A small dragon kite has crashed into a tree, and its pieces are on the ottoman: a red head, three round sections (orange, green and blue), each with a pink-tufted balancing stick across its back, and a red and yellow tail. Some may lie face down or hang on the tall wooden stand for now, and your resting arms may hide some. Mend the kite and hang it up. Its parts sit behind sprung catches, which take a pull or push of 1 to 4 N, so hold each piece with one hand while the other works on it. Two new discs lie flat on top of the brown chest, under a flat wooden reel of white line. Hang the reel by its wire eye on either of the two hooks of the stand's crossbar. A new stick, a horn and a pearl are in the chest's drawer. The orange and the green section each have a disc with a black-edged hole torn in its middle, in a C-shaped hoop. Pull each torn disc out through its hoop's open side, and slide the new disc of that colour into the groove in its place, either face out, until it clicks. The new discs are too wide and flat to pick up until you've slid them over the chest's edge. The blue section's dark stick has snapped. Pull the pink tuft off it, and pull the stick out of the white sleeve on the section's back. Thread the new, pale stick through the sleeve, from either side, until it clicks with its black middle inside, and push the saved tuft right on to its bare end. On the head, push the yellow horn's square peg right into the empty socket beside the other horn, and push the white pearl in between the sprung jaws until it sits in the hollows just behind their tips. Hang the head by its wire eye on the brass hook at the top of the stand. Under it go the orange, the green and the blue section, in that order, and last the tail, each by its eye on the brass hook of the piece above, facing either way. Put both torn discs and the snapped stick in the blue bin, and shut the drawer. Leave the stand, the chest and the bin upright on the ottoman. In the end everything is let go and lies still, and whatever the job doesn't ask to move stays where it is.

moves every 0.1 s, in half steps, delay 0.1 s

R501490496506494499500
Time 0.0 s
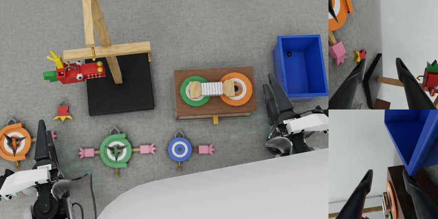C576 R549676307478516596503599484042e560651226 L446678285481524595500403525041e469649209

R501480492511490498500
R502464480521478494493
R501450470532468489493
R499448459533462484491
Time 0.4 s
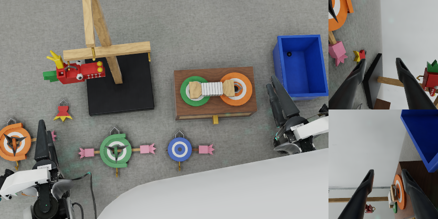C576 R549669304467504594508600498037e564650224 L446678285481524595500403525041e469649209

R494448452534460480494
R481452456532460479492
R468454462530460477494
R444452482532462479500
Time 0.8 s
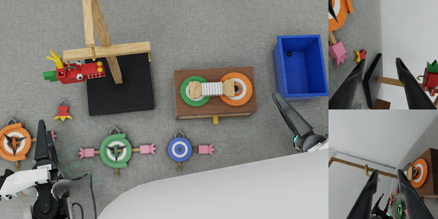C576 R546658295440489579518594527026e572649220 L446678285481524595500403525041e469649209

R423452499532466481500
R408444504534466482500
R402442503536466482500
R403444495540466483500
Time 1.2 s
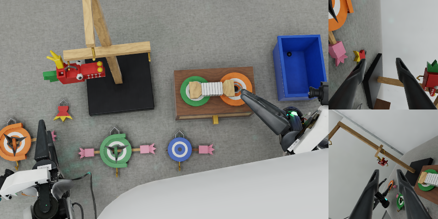C576 R529647294419483557521581554025e572649226 L446678285481524595500403525041e469649209

R407444488542466481500
R412450478542466479500e487492552
R416454469544468479500e489488551
R427462463547470478500
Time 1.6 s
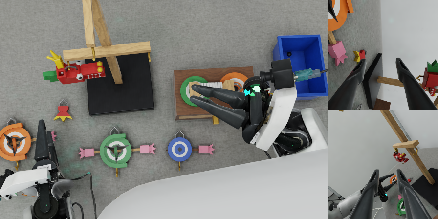C576 R509637290406483529515557581025e567648237 L446678285481524595500403525041e469649209

R434468460549470478500
R443480457546470480500
R449486454546470480500
R459494454547472478500e503478539
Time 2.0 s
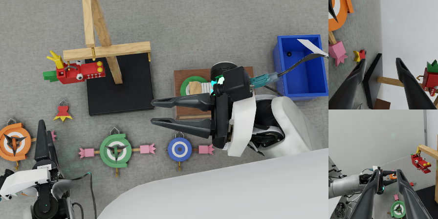C576 R496631281400494503501524597025e564645245 L446678285481524595500403525041e469649209

R468500454549474478500e509474540
R479514458549474476500
R485518461547472478500
R494526466547474476500
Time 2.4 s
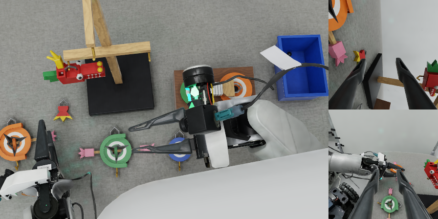C576 R490632272402511486485493599025e564642251 L446678285481524595500403525041e469649209

R503530472547474476500e522464538
R514534478547474476500e532450546
R523540486547474474500
R534542494546474472500
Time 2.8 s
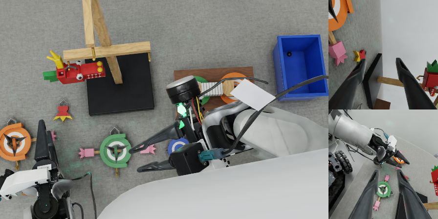C576 R491640266412539474459462583025e569633259 L446678285481524595500403525041e469649209

R543542499546476470500
R555542510544476469500
R564542515542476469500
R577538526543478465500
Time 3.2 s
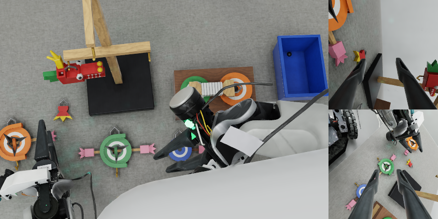C576 R501650266428566476435450558025e575621265 L446678285481524595500403525041e469649209

R586534531541478463500
R595528537537480462500
R597522537533482461500
R572526539533484461500
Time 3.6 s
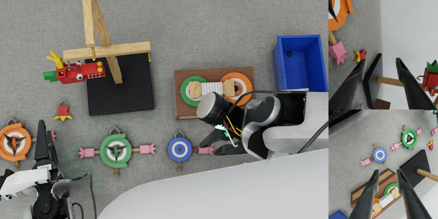C576 R520657272453588489415458532025e580608267 L446678285481524595500403525041e469649209

R548534539533484461500
R516544537536482460500
R492552535540480460500
R482552531538478468500
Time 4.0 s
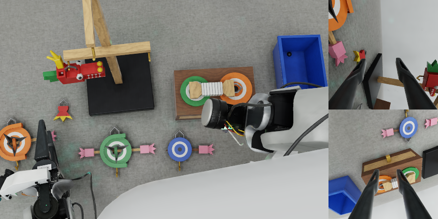C576 R528666281481598510403480512025e574601270 L446678285481524595500403525041e469649209

R481550527535478472500
R487536518524484480500
R492522511514488488500
R497510506509494495500
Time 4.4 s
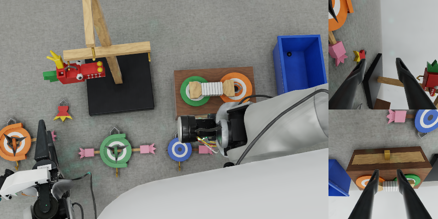C576 R525674286496595530400497496025e560604273 L446678285481524595500403525041e469649209

Re486492502
Re490490500
hold
hold
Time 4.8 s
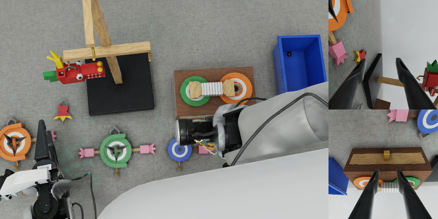C576 R525675286496595532400498494025e558604273 L446678285481524595500403525041e469649209

hold
R501506504
R501512506
R503524507
R502534511496500499500e478514498
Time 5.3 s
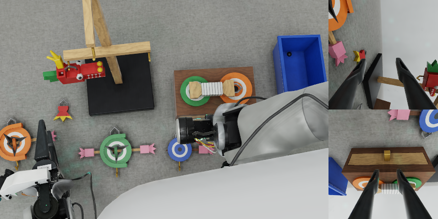C576 R525677287496594533400498494025e557605273 L446678285481524595500403525041e469649209

R502536511e476518498
R500532510
R501528506
R501520504
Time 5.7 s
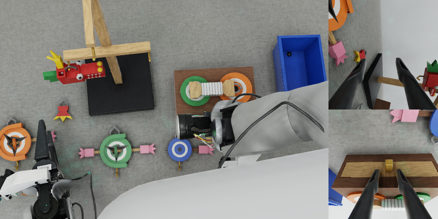C576 R525684290496595532400498494025e554609273 L446678285481524595500403525041e469649209

R500512502
R500506500
R500502498500500500476
R500502498500500500476
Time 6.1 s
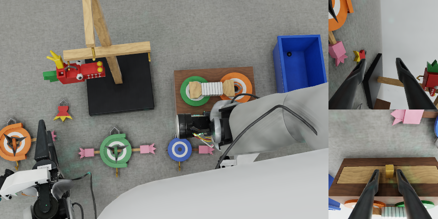C576 R525686290496595532400498494018e553611272 L446678285481524595500403525041e469649209

R500502498500500500490
R500502498500500500491
R500502498498500500491
R500502498
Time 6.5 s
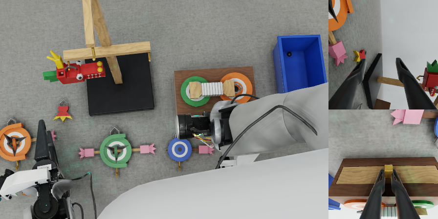C576 R525686290496595532400498494010e553611272 L446678285481524595500403525041e469649209

R500502498
R500502498
R500502498
R500502498
hold
R501502494
R502504486
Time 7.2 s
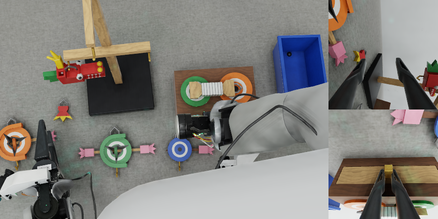C576 R525686290496595532400498494010e553611272 L446678285481524595500403525041e469649209

R502504478
R501506470
R502506464
R503506458
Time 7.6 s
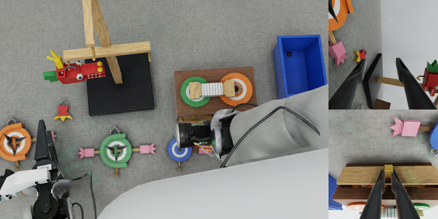C576 R525686286496594533400498494010e554611272 L446678285481524595500403525041e469649209

R503508458
R503508458
R503506458
R502504466
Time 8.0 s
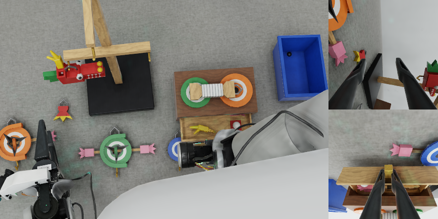C576 R526687278496595532400498494010e555613272 L446678285481524595500403525041e469649209

R501504474
R501504484
R500502490
R501502494500502500514
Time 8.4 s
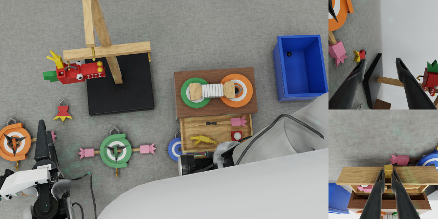C576 R526687274496595532400498494010e555614272 L446678285481524595500403525041e469649209

R501502496500502500513
R500500498498500500510e492496501
Re492494501
hold
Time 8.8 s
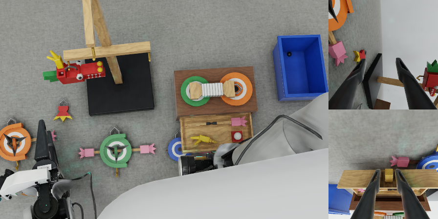C576 R526688273497595532400498494022e555614272 L446678285481524595500403525041e469649209

hold
R500496498
R499490496
R501474496
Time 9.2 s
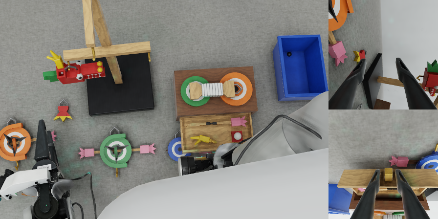C576 R526687273497595531400499494022e555613272 L446678285481524595500403525041e469649209

R501460496
R498452500
R498448500
R500460502e493456503
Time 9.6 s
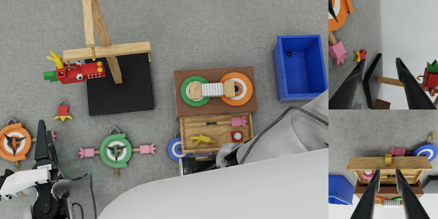C576 R526679272497595531400499494022e556607273 L446678285481524595500403525041e469649209

R500474502e487464502
R500488502
hold
hold
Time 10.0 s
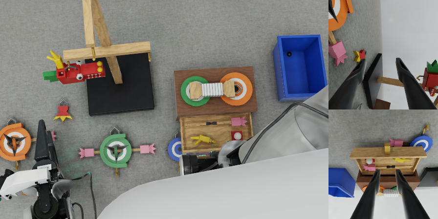C576 R526674272497595531400498494022e555602273 L446678285481524595500403525041e469649209

hold
L502494502502506498500
L503488507505514497500
L504472511509528495500
L507460517512540492500
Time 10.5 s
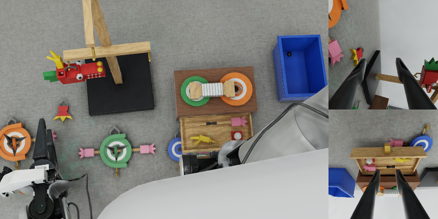C576 R526674272497595531400499494022e555602273 L447676286490522597500403522041e467649209

L507454519514546490500
L507452519516550491500
L506450521518550491500
L506450521516550491500
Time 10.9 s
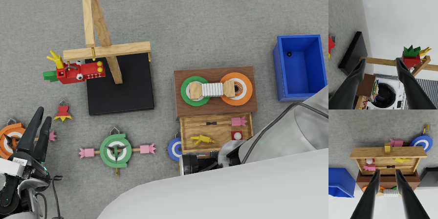C576 R526674272497595531400499494022e555602273 L449666290526511596498401511041e458646213

L505454519514548492500
L503456519514542492500
L503468515511528494500
L502478511507518497500
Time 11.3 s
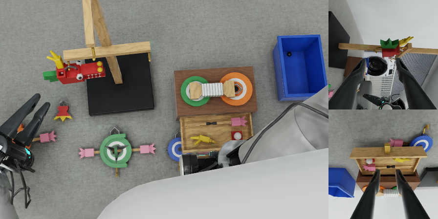C576 R526674272497595531400499494022e555602273 L451657293557499582494400503041e451641223

L501490504502510498500
L498496502
hold
hold
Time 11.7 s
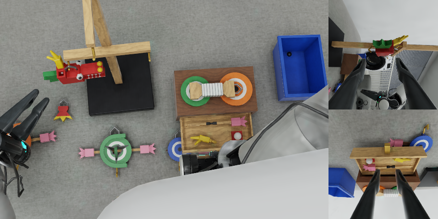C576 R526674272497595531400499494022e555602273 L451655294562496578493400501041e450639227

hold
L503500505
L508498510
L517498521
L521498528500502498500
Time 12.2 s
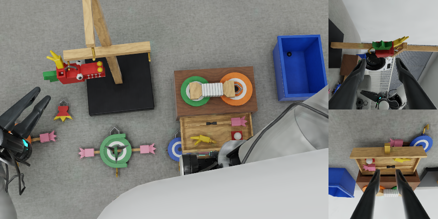C576 R526674272497595531400499494022e555602273 L452655296562496578493400501041e451638228

L521496528
L522496526
L517498519
L514498515
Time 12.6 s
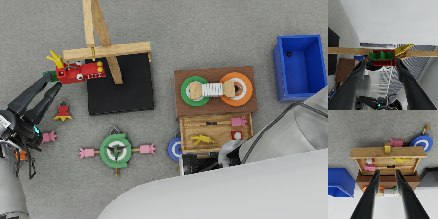C576 R526674272497595531400499494022e555602273 L456655301563496578492400501041e453637233

L506500509
L503500505
L502500500498500500460
L502500500498500500460
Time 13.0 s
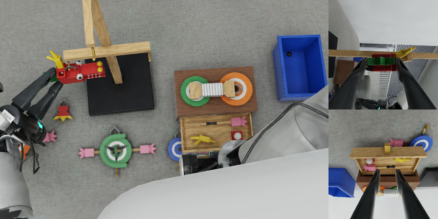C576 R526674272497595531400499494022e555602273 L458654303562496578492400501034e453636235

L502502500500500500473
L500502500500500500473
L502502500500502500473
hold
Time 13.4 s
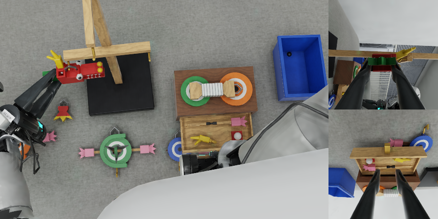C576 R526674272497595531400499494022e555602273 L458654303562496578492400501027e453636235

hold
hold
hold
L502498490
L503494480
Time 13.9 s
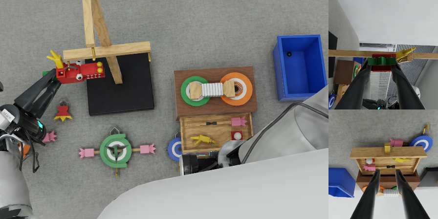C576 R526674272497595531400499494022e555602273 L458654303563495578492400501027e453636234

L503496470
L504498464
L500498480
L498500498
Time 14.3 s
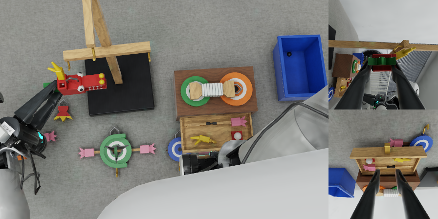C576 R526674272497595531400499494022e555602273 L459653297563496577492400501027e453640227

L499498508
L498500512
L500498514
L500498514
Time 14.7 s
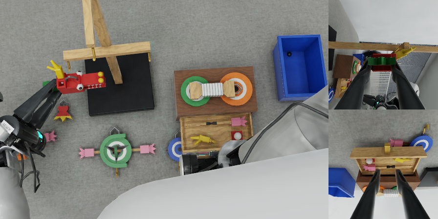C576 R526674272497595531400499494022e555602273 L458653298563496578492400501027e453640228

L498498514
L498498514
L500498510
L501498504
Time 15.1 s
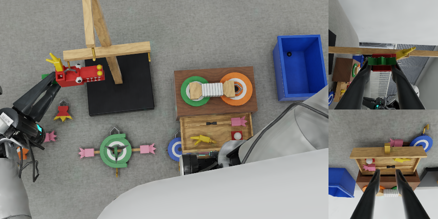C576 R526674272497595531400499494022e555602273 L458653301563496578492400501027e453638231

L501498496
L502500490
L501502484
L500502480
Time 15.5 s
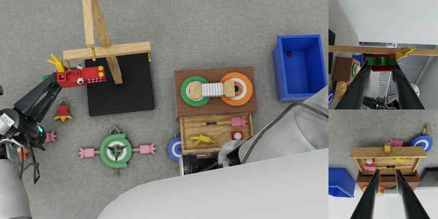C576 R526674272497595531400499494022e555602273 L458653300563496577492400501027e453639230

L499502484
L500500490
L499500496
hold
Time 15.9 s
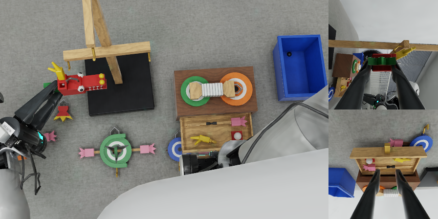C576 R526674272497595531400499494022e555602273 L459653297563496577492400501027e453641227

hold
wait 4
R495496505502508502500 L501498494
R490494512503516505500 L502498490
R481490527508532510500 L500500488
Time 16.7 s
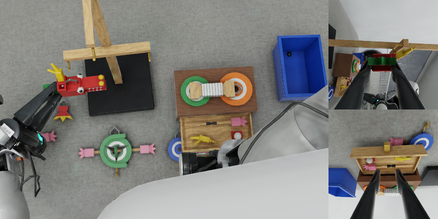C576 R525673273497595532400498499022e555602273 L459653296563496577492400501027e453641226

R473486536510546514500 L500498488
R475482536508552514500 L499498494
R479482537506556513500 L500500498
R484482532502558511500
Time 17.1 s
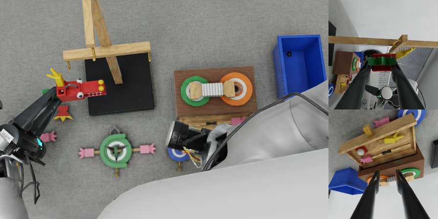C576 R521670281502592538406488533022e554602273 L459652295563496577492400501027e453642223

R489482527501558508500
R493488519497558506500
R496494513493558505500
R497506506491558505500
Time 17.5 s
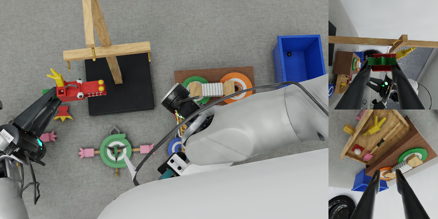C576 R519667286514593534431484571022e552603273 L459652295563496578492400501027e453642223

R498518500489560502500
R499524496488558500500
R497524493488558500500
R494524491488558500500
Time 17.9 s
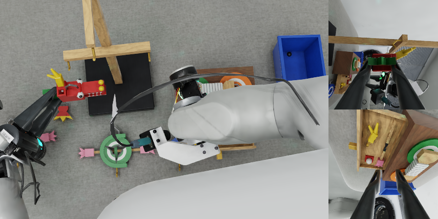C576 R519670286523595520464489593022e549607272 L459652295563496578492400501027e453642223

R492522488488558500500
R491520484490556500500
R491518484490552500500
R492512488492536501500
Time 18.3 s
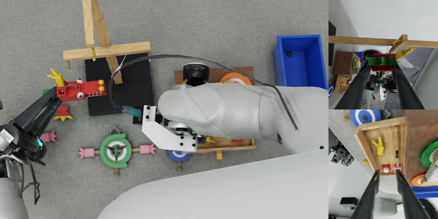C576 R517675284528596499513498599022e545614270 L459652295563496578492400501027e453642223

R494506491494522501500
R497504493496510499500e490496498
Re494492501
hold
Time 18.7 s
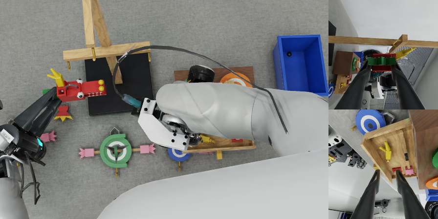C576 R516676282527596491527501596022e543615269 L459652295563496578492400501027e453642223

hold
hold
R500506500502502500500
R502512498
R507524495504502499500
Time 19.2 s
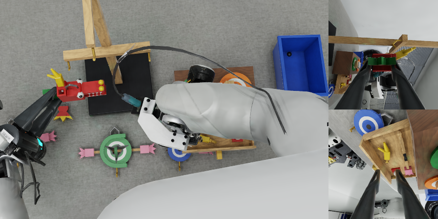C576 R516677283527596492528500596022e543615269 L459652295563496578492400501027e453642223

R509534495506504499500
R509536494
R509534494502502498500
R507526495
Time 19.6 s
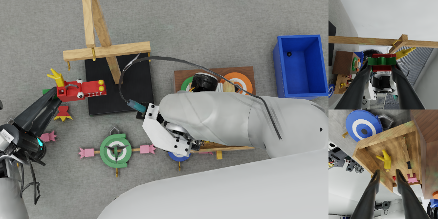C576 R518683282527596495530497595022e543619268 L459652295563496578492400501027e453642223

R505520497
R502512498
R502506498
R502502498500500500478
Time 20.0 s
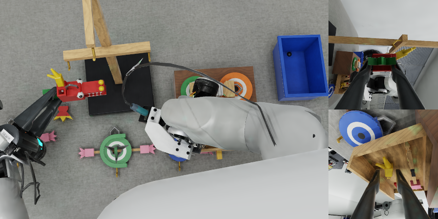C576 R519686282528596495530496595022e542621267 L459652295563496578492400501027e453642223

R502502498500500500478
R502502500500500500491
R502500500500500500492
R500500498500500500492
R500502500500500500492
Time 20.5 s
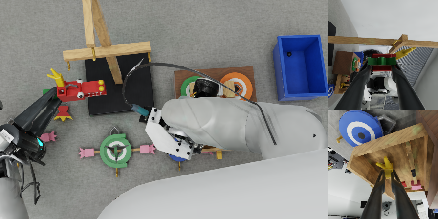C576 R519687281527596495530496595009e542621267 L459652295563496578492400501027e453642223

R500502500
hold
hold
hold
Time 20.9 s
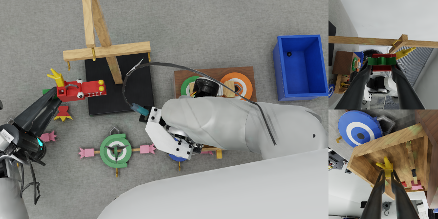C576 R519687282527596495530496595009e542621267 L459652295563496578492400501027e453642223

L500502500498498502490e501502496
L505504497497496504490e502504490
L509506494497496508490e503506482
L514510490492496511490e504508476
L517510487491494515490e505510470
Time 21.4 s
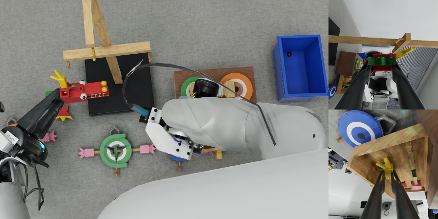C576 R519687281527596495530496595009e542621267 L460653294561501580496400504027e454643220

L519510483493492517490e506512465
L522506479495488517490e507510459
L523502476495486519490e510510457
L521498473495488519490e510506457
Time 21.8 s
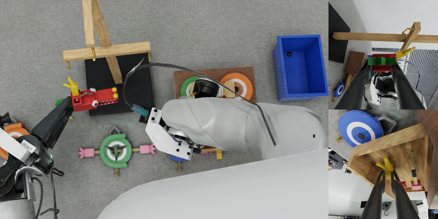C576 R519687281527596495530496595009e542621267 L464655290553512584509401509027e455645213

L519492473498486520490e508504457
L517486473501484518490e508502457
L513482472501486516490e509500461
L511482473503486515490e508498465
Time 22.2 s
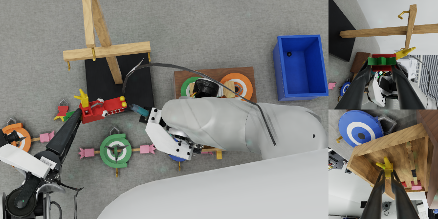C576 R519687281527596495530496595009e542621267 L467652285540520589522403512027e457646204

L508482477504488511490e507498471
L507486483503492507490e504498478
L504490491501494504490e502498488
L503496496e501500496
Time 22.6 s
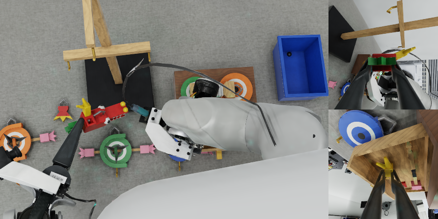C576 R519687281527596495530496595009e542621267 L469649281531520593528405512027e458646198

L500500498
hold
hold
hold
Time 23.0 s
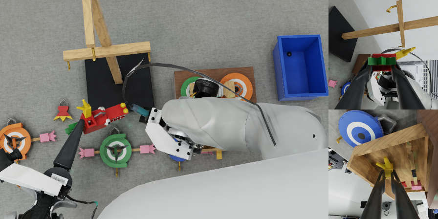C576 R519687281527596495530496595009e542621267 L469648280530521593529405512027e458646198

L500502502502498500490e502500502
L499506508503492505490e506502503
L500514514506482509490e513506506
L503516519510476512490e519508509
L507514519514474515490e522508512
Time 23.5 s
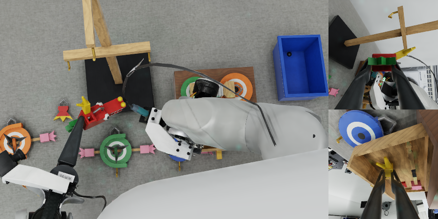C576 R519687281527596495530496595009e542621267 L468650282519518596533406511027e460646198

L513508519517474517490e524508514
L520500514521476518490e526508515
L527492509524478516490e526508513
L530488505524482514490e524506512
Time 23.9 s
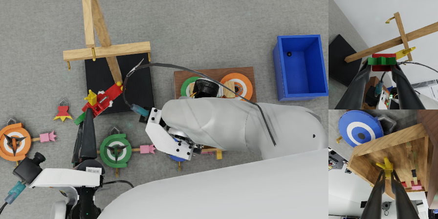C576 R519687281527596495530496595009e542621267 L471651286498505600544410505027e465648201

L530486503523486510490e520504512
L524486500517490507490e517504509
L516490499511496506490e509502506
L508498499e504500503
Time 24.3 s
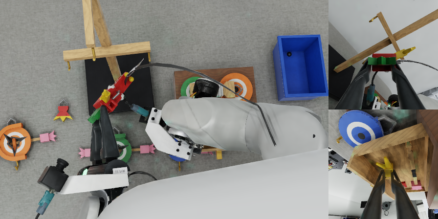C576 R519687281527596495530496595009e542621267 L476648286488489599550414497027e469649203

hold
hold
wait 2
R500494500
R500488498
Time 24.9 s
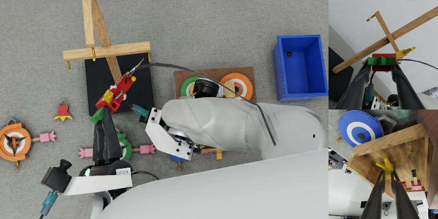C576 R519687281527596495530496595009e543621267 L477648286488488599551414496027e469649203

R502468498
R501452496
R499440496503502507492
R495432491506504513492
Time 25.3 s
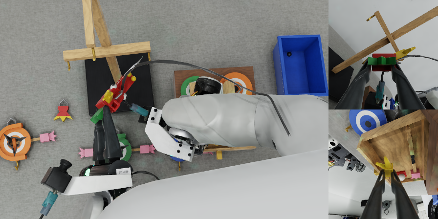C576 R519679280527596495530497595009e546616270 L477648286488488599551414496027e469649203

R491438494509508528492
R485450495513510541492
R485456495516510548492
R483460495519512552492
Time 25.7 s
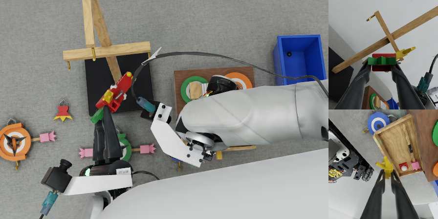C576 R516668278502600502537498593009e557608273 L477648286488488599551414496027e469649203

R483460495519512552492
R483462493517512552492
R481462495515512553492
R481464495515512553492
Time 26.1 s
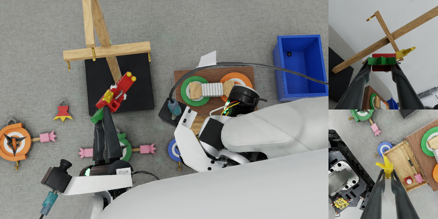C576 R511659277463591517545501589009e570609271 L477648286488488599551414496027e469649203

R476466500517514552492
R473466505517512552492
R465468512515512551492
R460472519515512551492
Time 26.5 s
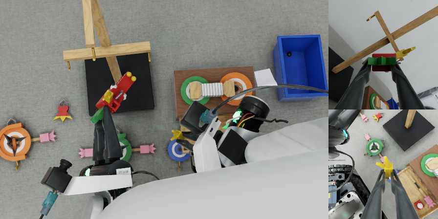C576 R505651277433566533551510585009e576615267 L477648286488488599551414496027e469649203

R458472521517512552492e491556480
R458472521517512554492e484560477
R458474521515512553492
R458474521515512551492
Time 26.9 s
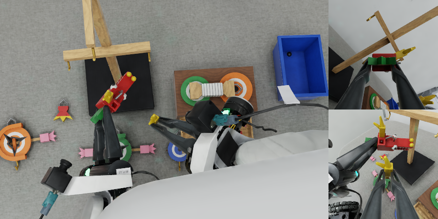C576 R496644282416529546553520583009e574625263 L477648286488488599551414496027e469649203

R460474519514512547492
R462476518512512545492
R474484512509508532492
R483492507505504519492
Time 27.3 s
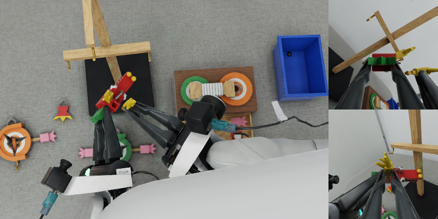C576 R488638286417495555551529581009e566634260 L477648286488488599551414496027e469649203

R491496505505502509492
Re497508491
Re501508492
hold
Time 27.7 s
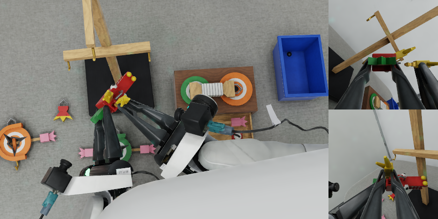C576 R486638287418488556550530581009e564636259 L477648286488488599551414496027e469649203

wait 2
R500502500
R500504500502498500492
R498506500
R498506500502498498492
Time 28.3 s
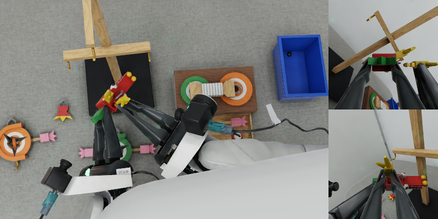C576 R486638287418488555550530581009e564636258 L477648286488488599551414496027e469649203

R498506500
R500506502502498498492
R498504500
R498504500502498500492
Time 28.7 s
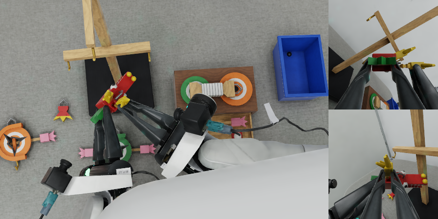C576 R486639287417488554549529582009e563636258 L477648286488488599551414496027e469649203

R498504500
R498506500
R498504500502498500492
R496506499
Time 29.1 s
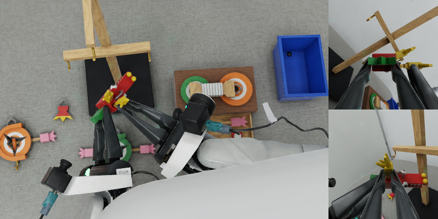C576 R486640287416487553548528583009e563636258 L477648286488488599551414496027e469649203

R496506499
R496504497
R496506497
R496506499
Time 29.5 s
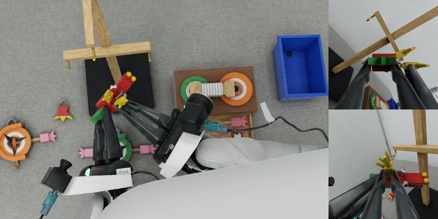C576 R485641287416487553548528583009e562637258 L477648286488488599551414496027e469649203

R496506497
R496506497
R496506497
R496504497
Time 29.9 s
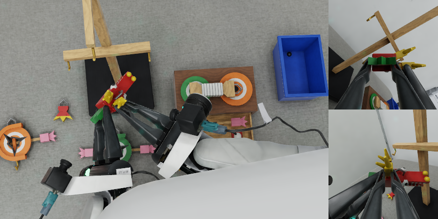C576 R485642287416487553548528583009e561637258 L477648286488488599551414496027e469649203

R496504497
R496504497
R496504497
R496504497
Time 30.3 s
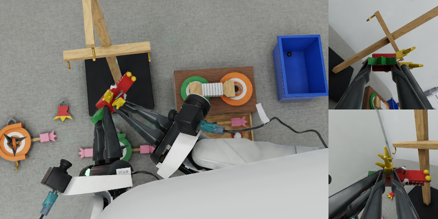C576 R484643287416487553548528583009e561637258 L477648286488488599551414496027e469649203

R496504497
R496504497
R496504497
R498502498
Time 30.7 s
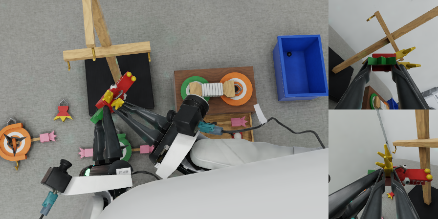C576 R484644287416487553548528583009e560637257 L477648286488488599551414496027e469649203

hold
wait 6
R498502498500500500514
R498502498500500500509
R498500500500500500505
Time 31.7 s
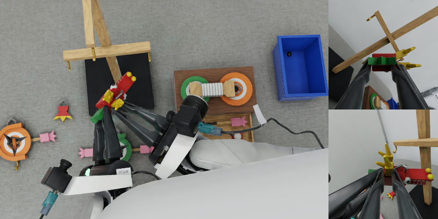C576 R483644287416487553548528583015e560638257 L477648286488488599551414496027e469649203

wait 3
R504500501
R506500499
R513500494
R518502489
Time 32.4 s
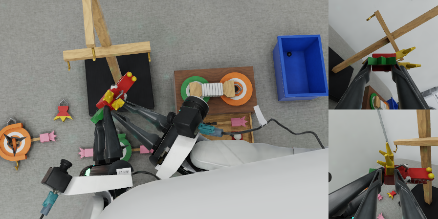C576 R484644287416487553548528583018e561638257 L477648286488488599551414496027e469649203

R523506486
R525506486
R518504489
R514502492
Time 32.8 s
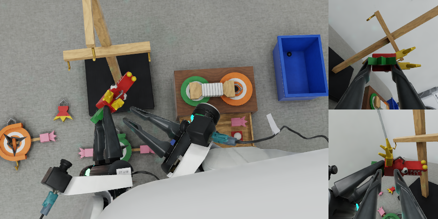C576 R488645284416487553548528583018e565638256 L477648286488488599551414496027e469649203

R507502495
hold
hold
hold
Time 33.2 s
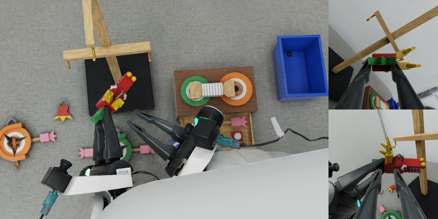C576 R490645283416487553548528583018e567638256 L477648286488488599551414496027e469649203

R508504501497500493500
R516510501492500486500
R532520502486500475500
R545530500480500464500
R553534501477500455500
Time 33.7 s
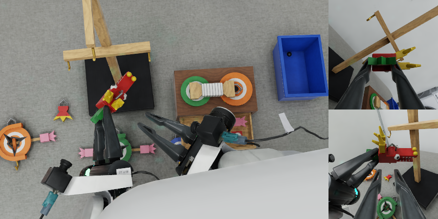C576 R495649283415504553552527581018e572635256 L477648286488488599551414496027e469649203

R557536502476500453500
R560538503474500453505
R561538501474500453505
R561536501474500453505
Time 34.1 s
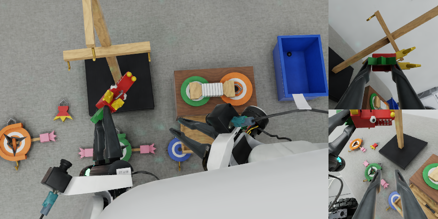C576 R507657283424544548561523576021e581628258 L477648286488488599551414496027e469649203

R560536503474500451500
R560534503476500451500e514480502
R559534500476500453500e510486502
R559536500473500455500
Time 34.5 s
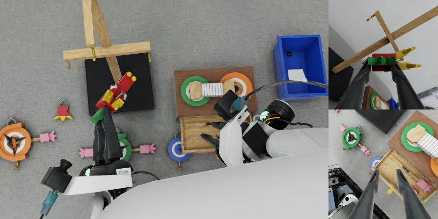C576 R520666282447577535567514573024e584622259 L477648286488488599551414496027e469649203

R560534503474500453500
R557532502477500455500
R551528501479500460500
R534520502484500473500
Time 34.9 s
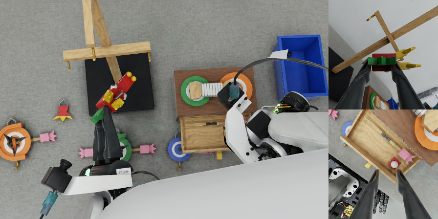C576 R533674282477596518570503571024e584619262 L477648286488488599551414496027e469649203

R520510502491500484500
R510504500495500491500
hold
hold
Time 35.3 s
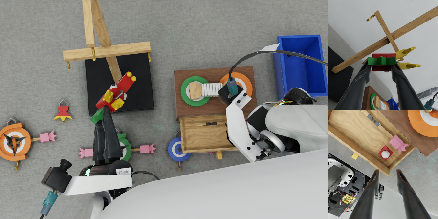C576 R537676282488598512570500571024e582619263 L477648286488488599551414496027e469649203

hold
R498506502
R498512500
R494524497
R492534499
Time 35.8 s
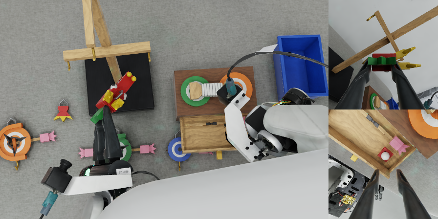C576 R536678282488598512571500571024e581620263 L477648286488488599551414496027e469649203

R494536499
R494534499
R496526499
R498518500
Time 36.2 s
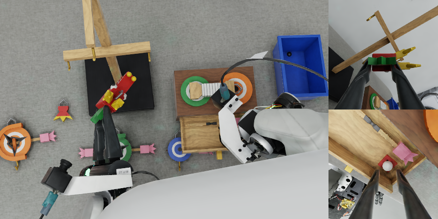C576 R535685283488598512571500571024e578623263 L477648286488488599551414496027e469649203

R498510500
R498504500
R500502500500500500476
R500502498500500500476
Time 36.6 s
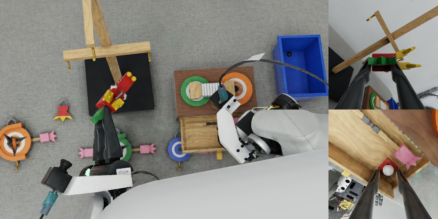C576 R535686283488599512571500571018e577624263 L477648286488488599551414496027e469649203

R500502498500500500489
R500502498500500500489
R500500498500500502489
R500500498
hold
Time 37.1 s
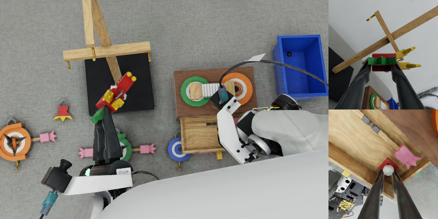C576 R535687283488598513570500571012e577624263 L477648286488488599551414496027e469649203

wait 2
R498494500 L502504498497504491490
R498488500 L505506497495510485490
R498466498 L510516490490522474490
R499446496 L513522484488530463490
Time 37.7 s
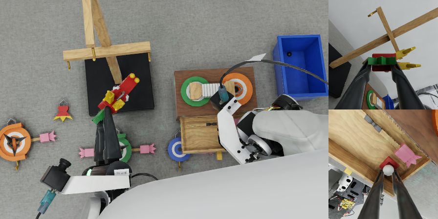C576 R535684282487599512570501571012e578623263 L478649285494492599542410495027e469649202

R491434494503494509490 L515526482487532459490
R483430491503490517490 L517528483485534457490
R469442490502484533490 L517528483486536455490
R457454492504476545490 L515528482484536454490
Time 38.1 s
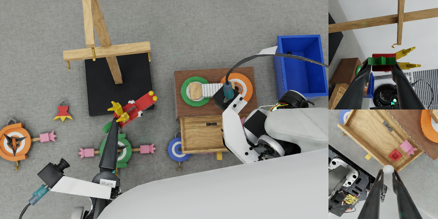C576 R533673280481597512568504574012e582618263 L481653282515499599514401497027e466648199

R451462489503474549490 L516528480483536456490
R449466489503472551490 L516528480486536455490
R449466491505472554490 L515528482486534455490
R451466491505474554490 L515526484485534457490
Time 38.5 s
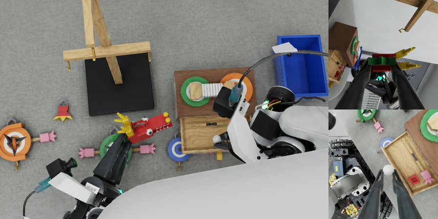C576 R520663277440580505541526587012e586618260 L486660278545499589475404511027e462647199

R453468492503474549490 L515524484487534459490
R455470490502476545490e486526498 L515522484487532459490
R467478494502484533490e489524496 L510516490489522472490
R478488496502490521490 L507512493493514483490
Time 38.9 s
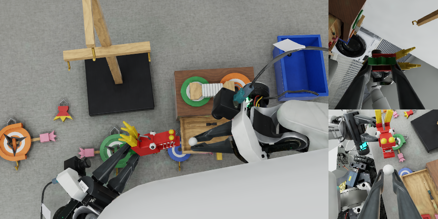C576 R511656275416554493514534593012e585621260 L489664274563490577452417529027e460647202

R490494500503494509490 L505506497497508491490e520506503
Le519506497
hold
L498504498
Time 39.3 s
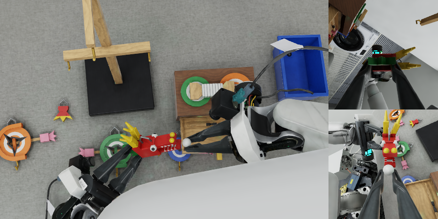C576 R509655275413548490508534594012e584623260 L489665274566487574449420532027e462648204

L499504496
L500502498
hold
hold
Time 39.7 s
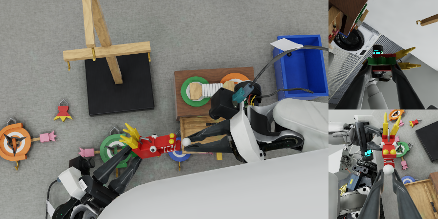C576 R509655275413548490508534594012e584623260 L489665274566488574449421533027e462648203

hold
R498500500
R498502500498500498490
R496504501
R496504501
R496506499498500498490
R496506497
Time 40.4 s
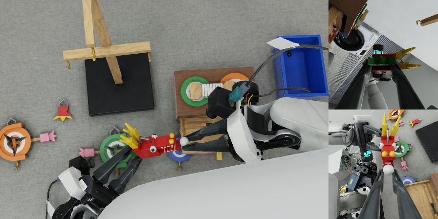C576 R508655275413549490508534594012e583623260 L489665274566488574449421533027e462648203

R496504497
R496504499
R496504499
R496504497
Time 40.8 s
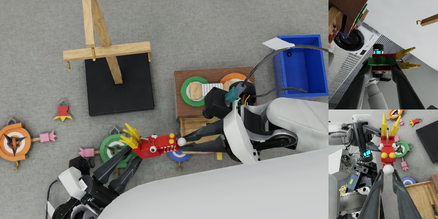C576 R507656275414549490509534594012e582624260 L489665274566488574449421533027e462648203

R496504497
R496506499
R496506499
R496504497
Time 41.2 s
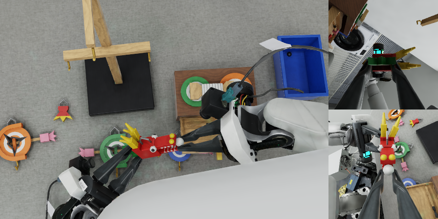C576 R506656275414550490509534594012e581624261 L489665274566488574449421533027e462648203

R496504497
R496506497
R494504497
R494504497
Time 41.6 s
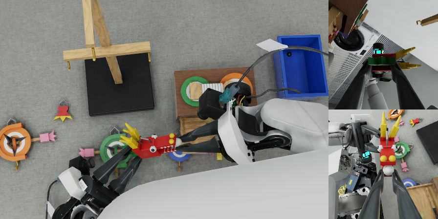C576 R506657275414550490509534594012e580625261 L489665274566488574449421533027e462648203

R494504497
R496502497
R496502497
R496502497
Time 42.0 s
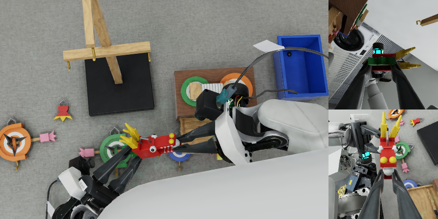C576 R505658275414550490509534594012e580625261 L489665274566488574449421533027e462648203

R496502497
hold
hold
hold
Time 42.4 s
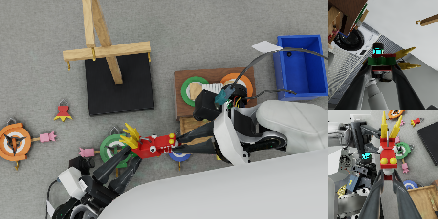C576 R504658275414550490509534594012e579625261 L489665274566488574449421533027e462648203

hold
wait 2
R500500500500500498514
R500500500500500498509
R500500500500500500505
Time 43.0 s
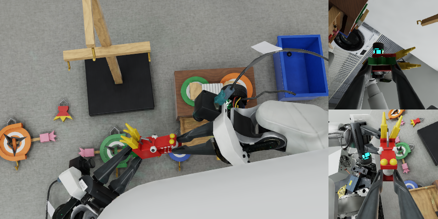C576 R504658275414550490509534594018e579625261 L489665274566488574449421533027e462648203

hold
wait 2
R504500501
R506498499
R512494502
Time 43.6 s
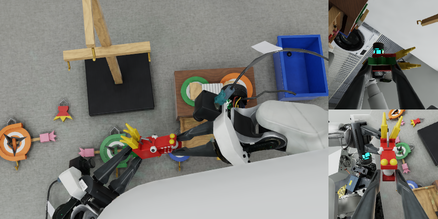C576 R504658275414550490509534594021e580625261 L489665274566488574449421533027e462648203

R518490503
R524486504
R526484505
R519488505
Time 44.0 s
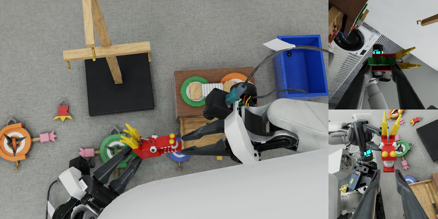C576 R508656275414550490509535593021e583623260 L489665274566488574449421533027e462648203

R513490504
R506494501
hold
hold
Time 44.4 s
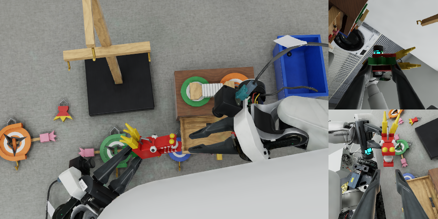C576 R510654275414550490509535593021e584622260 L489665274566488574449421533027e462648203

hold
R496502501
R490504500
R482510499
R476516498
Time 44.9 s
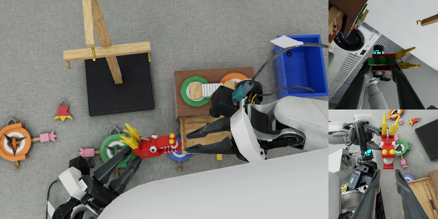C576 R509655275414550490509534593021e584622260 L489665274566488574449421533027e462648203

R478516496
R482512497
R488508498
R494504497
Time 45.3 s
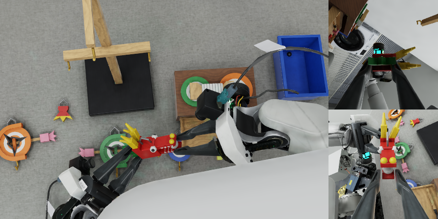C576 R505657275414550490509534594021e580625261 L489665274566488574449421533027e462648203

R500502500500500498479
R500502500500500498479
R500502498500500498490
R500502498500500500490
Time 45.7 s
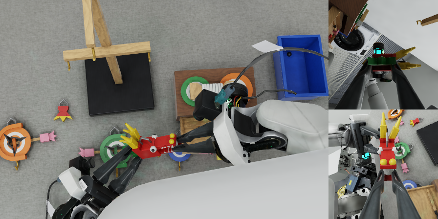C576 R504658275414550490509534594011e579625261 L489665274566488574449421533027e462648203

R500502498500498500490
hold
hold
hold
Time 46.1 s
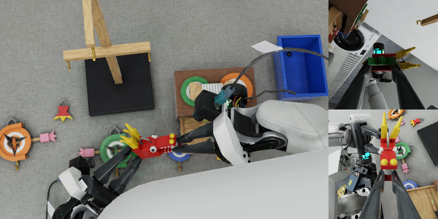C576 R504658275414550490509534594011e579625261 L489665274566488574449421533027e462648203

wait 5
R498500502
hold
R496500499
hold
hold
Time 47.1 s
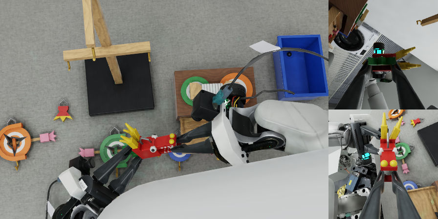C576 R504658275414551490509534594011e579625261 L489665274566488574449421533027e462648203

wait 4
R500500500500500500514
R500500500500500500511
R500500500500500500507
hold
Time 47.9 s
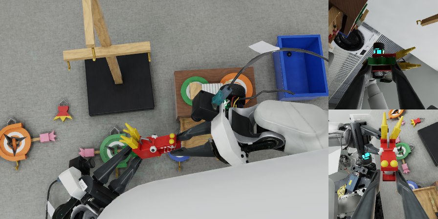C576 R504658275414551490509534594021e579625261 L489665274566488574449421533027e462648203

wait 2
R502498500
R504496501
R512492502
R518488503
R522484504
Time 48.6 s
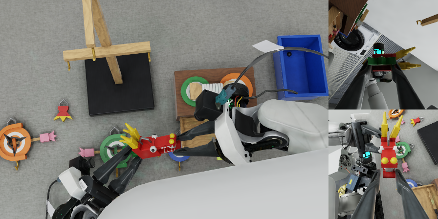C576 R505657275414551490509534594021e580624261 L489665274566488574449421533027e462648203

R524484504
R520488503
R514490502
R506494501
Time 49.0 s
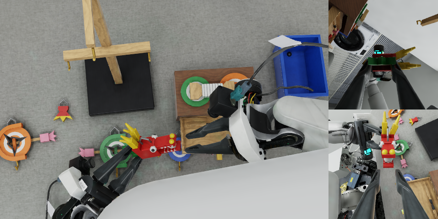C576 R510655275414551490509534594021e584622260 L489665274566488574449421533027e462648203

hold
hold
hold
L494488501504502503490
L485474503507502505490
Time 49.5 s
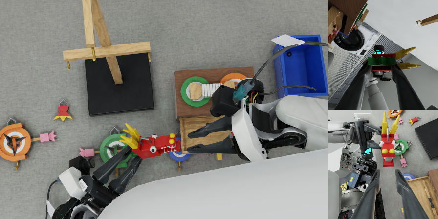C576 R510654275414551490509534594021e584622260 L489665274567488574449420533027e462648203

L471448505516504515490
L459430505523506520490e481494493
L457418511522508524490e482494501
L460410517522506524490
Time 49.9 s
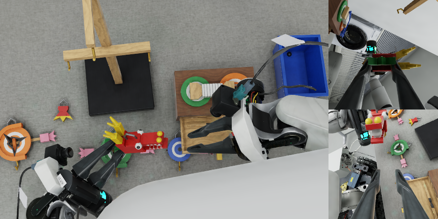C576 R510654275414551490509534594021e584622260 L482652275571487569460411524027e458646203

L470402529520504524490
L479402539517502521490
L487398536519500522490
L492394533516498523490e486486558
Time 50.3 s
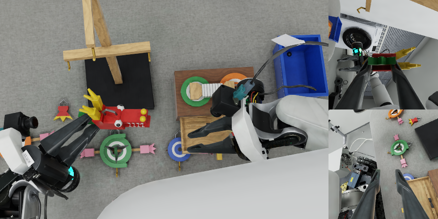C576 R510654275414551490509534594021e584622260 L477632281575490566476404513027e451643210

L494400523516498523490e488484557
L497404516517498521490
L498432510511498516490
L499454504508498510490
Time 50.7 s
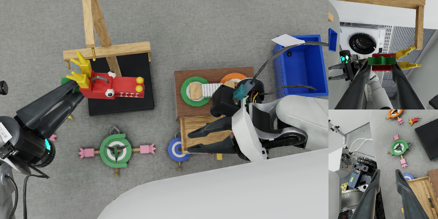C576 R510654275414551490509534594021e584622260 L476613286575496566492400502027e447639220

L500480502503500505490
L500494500
hold
hold
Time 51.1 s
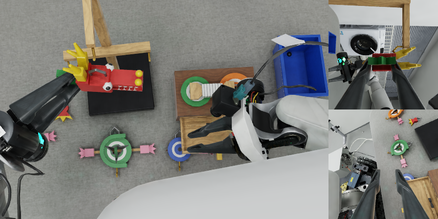C576 R510654275414551490509534594021e584622260 L476608286575496566495400500027e446638223

L500500502
L497498506
L496498509
L496498511500502502490
L498498512
L498498512
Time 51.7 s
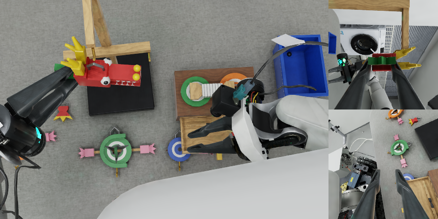C576 R510654275414551490509534594021e584622260 L475608288576497565496400500027e446637224

L498500512
L498502512
L499504508
L499506504
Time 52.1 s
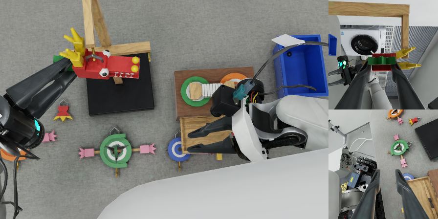C576 R510654275414551490509534594021e584622260 L475608290576497565496400500027e445636226

L500506502
L502506502
L502504502
hold
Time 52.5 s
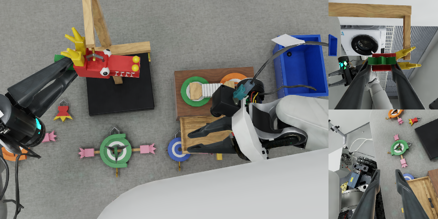C576 R510654275414551490509534594021e584622260 L475609291576497565496400500027e446636226

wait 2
L500502500500500500514
L500500500500500500512
L500500500500500500509
hold
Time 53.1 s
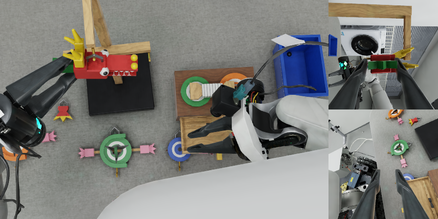C576 R510654275414551490509534594021e584622260 L475609291576497565496400500037e446636226

hold
hold
L496502497
L495502495
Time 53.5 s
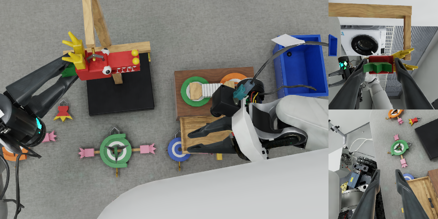C576 R510654275414551490509534594021e584622260 L475609291576497565496400500038e445636226

L488500490
L481500482
L474502477
L472502475
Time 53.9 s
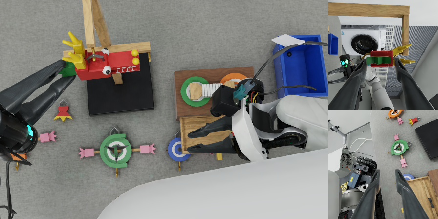C576 R510654275414551490509534594021e584622260 L472609288576497565496400500038e444636223

L477500480
L484500485
L491500492
hold
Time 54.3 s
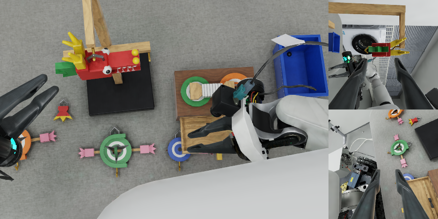C576 R510654275414551490509534594021e584622260 L467609285576497565496400500038e442636220

hold
hold
R506504511503498492500
R513508521509496485500
R526518539517490473505
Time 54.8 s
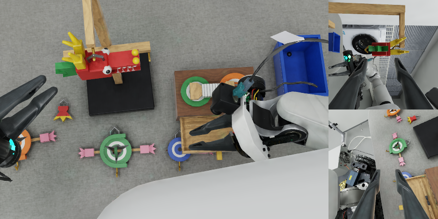C576 R511654277417554490509532594021e584621261 L467609284576497565496400500038e442635219

R535526555523484459505
R539528568526484454506
R542530570527484450500
R541528566527484452506
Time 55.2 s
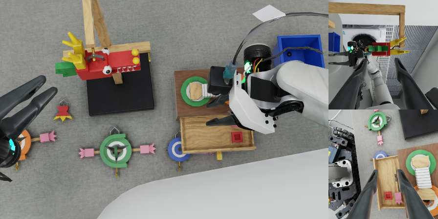C576 R519660289438579493505512599028e580617265 L467609284576497565496400500038e442635219

R538526563526484456505
R527518545518488469500
R517512527511494482500
R508508512506498491500
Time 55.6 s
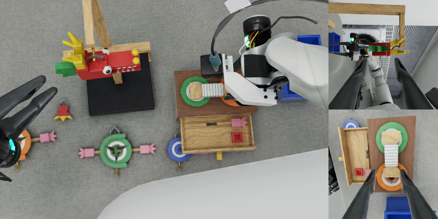C576 R526665300463593502496496600033e574615268 L467609284576497565496400500038e442635219

R502502502
hold
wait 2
R498508500
R496514499
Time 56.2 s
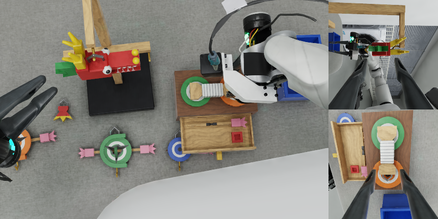C576 R527665302465594503495495600033e572615269 L467609284576497565496400500038e442635219

R490526498
R488534498502500502500
R488536498
R488534498
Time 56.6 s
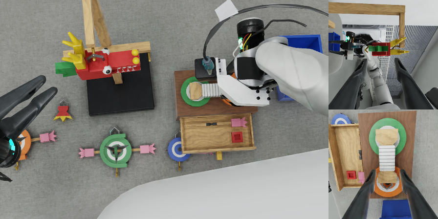C576 R525670302464593504495493600033e570617269 L467609284576497565496400500038e442635219

R490526498e479500504
R492520497e483496505
R496508501
R498504500
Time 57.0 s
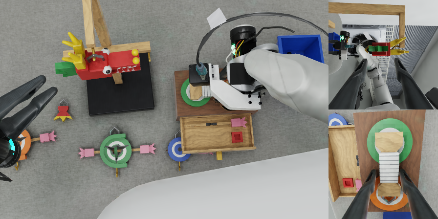C576 R523675301464593504495494600033e566619269 L467609284576497565496400500038e442635219

R500502500500500502467
R500502500500498500467
R500502500500500500479
R500502500500500500479
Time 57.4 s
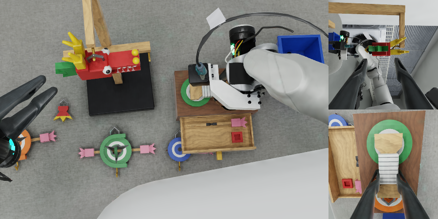C576 R523675302464593504495494600022e566619269 L467609284576497565496400500038e442635219

R500502498500500500479
hold
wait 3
R502496500
R502490500
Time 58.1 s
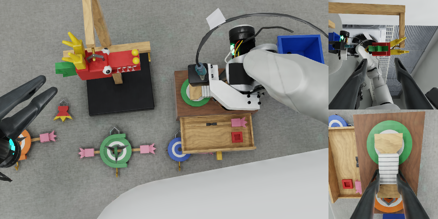C576 R523675301463593504495494600022e566618269 L467609284576497565496400500038e442635219

R498470498502496498490
R496454497507494497490
R495450493518484491490
R494454487527474484490
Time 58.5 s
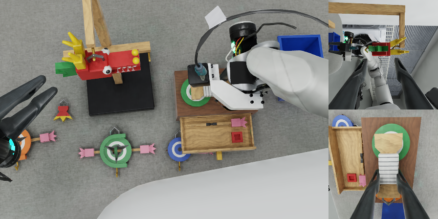C576 R523669300467594506490490599022e569615270 L467609284576497565496400500038e442635219

R493464481534468482490
R492470476540464479490e507464505
R492472474541462477490e501466506
R492472476541462477490
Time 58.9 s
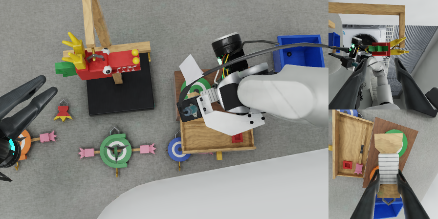C576 R521662296477594524463469588022e571609271 L467609284576497565496400500038e442635219

R490472474541462477490
R490472474539460476490
R488474478539460476490
R485478479541462477490
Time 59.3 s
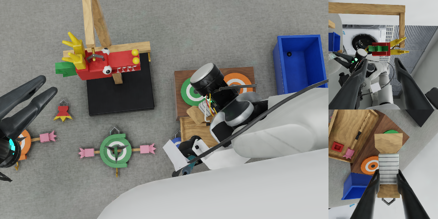C576 R520656290484587547434455560022e570605272 L467609284576497565496400500038e442635219

R477488494541460477490
R468496507539460476490
R462502518539462476490
R457506525541462475490
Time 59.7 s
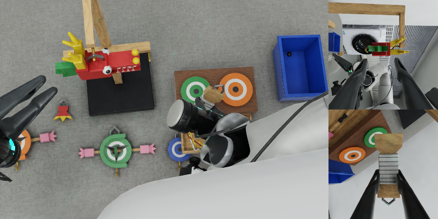C576 R515654290481572567413456523022e562604273 L467609284576497565496400500038e442635219

R457510527541462475490e435488501
R457510527539462476490e434486496
R456506529541460475490
R457508527541462475490
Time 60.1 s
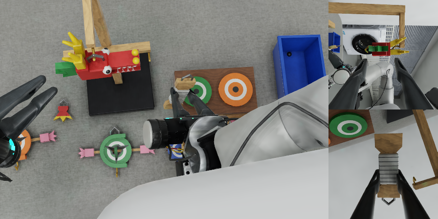C576 R507656295473556578406469490022e551603273 L467609284576497565496400500038e442635219

R459508523538464478490
R462510522534466478490
R473508516525476484490
R482504509516486491490e496520497
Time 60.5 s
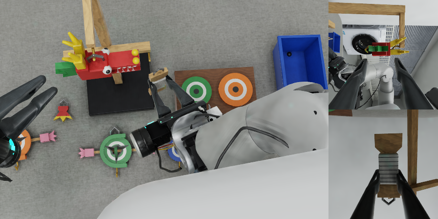C576 R497658301458537583410495456022e542605271 L467609284576497565496400500038e442635219

R491504505507494495490e506516501
hold
hold
hold
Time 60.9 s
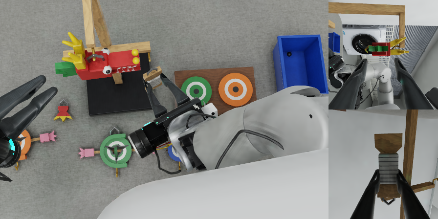C576 R496659302455534583412500452022e541608270 L467609284576497565496400500038e442635219

hold
R498498502
R497498504
R496496509
R496494513502498502490
R498496514e510512502
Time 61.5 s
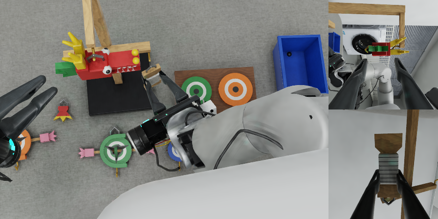C576 R495658303455534582412500452022e541608270 L467609284576497565496400500038e442635219

R498500514e512514502
R500504512
R500502510
R499504508
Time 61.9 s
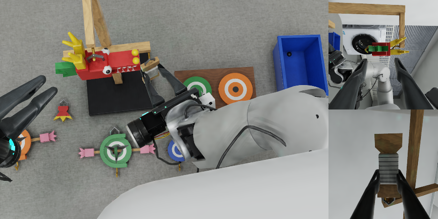C576 R495658306454533583412500452022e543609271 L467609284576497565496400500038e442635219

R499506506
R500506502
R500504500
Re508510499
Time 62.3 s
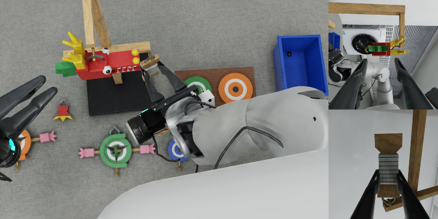C576 R495659307454533583412499452022e542610270 L467609284576497565496400500038e442635219

Re508510501
hold
hold
hold
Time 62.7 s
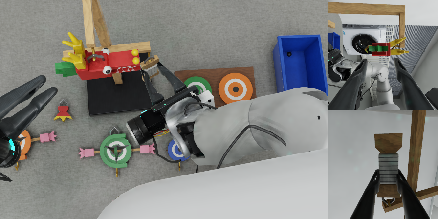C576 R495659307454533582413500451022e543611270 L467609284576497565496400500038e442635219

R500500500502502500514
R500500500502502500512
R500500500500500500509
hold
hold
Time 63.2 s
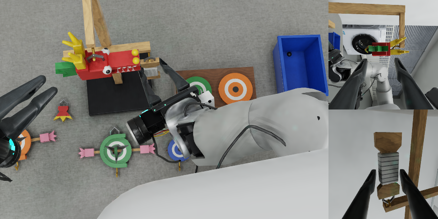C576 R495659307455533583412500452033e543611270 L467609284576497565496400500038e442635219

hold
R501498496
R503498494
R508494487
R511490482
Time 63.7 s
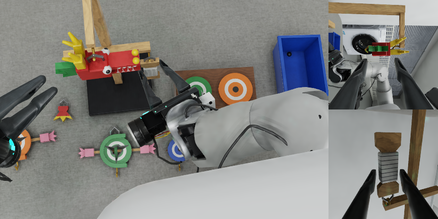C576 R495659306455533583412500452033e544611271 L467609284576497565496400500038e442635219

R515488474
R518486469
R512490476
R509492483
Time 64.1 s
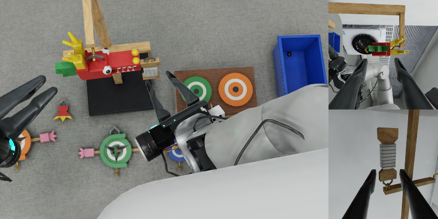C576 R498657300455533583412500452033e547609272 L467609284576497565496400500038e442635219

R505494493e492484501
Re488486500
hold
hold
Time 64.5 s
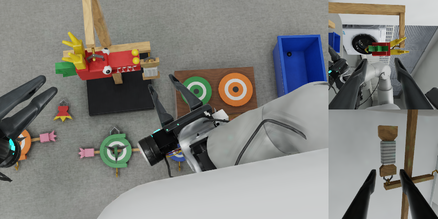C576 R499656299455533583412500452033e547607272 L467609284576497565496400500038e442635219

hold
L498510500501496508500
L494520499502494514500
L488538498503492529500
L484554497506488544500
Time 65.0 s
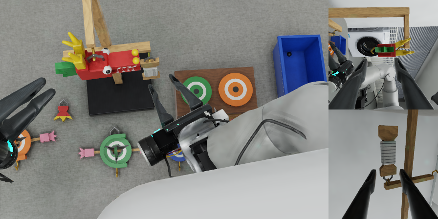C576 R499656299455533583412500452033e547607272 L466613284573503568505400499038e441635217

L482560497509488552494
L480564497511492555494
L481562495513496555493
L480562497513498555500
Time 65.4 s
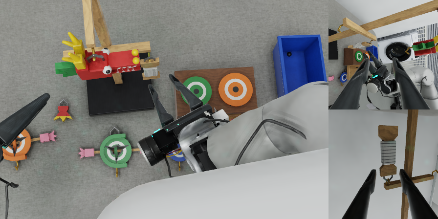C576 R499656299455533583412500452033e547607272 L462625284562524574543410492032e437633211

L482558497515504555495
L482558497515508553500
L480556497515512553500
L481556495515516553500
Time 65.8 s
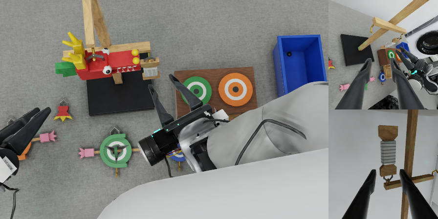C576 R499656299455533583412500452033e547607272 L457638283552539576576438480026e435630208

L483554495513520551500
L484554497511522551500
L482550499512524549500
L482550497510528548500
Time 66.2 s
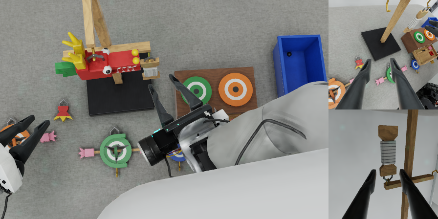C576 R499656299455533583412500452033e547607272 L453650283546550573589475462026e434629208

L484550497506530548500
L484548497504532547500
L484546499502534545500
L484548499498534544500
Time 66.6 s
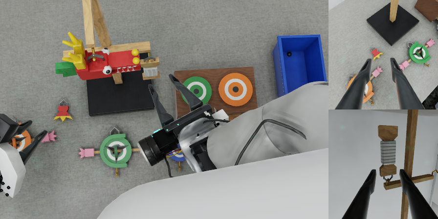C576 R499656299455533583412500452033e547607272 L450661282541564565580509440026e434628211

L484546499496534544500e490482531
L484546497492536543500e490478535
L478544498488536545500
L484544499484534542500
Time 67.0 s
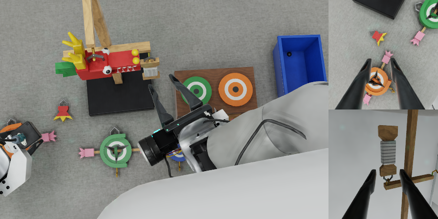C576 R499656299455533583412500452033e547607272 L446672281533580551554528421026e433626217

L488542500483530540500
L488538500484530536500
L489526502488522524500
L493514503493512517500
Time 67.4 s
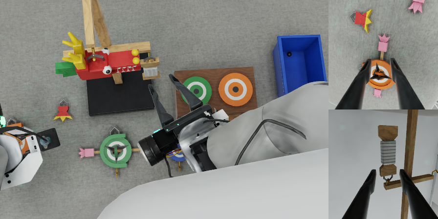C576 R499656299455533583412500452033e547607272 L443681280518592534527529408026e435625224

L498506502497506508500
hold
hold
hold
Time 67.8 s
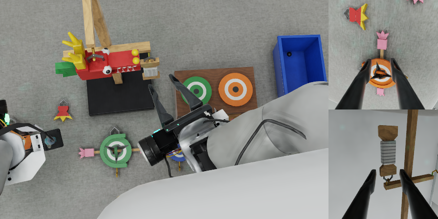C576 R499656299455533583412500452033e547607272 L442682280514594531521527406026e436624227

hold
L502506502
L503512505
L505522507
L505532509
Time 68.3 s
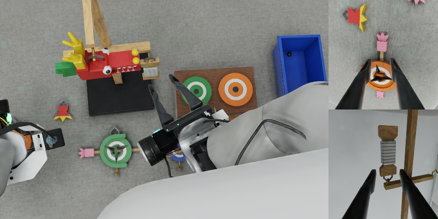C576 R499656299455533583412500452033e547607272 L442684280515594531521527406026e437625228

L506534511e521504530
L506530511e523502532
L502520511
L503516507
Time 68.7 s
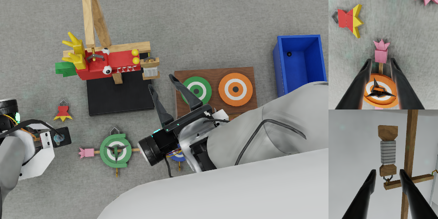C576 R499656299455533583412500452033e547607272 L443691282515594531522527406026e441627233

L501510504
L502504502
L500500502500502500474
L500500500500502500474
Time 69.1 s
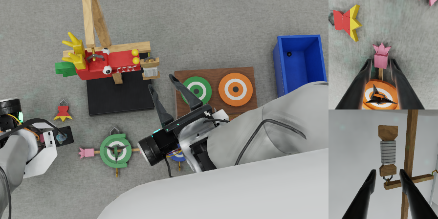C576 R499656299455533583412500452033e547607272 L444693283515594531521527406021e444628235

L500500500500500502484
L500500500500500502484
L502500500500500500484
hold
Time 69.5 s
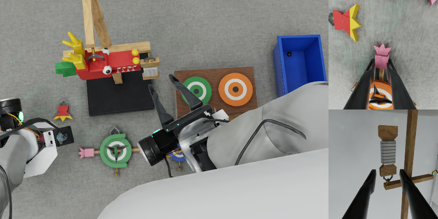C576 R499656299455533583412500452033e547607272 L443693283514594530521527406016e444628235

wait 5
R499502494493498503500 L500494500
R500502490488498508500 L500488500
R501502482475496514495 L504472499502502498490
R501502472464494520495 L513456498505506497490
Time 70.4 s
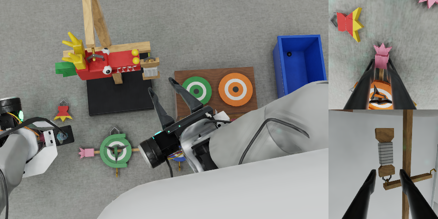C576 R499656298453535581413496451033e548607272 L444692283514594530521527406016e443627235

R504500468457494525492 L538452494510520492490
R502500466453492526495e534484504 L562452493514534488490e470464489
R502500466455492527493 L581456488519544485490e478468496
R502500464455492527494 L593458488524550482490
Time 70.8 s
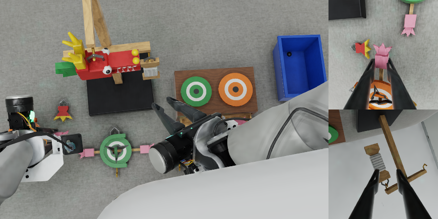C576 R499657289439550561421461453023e555604273 L455681282528590534505534406016e436621231

R502500466457492523492 L600464487522550479490
R503502470460494521494 L602464488522550481490
R502502478471496515500e531516495 L604462488524552480490
R502500486482498509500e525516496 L604462488524552480490
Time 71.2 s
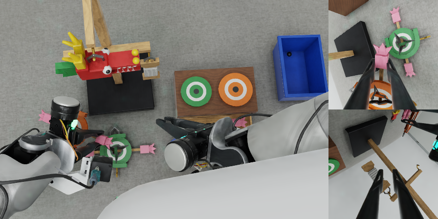C576 R500657282427555541432436465014e562604273 L477673279554578532476551417016e436620232

R501500494491500506500 L595464488522548481490
L592466488520546481490
L565476491514532488490
L541486495509520494490
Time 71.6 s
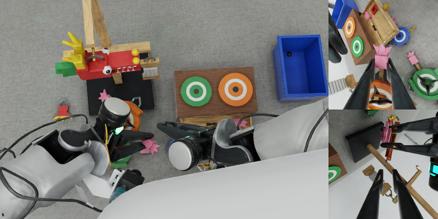C576 R500657281425555538434432468014e564606273 L496666276573565521459566437016e440621237

L519492497505510497490
Le501490508
hold
hold
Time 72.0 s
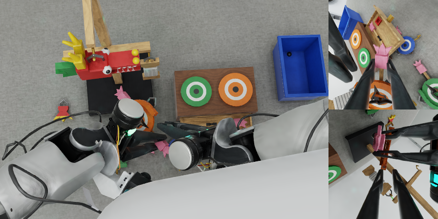C576 R500657281425555538434432468014e564606273 L500664275576563518457569442016e441620239

hold
hold
R498502502
R495504503500502502500
R491506505497504508500
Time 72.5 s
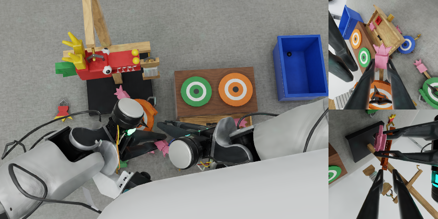C576 R500658282425554538434431469014e564606273 L500664276576563518457569442016e441620239

R488510508494506509500
R486512510494508509500
R484512509494508511500
R486510508494506509500
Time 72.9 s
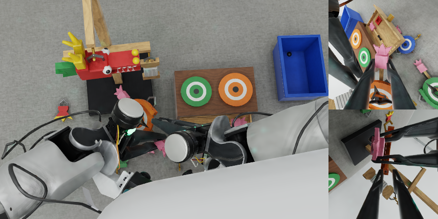C576 R497659284423550540438426474014e563609272 L500664276576563518457569442016e441620239

R491510506495504505500
R493506503
hold
R498500500500500502487
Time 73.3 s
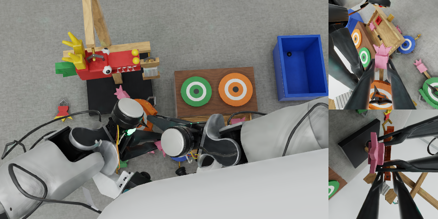C576 R496661285423549541440423478014e562612272 L500664276576563518457569442016e441620239

R500500500500500502487
hold
hold
hold
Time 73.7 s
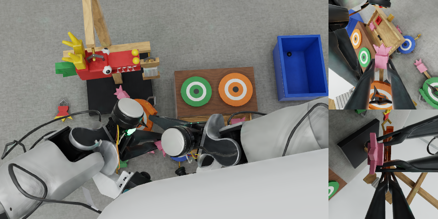C576 R495661285422548541441423478003e562612272 L500664276576563518457569442016e441620239

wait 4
L500502500500500500514
L500502500500500500511
L500500500500500500507
hold
hold
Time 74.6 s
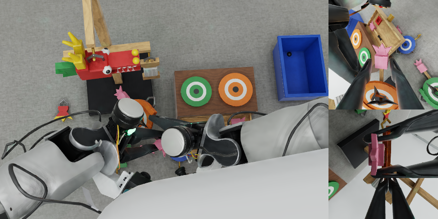C576 R495661285422548541441423478003e562612272 L500664276576563518457569442026e441620239

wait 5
L496498499
L492494499
L480486498500498498500
L468480498501494496500
R500500498502494498498 L452488510506480489500
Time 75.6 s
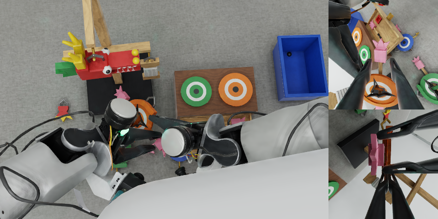C576 R495661285422548541441423478003e562612272 L497662275576562519458569442026e439619237

R503498496505488495498 L440496518509470483500
R507494493510476492498 L437508521509462481500
R510492488514466488498 L439514526510458479500
R510490488519460485498 L454514518507470485500
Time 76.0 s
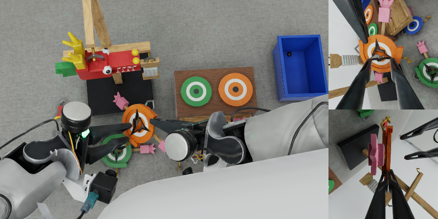C576 R496660283419550531441427465003e562609272 L485661280576550542482578440026e434618230

R511490486519456485498 L472510511504482491500
R512490488519458485498 L487506506501492496500
R512490490517462487498e512484500 L496504499
R507492493512474492498e514496498
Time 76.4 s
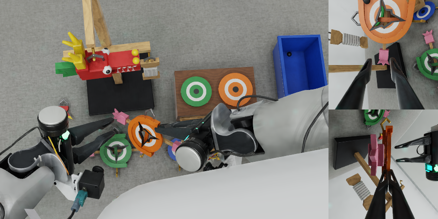C576 R499659279418556512450440438003e562603273 L480663282573544552494580441026e434620228

R504496499507486495498
R500498498505492497498
hold
hold
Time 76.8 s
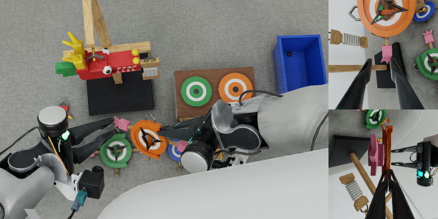C576 R500658279419559506454445430003e564602273 L480663282573544552494580441026e434620228

hold
L502504500498498500500
L504510503
L511516506496498497500
L515518509494498497500
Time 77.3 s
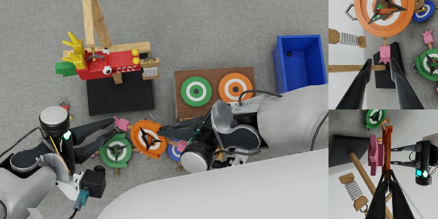C576 R500658279419559506454445430003e564602273 L480665282573545552494579440026e434621228

L517516509
L518514511
L514510511
L511508508
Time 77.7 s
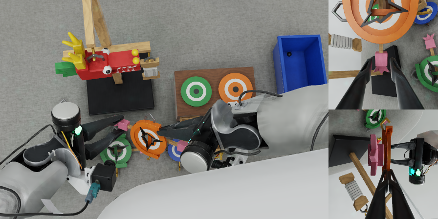C576 R499658279419559506454445430003e564602273 L484668284573545551496578438026e437623231

L507504505
L504502503
L500500502500500500474
L500500502500500500474
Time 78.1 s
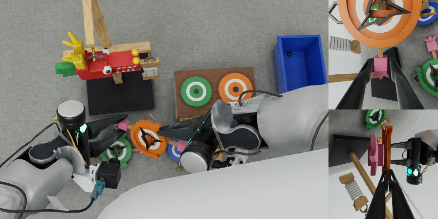C576 R499658279419559506454445430003e564602273 L485669285573545551496578438020e438624232

L500500502500500500486
L500500500500500500486
L500500500500500500486
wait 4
L500500502
L498500502
L491502505
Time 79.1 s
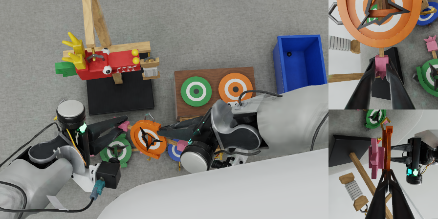C576 R500658279419559506454445430003e564602273 L485669285573545551496578438014e439624232

L484504507
L478506512
L471506513
L471506513
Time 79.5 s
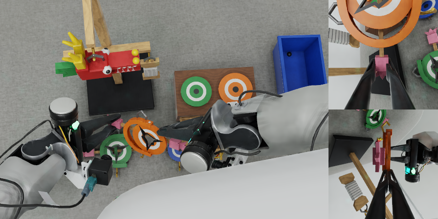C576 R499658279419559506454445430003e564602273 L481670286573545551496578438014e439624232

L473508514
L480504511
L486502508
L495500505
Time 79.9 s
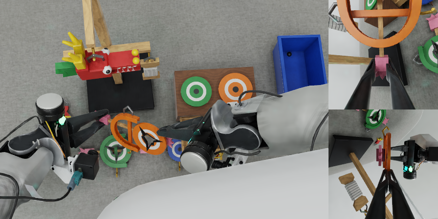C576 R499658279419559506455445430003e564602273 L476671288573545551496578437014e440625233

hold
hold
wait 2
L501502506
L503504509
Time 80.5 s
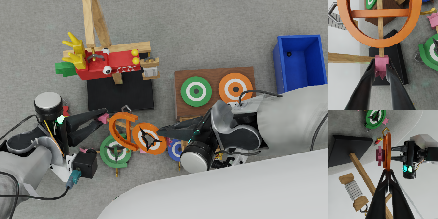C576 R499658279419559506455445430003e564602273 L476672289573545551496578438014e441625234

L506508513
L507512517
R509488504500504500498e521502498 L506510513
R517474507e532492493 L505508509
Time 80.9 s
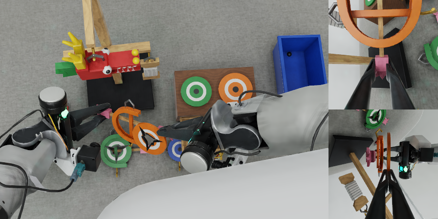C576 R500657279420559507454445430003e565601273 L477673292573545551496578438014e444627236

R537458519500512498498 L503504505
R555444532505520497498
R573458547507526493498
R585478560508532489498
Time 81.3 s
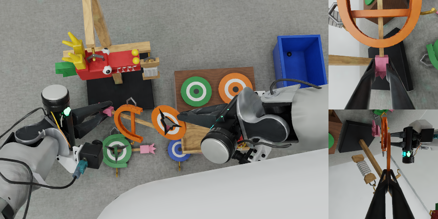C576 R509648284422560517445448434003e575596270 L477674293573545551496578438014e445627237

R594494563508536487498
R597504560507538485498e557510465
R604506553507538483498e556514461
R608506545505536485498
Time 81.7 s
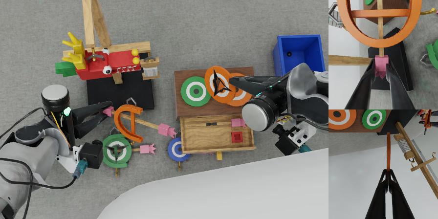C576 R530647298437566540424459449003e587595263 L477674293573545551496578438014e445627237

R609508540503536482499
R610508534503536480498
R600528530503532482499
R589546528501528484499e512528490
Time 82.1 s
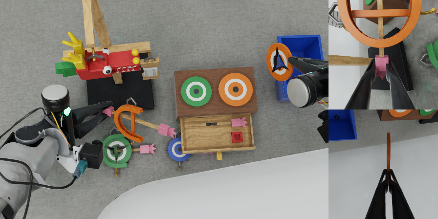C576 R553649306459572557409472470003e594596256 L477674293573545551496578438014e445627237

R568566520498522486498e499538504
R552578517500520490498
R525576508501510494499
R510572500499504496499
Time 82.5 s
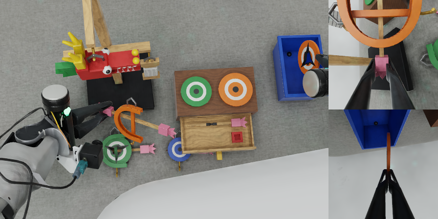C576 R566663311476573563403481485003e593602257 L477674293573545551496578438014e445627237

R503564496
R501556496
R499536496
R498518498
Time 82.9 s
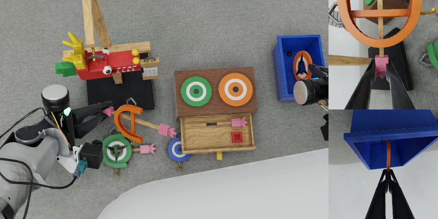C576 R567674311478574563402483486002e589609261 L477674293573545551496578438014e445627237

R498508500500500502514
R498502500500500502512
R498500500500500500507
hold
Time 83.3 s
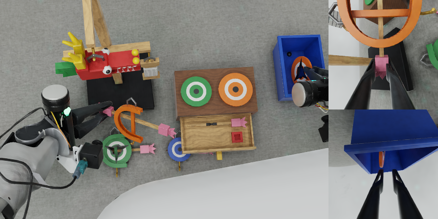C576 R567676311478574563403482486013e588610261 L477674293573545551496578438014e445627237

hold
hold
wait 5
R498492500
R498482500
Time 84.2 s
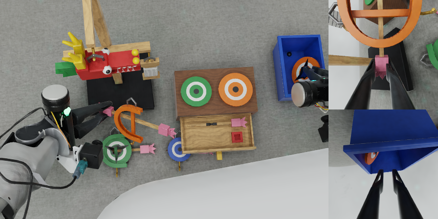C576 R567676311478574563403482486013e588610261 L477674293573545551496578438014e445627237

R486474500494496497500
R472468499489494494500
R443476498482490487506
R421490498477486482506
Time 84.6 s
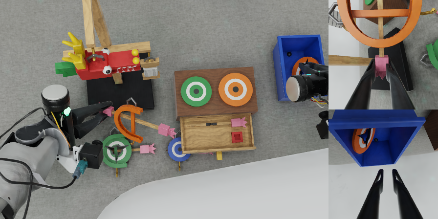C576 R562671311479579558402485484015e587606263 L477674293573545551496578438014e445627237

R405498499473482481509
R400502501471484481506
R406502502475484481508
R414504501476484484506
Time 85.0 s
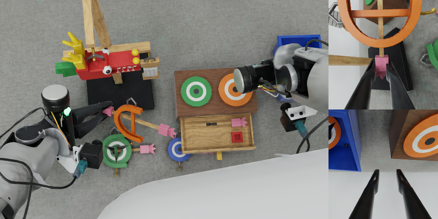C576 R542671310486592537403495475025e573605270 L477674293573545551496578438014e445627237

R441504500484490489500
R462502497489494492500
R484502499495498495500
hold
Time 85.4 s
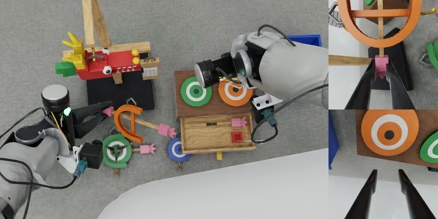C576 R530671311491596527405500468030e560606273 L477674293573545551496578438014e445627237

R504504499
R504504499
R504504499
R504502499
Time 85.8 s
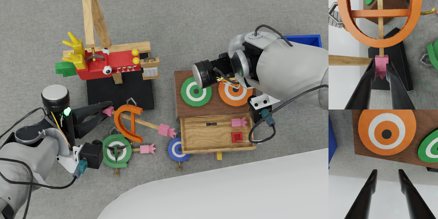C576 R530671311491596527405500468030e559606273 L477674293573545551496578438014e445627237

R504502499
R504502501
hold
hold
R502502498
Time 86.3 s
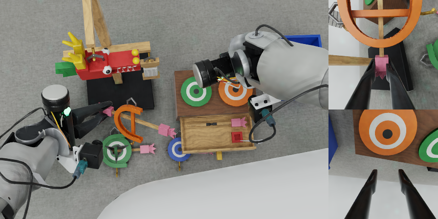C576 R530671311491596527405500468030e559606273 L477674293573545551496578438014e445627237

R502502498
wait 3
R502504498
R502506500
R500508500
R500508500
R500504502
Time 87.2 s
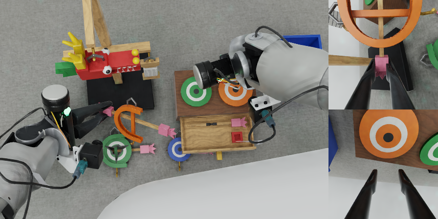C576 R531672310491596526405500469030e559607273 L477674293573545551496578438014e445627237

R500504502
R500506502
R500506502
R500506500
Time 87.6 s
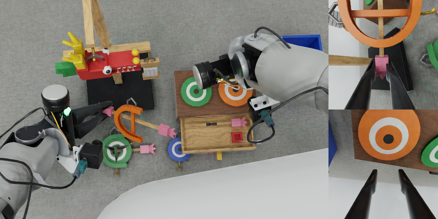C576 R530673311491596526405500469030e559608273 L477674293573545551496578438014e445627237

R500506500
R500506502
R500506502
R500506502
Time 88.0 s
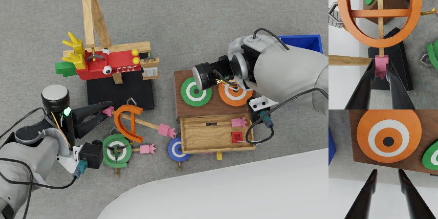C576 R530674311491596526405500469030e558609273 L477674293573545551496578438014e445627237

R500504502
R500506500
R500506500
R500504502
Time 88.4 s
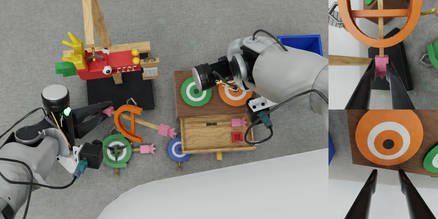C576 R530675311491596526405500469030e558610273 L477674293573545551496578438014e445627237

R500504502
R502506500
R502506500
R500506502
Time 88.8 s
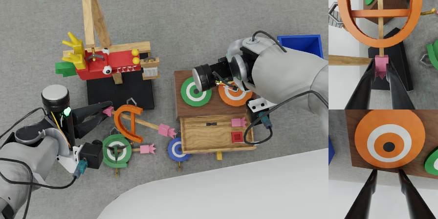C576 R531676311491596526405500469030e557611272 L477674293573545551496578438014e445627237

R500504502
R500504500
R500500500
hold
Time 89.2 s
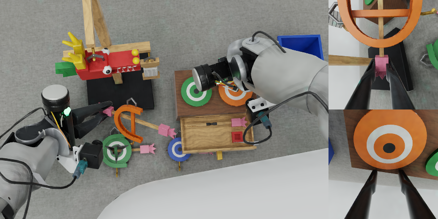C576 R530677311491596526405500469030e557611272 L477674293573545551496578438014e445627237

R500498500
R500496500
hold
hold
R502500498
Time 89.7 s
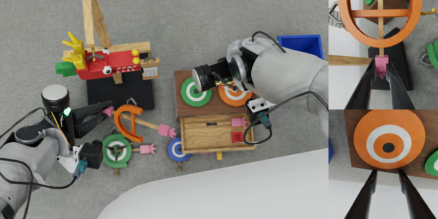C576 R530677311491596526405500468030e557611272 L477674293573545551496578438014e445627237

R503500496
hold
hold
hold
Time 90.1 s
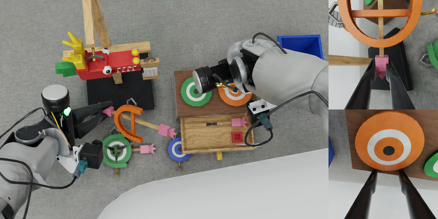C576 R531677310491596526405500468030e558611272 L477674293573545551496578438014e445627237

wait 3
R503500496
R503500494
R504500491
R504500489
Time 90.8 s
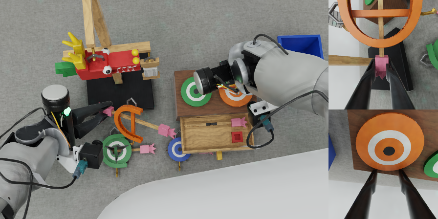C576 R531677309491596526405500468030e559610273 L477674293573545551496578438014e445627237

R504500489
R504500489
R504502491
R501502492
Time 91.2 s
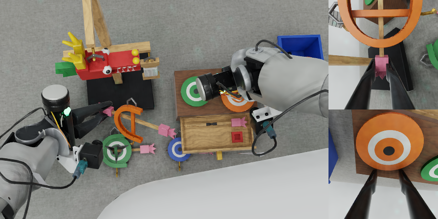C576 R532677307491596527405500468030e561609273 L477674293573545551496578438014e445627237

R501500492
R503500492
R503500494
R501500494
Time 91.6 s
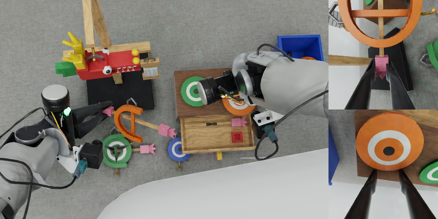C576 R532677305491596526405500468030e562609273 L477674293573545551496578438014e445627237

R501500494
R503500494
R503500494
R501502494
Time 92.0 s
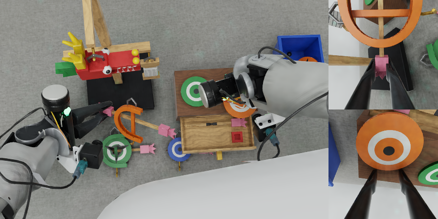C576 R533677304491596526405500468030e563608272 L477674293573545551496578438014e445627237

R501502494
R503502492
R503500492
R501500494
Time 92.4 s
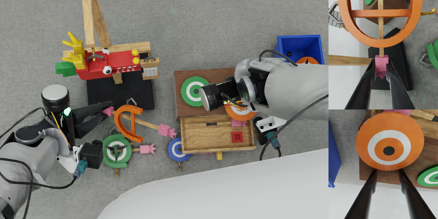C576 R533677303491596526405500468030e564608272 L478674293573545551496578438014e445627237

R501500496
hold
hold
hold
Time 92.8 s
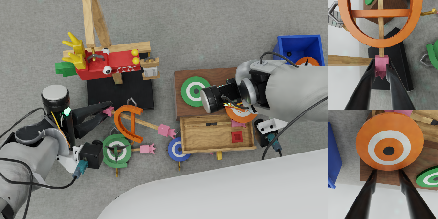C576 R533677302491596526405500468030e565608272 L478674293573545551496578438014e445627237

hold
R500496500
R500490500
R500470498501504508500
R503454494502508514500
R504440491507514528487
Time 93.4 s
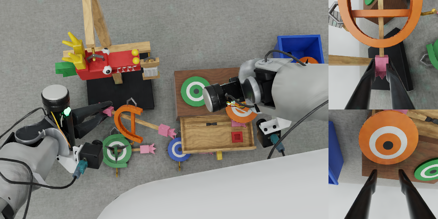C576 R534674302490596526405498470030e567606272 L478674293573545551496578438014e445627237

R505436485509520540487
R509456481508524546493
R512476480510524548500e561500466
R512494476510524548500e551510466
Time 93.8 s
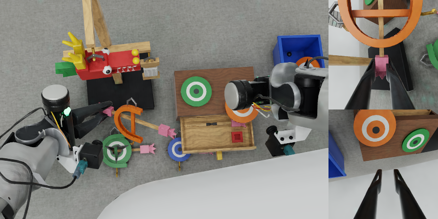C576 R535662298465586537406469484017e582602266 L478674293573545551496578438014e445627237

R512502478510526548500
R512510476507526550500
R512510478508524548500
R512510476508524548500
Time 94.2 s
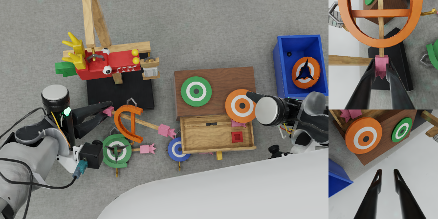C576 R537662294444565552423436496017e591606259 L478674293573545551496578438014e445627237

R512508476508524548500
R514510476508524548500
R514512478508524548500
R514522476508524548500
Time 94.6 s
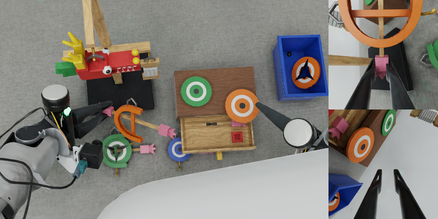C576 R540663290436537567452412503017e594614255 L478674293573545551496578438014e445627237

R512532476508524548500
R510552475506522544500
R510566477507520542500e485616390
R509556481503514529500
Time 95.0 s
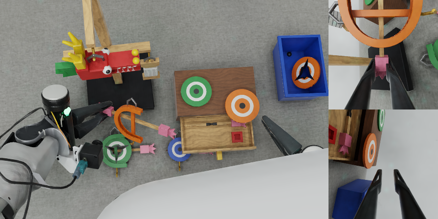C576 R542670286439510579485401501017e590626249 L478674293573545551496578438014e445627237

R523552486502518523500e467598352
R533546487500518512500e472568385
R541538489497518504500e480540419
R530526491496512499500e491516458
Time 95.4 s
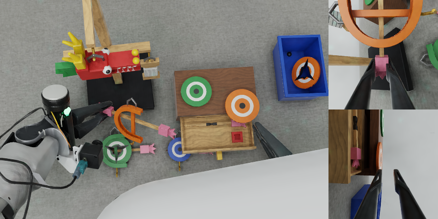C576 R541675284442500582498400499017e587639234 L478674293573545551496578438014e445627237

R507508495
hold
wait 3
R497500506
R494502509
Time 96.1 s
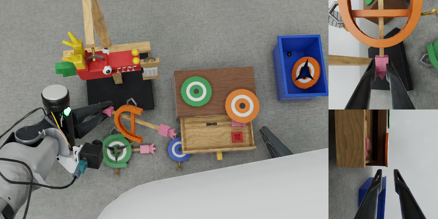C576 R543677284445501584498400500017e586641230 L478674293573545551496578438014e445627237

R491502519500498502500
R486502524
R484500524e478514500
R484500522502498500500e476516496
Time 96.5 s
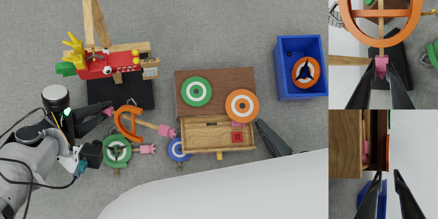C576 R541678288444501583498400500017e584642232 L478674293573545551496578438014e445627237

R491502517
R492500513
R497500508
R497500504
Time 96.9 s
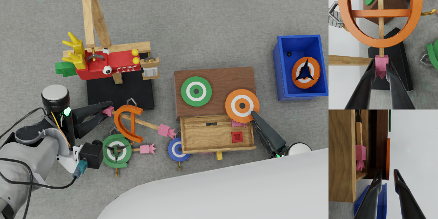C576 R539678291444500583499400499017e580644232 L478674293573545551496578438014e445627237

R498500502500500500483
R500500502500500500483e494504491
Re494504491
hold
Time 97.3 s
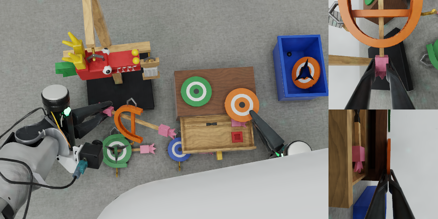C576 R539678291444500583499400499003e579645232 L478674293573545551496578438014e445627237

hold
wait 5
R500496498
R501492496
R504482491500498498498
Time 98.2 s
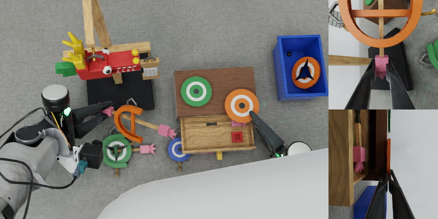C576 R539677291444500583499400499003e580645231 L478674293573545551496578438014e445627237

R504472487500494498498
R484458489505484497498
R463448493507474495498e515490497
R440438497510460490498e510492514
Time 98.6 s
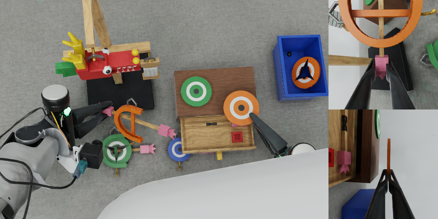C576 R536670288436501577496400498003e585642230 L478674293573545551496578438014e445627237

R425432499513454486498
R422430492515452482498
R424430482514450480498
R432436472514452476498
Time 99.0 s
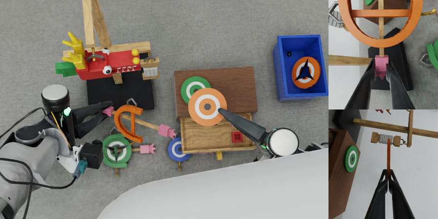C576 R521657286414505551487402487003e586640236 L478674293573545551496578438014e445627237

R439442465517454475498
R441466465517454473498
R442486470517454471498
R447508478516456468498
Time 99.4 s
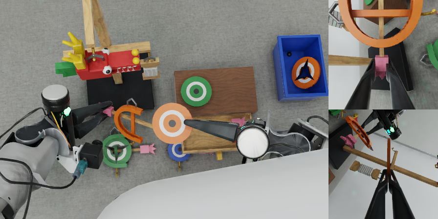C576 R507648279404521520474408469003e583636246 L478674293573545551496578438014e445627237

R451528489516460464498
R465536500519464461498
R477538506521468461498
R490536512521474461498
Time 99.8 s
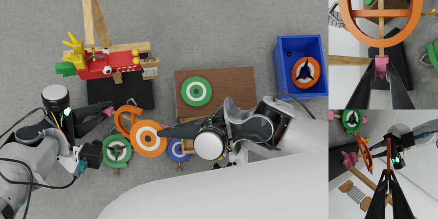C576 R499655277411546496462423449003e574634257 L478674293573545551496578438014e445627237

R499534518521478463498
R503522517515486474498
R504512511509492483498
R503506505505496493498
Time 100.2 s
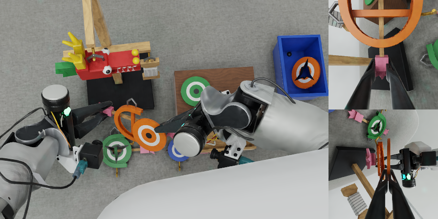C576 R499661280425566492454440435003e569630262 L478674293573545551496578438014e445627237

hold
hold
hold
R500502502
R501502504500502498498
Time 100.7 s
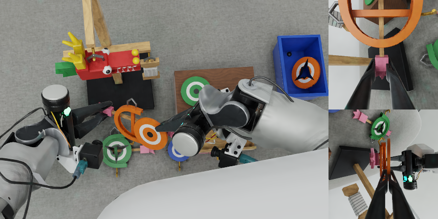C576 R499661281427568492454442433003e568630263 L478674293573545551496578438014e445627237

R501502506
R499502504502502498498
R501504504503504496498
R501502504
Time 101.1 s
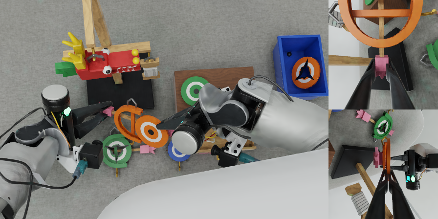C576 R499662282428569494451443434003e568630263 L478674293573545551496578438014e445627237

R499502504502502498498
hold
hold
hold
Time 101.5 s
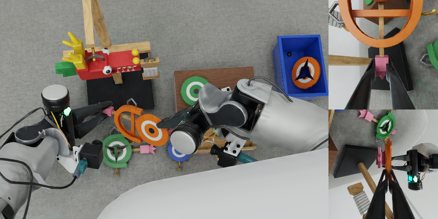C576 R499663282428570496450445434003e568630263 L478674293573545551496578438014e445627237

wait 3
R498500502
R495500503
R493502503
R491502503
R489502504
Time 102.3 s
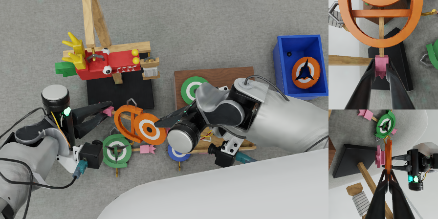C576 R498663283429570496449445434003e566630263 L477674293573545551496578438014e445627237

R489502506
R488504508
R486504508
R486504508
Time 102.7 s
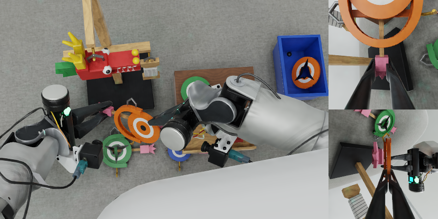C576 R496663284428570496450444434003e563630264 L477674293573545551496578438014e445627237

R486504508
R489502506
R493502507
R493502505
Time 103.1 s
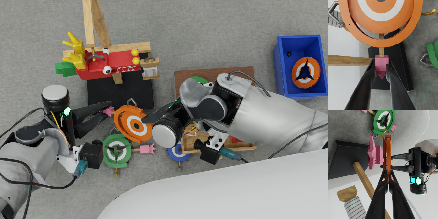C576 R493664285428570496450444434003e560630264 L477674293573545551496578438014e445627237

R495502505
R495502505
R495502505
R495502505
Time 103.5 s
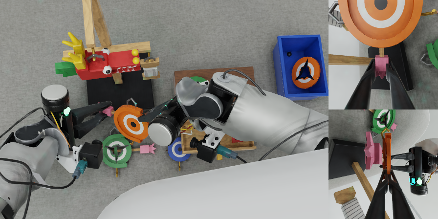C576 R492665286428570496450444434003e559630264 L477674293573545551496578438014e445627237

R495502505
R497502504
R497500504
hold
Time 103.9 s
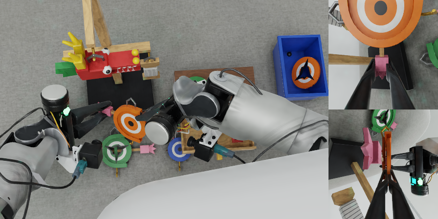C576 R491665286428570496450444434003e557630264 L477674293573545552496578438014e445627237

hold
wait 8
R500500502502500502514
R500500502502500502509
hold
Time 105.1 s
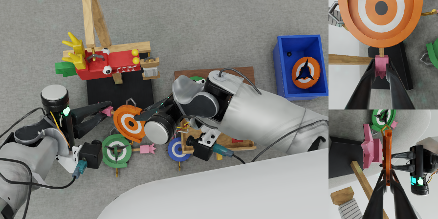C576 R490665286428569496450445433009e557630264 L477674293573545551496578438014e445627237

hold
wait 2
R504498501
R506496501
R510490500
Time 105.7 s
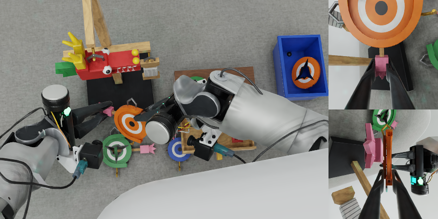C576 R491665286428569496450444433012e557630264 L478674293573545551496578438014e445627237

R514486500
R518482501
R518480499
R514484500
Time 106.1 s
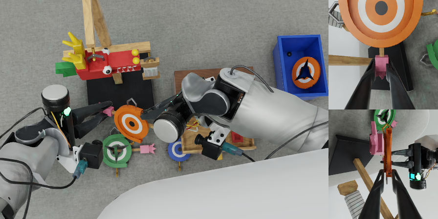C576 R494662287428569496450444433012e561629265 L478674293573545551496578438014e445627237

R510488502
R506492501
R502496500
hold
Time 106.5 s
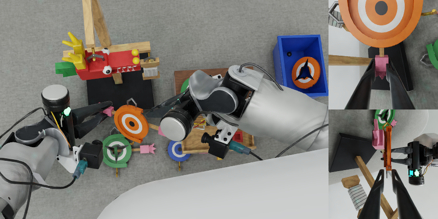C576 R496660287428569496450444433012e564628265 L478674293573545551496578438014e445627237

hold
R513498504500502498500 L496488499506494501490
R527496507 L494474497509490504490
R556496516501506496500 L489446492521480506490
R581496524501508494500 L488420490533470508490
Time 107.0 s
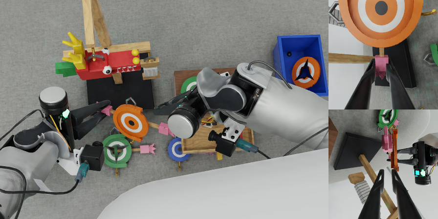C576 R500659288429570498448445434012e567627264 L477670292569543559498582443014e441625234

R596494531503510494500 L484408485537466509490
R602494532503510494500 L483402483539464509490
R598494530501510492500 L483398483541464509490
R591494526501510494500 L483398483541464511490
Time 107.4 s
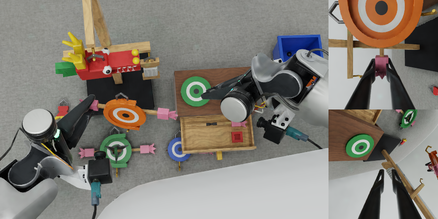C576 R521658295432573504442449437012e580624262 L474649290546526585503595469014e431618224

R564496519503506496500 L484406485537466509490
R541500511501504496500 L488412486535470508490
R517500505 L492438490523480506490
R506502501 L495462495514488502490
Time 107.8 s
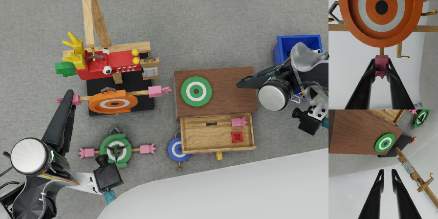C576 R532657298434575508438451438012e586621259 L471630287523504597500600496014e428613220

L496480497508494501490
L500494498
hold
hold
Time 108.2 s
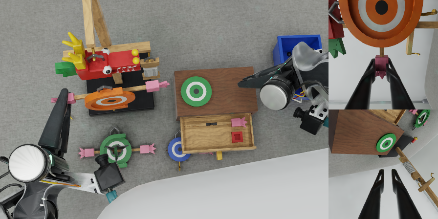C576 R533657298434575508438452439012e586620259 L470627286519500598500600500014e428613219

hold
L499500504
L499500508
L498500512500504500490
L497498516498506500490
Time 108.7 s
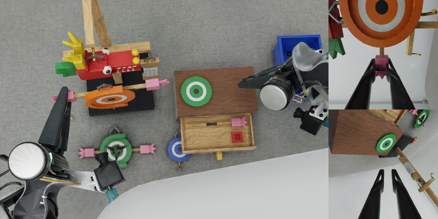C576 R533657298434575507438451439012e586620259 L470627287520500598500600500014e428613220

L497498516
L498498514
L498500512
L498502512
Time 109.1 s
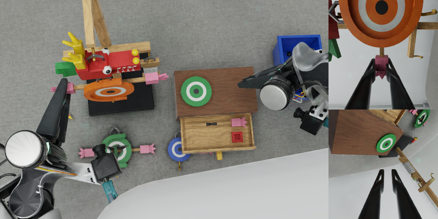C576 R533657298434575507438451439012e586620259 L470627290522500598500600500014e428613221

L498502512
L498502510
L499502506
hold
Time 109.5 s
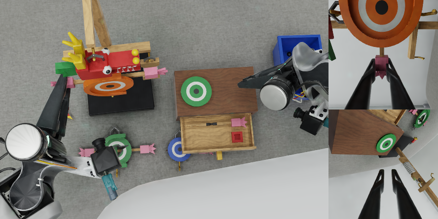C576 R533657298434575507438451439012e586620259 L469627291522500598500600500014e429613222

L500502502
L500504502
hold
L498504500
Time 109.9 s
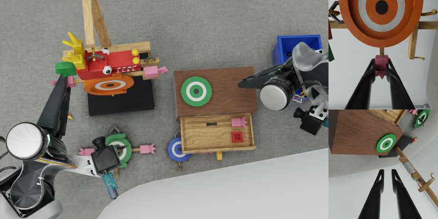C576 R533657298434575507438451439012e586620259 L469627292522500598500600500014e429613222

hold
hold
hold
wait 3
L500500500500500500514
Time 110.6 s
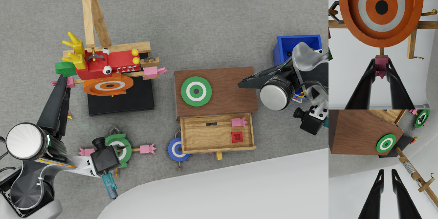C576 R533657298434575507438451439012e586620259 L469628292522500598500600500014e429614222

L500500500500500500512
L500500500500500500509
hold
hold
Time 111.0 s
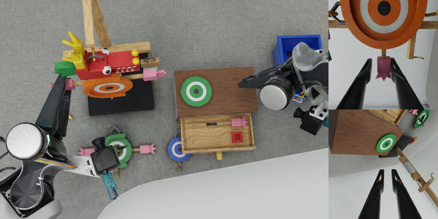C576 R533657298434575507438451439012e586620259 L469628292522500598500600500025e429614222

hold
L501500496
L499500494
L497500483
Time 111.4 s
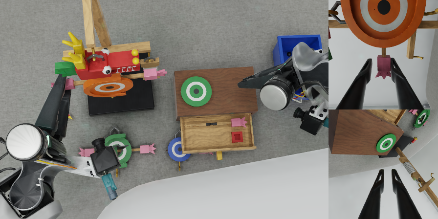C576 R533657298434575507438451439012e586620259 L469628291522500598500600500025e429613222

L496500475
L493500468
L492500462
L493502468
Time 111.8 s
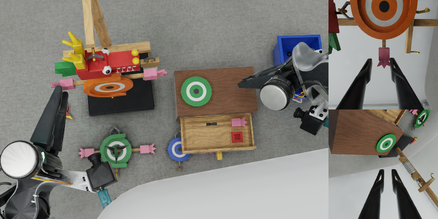C576 R533657298434575507438451439012e586620259 L468628286522500598500600500025e427611218

L496502479
L498500489
hold
hold
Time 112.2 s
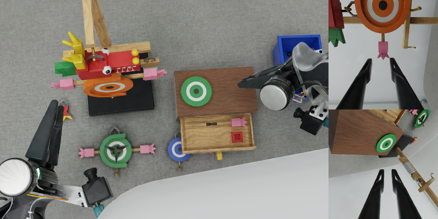C576 R533657298434575507438451439012e586620259 L467628282522500598500600500025e426610215

hold
L500510498492502499500
L498522498484502499500
L494544497468500498500
L493562495454500498500
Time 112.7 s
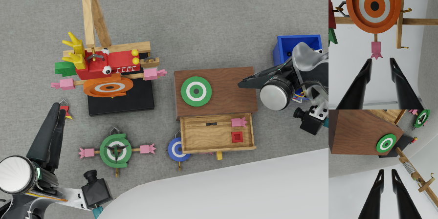C576 R533657298434575507438451439012e586620259 L467630281523506597501600494025e426609215

L493572493448500497500
L491576492444500496500
L493578493442502496500
L493576493444502494500
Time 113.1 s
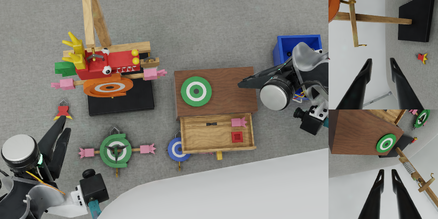C576 R533657298434575507438451439012e586620259 L465648279524548584503586450025e427610216

L493576493444502494500
L493576493442502496500
L493576493444500496500
L493574493444500496500
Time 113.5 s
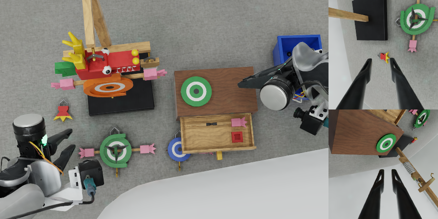C576 R533657298434575507438451439012e586620259 L463666277527579555505556417025e429614222

L495570493446502495500
L497564495450502495500
L499544496466500498500
L500526500480500498500
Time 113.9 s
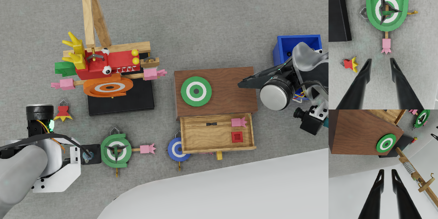C576 R533657298434575507438451439012e586620259 L462680275530593521506520402025e435619230

L500512500490500498500
hold
Le501492506
Le501492506
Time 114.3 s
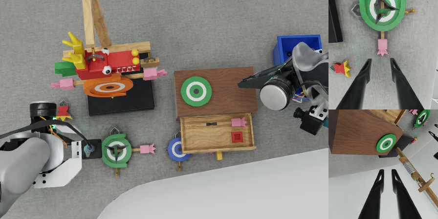C576 R533657298434575507438451439012e586620259 L462683274530594514506513401025e437620233

hold
hold
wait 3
L502506500
L504512503
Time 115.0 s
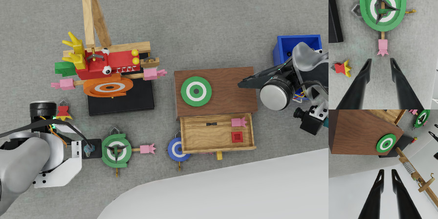C576 R533657298434575507438451439012e586620259 L462683275531594515506513401025e437620234

L506526501
L510536502
L512536502e522508522
L510534502500502500500e524506523
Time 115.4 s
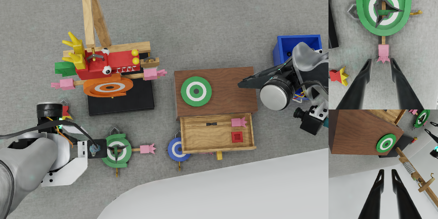C576 R533657298434575507438451439012e586620259 L464688275531594515506513401025e440623235

L505522507
L506518503
L504512501
L500506498
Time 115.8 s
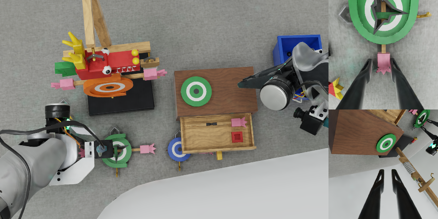C576 R533657298434575507438451439012e586620259 L465693276531594515505514401025e444624238

L498504498500500502474
L498504498500500502474
L500502498500500500486
L500502498500500500486
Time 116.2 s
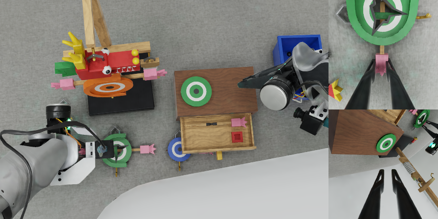C576 R533657298434575507438451439012e586621259 L465693276531594515505514401014e444624238

L500502498500500500486
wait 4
R489502494497500506500 L500496498
R480504486494500509500 L500490498
R459508470488498520500 L506468503504502499490
R440512459483498529500 L511450504507504495490
R428516449478498533500 L530442511519514485490
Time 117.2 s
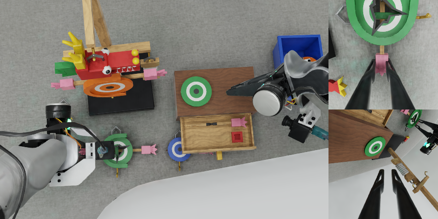C576 R526658294426567503444441442012e584624259 L467689276532593516504516401014e441622238

R423516444475498536500 L550442517529522477490e486468502
R428514447478496535500 L558446518533526473490e493476507
R435514454480498531500 L560452519535530474490
R453510467486498522500 L545468512526522480490
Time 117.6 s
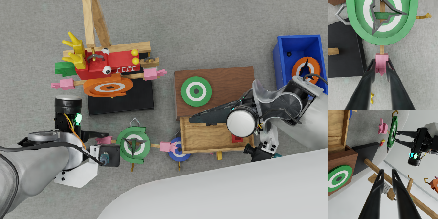C576 R511661283411545492463420453012e579631257 L477677279552581528492537407014e438617237

R472508477492498513500 L531478510517512487490
R488504490495500505500 L515490505507506493490
R497502495 L506498501
hold
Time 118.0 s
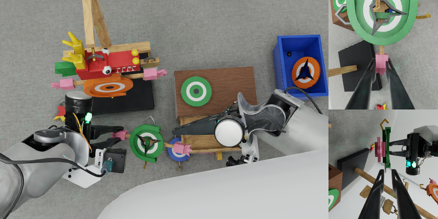C576 R506662280408537490470414457012e575635255 L483673281561573531488547413014e439617238

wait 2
R494502499
R490504498
R482506497
R476510498500502498500
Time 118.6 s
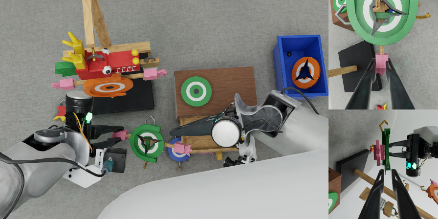C576 R504663279408537489470414458012e574636255 L483673281561573531488547413014e439617238

R476510498
R478508498
R482506499
R486504500
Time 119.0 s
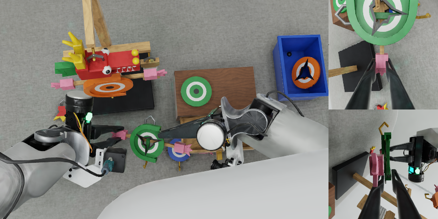C576 R499665279408538490470414458012e570637256 L483673281561573531488547413014e439617238

R492504501
hold
R500500502500500500489
R500500502500500500489
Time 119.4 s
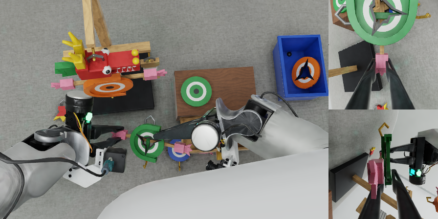C576 R498666278408538490469414459007e569637256 L483673281561573531488547413014e439617238

hold
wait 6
R502498498
R504498499
R511498496
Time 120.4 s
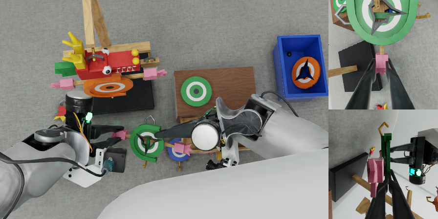C576 R498666279408538490469414458003e569637256 L483673281561573531488547413014e439617238

R515496495
R523494494
R530494491
R530494491
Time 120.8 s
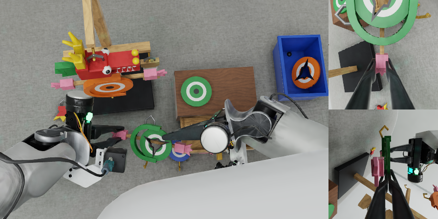C576 R502665277408538490469414458003e573636255 L483673281561573531488547413014e439617238

R530494493
R523494496
R515496497
R507498497
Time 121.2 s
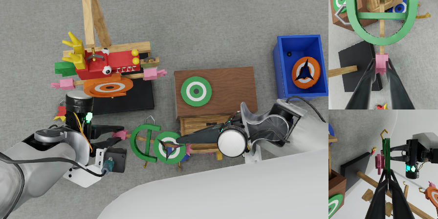C576 R507664276408538490469414458003e578635253 L483673281561573531488547413014e439617238

hold
hold
hold
R502492498
R501486496500502498498
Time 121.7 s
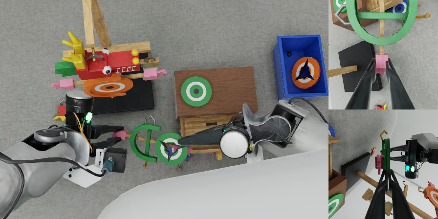C576 R508663275408538489469414458003e579635253 L483673281561573531488547413014e439617238

R516470501503508494498
R532458506504512491498
R559452521507518483498
R581446535508522479498
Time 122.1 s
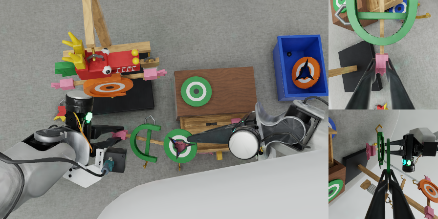C576 R511657276409542494464416459003e584632252 L483673281561573531488547413014e439617238

R592446543508526475498
R596446543511526473498
R593468547511526473498
R590490552511526473498
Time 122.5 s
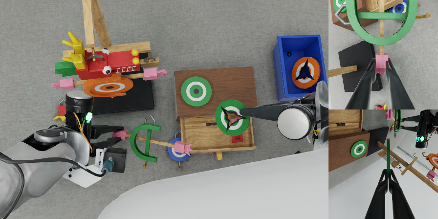C576 R532646285421559516440429464003e597618248 L483673281561573531488547413014e439617238

R587520558508526475498
R584544564508526477498
R582560563506524477498
R579564561506524477498
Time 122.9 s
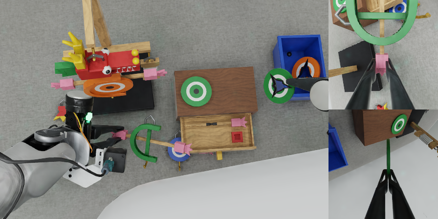C576 R551651298438571534421444473003e599614247 L483673281561573531488547413014e439617238

R568562555506522479498
R558562549505518483498
R535564531504510491498
R514564513501506496498
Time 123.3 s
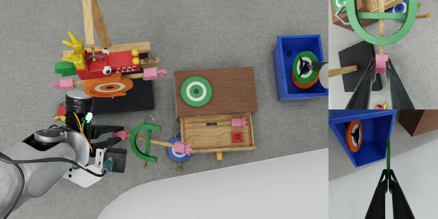C576 R565663308454577545412457483003e596619249 L483673281561573531488547413014e439617238

R506560503
R500556500
R498536500
R498520498
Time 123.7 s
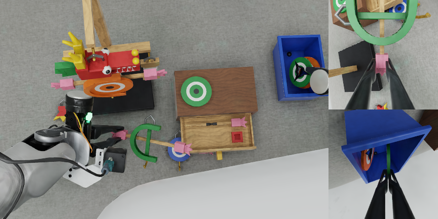C576 R566676310456577546410458485003e590625252 L483673281561573531488547413014e439617238

R502508500500500498514
R500504498500500498512
R500502500500500500508
hold
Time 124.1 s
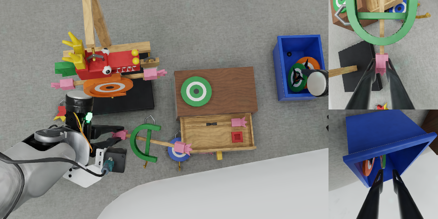C576 R566678310457577546410458485014e589626252 L483673281561573531488547413014e439617238

hold
hold
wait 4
R498488500
R496478499500498498500
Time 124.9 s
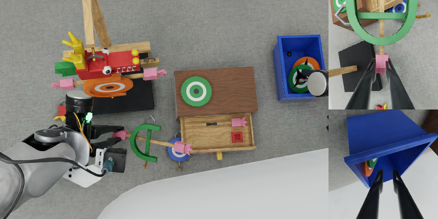C576 R566678310456577546410458485014e589626252 L483673281561573531488547413014e439617238

R478468500503494494500
R458462499504490491500
R427474497503482482506
R403488497504478476506
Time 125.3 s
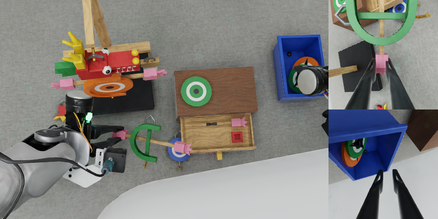C576 R559672310459580544409465479015e590624253 L483673281561573531488547413014e439617238

R387492496504474478507
R385496496504474476500
R385496496506474477506
R385496496504474476500
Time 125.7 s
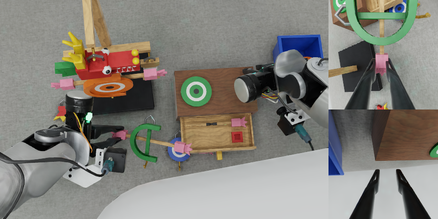C576 R536671309467586540409483462024e579626260 L483673281561573531488547413014e439617238

R393498497504476476505
R399496496504476478500
R427498497503484484500
R454498498504490491500
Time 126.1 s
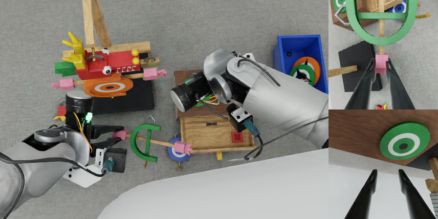C576 R515671308475590537416499447030e562625267 L483673281561573531488547413014e439617238

R480500498501496496500
R494498501
hold
hold
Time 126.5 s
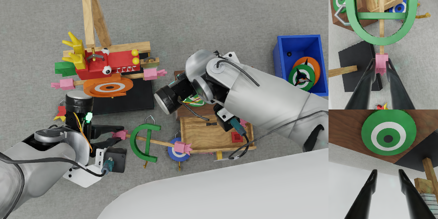C576 R511671308477590537417502444030e556624268 L483673281561573531488547413014e439617238

hold
R500502500
R500504500
R500506502500502500500
R500506502
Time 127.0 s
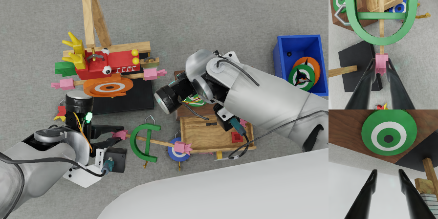C576 R511671308477590537417502444030e556625268 L483673281561573531488547413014e439617238

R500506500
R500508500
R500508500
R500508498
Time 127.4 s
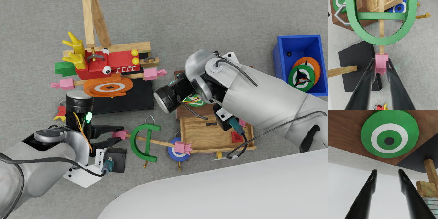C576 R511672308477590537417502445030e555625267 L483673281561573531488547413014e439617238

R500508498
R500508500
R500508500
R500508500
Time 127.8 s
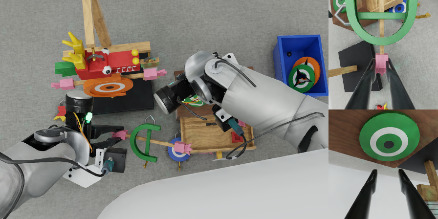C576 R511674308477590537417501445030e555625267 L483673281561573531488547413014e439617238

R500506500
R500506500
R500508500
R500508498
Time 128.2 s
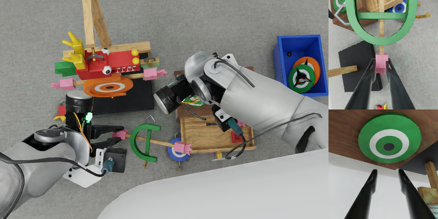C576 R511674309477590537417501445030e554626267 L483673281561573531488547413014e439617238

R502506498
R502508500
R500508500
R500508498
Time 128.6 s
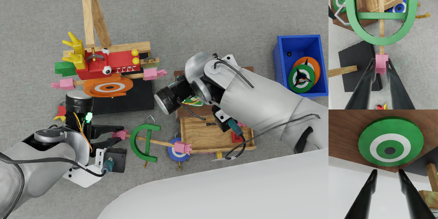C576 R511676309477590537417501445030e554626266 L483673281561573531488547413014e439617238

R500506498
R500506500
R500508500
R502508500
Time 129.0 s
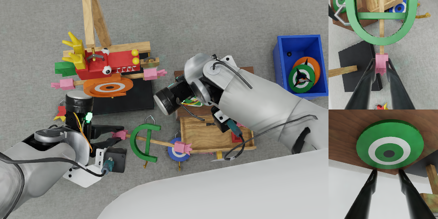C576 R511676309477590537417501445030e553626266 L483673281561573531488547413014e439617238

R500500500
R500500500
hold
hold
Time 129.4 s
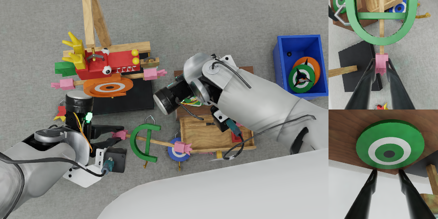C576 R510677309477590537417502445030e553626266 L483673281561573531488547413014e439617238

hold
R502500498
R503500494
R503502494
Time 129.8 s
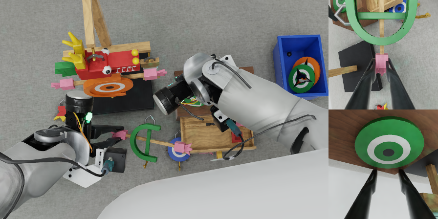C576 R510676309477590537417501445030e553626266 L483673281561573531488547413014e439617238

R502502498
hold
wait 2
R505502497
R505502495
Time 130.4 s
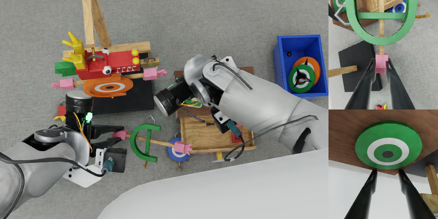C576 R511676308477590537417501445030e554627266 L483673281561573531488547413014e439617238

R508502489
R511502486
R511504486
R508502489
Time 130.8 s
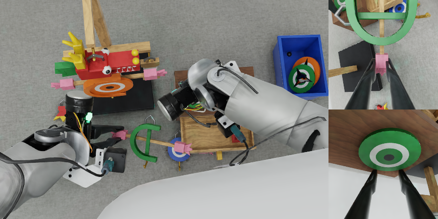C576 R512677306477590537417502445030e557627266 L483673281561573531488547413014e439617238

R508502489
R508502489
R508502489
R508502491
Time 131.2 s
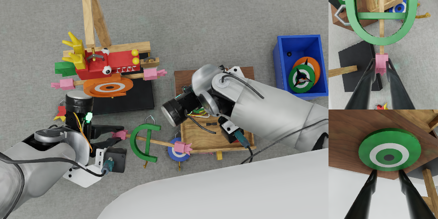C576 R514677304477590537417501445030e559628266 L483673281561573531488547413014e439617238

R505504493
R505502493
R505502493
R505502495
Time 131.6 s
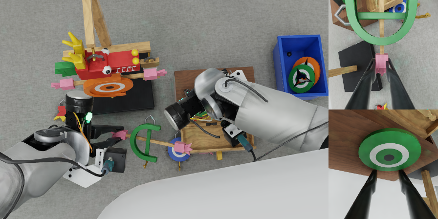C576 R515677303477590537417501445030e561628265 L483673281561573531488547413014e439617238

R503502494
R503502492
R505502493
R505502495
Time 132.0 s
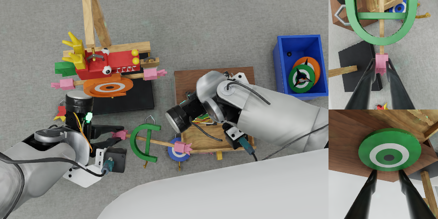C576 R515677301477590537417502445030e562628265 L483673281561573531488547413014e439617238

R505502495e508512491
R505502493e508514489
R503502492
R503502492
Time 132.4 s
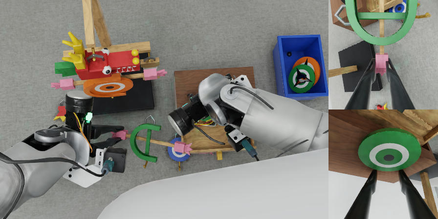C576 R516677301477590537417502444030e564630264 L483673281561573531488547413014e439617238

R505502493
R503502496
hold
hold
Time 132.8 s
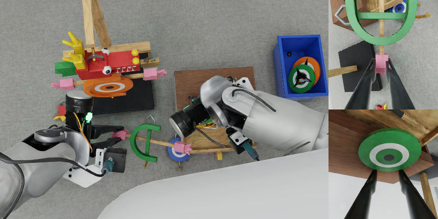C576 R517677300477590537417502444030e565630263 L483673281561573531488547413014e439617238

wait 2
R502496498
R502492498500500502500
R500478498502506511500
R501468496501510516500
R506472489501518529500
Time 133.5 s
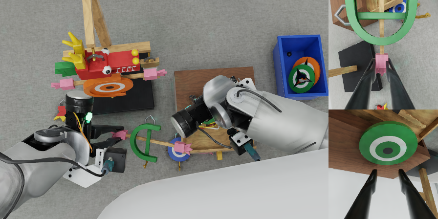C576 R517674299474589538415498447030e567630262 L483673281561573531488547413014e439617238

R509476483503528541500
R512484480500532547492
R512486480500532549492
R512486478501532549493e525544429
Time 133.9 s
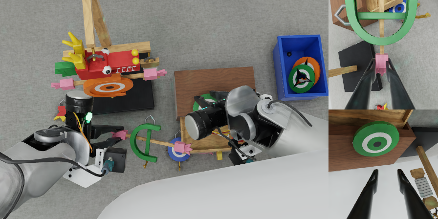C576 R518669296456577546411471464025e575635255 L483673281561573531488547413014e439617238

R512486478501532549500e516544422
R512492478499532551495
R512496480500532549500
R512506480500534549500
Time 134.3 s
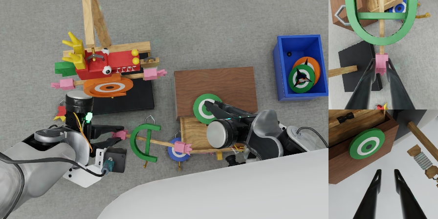C576 R521666292443557559422439484018e578643239 L483673281561573531488547413014e439617238

R512516478501534551500
R514526478500534549500
R514532478498532548500
R514532478500532549500
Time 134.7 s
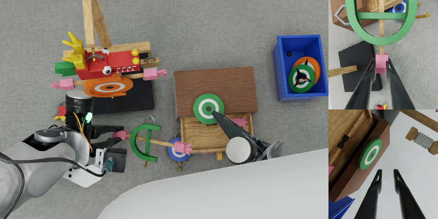C576 R523669288442533574449414499017e575647225 L483673281561573531488547413014e439617238

R514530478500534549500
R514528480500532545500
R513528482499530542500
R510520488499520530500
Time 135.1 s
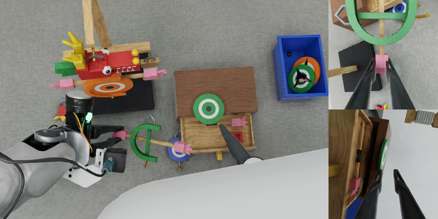C576 R525675283453513587483402506017e569649216 L483673281561573531488547413014e439617238

R507512493499514518500
R504506499499508508500
hold
hold
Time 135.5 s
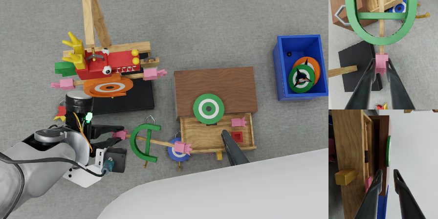C576 R526677282458508591496400507017e565650214 L483673281561573531488547413014e439617238

hold
R499502506
R496502509
R493500519500502500500
R490502525500504500500
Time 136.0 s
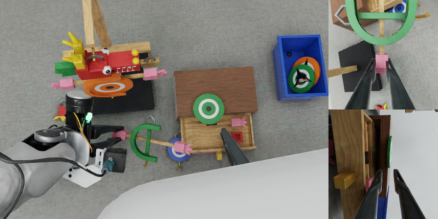C576 R525678283459509591496400508017e565650216 L483673281561573531488547413014e439617238

R489500527
R490500525
R493500519
R494500513
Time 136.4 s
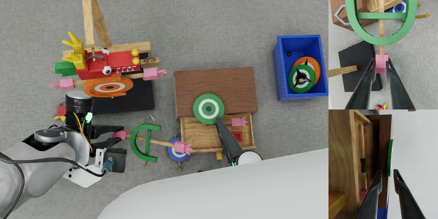C576 R523678288461509591496400508017e562651219 L483673281561573531488547413014e439617238

R497500508
R499500504
R500500502500500500484e509500508
R500498502500500500484e509500508
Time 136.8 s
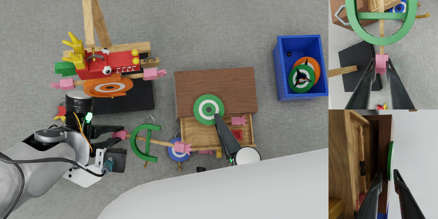C576 R523678289461509592496400508011e561651221 L483673281561573531488547413014e439617238

hold
hold
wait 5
R500496498
R501492496
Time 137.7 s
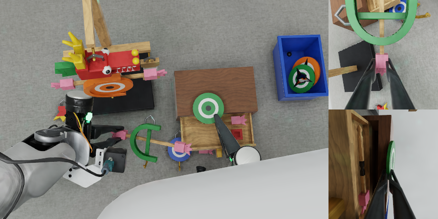C576 R523678290460509591496400508004e563651221 L483673281561573531488547413014e439617238

R505480485500496498497
R508466479502492498497
R499452484507476497497
R492442490511462496497
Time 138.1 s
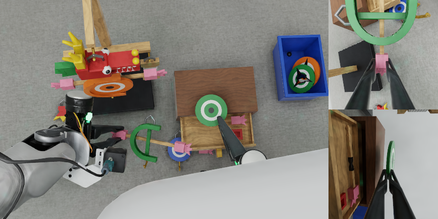C576 R523671287455507589494400505004e567650219 L483673281561573531488547413014e439617238

R488436490513452494497
R482432489514444492497
R483434479514440488497
R485440469513442486497
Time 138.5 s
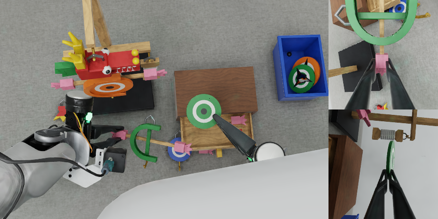C576 R520658284425503566490401493004e578646224 L483673281561573531488547413014e439617238

R486458465511442484497
R484472465511442482497
R478502478510444479497
R473524489510446475497
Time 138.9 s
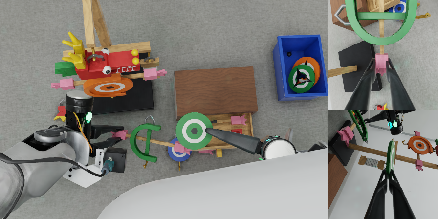C576 R516650277405511528483403480004e585641233 L483673281561573531488547413014e439617238

R470534497511448473497
R469538501509448473497
R471536501507450471497
R473534501505454470497
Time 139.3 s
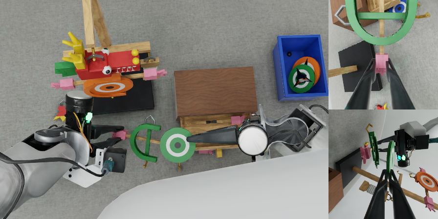C576 R510658275405530490475410465004e579640246 L483673281561573531488547413014e439617238

R482522501503468480497
R487512502502480488497
R494508501501490494497
hold
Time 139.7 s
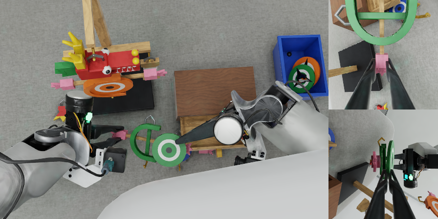C576 R507662276414543471471414458004e571638254 L483673281561573531488547413014e439617238

hold
hold
R500502500
R500504502502498498497
R499504504
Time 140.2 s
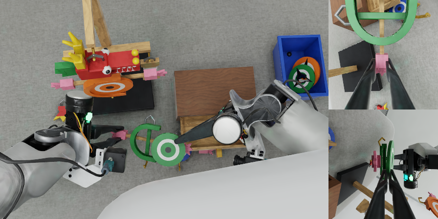C576 R507663276415543471471414457004e571638254 L483673281561573531488547413014e439617238

R499502504
R499504504502500500497
R500504502
hold
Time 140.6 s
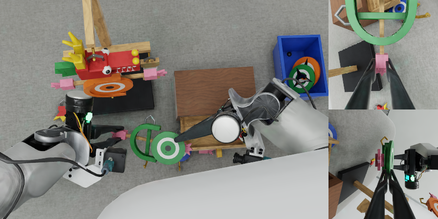C576 R506664276415544471471415456004e570638255 L483673281561573531488547413014e439617238

hold
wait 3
R500500502
R498500502
R496500501502500500497
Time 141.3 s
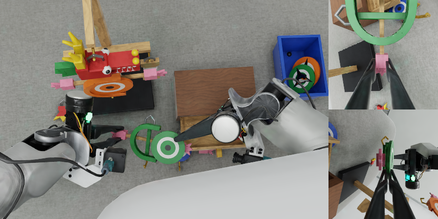C576 R506664277415544471471415456004e570638255 L483673281561573531488547413014e439617238

R493502503
R491502503
R487500504
R487500506
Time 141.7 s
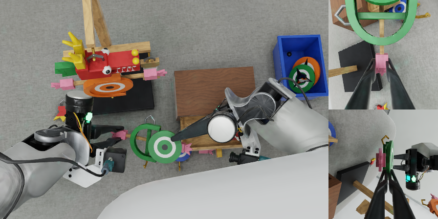C576 R505664277415544471471415455004e568638255 L483673281561573531488547413014e439617238

R485500505
R485502505
R484502507
R486502508
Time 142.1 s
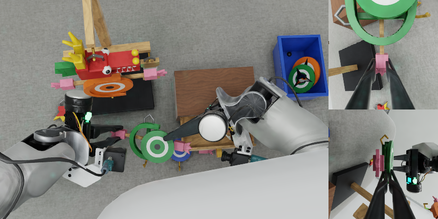C576 R502665277415544470472415455004e565638256 L483673281560573532488547413014e439617238

R488500508
R491500506
R493500507
R495502507
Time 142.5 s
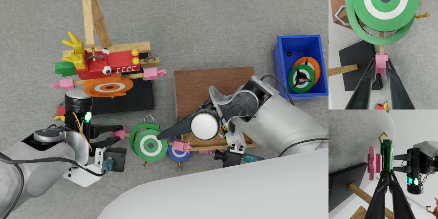C576 R499665278415544470472415455004e563638257 L482673281560573532488547413014e439617238

R495502507
R495500505
R495500505
R495502505
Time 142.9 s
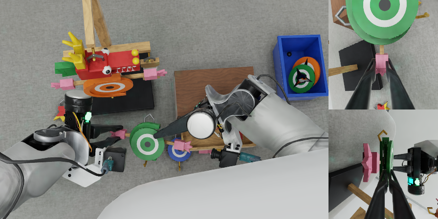C576 R498666278415544471472415455004e561638257 L482673281560573532488547413014e439617238

R495502505
R497502504
R499500504
R501500504
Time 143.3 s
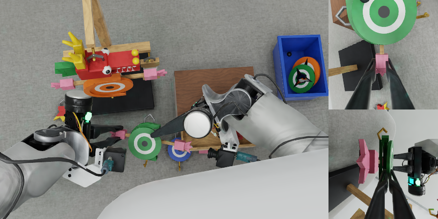C576 R497666279415543471472415455004e560637257 L483673281560573532488547413014e439617238

R501502504
R502502502
hold
hold
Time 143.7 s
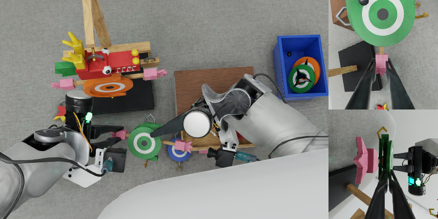C576 R497666279415544471472415455004e560637258 L483673281561573531488547413014e439617238

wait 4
R504500501
R508498501
R514498498
R519496495
R521496494
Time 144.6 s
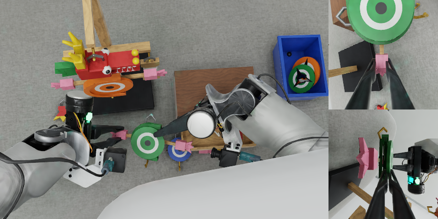C576 R498665279415544471472415455004e562637257 L483673281561573531488547413014e439617238

R521494494
R519492493
R519492493
R519494493
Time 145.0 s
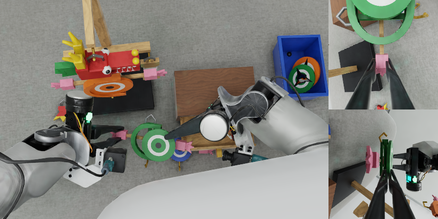C576 R503664278415544472471416455004e567638256 L483673281561573531488547413014e439617238

R519494495
R513496496
R509496495
R505496497
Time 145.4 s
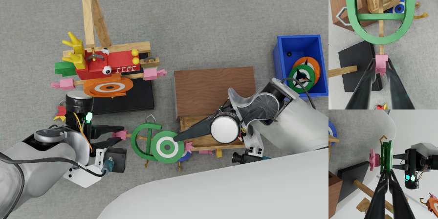C576 R506663277415544472471416455004e570638255 L483673281561573531488547413014e439617238

hold
hold
hold
R500500500498500498498
R500502502499500496498
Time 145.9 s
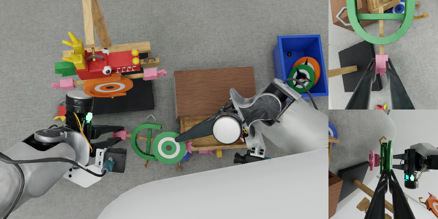C576 R507663276415545472471415455003e571638255 L483673281561573531488547413014e439617238

R499504504499502494498
R502506502497502493498
R502504502499502494498
R500504502499502494498
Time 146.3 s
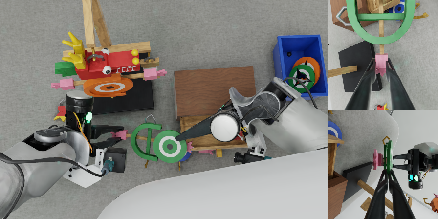C576 R507664277417548472466416457003e571637255 L483673281561573531488547413014e439617238

R500504502499502496498
R501504504499502496498
hold
hold
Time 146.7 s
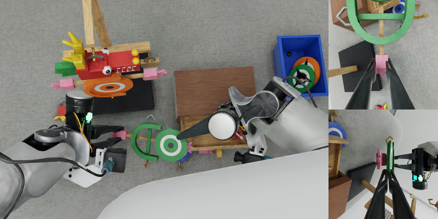C576 R508665278418550473463417459003e570637255 L483673281561573531488547413014e439617238

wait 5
R498500500
R496500499
R496500499502502498498
R494502501
R491502503
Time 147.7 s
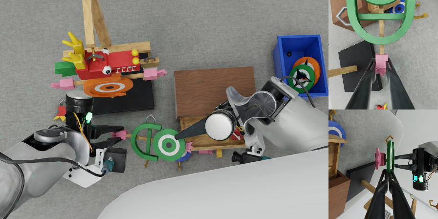C576 R507665278418551474462418458003e570637256 L483673281561573531488547413014e439617238

R487502504
R487502504
R485502503
R485502503
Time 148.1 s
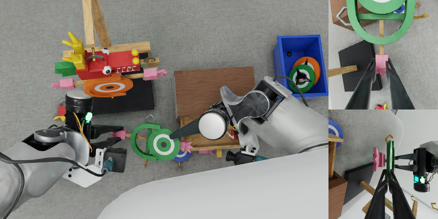C576 R504666278418551474462418458003e568637256 L483673281560573531488547413014e439617238

R485502503
R485502505
R485502503
R489502504
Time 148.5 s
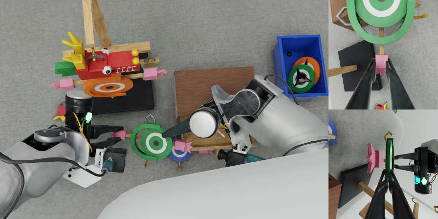C576 R501666279418551474462418458003e565637257 L483673281560573531488547413014e439617238

R491500503
R491502503
R491502503
R494502501
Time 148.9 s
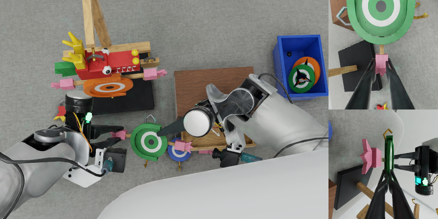C576 R499666279418551474462418458003e563637257 L483673281561573531488547413014e439617238

R496502501
R495502503
R495502503
R496502501
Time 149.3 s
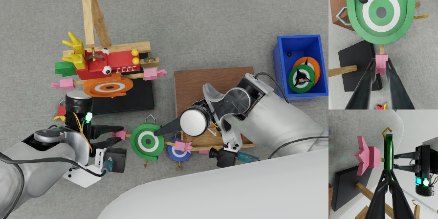C576 R498667280418551474462418458003e561637258 L483673281560573531488547413014e439617238

hold
hold
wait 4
R498500502500500500514
R498500502500500500509
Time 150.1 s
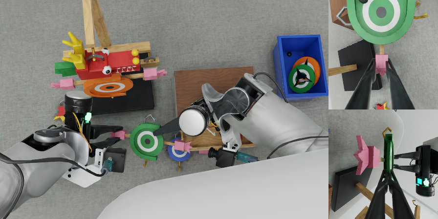C576 R498667280418551474462418458005e561637258 L483673281560573531488547413014e439617238

hold
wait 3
R502498500
R504496501
R511492504
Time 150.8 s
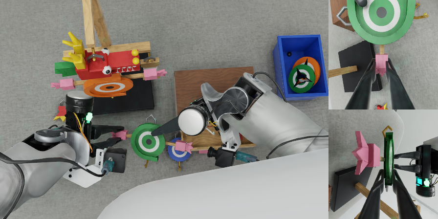C576 R498667280418551474462418458012e561637258 L483673281561573531488547413014e439617238

R517490505
R523488508
R525486508
R519488507
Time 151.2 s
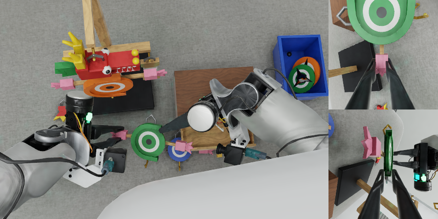C576 R501664281418551474462418458012e564636258 L483673281561573531488547413014e439617238

R513492504
R506496501
hold
hold
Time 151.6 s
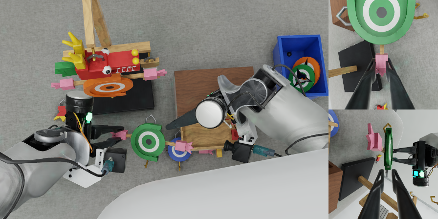C576 R504663282418552474462418458012e566636258 L483673281561573531488547413014e438617238

hold
L493496493508498503490
L487492483515498507490
L480476464528496511490
L474462451540494515490
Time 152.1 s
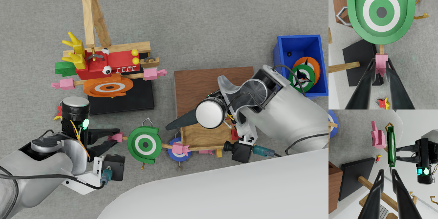C576 R504663282418551474462418458012e566636258 L481671279557572540487555418014e435615234

L478440449545490510490
L484424452550486505490
L486430475553484501490
L489442496551484497490
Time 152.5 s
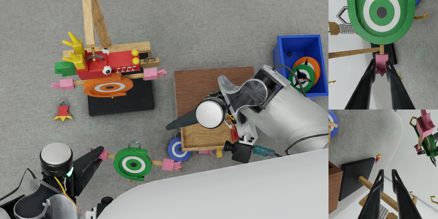C576 R504663282418551474462418458012e566636258 L476657270547555569489581443014e428610222

L488466524552484495490
L483486548552484495490
L484494556547484496490
L484496554545482496490
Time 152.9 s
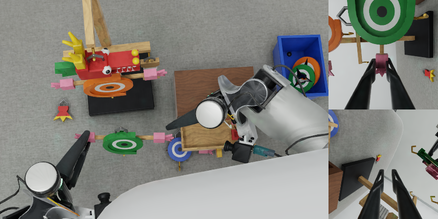C576 R504663282418551474462418458012e566636258 L473650277538521590497598479014e428612221

L489498539533486498490
L496502524516492499490e514532500
L498500512508498499490e507522493
L500504500
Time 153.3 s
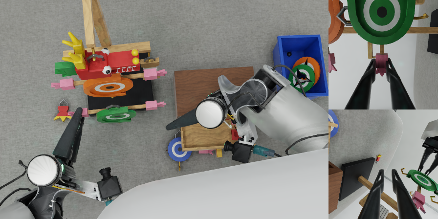C576 R504663282418551474462418458012e566636258 L470649285529501596499600500014e432619224

hold
hold
L502500502
L501502504500500498490
L500500510
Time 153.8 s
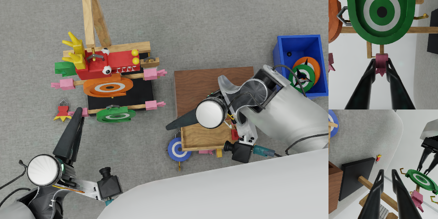C576 R504663282418551474462418458012e566636258 L470650285529500596500600500014e432620224

L502500514498500500490
L502498514
L500498512e505514493
L500500510e506516491
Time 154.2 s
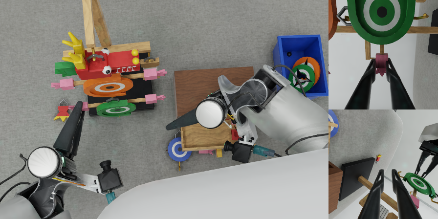C576 R504663282418551474462418458012e566636258 L470649288529501596500600499014e433621225

L499506508
L501504508
L501502506
L501502504
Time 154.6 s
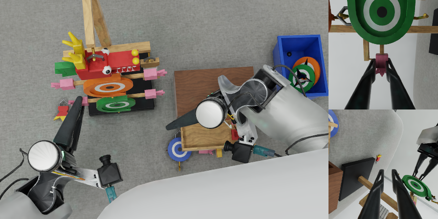C576 R504663282418551474462418458012e566636258 L470650290529501596500600499014e433623224

hold
L500500502
L500502500e504514489
Le504516487
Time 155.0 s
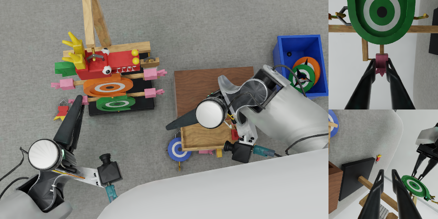C576 R504663282418551474462418458012e566636258 L470650290529501596500600499014e434623224

L500506498
hold
hold
hold
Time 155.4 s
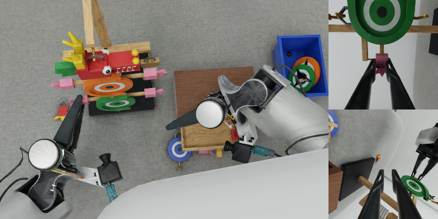C576 R504663282418551474462418458012e566636258 L470651290529501596500600499014e434625223

hold
L500502500500500500514
L500502500500500500512
L500500498500500500509
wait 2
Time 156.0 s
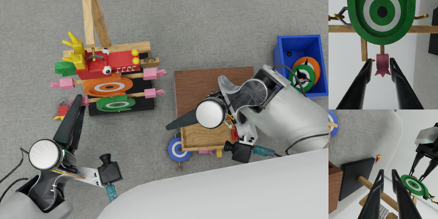C576 R504663282418551474462418458012e566636258 L470651290529501596500600499025e434625223

hold
L501498496
L499500494
L495500485
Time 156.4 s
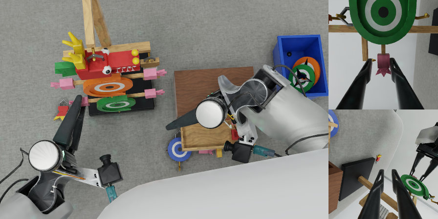C576 R504663282418551474462418458012e566636258 L470651290529501596500600499025e434625222

L494500477
L491502468
L488502463
L491502470e493500468
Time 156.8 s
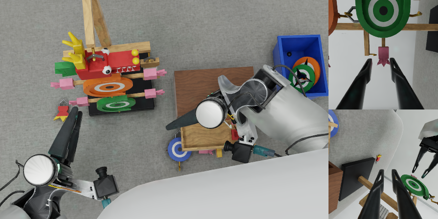C576 R504663282418551474462418458012e566636258 L468651284529500596500600500025e432623219

L494500479e497504473
L496502487
hold
hold
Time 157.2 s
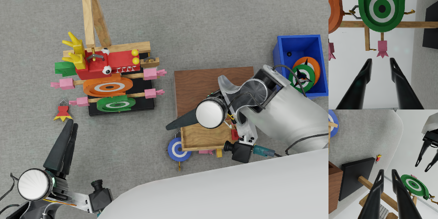C576 R504663282418551474462418458012e566636258 L467651281529501596500600499025e431623214

hold
R497496495495504507500
R494494489492508513500
R490488478482516523500
R487482471474524534500
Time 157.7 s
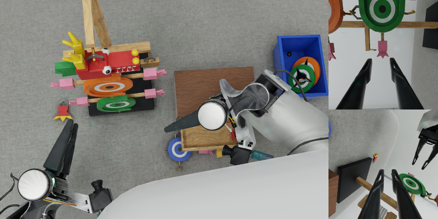C576 R502662280413543475467413464012e567638256 L467651281529501596500600499025e431623214

R493480472469530535504
R501478474467532537500
R510478479467534535505
R517478487466536533500
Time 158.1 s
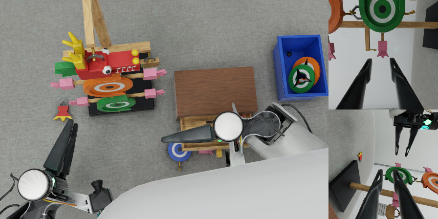C576 R501657274401513490488401491016e571644245 L467651281529501596500600499025e431623214

R528480491465540528500
R536482494463540526500
R543488495463540524500
R549490497462542522500
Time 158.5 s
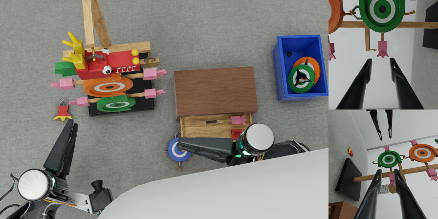C576 R508652273402492520511402519018e575647231 L467651281529501596500600499025e431623214

R551500497460542519500
R549510497460540517500
R538524494458538519500
R525538494456538519500
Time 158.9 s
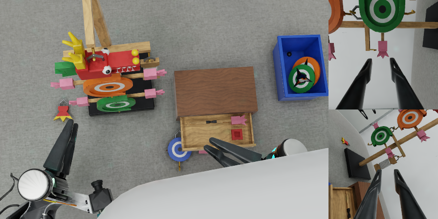C576 R518653273415490552534415540018e578646217 L467651281529501596500600499025e431623214

R519544495452534516500
R517546497451532516500e485498469
R515548497449530511500e486496475
R511548494446524509500
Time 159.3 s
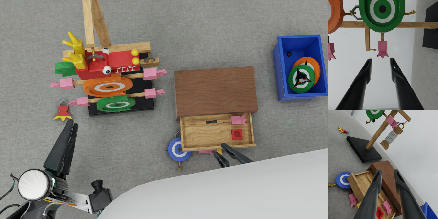C576 R523662272432504573556438555018e574645208 L467651281529501596500600499025e431623214

R511544494444522506500
R513542494444520504500
R513540494445518502500
R513540496443514500500
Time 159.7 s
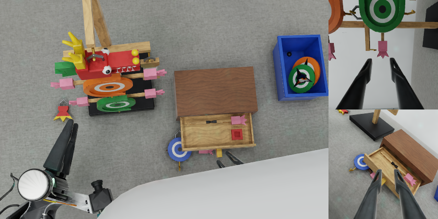C576 R526672271444534575568467566018e571645204 L467651281529501596500600499025e431623214

R511536496445510498500
R511532498452510498500
R506522499466506498500
R502512500478502498500
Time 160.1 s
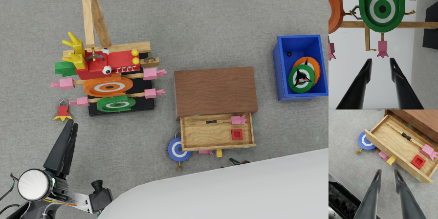C576 R528680270450562560572492568018e568646205 L467651281529501596500600499025e431623214

R502506502490502500500
hold
hold
hold
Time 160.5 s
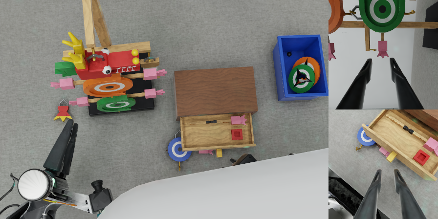C576 R528681270451567556573497568018e567647206 L467651281529501596500600499025e431623214

hold
R495504503
R493508507
R485516514
R480520519500498500500
R483514529
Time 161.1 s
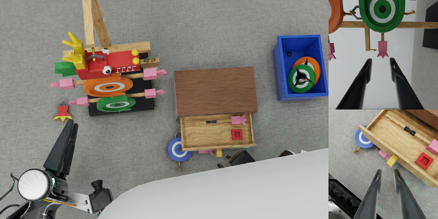C576 R527684272451567556573497568018e565648209 L467651281529501596500600499025e431623214

R487508538
R490502543e502508547
R496498544e506506548
R497498542
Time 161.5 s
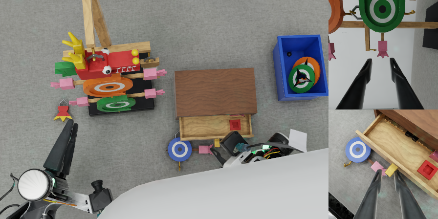C576 R524685280450566556573498568018e564650217 L467651281529501596500600499025e431623214

R497498540
R498498532
R498500522
R498502512
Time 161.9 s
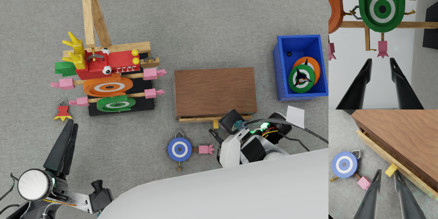C576 R524684288450566556573497568018e563651224 L467651281529501596500600499025e431623214

R499504508
R499504504
hold
R500504498
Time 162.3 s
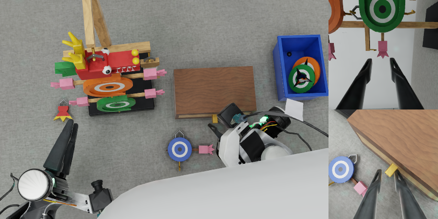C576 R523684290450566556573497568018e562651226 L467651281529501596500600499025e431623214

R500504498e509498504
R501504496e509498504
R501504496
R501504496
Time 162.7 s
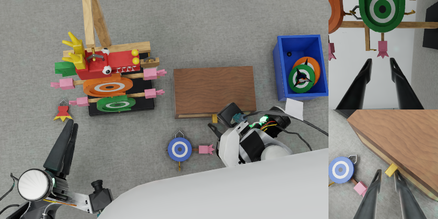C576 R523684290450566556573497568018e563651226 L467651281529501596500600499025e431623214

R501504496
R501504496
R501504496
R502502490
R501500484
R500486476499494496500
R501474470497490491500
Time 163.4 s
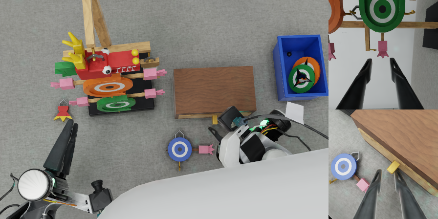C576 R524684288450567555572497569018e564651225 L467651281529501596500600499025e431623214

R499480473495478481500
R494490477493468472500
R493498483492460466505
R495506485490456464505
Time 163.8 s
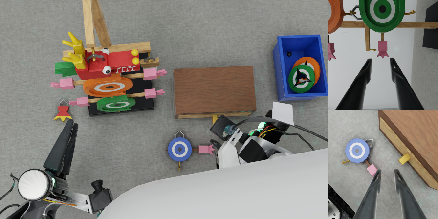C576 R523681282453578542557490582019e566650226 L467651281529501596500600499025e431623214

R494508487492456462500
R495508485491454462500
R494508487490456464500e510484561
R496508489492460466500e509480563
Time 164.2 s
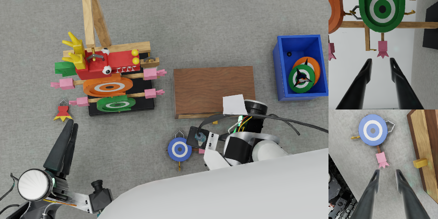C576 R522683278466592521522486597023e566649234 L467651281529501596500600499025e431623214

R501506494497470473500
R498502498499482484500
R498500498499492492500
Re506494513
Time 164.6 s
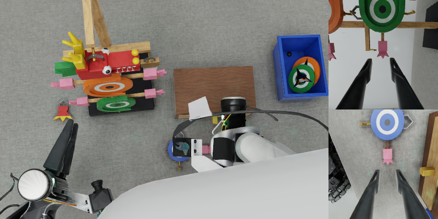C576 R522684276480597512501488599023e567646242 L467651281529501596500600499025e431623214

Re506494511
hold
hold
hold
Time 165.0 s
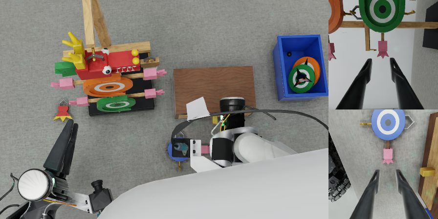C576 R522684276480597512501488599023e567646243 L467651281529501596500600499025e431623214

R498504502
R495512503498498500500
R493524503
R491532505498500500500e496490524
R493534503e497488526
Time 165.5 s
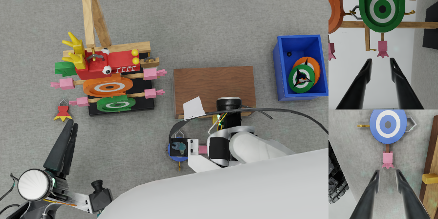C576 R520688277480597511500489599023e566646244 L467651281529501596500600499025e431623214

R499532508499500496500
R497526504
R495518503
R498510502
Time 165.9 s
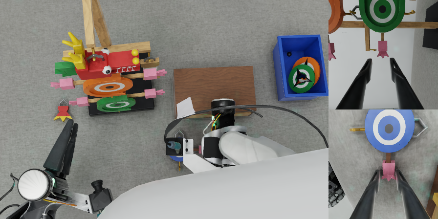C576 R520694278481598510501490600023e565644247 L467651281529501596500600499025e431623214

Re504492513
R498502500500500500477e506492513
R502500502502500500477
R502500500500500500487
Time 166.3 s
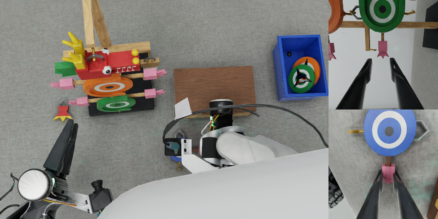C576 R519695278481598510500490600014e564643249 L467651281529501596500600499025e431623214

R502500500500500500487
R500502500500500500487
hold
hold
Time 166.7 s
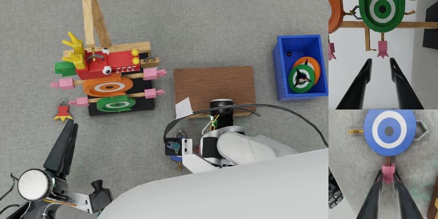C576 R519695278480598510500490599014e565643249 L467651281529501596500600499025e431623214

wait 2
R500494500
R500488500
R500474498498502502490
R499460496495504503490
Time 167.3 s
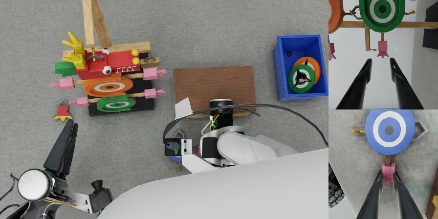C576 R519693277480598509500490600014e565643249 L467651281529501596500600499025e431623214

R490460486484510511490
R482466476473514517490e510492510
R475472469465518524490e509492508
R471474467461520528490 Le504510489
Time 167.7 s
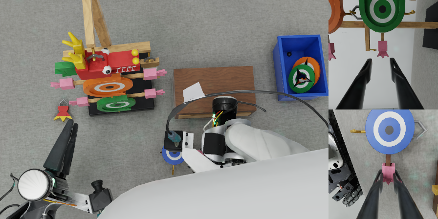C576 R517686274473596499507503600014e567642250 L467651281529501596500600499025e431623214

R469470468456520531490 L506498499502506500500e504510489
R469466470456520531490 L513498494504510503500
R472464475458520531490 L528494489509524508500
R474460477458520533490 L544490483510536512500
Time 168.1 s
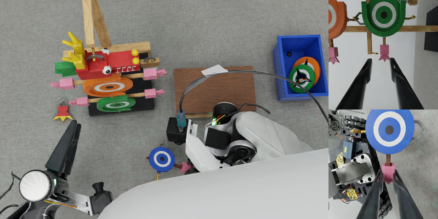C576 R509678266447580473517542589014e567643248 L470650280536499593498600502025e432624213

R476454484457520535490 L548488482512540514500
R480450488457518535490e509500497 L554486479514546515500
R485446495457518535490e511498498 L555484477516548515500
R490446500460518533490 L554484479516548515500
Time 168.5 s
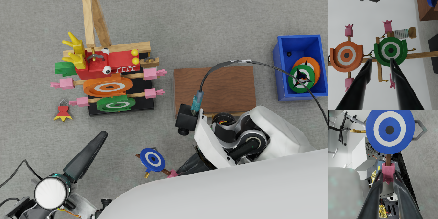C576 R504667263424551460513572568014e568644246 L481648275565496576490599513025e431624215

R495444505461518538490 L550486480514542513500e508510512
R499440508460516540490 L546488484514538513500e508512510
R506444513463516536490 L533492487508526510500
R510448514468516533490 L519494495505516505500
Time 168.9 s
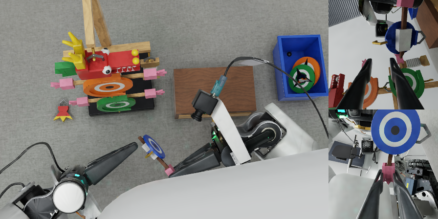C576 R503654264410514460496591542014e569645244 L491645271585497553487595527025e433625218

R508464512477510524490 L509496497504508503500
R505478507487506516490 L502500500
R503490505495504507490
R502496502
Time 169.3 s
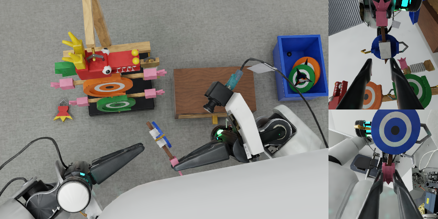C576 R504648266406495465484594529014e569646242 L493644270588498548486594530025e433625219

hold
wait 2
L504500501495496495500
L506502501491492492500
L513504504489488492500
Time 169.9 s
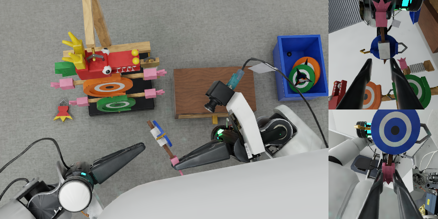C576 R504647266406494466483594529014e569646242 L493644270586497550487595527025e433625219

L519504507488486490500
L521502508491492492500
L523502510494496497500
L518500511
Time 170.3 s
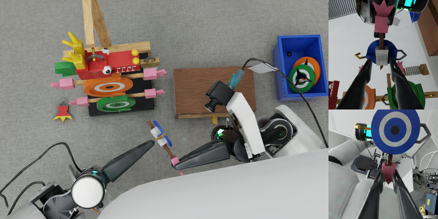C576 R504647266406494466483594529014e569646242 L497645272582497557491598519025e435628219

L512498510
L505500507
L501500504
L500502502500498500474
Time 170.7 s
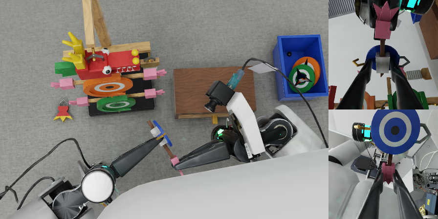C576 R504647266406494466483594529014e569646242 L500645273582496557491598519025e437629221

L500502502500498500474
L500502500500500500484
L498502500500500500484
L498502500500500500484
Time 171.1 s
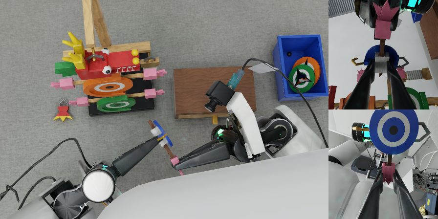C576 R504647266406494466483594529014e569646242 L500645274582496558491598519016e437630221

hold
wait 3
L498500502
L497500504
L494498509
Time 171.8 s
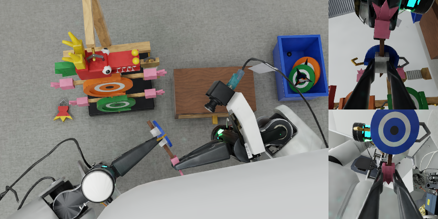C576 R504647266406494466483594529014e569646242 L500645274582496557491598519016e437629221

L492496513
L489494518
L486494522
L487496518
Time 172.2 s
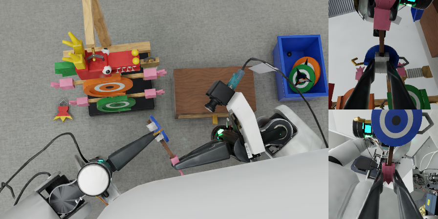C576 R504647266406494466483594529014e569646242 L498645276582496557491598519016e437629222

L492496513
L495496507
L497498506
L499498504
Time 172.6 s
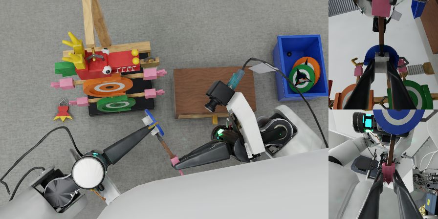C576 R504647266406494466483594529014e569646242 L497644278582496557491598519016e437628223

hold
hold
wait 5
R500500500498498500490
R500500500496496497490 L500500498
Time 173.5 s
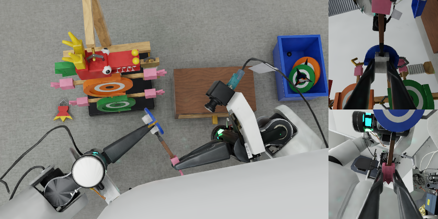C576 R504647266406494466483594529014e569646242 L497644278582496558491598519016e437628223

R500500500494494497490 L501500496
R500502500494494497490 L503502494
R498502500495496495490 L505502493
R498500500494496497490 L505502493
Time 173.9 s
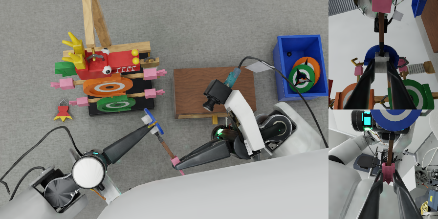C576 R505647266407494462484596525014e569645243 L497644278581496558491598519016e437628223

R500498500496496497490 L505502493
R500500502496496497490e506492513 L506504491
R500500502496496497490e507490516 L506504489
R499500504496498497490 L506502489
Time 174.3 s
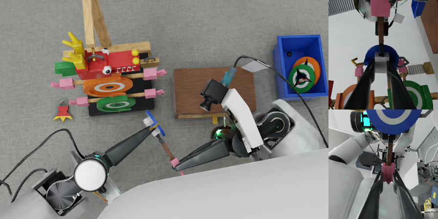C576 R504647266409495459485597521014e569644245 L497644277581496558491598519016e437629222

R500500502496498497490 L506502491
L505504493
R500500502498498500490 L506504491
R500500502496498499490 L506504491
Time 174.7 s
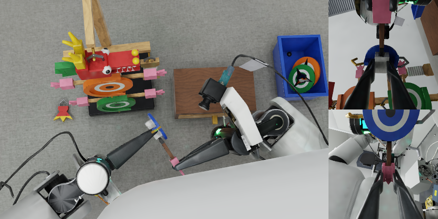C576 R505647266410495458486597519014e570644246 L498644276581496558491598519016e437629222

L506504491
R500500502498498498490e506490513 L506502491
Re508490514 L506502491
L505502493
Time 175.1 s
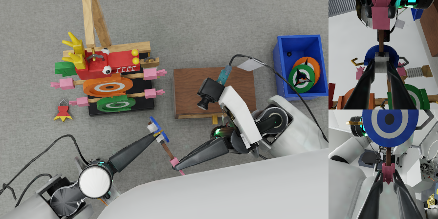C576 R505647266410495456486598517014e570643247 L499645275581496558491598519016e437629221

L506504491
L506504491
L503502494
L503500496
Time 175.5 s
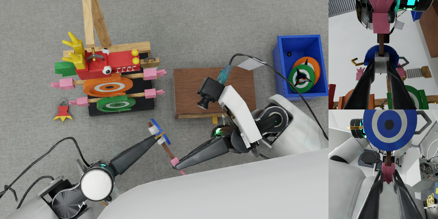C576 R505647266410496456487598517014e570643248 L499645274581496558491598519016e437629221

L503500496
L503500496
L503500496
L503500496
L503502496
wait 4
L498500500
L498498502
L495498507
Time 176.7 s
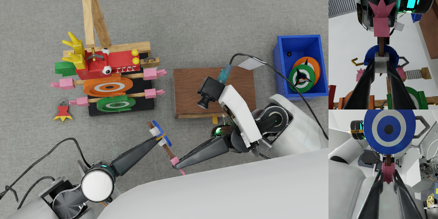C576 R505647266410496456487598517014e570642248 L499645274582496557491598519016e437629221

L492496513
L486494520
L484494522
L489494518
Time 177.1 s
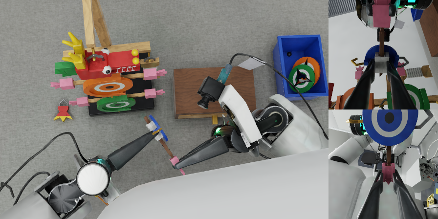C576 R505647266410496456487598517014e570642248 L498645276582496557491598519016e437629222

L492494513
L495496507
L497498506
L497498504
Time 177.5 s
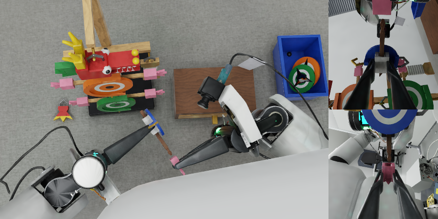C576 R505647266410496456487598517014e570642248 L497644278582496557491598519016e437628223

L497498504
L497498504
L497498504
L498498502
L498498502
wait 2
L494496501
L490494500
R500506498505498495490 L478486484
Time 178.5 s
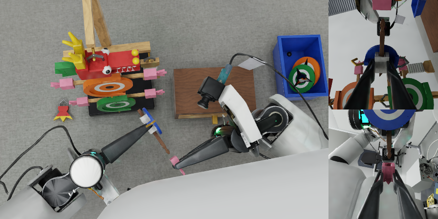C576 R505647266410496456487598517014e571642248 L496644278582496558491598519016e436627222

R501512496510496490490 L467480468502500502490
R505522495522494479490 L462480453
R508532491532492471490 L459478442502498502490
R508538491535492465490 L469486456
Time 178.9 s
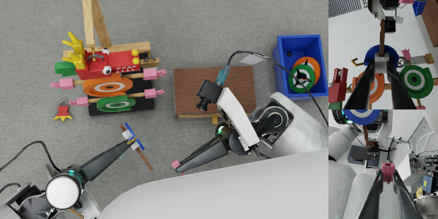C576 R505652265412512453498596529014e572641249 L489639270582496558490597520016e431622216

R510542492537490464490 L481492472
R510542492539488462490 L490496486
R507542493539490462490 L499500496
R500544500539490464490
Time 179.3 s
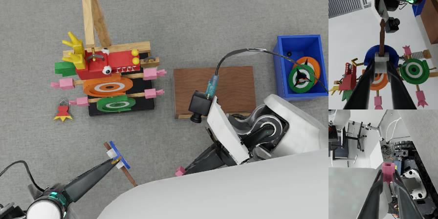C576 R507661263425549456521581555014e573639251 L485638265581497558489597520016e428616211

R493546505539488462490
R482548511539488462490
R475550518539488462490
R471552523539488462490
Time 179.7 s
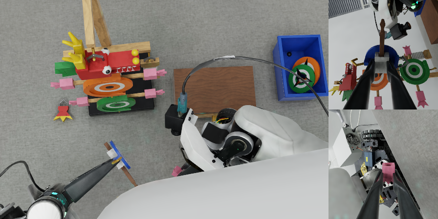C576 R506671265444577468534556575014e570638254 L485638265581497558489597520016e428616211

R469552525539488464490
R472550521537490466490
R474550520534490467490 Le503508492
R481546513522492478490 Le503508492
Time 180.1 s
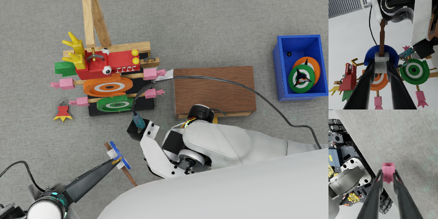C576 R500684270474596493538517591014e555637257 L485638265581497558489597520016e428616211

R486542508515496486490
R493530505507498493490
R494518499
R498510498
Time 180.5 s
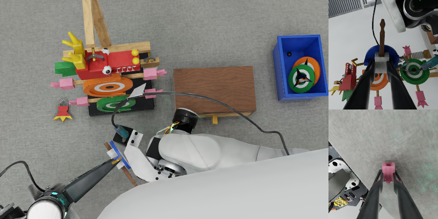C576 R498692272483599502537505593014e547637256 L485638265581497558489597520016e428617210

R498502498
hold
hold
R498502500
hold
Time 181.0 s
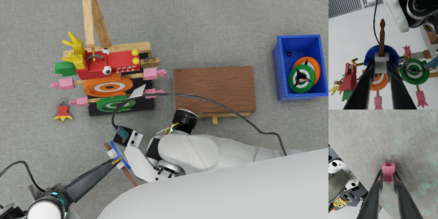C576 R498693272483599502537505593014e546638256 L485638265581497558489597520016e428617210

R500504498
R500506498
R500508500
R498506500
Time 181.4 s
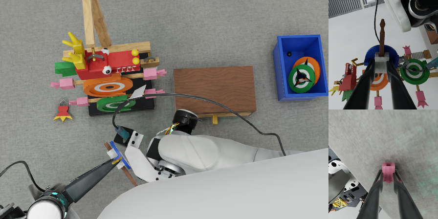C576 R498694272483599502537505593014e546638255 L485638265581497558489597520016e428617210

R498506498
R498506498
R498506498
R500500500
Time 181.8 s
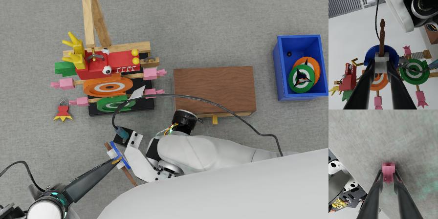C576 R498695272483599502537505593014e545638255 L485638265581497558489597520016e428617210

R500500500
hold
R500498500
R500496498
hold
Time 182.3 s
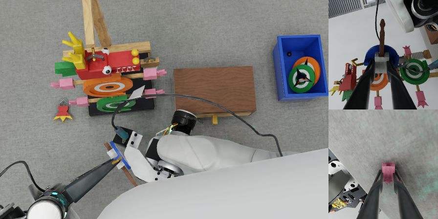C576 R498694272483599502537505593014e545638255 L485638265581497558489597520016e428617210

hold
R500500500500500500514
R500500500500500500512
R500500500500500500508
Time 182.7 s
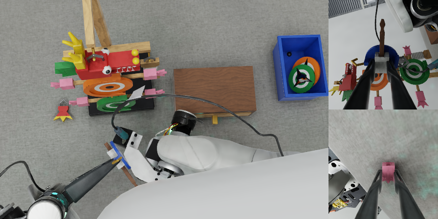C576 R498694272483598502537505593020e545638255 L485638265581497558489597520016e428617210

hold
hold
hold
R502496500
R502494500
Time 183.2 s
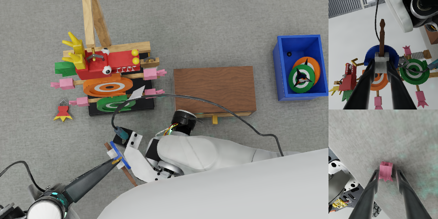C576 R498694272483599502536505593024e545638255 L485638265581497558489597520016e428617210

R502484500
R504472501
R506466503
R506462503
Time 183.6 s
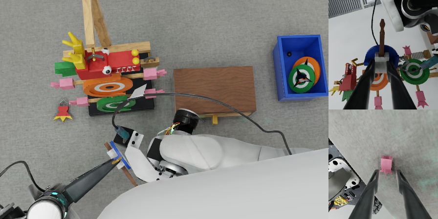C576 R499690272483599501536505593024e548637257 L485638265581497558489597520016e428617210

R504470501
R502478500
R500488502
R499496504
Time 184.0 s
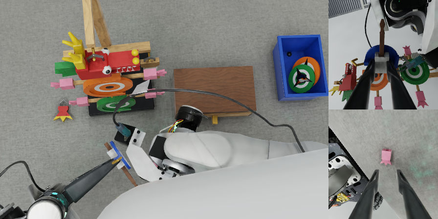C576 R500685272483599502536505593024e551636258 L485638265581497558489597520016e428617210

hold
hold
R500492500499506508500
R498484498497510516500
R499472492494518532495
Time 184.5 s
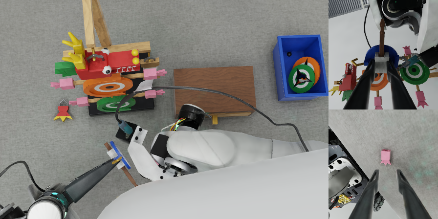C576 R499683272479598502539507592024e553636258 L485638265581497558489597520016e428617210

R499460492492526543495
R502454490492530547493 L501516506497494508490
R500450490491530551500 L504532511493490515490
R502452490489530549494 L509564520487484528490
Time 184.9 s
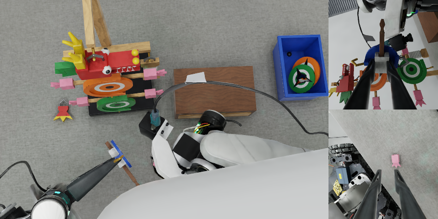C576 R499674270449586504550526582017e563639255 L486640266580501560485597518016e429619211

R504454491490528547500 L512592526482476542490
R501468492494520533500 L515596529482476544490
R503482494497514520500 L515596529482476544490
R500490498498506510500 L510568522488482532490
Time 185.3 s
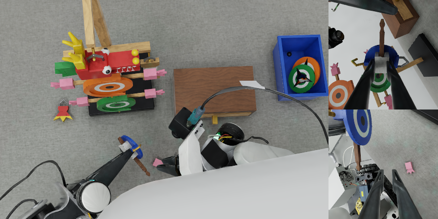C576 R499665268427568510553546571012e571642248 L488659271563532570454589501016e433626214

L508542514493490519490
L503520509496494509490
L501506504
hold
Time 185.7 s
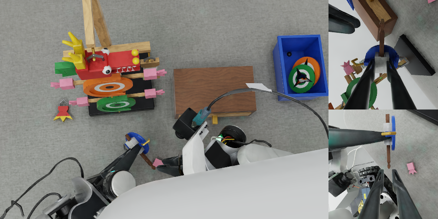C576 R499665268426566511553548570012e572643247 L490667274553543573443582493016e437631217

hold
hold
R496504501
R493508503502498500500
R487514504502496500500
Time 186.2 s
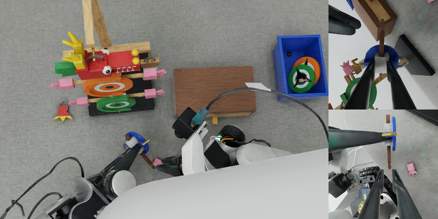C576 R499665269426566511553548570012e571643247 L490667274553544573443582493016e437631217

R481518505502496502500
R479518502
R482518501
R486514502
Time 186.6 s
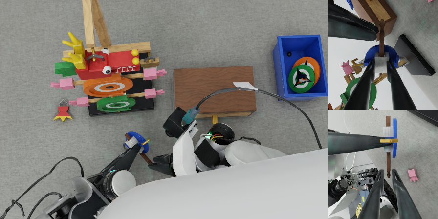C576 R495669270425565510551548572012e568644247 L490667274553544573443582493016e437631217

R489510502
R494506501
R496502499
R498502498502500498488
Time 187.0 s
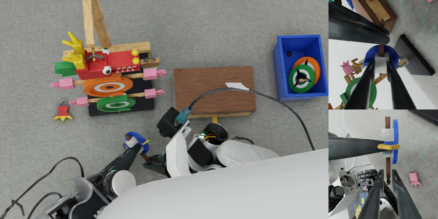C576 R493670270425565510551548572012e566644247 L490667274553544573443582493016e437631217

R500502498502500498488
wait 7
R500502498
R503502496
R508506491
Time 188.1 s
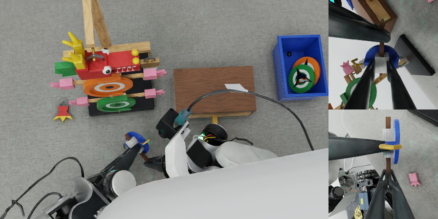C576 R493671270425565511551547572003e566644247 L490667274553543573443582493016e437631217

R511508486
R516512478
R521514475
R521516473
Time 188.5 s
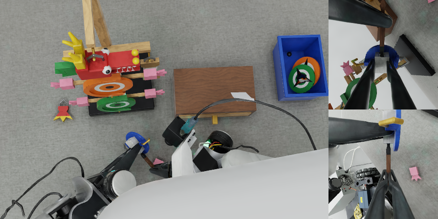C576 R496672267425565511551546572003e569645245 L490667274553543573443582493016e437631217

R521514475
R514510480
R508506487
R505504497
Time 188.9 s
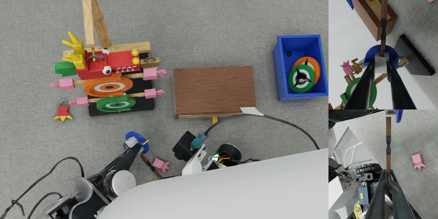C576 R499675262425565511551547572003e572645241 L490667274553543573443582493016e437631217

hold
hold
hold
R507502497
R513504494
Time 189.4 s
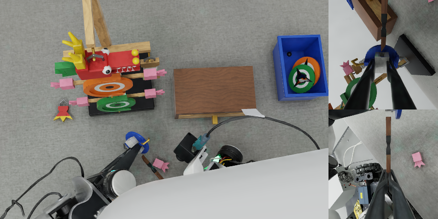C576 R500675261425565511551547572003e573645241 L490667274553543573443582493016e437631217

R535500508499508494498
R553494522498514489498
R571482545497522483498
R585472562496528479498
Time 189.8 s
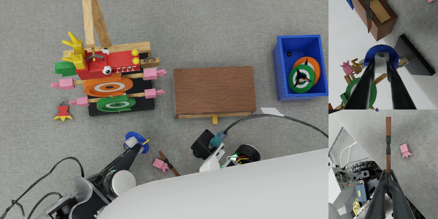C576 R509675264430570515559544567003e579642241 L490667274553543573443582493016e437631217

R589466573498530477498
R590468575498530475498
R590474575498530477498
R590482575498532477498
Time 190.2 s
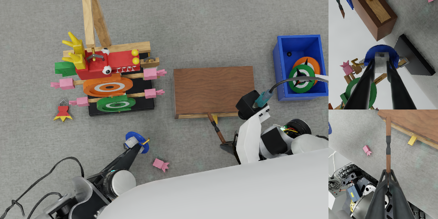C576 R528669279448581526579534550003e587635244 L490667274553543573443582493016e437631217

R592498575498532475498
R592510575498532475498
R591518573496532477498e494496513
R591520573498530477498e487502518
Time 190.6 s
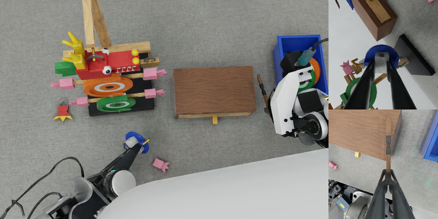C576 R548670295472590534594519529003e590630247 L490667274553543573443582493016e437631217

R580526565497528481498
R571528559497526481498
R544542538498516487498
R521550522501508496498
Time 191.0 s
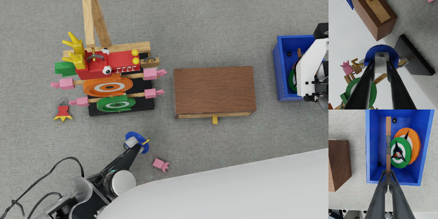C576 R564677307492593536599505510003e586631251 L490667274553543573443582493016e437631217

R507552507
R500550502
R498534500
R498516502
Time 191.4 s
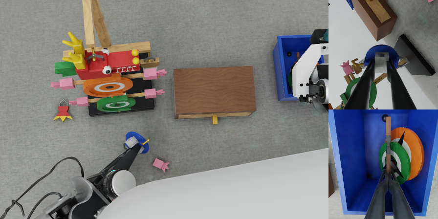C576 R566687309494593536600503508003e581634253 L490667274553543573443582493016e437631217

R500504502500500500514
R500500502500500500512
R500498502500500500508
hold
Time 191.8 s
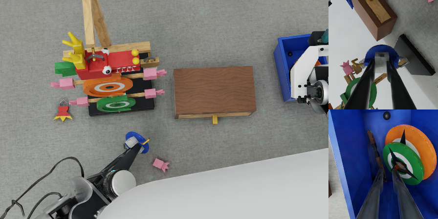C576 R566689309494593536600504508014e580634253 L490667274553543573443582493016e437631217

hold
hold
hold
hold
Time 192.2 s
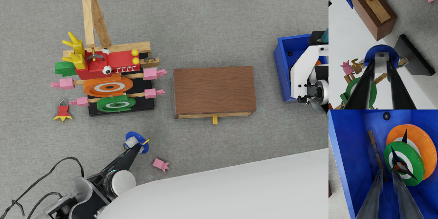C576 R566688309494593536600503508014e580634253 L490667274553543573443582493016e437631217

hold
hold
hold
hold
hold
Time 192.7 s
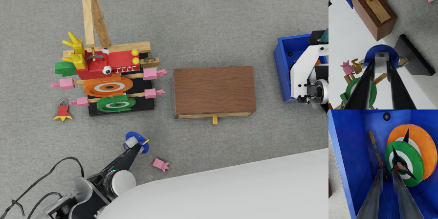C576 R566688309494593536600503508014e580634253 L490667274553543573443582493016e437631217

hold
hold
R500488500
R500476500
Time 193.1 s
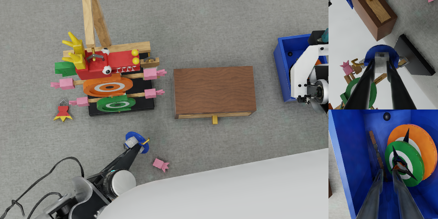C576 R566688309494593536600503508015e580634253 L490667274553543573443582493016e437631217

R502450498
R500430498500500500500
R497430495501488496500
R491434494503476494500
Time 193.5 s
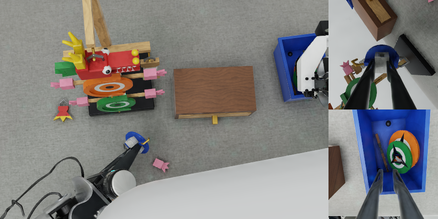C576 R565677309494593535599503510015e585630252 L490667274553543573443582493016e437631217

R484450489503462492500
R478466484502450488500
R475474481502444486506
R475476481502442488506
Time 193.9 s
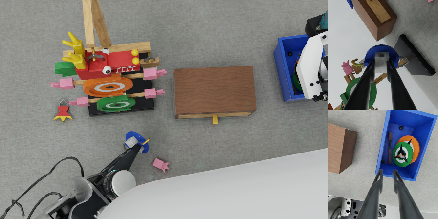C576 R561667306489593534591496541016e590625252 L490667274553543573443582493016e437631217

R475476479502442486505
R475474479502442486500
R473474479502442488500
R475476481502442488500
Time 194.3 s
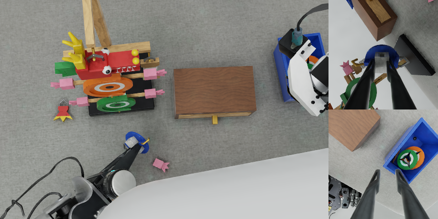C576 R555661301484594529563487576022e591622253 L490667274553543573443582493016e437631217

R475476481502442486500
R475474481504444487500
R473476481504442489500
R473480481502442488500
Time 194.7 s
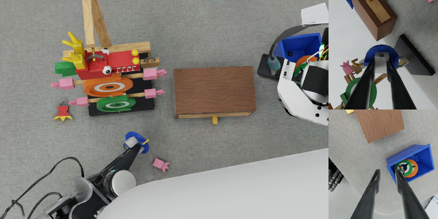C576 R550656297481595524523481596022e591619255 L490667274553543573443582493016e437631217

R473492483502442488500
R472502487502442488500e486484520
R470516489502442488500e484452534
R471524493502442486500
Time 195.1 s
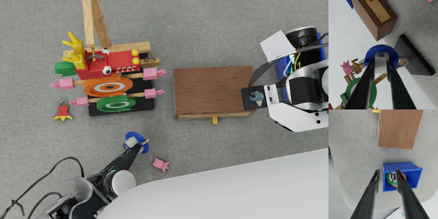C576 R543656293481597516477479595022e588616259 L490667274553543573443582493016e437631217

R476528496503440484500
R474528495503436484500e446430543
R474528495503436482500e438446538
R474528497505440485500
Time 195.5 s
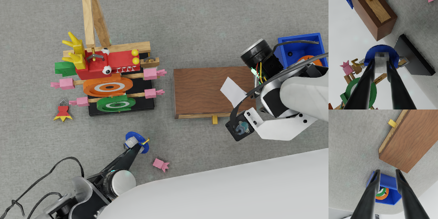C576 R537662291484598510436482575022e580603267 L490667274553543573443582493016e437631217

R472530495502442486500
R473530493502442486500
R473528493502442486500
R473530491500442486500
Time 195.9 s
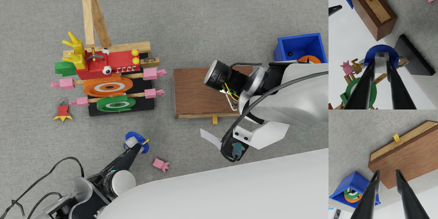C576 R531668290491599507408489539022e568601272 L490667274553543573443582493016e437631217

R473530493502446488500e436498507
R475528492500450488500e437500503
R484516497502464490500
R488512498501478494500
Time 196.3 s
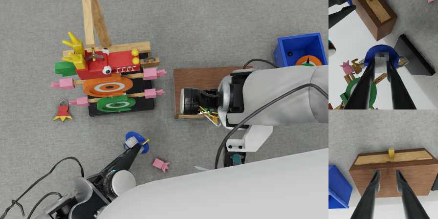C576 R526674289497600506400497501022e556601273 L490667274553543573443582493016e437631217

R494508497501490496500
R498504498
hold
hold
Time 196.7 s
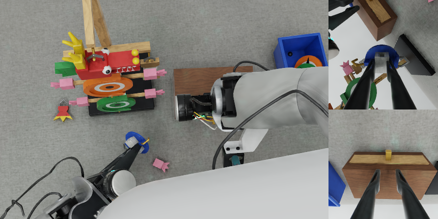C576 R525675289499600507400499493022e554602273 L490667274553543573443582493016e437631217

hold
R500508500
R500514502498502502500
R500526502
R499534504498502500500
R498536502
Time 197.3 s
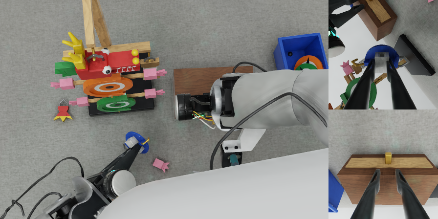C576 R525679290498600506400498495022e553605273 L490667274553543573443582493016e437631217

R498536502
R500528500
R502520500
R500512500
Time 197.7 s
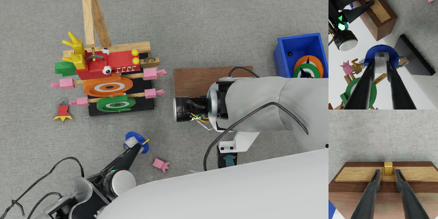C576 R524685290498600506400498495022e550611272 L490667274553543573443582493016e437631217

R500506498e509514497
R500502498498500500478e510510500
R500500500498502502478
R500500500500502500492
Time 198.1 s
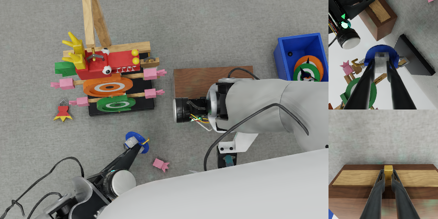C576 R524686290498600505400499495010e551613272 L490667274553543573443582493016e437631217

R500500500500502500491
R500500500500500500491
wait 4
R500500498
R501502496
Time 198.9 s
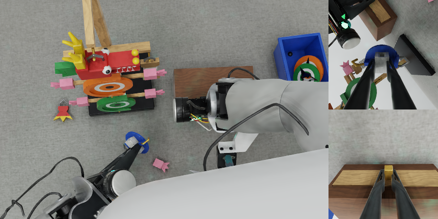C576 R524686290498600505400499495010e551613272 L490667274553543573443582493016e437631217

R500502488
R500504480
R501504470
R501504462
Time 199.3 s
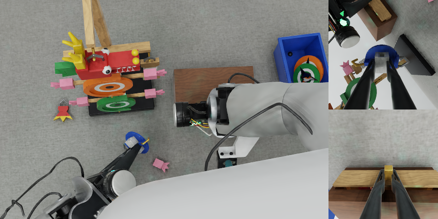C576 R524687288499600506400499495010e552613272 L490667274553543573443582493016e437631217

R501506460
R501506460
R501504460
R501504462
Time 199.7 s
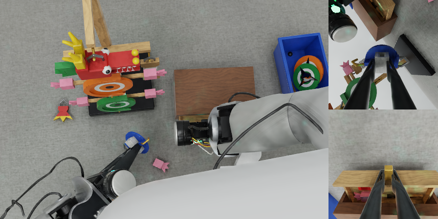C576 R525687280499600506400499495010e555613272 L490667274553543573443582493016e437631217

R502504468e494494501
R501504472e489490502
R500500486
R501500494
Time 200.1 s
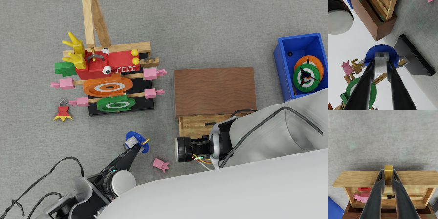C576 R525688274498600505400498496010e555612272 L490667274553543573443582493016e437631217

R500500498500500500514
R500500500500500500513
R500500500500500500510
hold
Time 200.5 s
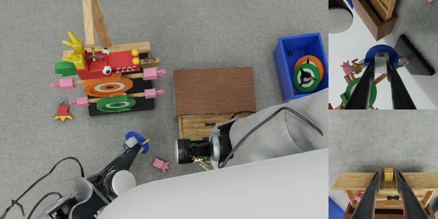C576 R525688273498600505400498495021e555612272 L490667274553543573443582493016e437631217

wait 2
R500494500
R500488500
R502472500
R500460500
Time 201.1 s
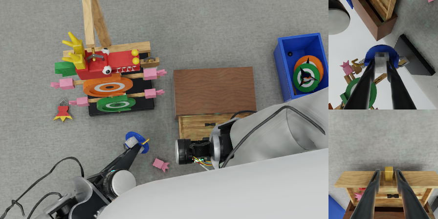C576 R525686273498600505400499495022e555610272 L490667274553543573443582493016e437631217

R500452502e499450506
R500446502e495444505
R499458504
R499474504
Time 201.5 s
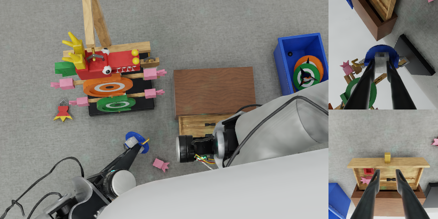C576 R525676273498600505400498495022e555602273 L490667274553543573443582493016e437631217

R500488502
R500496502
hold
hold
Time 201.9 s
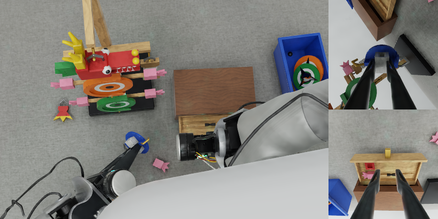C576 R525674273498600505400499495022e556600273 L490667274553543573443582493016e437631217

R500498502500508500500
R501500504502516502500
R502502511503530505500
R504502513503544505500e506502499
R503502515505552505494e506502499
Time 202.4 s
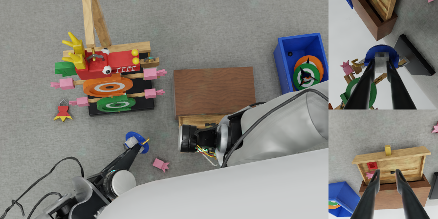C576 R526674275497600507401496513022e558601273 L490667274553543573443582493016e437631217

R505502519505554505494
R505504517503556507494
R507504517505556507500
R507504517505556505500
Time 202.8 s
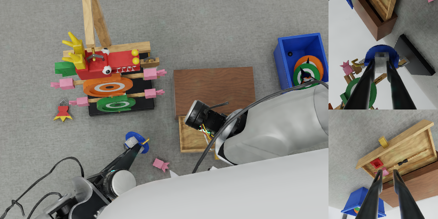C576 R527675278497599512415491552015e560602273 L490667274553543573443582493016e437631217

R505504517503556505500
R505504517505556507500
R505502517505556507500e521524496
R505502515503556505500e519524495
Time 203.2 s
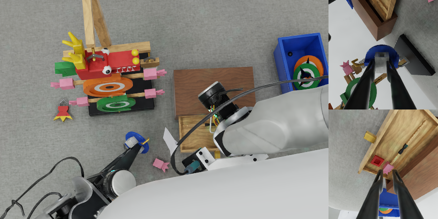C576 R528675282499599517445485582014e563605273 L490667274553543573443582493016e437631217

R507504516503556507500
R505504515503552507500
R506504513503548505500
R505504509504534503500
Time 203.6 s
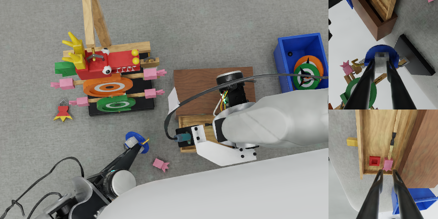C576 R529676286502598520483481597014e565609272 L490667274553543573443582493016e437631217

R503502505502520502500
R502500502500510500500
hold
hold
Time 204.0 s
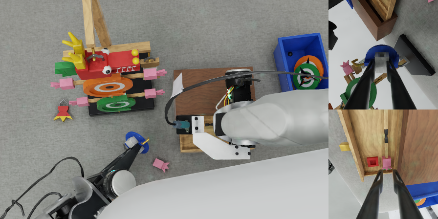C576 R530676287503598521496480598014e565610272 L490667274553543573443582493016e437631217

hold
R500508500504500501500
R500514500508498501500
R502528498512498500500
R504536499518498501500
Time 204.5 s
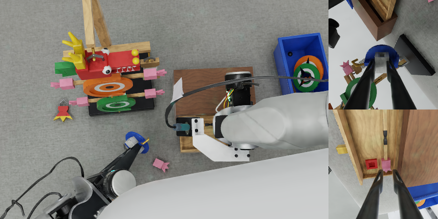C576 R529678287503597525496475597014e565612272 L490667274553543573443582493016e437631217

R504538501514498500500
R501536504508498499500
R501528504
R501520504
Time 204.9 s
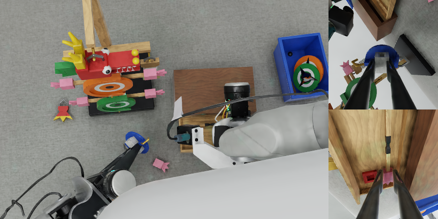C576 R530686288502594534496466594014e563616271 L490667274553543573443582493016e437631217

R502512502
R500506500
R500502500500500500486
R500502500500500500486
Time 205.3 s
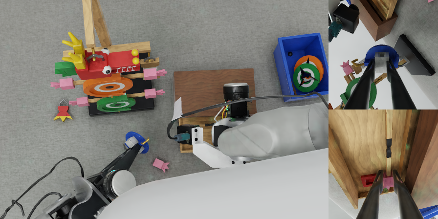C576 R530688289502594534496466594009e562618270 L490667274553543573443582493016e437631217

R500502498
R500502498
hold
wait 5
R500494498 L500494500506504501490
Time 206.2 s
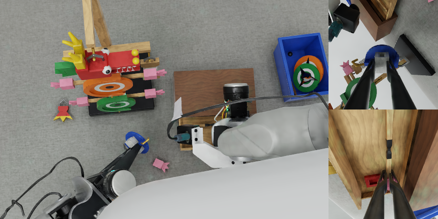C576 R530688289502594535496466594005e562618270 L490667274553543573443582493016e437631217

R500488498 L502490500514508502490
R502466500 L504480501526514503490
R501450496 L504474503538518505490
R493440495498498510496 L504470503544522506490
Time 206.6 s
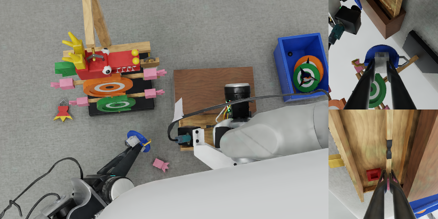C576 R530683287502594534495466594005e564615271 L490664274559533574442581510016e437631217

R487436492495494515496 L506468501546524506490
R475450492493490529496 L506466503547524508490
R463468491488488543496 L506466503547526508490
R461478491483486550496 L506466503548526506490
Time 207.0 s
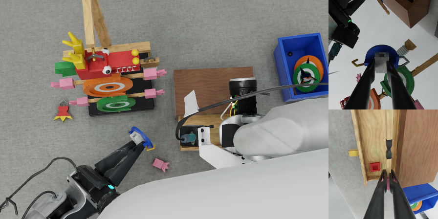C576 R526673285484595528494471595005e570609271 L492657274571510569444567548016e436630218

R459484489481484551496 L506466503550524507490
R459486489483484552496 L506466501550524507490
R457486488483482552496 L506464503548526506490
R459486491481484551496 L506464503548526506490
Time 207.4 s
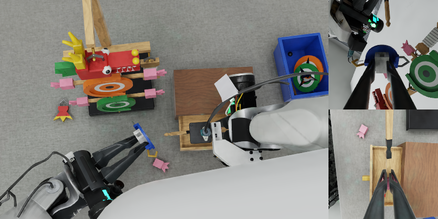C576 R516669282445583510490482598005e575611269 L493649274584491554454540579016e437629221

R459484491481484551496 L506464503550524507490
R459486489483482552496 L506468503546522506490
R457486488483484552496e481544491 L506470503540522505490
R461486489483484548496e475544492 L504480503528514503490
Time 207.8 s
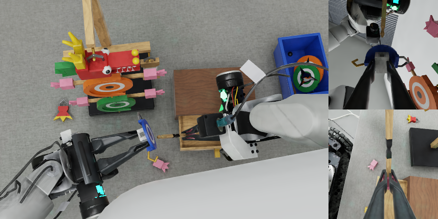C576 R507666279417554490482491598005e574617268 L494642274593480532469507595016e438628226

R463488489484486546496 L502486502518508501490e498480524
R473492493488490532496 L502494500508504501490e494476523
R482494497493494519496
R492494501498498510496
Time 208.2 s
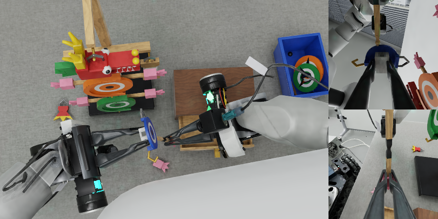C576 R501664277407527477475495597005e568624266 L495640275594478524474496597016e438625230

R496496501
R498496502
R497494504
R497494504
R497494504
R497494504
R497494504
R498494502500500498496
R498496502501500494497
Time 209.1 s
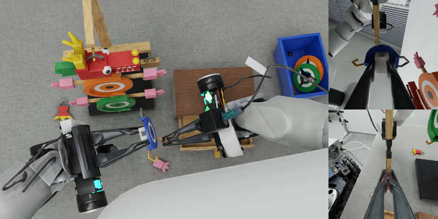C576 R500664277406526476474495596005e567625266 L495640275594478524474495596016e438625230

R496496501502500490497
R496494501503500484497
R496494501503500480497
R496494501505498481497
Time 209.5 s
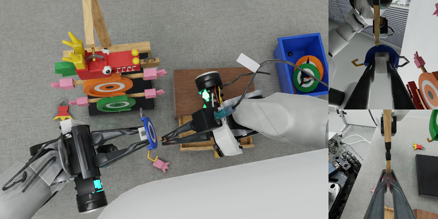C576 R500664277410536477474496596004e568623267 L495639275594477524474495596016e438625230

R494494501505498483497
R494492501503500484497
R500500500500500500497
R500500500500500500497
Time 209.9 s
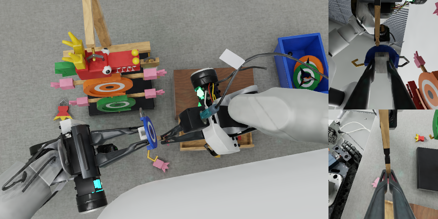C576 R499663277415547478473497596004e567619269 L495639275594477524474495596016e438625230

L500504500
hold
hold
hold
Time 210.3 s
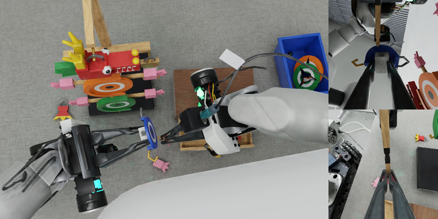C576 R499664277415549478473497596004e567619269 L495639275594477524474495597016e438625230

R500498500500500498497
R498496500499500496497
R496494499498500489497
R496490499498502486497
R494488497500500488497
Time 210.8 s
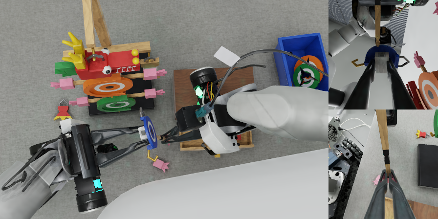C576 R500663277419554478474500596004e567618269 L495639275594477524474495596016e438625230

R494486499499500492497 L500506498
R492484499 L501506496
R492482499500500500497 L501508496
R492480501 L500512498
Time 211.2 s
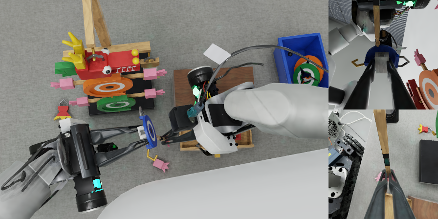C576 R500662277423560478474502597004e567616270 L495638275594476524474495596016e438625230

R500500500500500500497 L502512498
R500500500 L502514498497500506490
R506508501
R504506501
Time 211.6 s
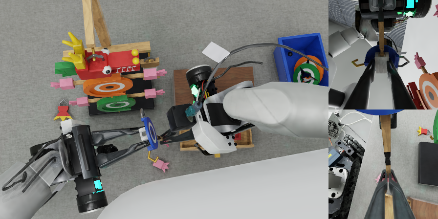C576 R499661277423560478474502597004e567615270 L495640275595478524474495597016e438625230

R504506501
R504508501
R506508501
R506510499
R506512499
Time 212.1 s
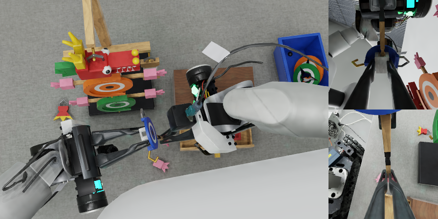C576 R499661277423560478474502597004e567615270 L495640275595478524474496597016e438625230

R506510499
R504508499
R504508499
R504508499
R504508501
R504508501
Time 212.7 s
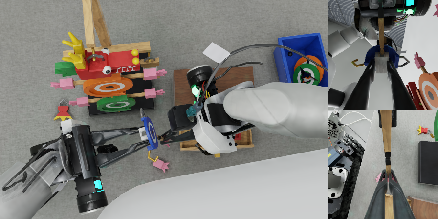C576 R499662277423560478474502597004e567615270 L495640275594478524474496596016e438625230

R502504498
R502504498
R502504498
R502504498
R502504498
R504504499
R504504499
R502504500
R502504500
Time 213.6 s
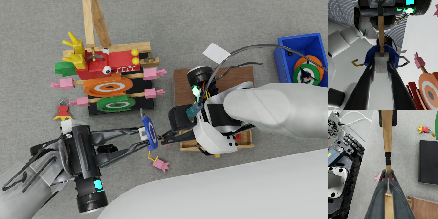C576 R499662277423560478474502597004e567615270 L495640275594478524474496596016e438625230

R502504500
R502504500
R502504500
R504504499
R502504498
R502504500
R502504500
R502504498
R502504498
R504504499
R506504501501500496497
R508504501503500494497
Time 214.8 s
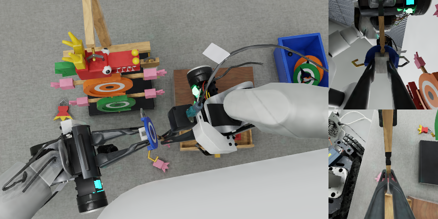C576 R499662277423560478474502597004e567615270 L495640275594478524474496596016e438625230

R508502501503502494497
R508502503503502494497
R509502504503502494497
R508504501
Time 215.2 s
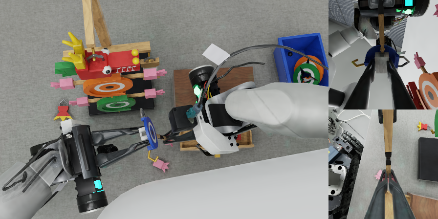C576 R500662277425563480475501597004e568615270 L495640275594478524474496597016e438625230

R508504503503500494497
R508504503503500494497
R506502503
R506504501
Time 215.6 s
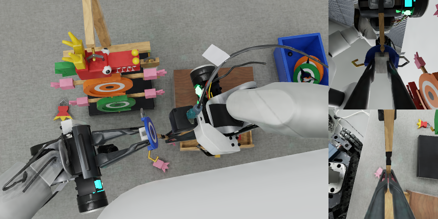C576 R501662277426565481475500597004e568614270 L495640275594478524474496597016e438625230

R506504501
R504504501
R504504503
R504504503
R504504501
R504504501
R504504501
R504504501
R504504501
R504504501
R504502501
hold
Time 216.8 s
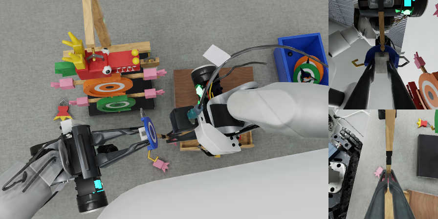C576 R501662278426565481475500597004e568614270 L495640275594478524474496596016e438625230

hold
hold
R500502502502500500497
R500502502504500503497
R498498502
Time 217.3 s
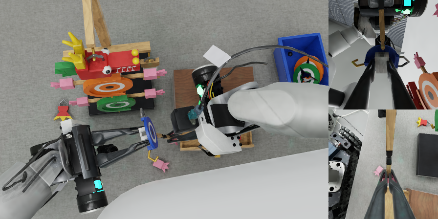C576 R502662278426565482475499597004e568614270 L495640275594478524474496596016e438625230

R498498500501498504497
R498494500
R496492499
R494488499
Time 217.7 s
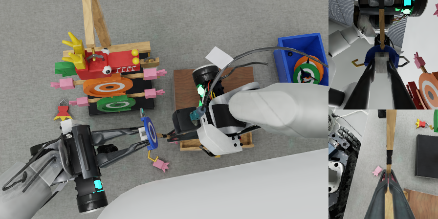C576 R502662278426565482475497597004e569614270 L495640275594478524474496596016e438625230

R494484499
R496484499
R494482499
R492478499
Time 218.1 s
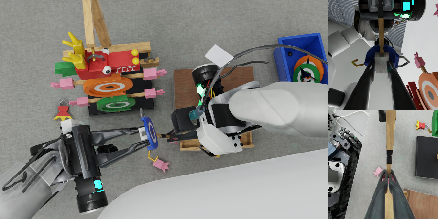C576 R501660277426565482474498597004e569613270 L495640275594478524474496596016e438625230

R492478501
R494482499
R494480499
R492476501
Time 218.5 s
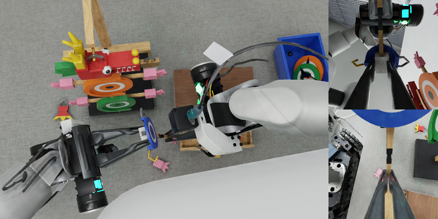C576 R501658277426565482475498597004e569611271 L495639275594477524474496596016e438625230

R488472500 L500504500
R500500500500500500497 L500506498
R500500500 L500510498
L500508498
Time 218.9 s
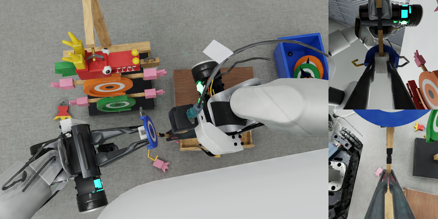C576 R501657277427567483475498597004e570610271 L495639275594476524474495596016e438625230

R498494500 L498506498
R498494502 L498506500
R498498502 L498506500
R498500502 L498506500
R498506502 L500504500
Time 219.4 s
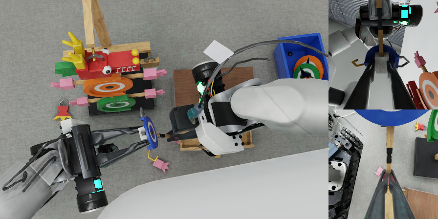C576 R502657277427566482475498597004e570611271 L495639275594477524474495596016e438625230

R500512502 L500504500
R504514503
R506518501
R504514501
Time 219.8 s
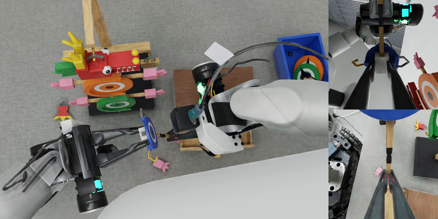C576 R502659278427566482475498597004e569612271 L495640275594478524474496596016e438625230

R500508500
hold
hold
hold
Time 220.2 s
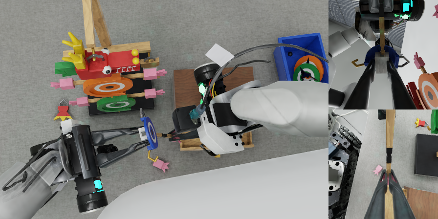C576 R502661278427566483475498597004e569613270 L495640275594478524474496596016e438625230

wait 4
R498502500499500504497
R496504499498498510497
R496504499498498514497
R498502502498498510497
R498502502499498506497
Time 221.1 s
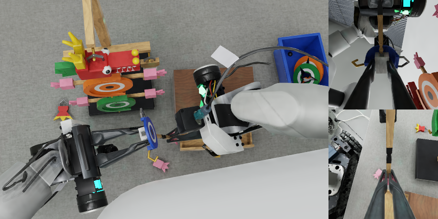C576 R502662278423560481474497596004e569615270 L495640275594478524474496596016e438625230

hold
hold
hold
hold
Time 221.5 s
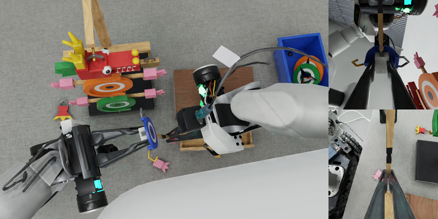C576 R501662278422559480473497596004e569615270 L495640275594478524474496596016e438625230

R500498502
R502498502502502500497
R502496502
R502494500
R500492500
R498490502
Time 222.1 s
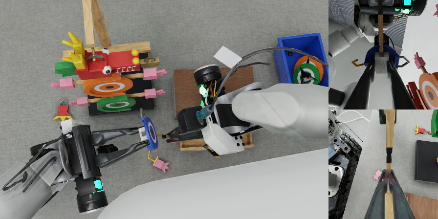C576 R502661278422559481474497596004e569615270 L495640275594478524474496597016e438625230

R498486502
R496484499
R496482501
R494478499
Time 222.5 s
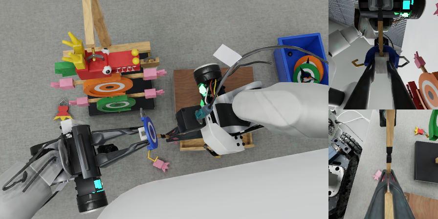C576 R501659277422559481474497596004e570614270 L495639275594477524474496597016e438625230

R496480499
R494480499
R492476499
R490472498 L500504498
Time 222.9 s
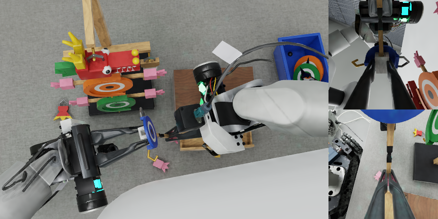C576 R501657277423561481474497597004e570612270 L495639275594476524474495596016e438625230

R500500500500500500497 L500508498
R500500500 L500510498
L500508498
R498494500 L500506498
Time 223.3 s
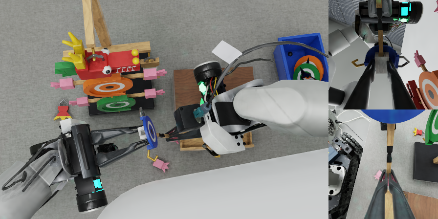C576 R501657277423561482475497597004e571612270 L495639275594476524474495596016e438625230

R498494500 L500506498
R498492500 L500506498
R498490500 L500506498
R494486499 L500508498
R492482501 L500508500
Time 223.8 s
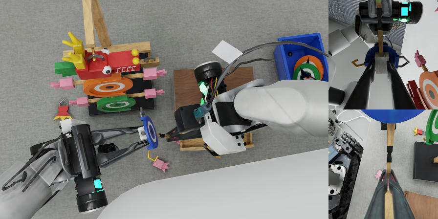C576 R502656277424562482475497597004e571611270 L495639275594476524474495597016e438625230

R490478500 L500508500
R488472498501498506497 L500510498
R486468498500496510497 L500510498
R500500500500500500497 L500512498
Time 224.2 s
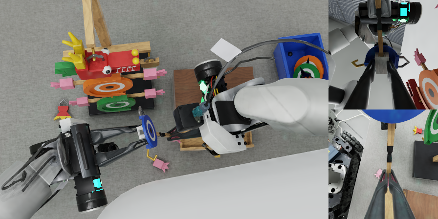C576 R502655277425563482475498597004e571611270 L495638275594475524474495596016e438625230

R500500500 L501514496497502506490
R498496500 L501512496
R498494500 L502508498
R498494502 L502508498
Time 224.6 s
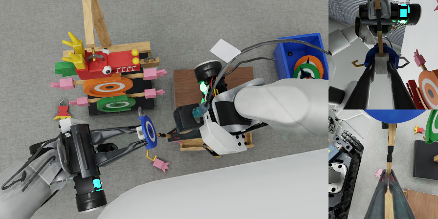C576 R502656277425564482475498597004e571611270 L495639275594476524474495597016e438625230

R496494501 L500508498
R496492501 L500508498
R498494502 L500508498
R498498502 L500508498
R500504502 L500508498
R502508502 L501508496
R504512503 L500506498
R506514503
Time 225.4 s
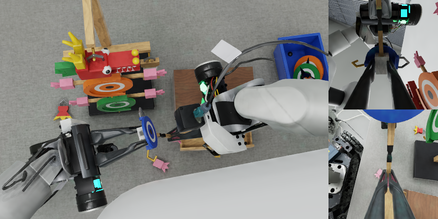C576 R502657277424563482474497597004e571611270 L495639275594477524475495597016e438625230

R508514501
R508514501
R508510501
hold
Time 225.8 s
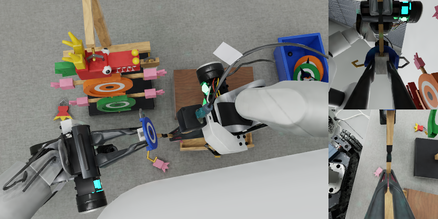C576 R503659278424563482475497597004e571612270 L495640275595478524475496597016e438625230

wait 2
R500500500
R498498500
R496492499500498500497
R496488499
R494484499
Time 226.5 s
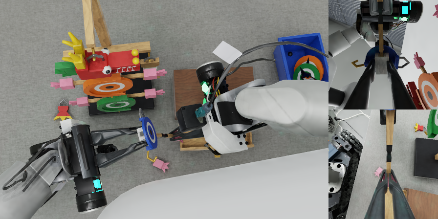C576 R503658278425563482474498597004e571612270 L495640275595478524475496597016e438625230

R492482499500498502497
R492480499
R492480499499498504497
R488476498499498506497 L502504498
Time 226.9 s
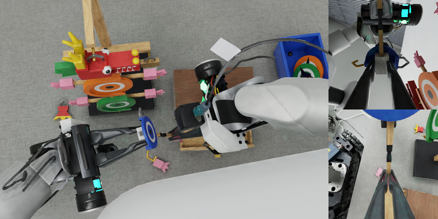C576 R502656278425564481474498596004e571611270 L495639275594476524475496597016e438625230

R500500500500500500497 L502506498
R500500500 L502508498
L500508498
R498496500 L500506498
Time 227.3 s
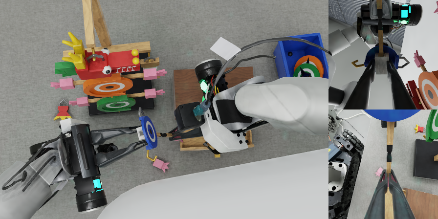C576 R503656277426564481474498596004e571610271 L495639275594476524475496597016e438625230

R498496500 L500506498
R498498500 L500506498
R500500500 L500506498
R502506502 L500506498
R502512502 L500506498
R504516503 L500506498
R508518501
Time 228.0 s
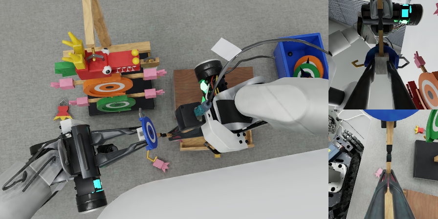C576 R502657278425563480473498596004e571611270 L495639275594477524475496597016e438625230

R506516501
R504512501
R504506501
R502504500
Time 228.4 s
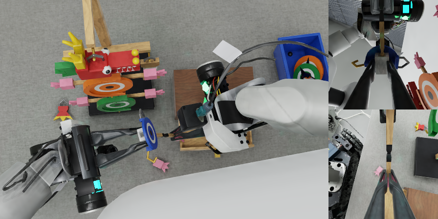C576 R503659278425563481474498596004e571612270 L495640275595478524475496597016e438625230

R502504500
R502504500
R502504500
R502504500
R502504500
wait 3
R498500498498500502497
R496502499499500504497
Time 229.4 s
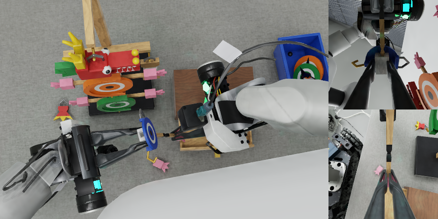C576 R503659278425563481474498596004e571613270 L495640275595478524475496597016e438625230

R492502499498500512497
R488502498497500516497
R488502498497498518497
R486502498497498520497
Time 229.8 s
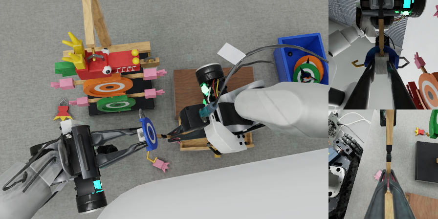C576 R502660277420556479473498596004e570615270 L495640275595478524475496597016e438625230

R488502498497500516497
R492502499498500512497
R496500499499500508497
R496500499
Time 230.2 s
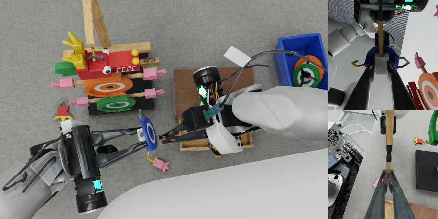C576 R500661277415547477473497596004e569618269 L495640275595478524475496597016e438625230

hold
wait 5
R500498500
R500496500
R498494500
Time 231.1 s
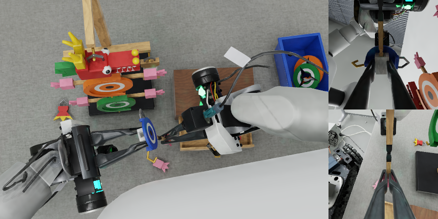C576 R499661277414546477473497596004e569618269 L495640275595477524475496597016e438625230

R498492500
R496488499
R496486499
R496488499
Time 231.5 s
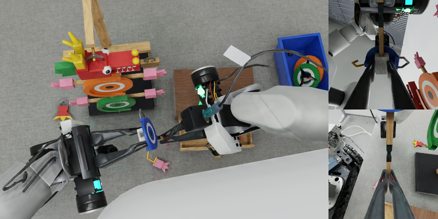C576 R499659277414546477473497596004e569617269 L495640274594477524475496597016e438625230

R496488499
R496486499
R494482499
R494480499e499480506
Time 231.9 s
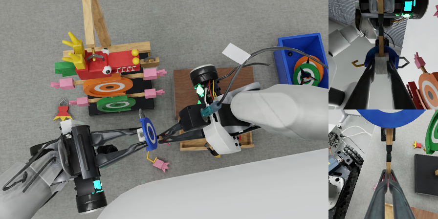C576 R498657276414546477473497596004e569616269 L495640274595477524475496597016e438625230

R494482499
R494482497
R496484497
R494482497
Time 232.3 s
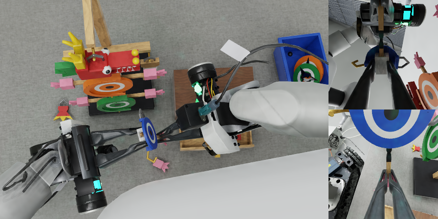C576 R497654276414546478473497596004e569614270 L495640275594478524475496597016e438625230

R494482499
R494480499
R494480497
R494482497
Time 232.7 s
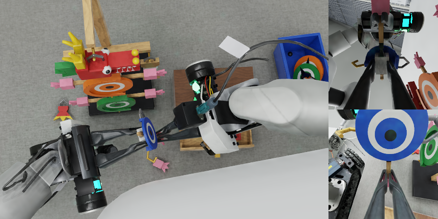C576 R496650276414546478473497596004e569612271 L495640275594477524475496597016e438625230

R496484497
R496486499
R496488499
R496490499
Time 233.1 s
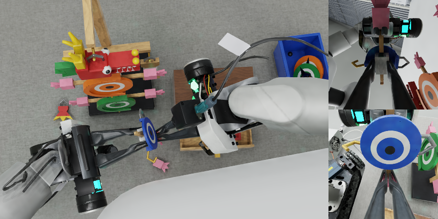C576 R496648276414546477473497596004e569610271 L495640275595477524475496597016e438625230

R496490499
R498492500
R498492500
R498494500
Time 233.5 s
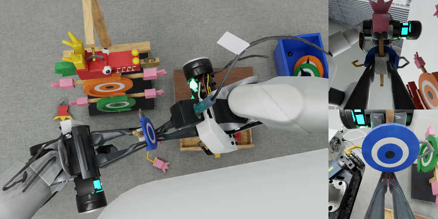C576 R495647275414546477473497596004e569610271 L495640275595478524475496597016e438625230

R498494500
R498496500
hold
hold
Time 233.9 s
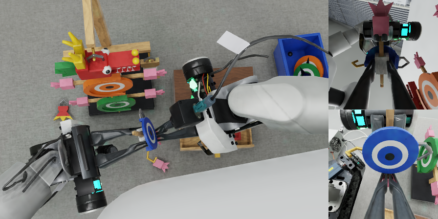C576 R495646275414546477473497596004e569610271 L495640275595478524475496597016e438625230

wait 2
R500496500
R502496500
R502496500
R504496501
R504498501
hold
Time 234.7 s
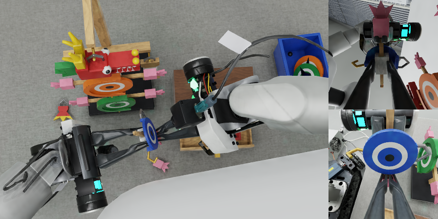C576 R495646275414546477473497596004e570609271 L495640274595477523475496597016e438625230

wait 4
L498500502500498500514
L498500502500498500507
hold
hold
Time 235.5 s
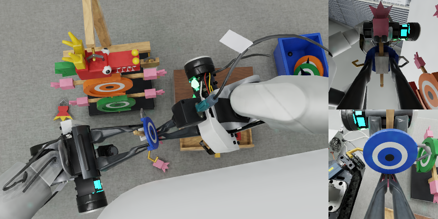C576 R496646275414546478473497596004e570609271 L495640275594478524474496597024e438625230

hold
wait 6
L496500499
L492502499
L481508495501502504500
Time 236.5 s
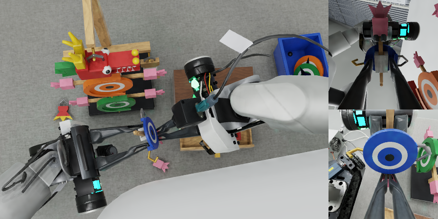C576 R496646275414546477473497596004e570609271 L494640275594477524474496596023e437625230

L471512493501502508500e487478504
R514500502502500500497 L477524492500504520500e488470510
R528500505504500503497 L485530495504508533500
R557500510509500508497 L496538497505510543500
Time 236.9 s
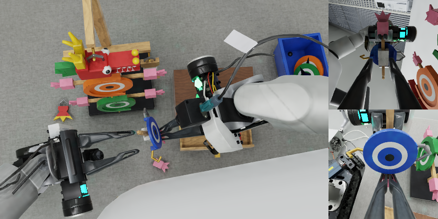C576 R498645276414546478473495596004e572609270 L490644273597487521478492597023e435621230

R581502514514498511497 L506544499505512552500
R597506517516498511497 L513542498505514554500
R604506518516498513497 L513540496505514554500e505468529
R600504518514500513497 L513540498507514554500e509470532
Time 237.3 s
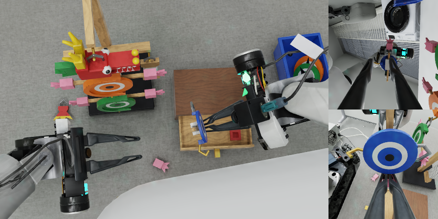C576 R515645279410540480471481594004e584608265 L491653272596525513491483598023e435617233

R592504518514500511497 L512542500507516554500
R565506511509500506497 L514542498507516554500
R541506507506502503497 L513540496507514554500
R520504503 L513540498505514554500e533476544
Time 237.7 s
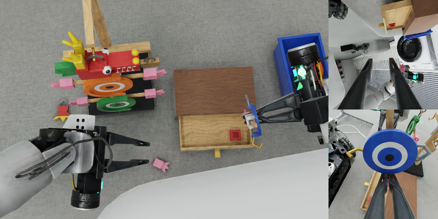C576 R532645282408534483472471591004e592607258 L493663272578562506510479597023e439613240

R506504501 L513542498505514554500e544474550
L510540500506516556500
Re495490507 L513540498505516554500
Re495488507 L512540500505516554500
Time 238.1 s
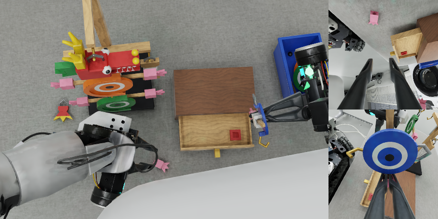C576 R533646282407534484473470591004e593607258 L496673271546589502527484595023e448610249

L510540500505516554500e579496538
L510538500505514550500e582498531
L508534503508512548500
L508524501504508533500
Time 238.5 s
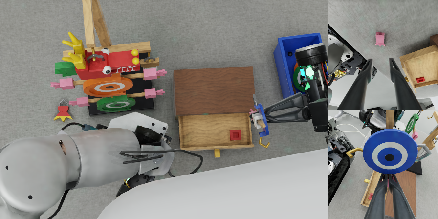C576 R533646282408534484473470591004e592606258 L497681271509600502541494591023e463611255

L507516497500506520500
L500508500500504510500
hold
hold
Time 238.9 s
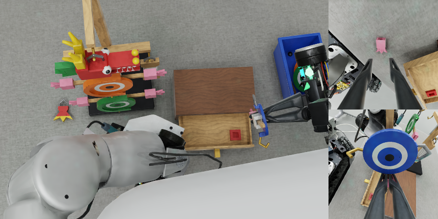C576 R533646282407534484473470591004e592606259 L499684271496600503545499589023e470613256

hold
L498506502504500501500
L500512500506500501500
L498526498508500503500
L498536498511498504500
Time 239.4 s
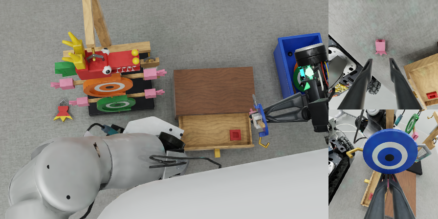C576 R533646282407534484473470591004e592606259 L498686271495600507545496589023e470614255

L498536498508498503500
L498534500506500503500
L498526500
L500520500
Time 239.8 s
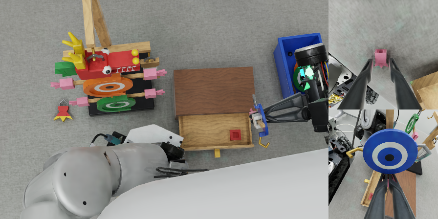C576 R533646282407534484473470591004e592606259 L498693271493599512544492589023e473620254

L500512502
L500506498
L500502500500500500477
L500500500500500500476
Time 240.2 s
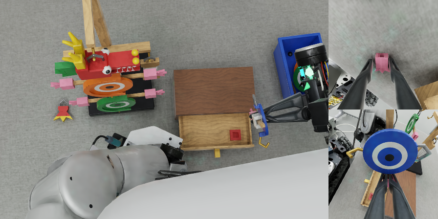C576 R533646282407534484473470591004e592606259 L498695271493599512544492589019e473622253

L500500500500500500487
L502500500500500500487
L502500500500500500487
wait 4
L500494500
L500488500
L500468502500500498490
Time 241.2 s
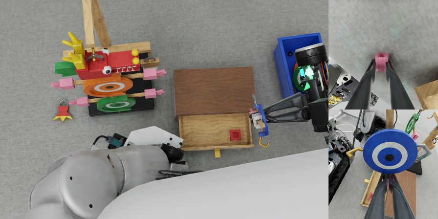C576 R533646282407534484473470591004e592606259 L498695271493599512544492589014e473620253

L502450500501500496490
L509426504500500486490
L515408505502498478490
L521400510503496470490
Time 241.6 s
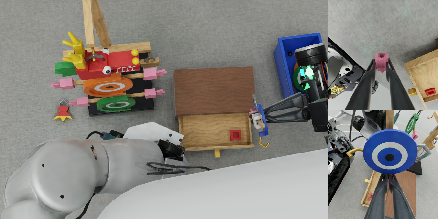C576 R533646282407534484473470591004e592606259 L499682270500599511543490590014e467612256

L525398508501496462490
L531404508502496454490
L535414506503496450490
L535420506501494447490
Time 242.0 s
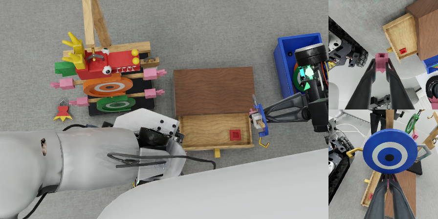C576 R533646282407534484473470591004e592606259 L505664271526596512537479591014e458601255

L537424507500494445490
L538426505500494443490
L538428505500494443490
L538428505500494443490
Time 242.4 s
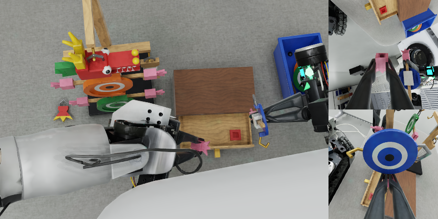C576 R533646282407534484473470591004e592606259 L514646272566574514519466592014e449599251

L538428503500494443490
L538430503500494443490e489530492
L538430503500494445490e497534495
L536440502500494445490
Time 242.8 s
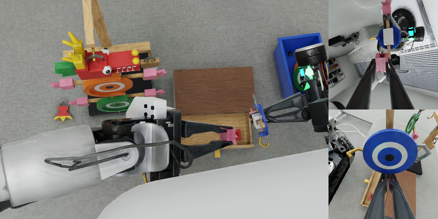C576 R533646282407534484473470591004e592606259 L523630274590539518499462592014e447604249

L536450502500494443490
L534476504499494447490
L532496504499496451490
L522504502498498467490
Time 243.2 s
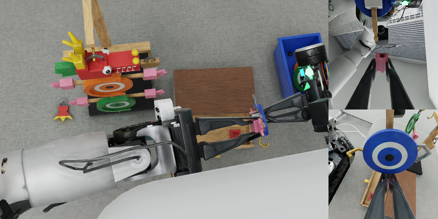C576 R533646282407534484473470591004e592606259 L530621274598499522479466592014e449612249

L514508500499498482490
L506504501500498490490
hold
hold
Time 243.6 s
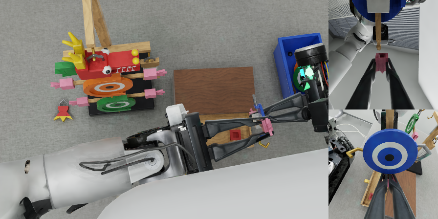C576 R533646282407534484473470591004e592606259 L533622275596487523474470592014e453618249

hold
L500502500502502500490
L500504500504502503490
L500504498
L502506498502502502490
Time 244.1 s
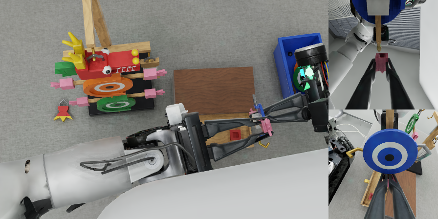C576 R533646282407534484473470591004e592606259 L533623275597487522475469592014e453618249

L502506498501504504490
L500504498e501484506
L500504502e503484509
L500504502
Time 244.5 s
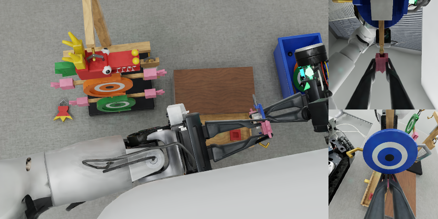C576 R533646282407534484473470591004e592606259 L533624274597488520477469592014e453617250

L502506502
L502504502
L500504500
L500506500
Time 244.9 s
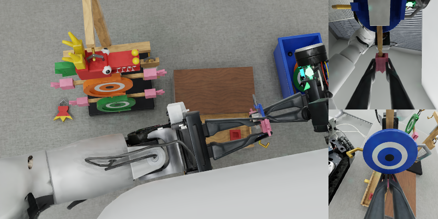C576 R533646282407534484473470591004e592606259 L533625275597489520477468592014e454616250

L500506500
L500506500e503490505
L502506502e505488507
L502502502
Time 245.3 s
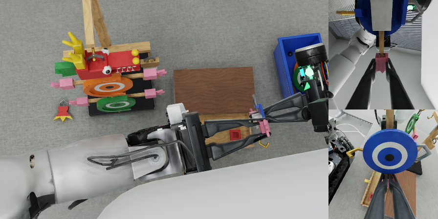C576 R533646282407534484473470591004e592606259 L533626275597488520477468592014e454616250

L500504502
L500506502
L500506502
L500506502
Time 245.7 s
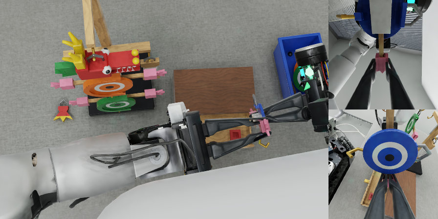C576 R533646282407534484473470591004e592606259 L533627275597488520477468592014e455616251

L500506502
L500504502
L500504500
L500504502
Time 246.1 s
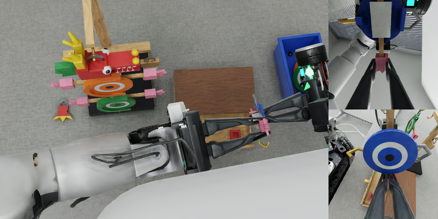C576 R533646282407534484473470591004e592606259 L533627276597489520477468592014e455616251

L500504500e505490505
Le503488507
hold
hold
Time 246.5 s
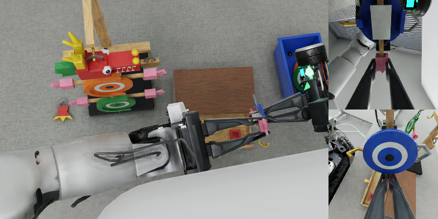C576 R533646282408534484473470591004e592606259 L533628276597488520477468592014e455615252

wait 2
L502500500502500500514
L500500500502500500509
L500500500500500500505
hold
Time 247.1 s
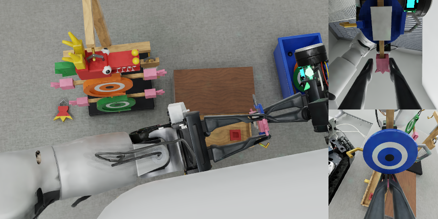C576 R533646282408534484473470591004e592606259 L533628276597489520477467592023e455615252

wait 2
L498500500
L494500499
L486500498
L481502495
L475504494
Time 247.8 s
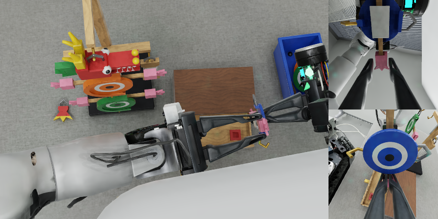C576 R533646282408534484473470591004e592606259 L531628276597489520477468592022e454614251

L473504493
L479502494
L485502495
L492502497
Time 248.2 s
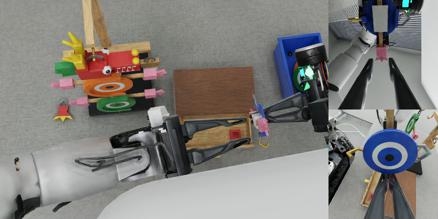C576 R533646282408534484473470591004e592606259 L527629275597489520477467592022e450614249

hold
hold
hold
R491504503505504497497 L484492499501502496500
R483510503509510494497 L470486499501502494500
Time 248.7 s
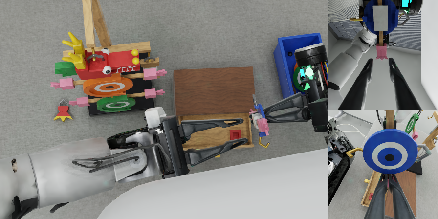C576 R533646282408535485473469591004e592606259 L525629274597488520477468592022e449613248

R463520502521518487497 L439472501502500488500
R449530503530526481497 L413458501503500482500
R440534504534530480497 L396454502503498480500
R437536503536532478497 L392452503504500478500
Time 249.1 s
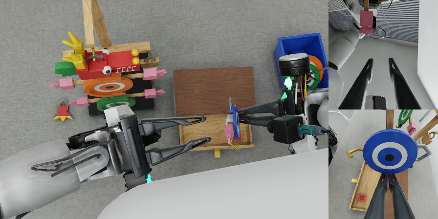C576 R524651284412546508484454588004e590607260 L511622274596477519475470592022e440610242

R433536500536532478497 L396454502503500480500
R433536500536532478497 L400456503503498482500
R433536498537532476497 L428468504502498488500
R434538496537532476497 L457480505501498492500
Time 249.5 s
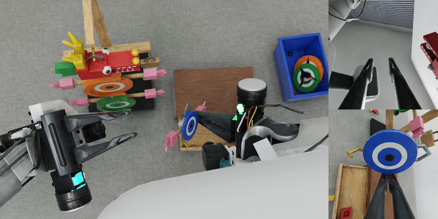C576 R511658286428553546496432573004e578614266 L490613274591463517471472592022e432606232

R433538498536532478497 L479490502
R433538498536532478497e393566485 L494498501
R437536499534530478497e400568466
R443534498530530481497
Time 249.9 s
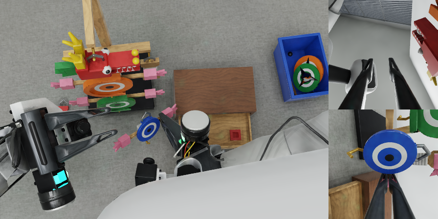C576 R497666287453545576498414550004e556625267 L486611274590461518470473592022e430605231

R460522499521520485497
R474514495514512490497
R490508498507506495497e486520477
R496504497e504516489
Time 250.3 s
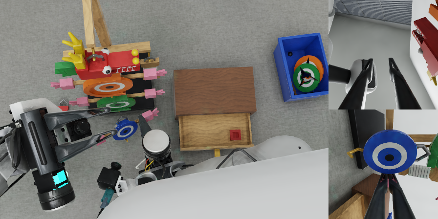C576 R489670287468537587495407537004e542631260 L486611274590461518470473592022e430605231

R504504501
hold
hold
R502502502
R499502506
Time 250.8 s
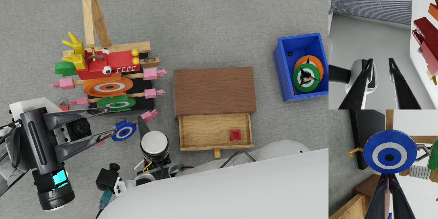C576 R489670287468537587495407538004e542633259 L486611274590461518470473591022e430605231

R498502510
R498500512502500498497
R498500512e505510493
R498498512e507510493
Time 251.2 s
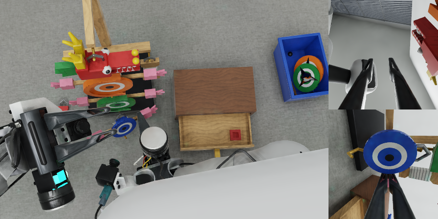C576 R488670289468536588495407536004e542633259 L486611274590461518470473591022e430605231

R502504511
R500502512
R500504510
R499504508
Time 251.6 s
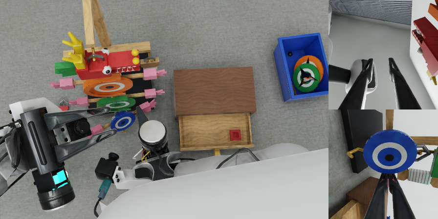C576 R488671292468536588495407536004e542634258 L486611274590461518470473591022e430605231

R499504504
R500504502
hold
R500504498
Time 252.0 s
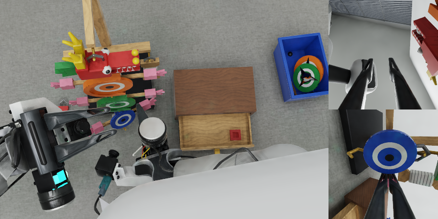C576 R488671293468536588494407536004e542634258 L486611274590461518470473591022e430605231

hold
hold
hold
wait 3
R500500500500500500514
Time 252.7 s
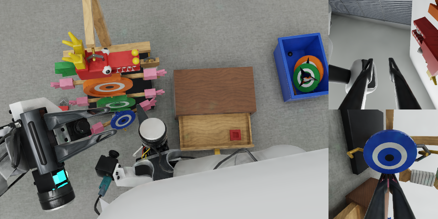C576 R488672293469536588495407537004e542635257 L486611274590461518470473591022e430605231

R500500500500500500512
R500500500500500500508
hold
hold
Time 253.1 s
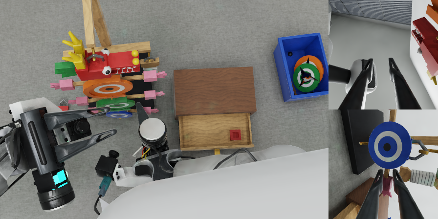C576 R488672293469536588495407537015e542635257 L486611274590461518470473591022e430605231

hold
R501500496
R501498494
R504494487
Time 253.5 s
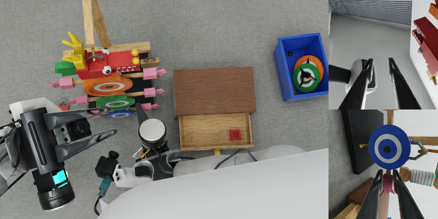C576 R488671292468536588495407537015e542635257 L486611274590461518470473591022e430605231

R510492479
R513488474
R513484470
R510488475
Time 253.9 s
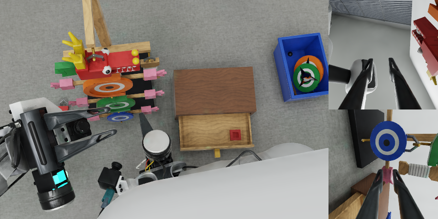C576 R490670287469536588495407537015e544635258 L486611274590461518470473591022e430605231

R507492483e518514491
R503496492e514514490
R504502499
hold
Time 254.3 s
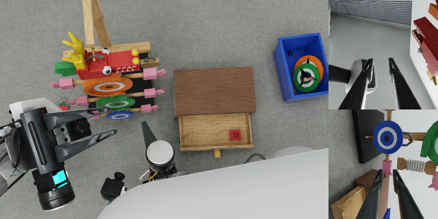C576 R491668284468536588495407536015e547636257 L486611274590461518470473591022e430605231

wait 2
R508500501493504503500
R514500500487508506500
R526500501473514514500
R537500498462520520500
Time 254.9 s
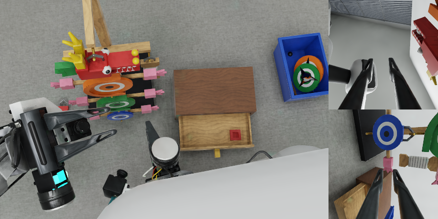C576 R493668284470542586500410544015e549637258 L486611274590461518470473591022e430605231

R541496495458524521500
R544494490455526523500e546512490
R546490482453526522505e548514484
R547488474450526520505
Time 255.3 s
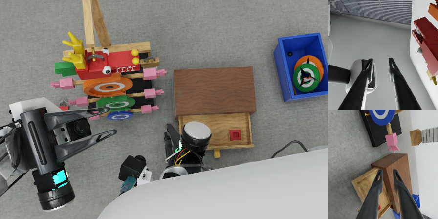C576 R502667282476564573523431569016e559638257 L486611274590461518470473591022e430605231

R545496473453524522500
R547506474455524527500
R554526473458528529500
R557542478463530528500
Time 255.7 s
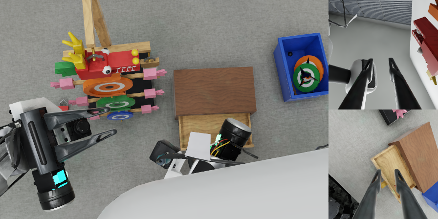C576 R512668276474582551547465581019e570639253 L486611274590461518470473591022e430605231

R559550478466532522500
R561548478470536519500
R546536484479526513500e530510444
R530524489489518506500e514512456
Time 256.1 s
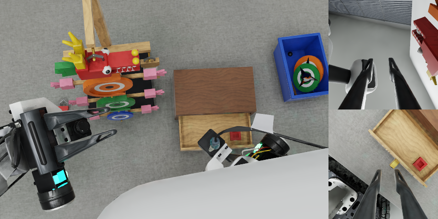C576 R524677271469588537569494572019e581640244 L486611274590461518470473591022e430605231

R513514494495510503500
R504504499
hold
hold
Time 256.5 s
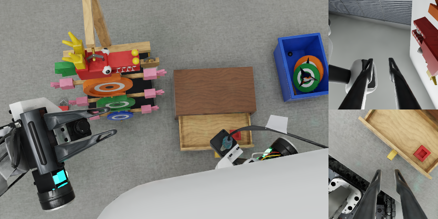C576 R527679270470588536573497568019e582641239 L486611274590461518470473591022e430605231

R498506502
R495510503
R491520506500502502500
R488528510
R489526516498502500500e475516492
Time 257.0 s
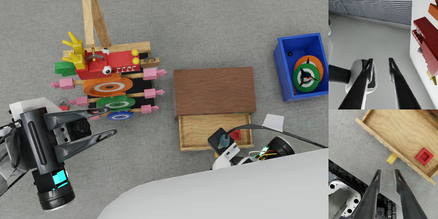C576 R526683271470588537574498567019e580642239 L486611274590461518470473591022e430605231

R490520523e474514495
R494510532
R497500542
R498496546
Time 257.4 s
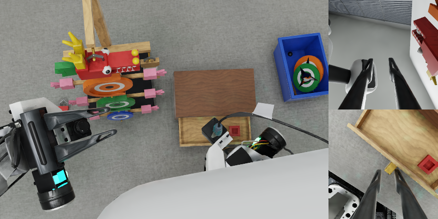C576 R524686277470589536575498567019e576644239 L486611274590461518470473591022e430605231

R498496546
R497496542
R497496538
R497496530
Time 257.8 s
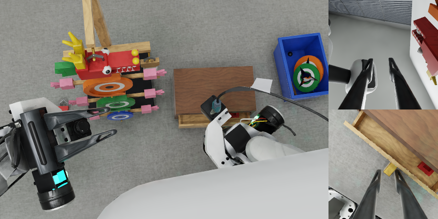C576 R524686285470589536575498567019e574644244 L486611274590461518470473591022e430605231

R498496522
R497498516
R498498512
R499498508
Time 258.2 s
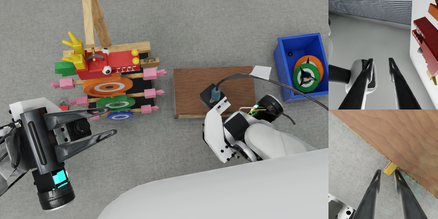C576 R524686290471589536575498566019e572643246 L486611274590461518470473591022e430605231

R499498504
hold
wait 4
R499496496502502502500
R498494489
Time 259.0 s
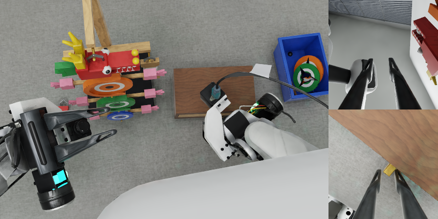C576 R524685290470588537575498566019e572643246 L486611274590461518470473591022e430605231

R502486480
R503476474
R502478478
R503482484
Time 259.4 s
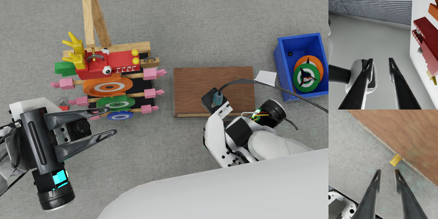C576 R524681286469588537575498566019e574643245 L486611274590461518470473591022e430605231

R501492492
hold
hold
hold
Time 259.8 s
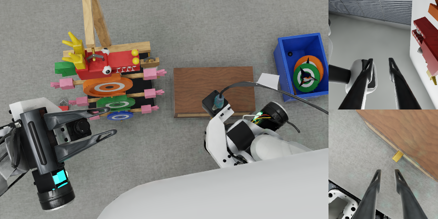C576 R524679285469588537575498566019e575643245 L486611274590461518470473591022e430605230

L493494503497496493500
L489488504494494487500
L477478506487488471500
L464470508481482458500
L454472510477478455505
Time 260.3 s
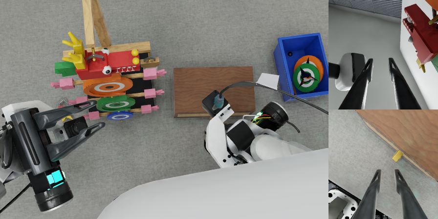C576 R524679285470588537575498566019e575643245 L482607276581448528460485590022e430605229

L447474511476476453505
L443480510476476451505
L439486510476474451500
L435496513473472455500
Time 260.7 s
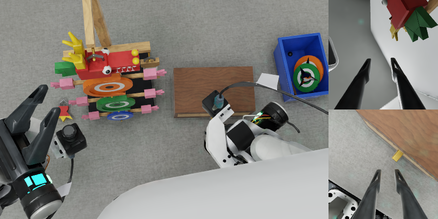C576 R524679285470588537575498566019e575643245 L470602278550431551444519581028e428605224

L432504516471474456500
L428518528467474460500
L428528538462474461500
L428538542462476461500
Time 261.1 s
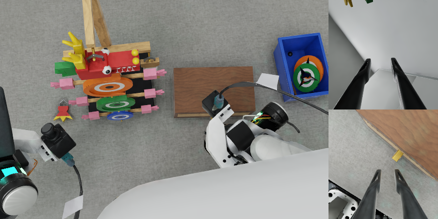C576 R524679285470588537575498566019e575643245 L454604284514435575441556559028e427605220

L427542544464480461500e500512498
L428546538465482457500e500512498
L428552528468480454500
L433550521472482452500
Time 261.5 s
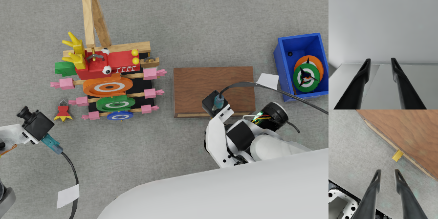C576 R524679285470588537575498566019e575643245 L438614292483459590457585531028e427606220

L438550517476484449500
L441550510481484448500
L446550505483484446500
L455552504487484445500
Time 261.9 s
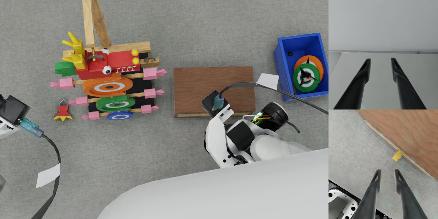C576 R524679285470588537575498566019e575643245 L424625295460487591492599511028e427607221

L465552504489484445500
L492562509490486443500
L514570515490486443500e515542517
L532578516488488443500e519550518
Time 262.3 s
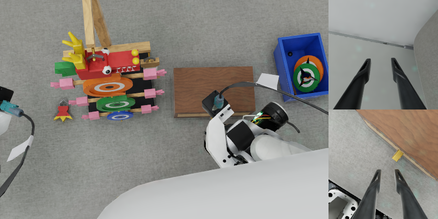C576 R524679285470588537575498566019e575643245 L419637297450514585534594504028e428610223

L539586509486488443500
L546584504484490442500
L551584499484490442500
L554582493483490444500
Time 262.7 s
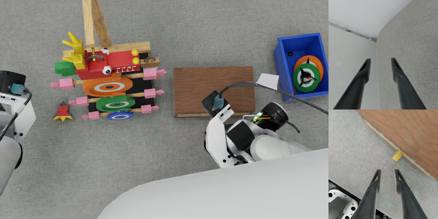C576 R524679285470588537575498566019e575643245 L427655299456545578571571499028e433619227

L557580490483490444500
L560576484486490443500
L563574479484490442500
L563568475485492447500
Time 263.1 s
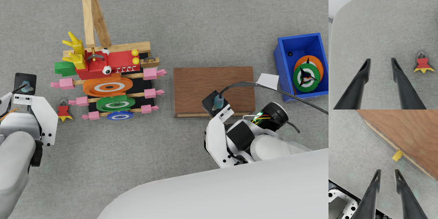C576 R524679285470588537575498566019e575643245 L440671296475569568594534500028e438627228

L561562474487492449500e528540489
L544544481490494464500
L529528487494494477500
L515512495498498489500
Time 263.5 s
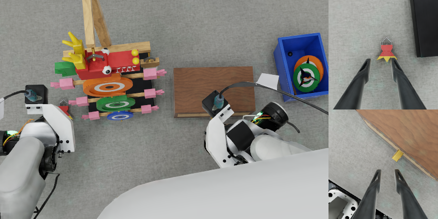C576 R524679285470588537575498566019e575643245 L451682292496579561600503503028e442633226

L505504497
hold
hold
L502506502
L501512506
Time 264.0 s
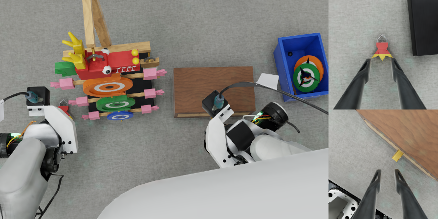C576 R524679285470588537575498566019e575643245 L452683291498580560600500504028e443634226

L500520514
L500526520502498500500
L500526522
L500524520
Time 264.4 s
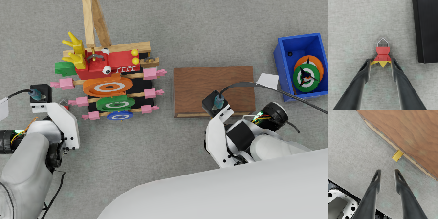C576 R524679285470588537575498566019e575643245 L451687294497579561600500504028e447635229

L501518516
L502512513
L503506509
L501502504
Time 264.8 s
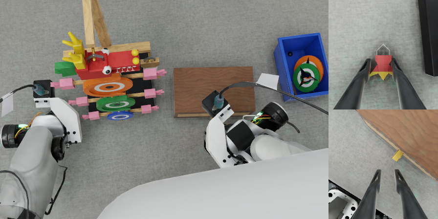C576 R524679285470588537575498566019e575643245 L451692297497579561600500505028e452636234

L500500502502502500471
L502500502500502500471
L500500500500500500482
L500500500500500500482
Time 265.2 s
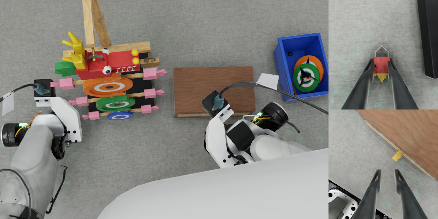C576 R524679285470588537575498566019e575643245 L451692298498579561600500504019e453636235

L500500500500500500482
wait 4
L500496500
L502490500
L503476494
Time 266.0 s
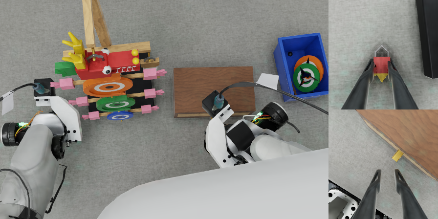C576 R524679285470588537575498566019e575643245 L452691298498579561600500504019e452635234

L504466489502498500490
L512472466508498499490
L524480443514500500490
L536494435524498502490
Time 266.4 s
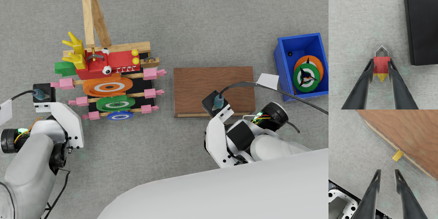C576 R524679285470588537575498566019e575643245 L454685293497576565600500505019e446636227

L546500437534496502490
L558506445542494501490
L568508457551494501490
L577502465551496501490
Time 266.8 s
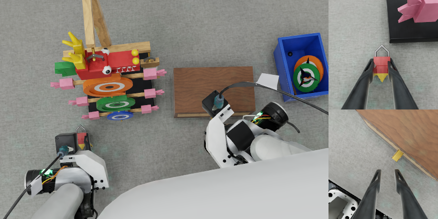C576 R524679285470588537575498566019e575643245 L465684282493552585600501508019e448641214

L575496467548494504490
L562492495542494503490e584530486
L551494521536496502490e585522513
L532496528524496502490
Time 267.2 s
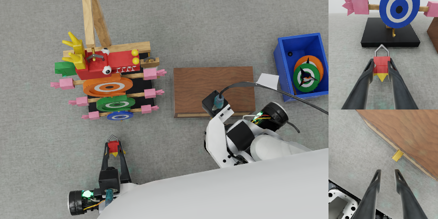C576 R524679285470588537575498566019e575643245 L479682279489519598599500511019e463648209

L519496530514498502490
L507498517508498501490
L501498506
hold
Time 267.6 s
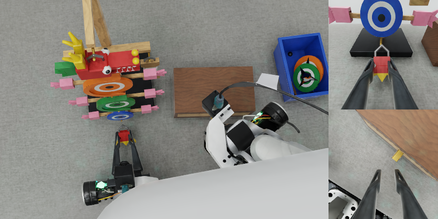C576 R524679285470588537575498566019e575643245 L482682284487509599599500513019e470649214

hold
L500500502506500501490
L497498504510500500490
L497500506512502500490
Re500500500 L499500504508502501490e508498514
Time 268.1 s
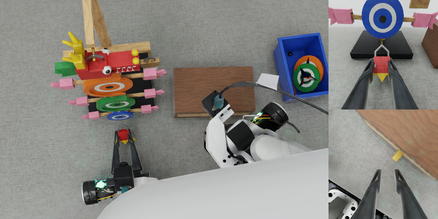C576 R524679285470588537575498566019e575643245 L482682284487504599599500513019e471649215

Re500500500 Le499498508
hold
hold
hold
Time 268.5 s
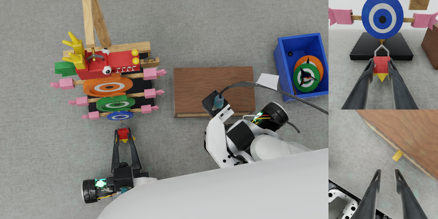C576 R524679285470588537575498566019e575643245 L482682284488502599599500512019e471649217

hold
L500498500498502498490
L498498500494504497490
L498500502493504495490
L499498504493504495490
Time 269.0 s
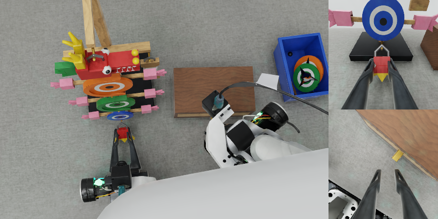C576 R524679285470588537575498566019e575643245 L482681285490504599599498511019e470649216

L501498508
L498500510
L498500510
L498502510
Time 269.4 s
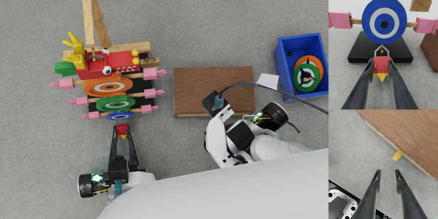C576 R524679285470588537575498566019e575643245 L481681286491507599600497509019e469648217

L500504510
L501502508
L499502504
hold
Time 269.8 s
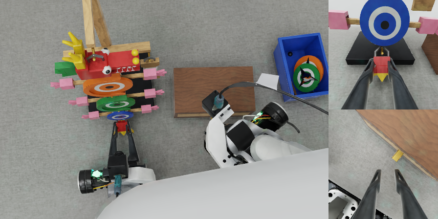C576 R524679285470588537575498566019e575643245 L481681288491507599600497509019e470648218

L500504500
L500504500
L500502500
L500502500
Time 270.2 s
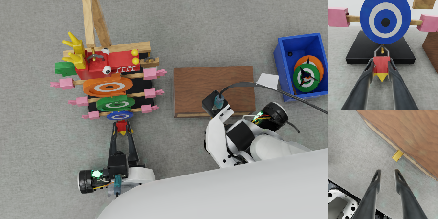C576 R524679285470588537575498566019e575643245 L481682288491507599600497509019e470648219

hold
hold
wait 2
L500502500
L500504500
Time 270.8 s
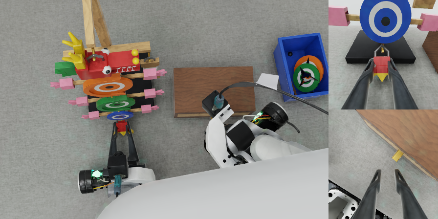C576 R524679285470588537575498566019e575643245 L481682288491507599600497509019e470648219

hold
L502502500
L500502500500500500514
L500500500500500500512
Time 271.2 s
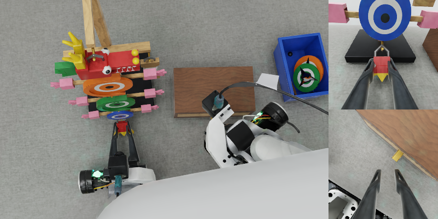C576 R524679285470588537575498566019e575643245 L481683288491507599600497509020e471648220

L500500500500500500509
hold
hold
hold
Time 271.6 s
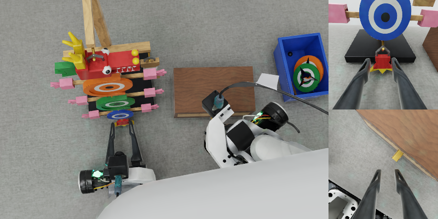C576 R524679285470588537575498566020e575643245 L481683288491507599600497509029e471648220

L501500496
L501500494
L501500484
L503500474
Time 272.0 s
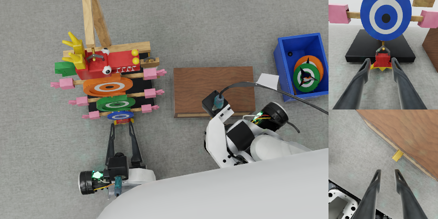C576 R524679285470588537575498566020e575643245 L481683287491506599600497509029e470648218

L502500464
L503500460
L504500466
L504500476
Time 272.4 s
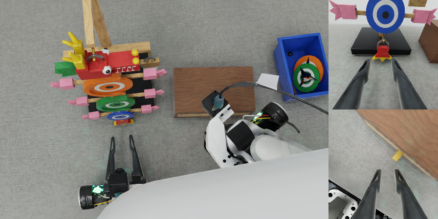C576 R524679285470588537575498566020e575643245 L482682281491506599600497509029e468649212

L502502488
L501502494
hold
hold
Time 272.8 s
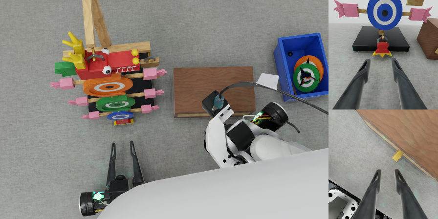C576 R524679285470588537575498566020e575643245 L482682278491507599600497509029e468649210

hold
hold
hold
hold
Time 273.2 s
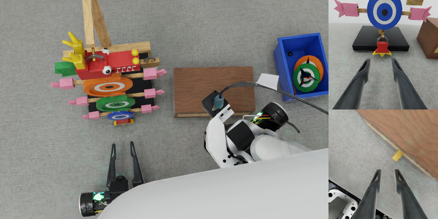C576 R524679285470588537575498566020e575643245 L482682278491507599600497509029e468649210

hold
hold
hold
hold
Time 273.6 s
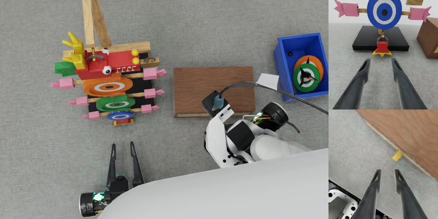C576 R524679285470588537575498566020e575643245 L482682278491507599600497509029e468649210

hold
hold
hold
hold
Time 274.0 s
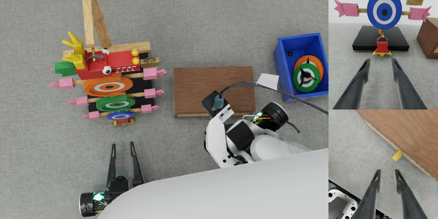C576 R524679285470588537575498566020e575643245 L482682278491507599600497509029e468649210

done
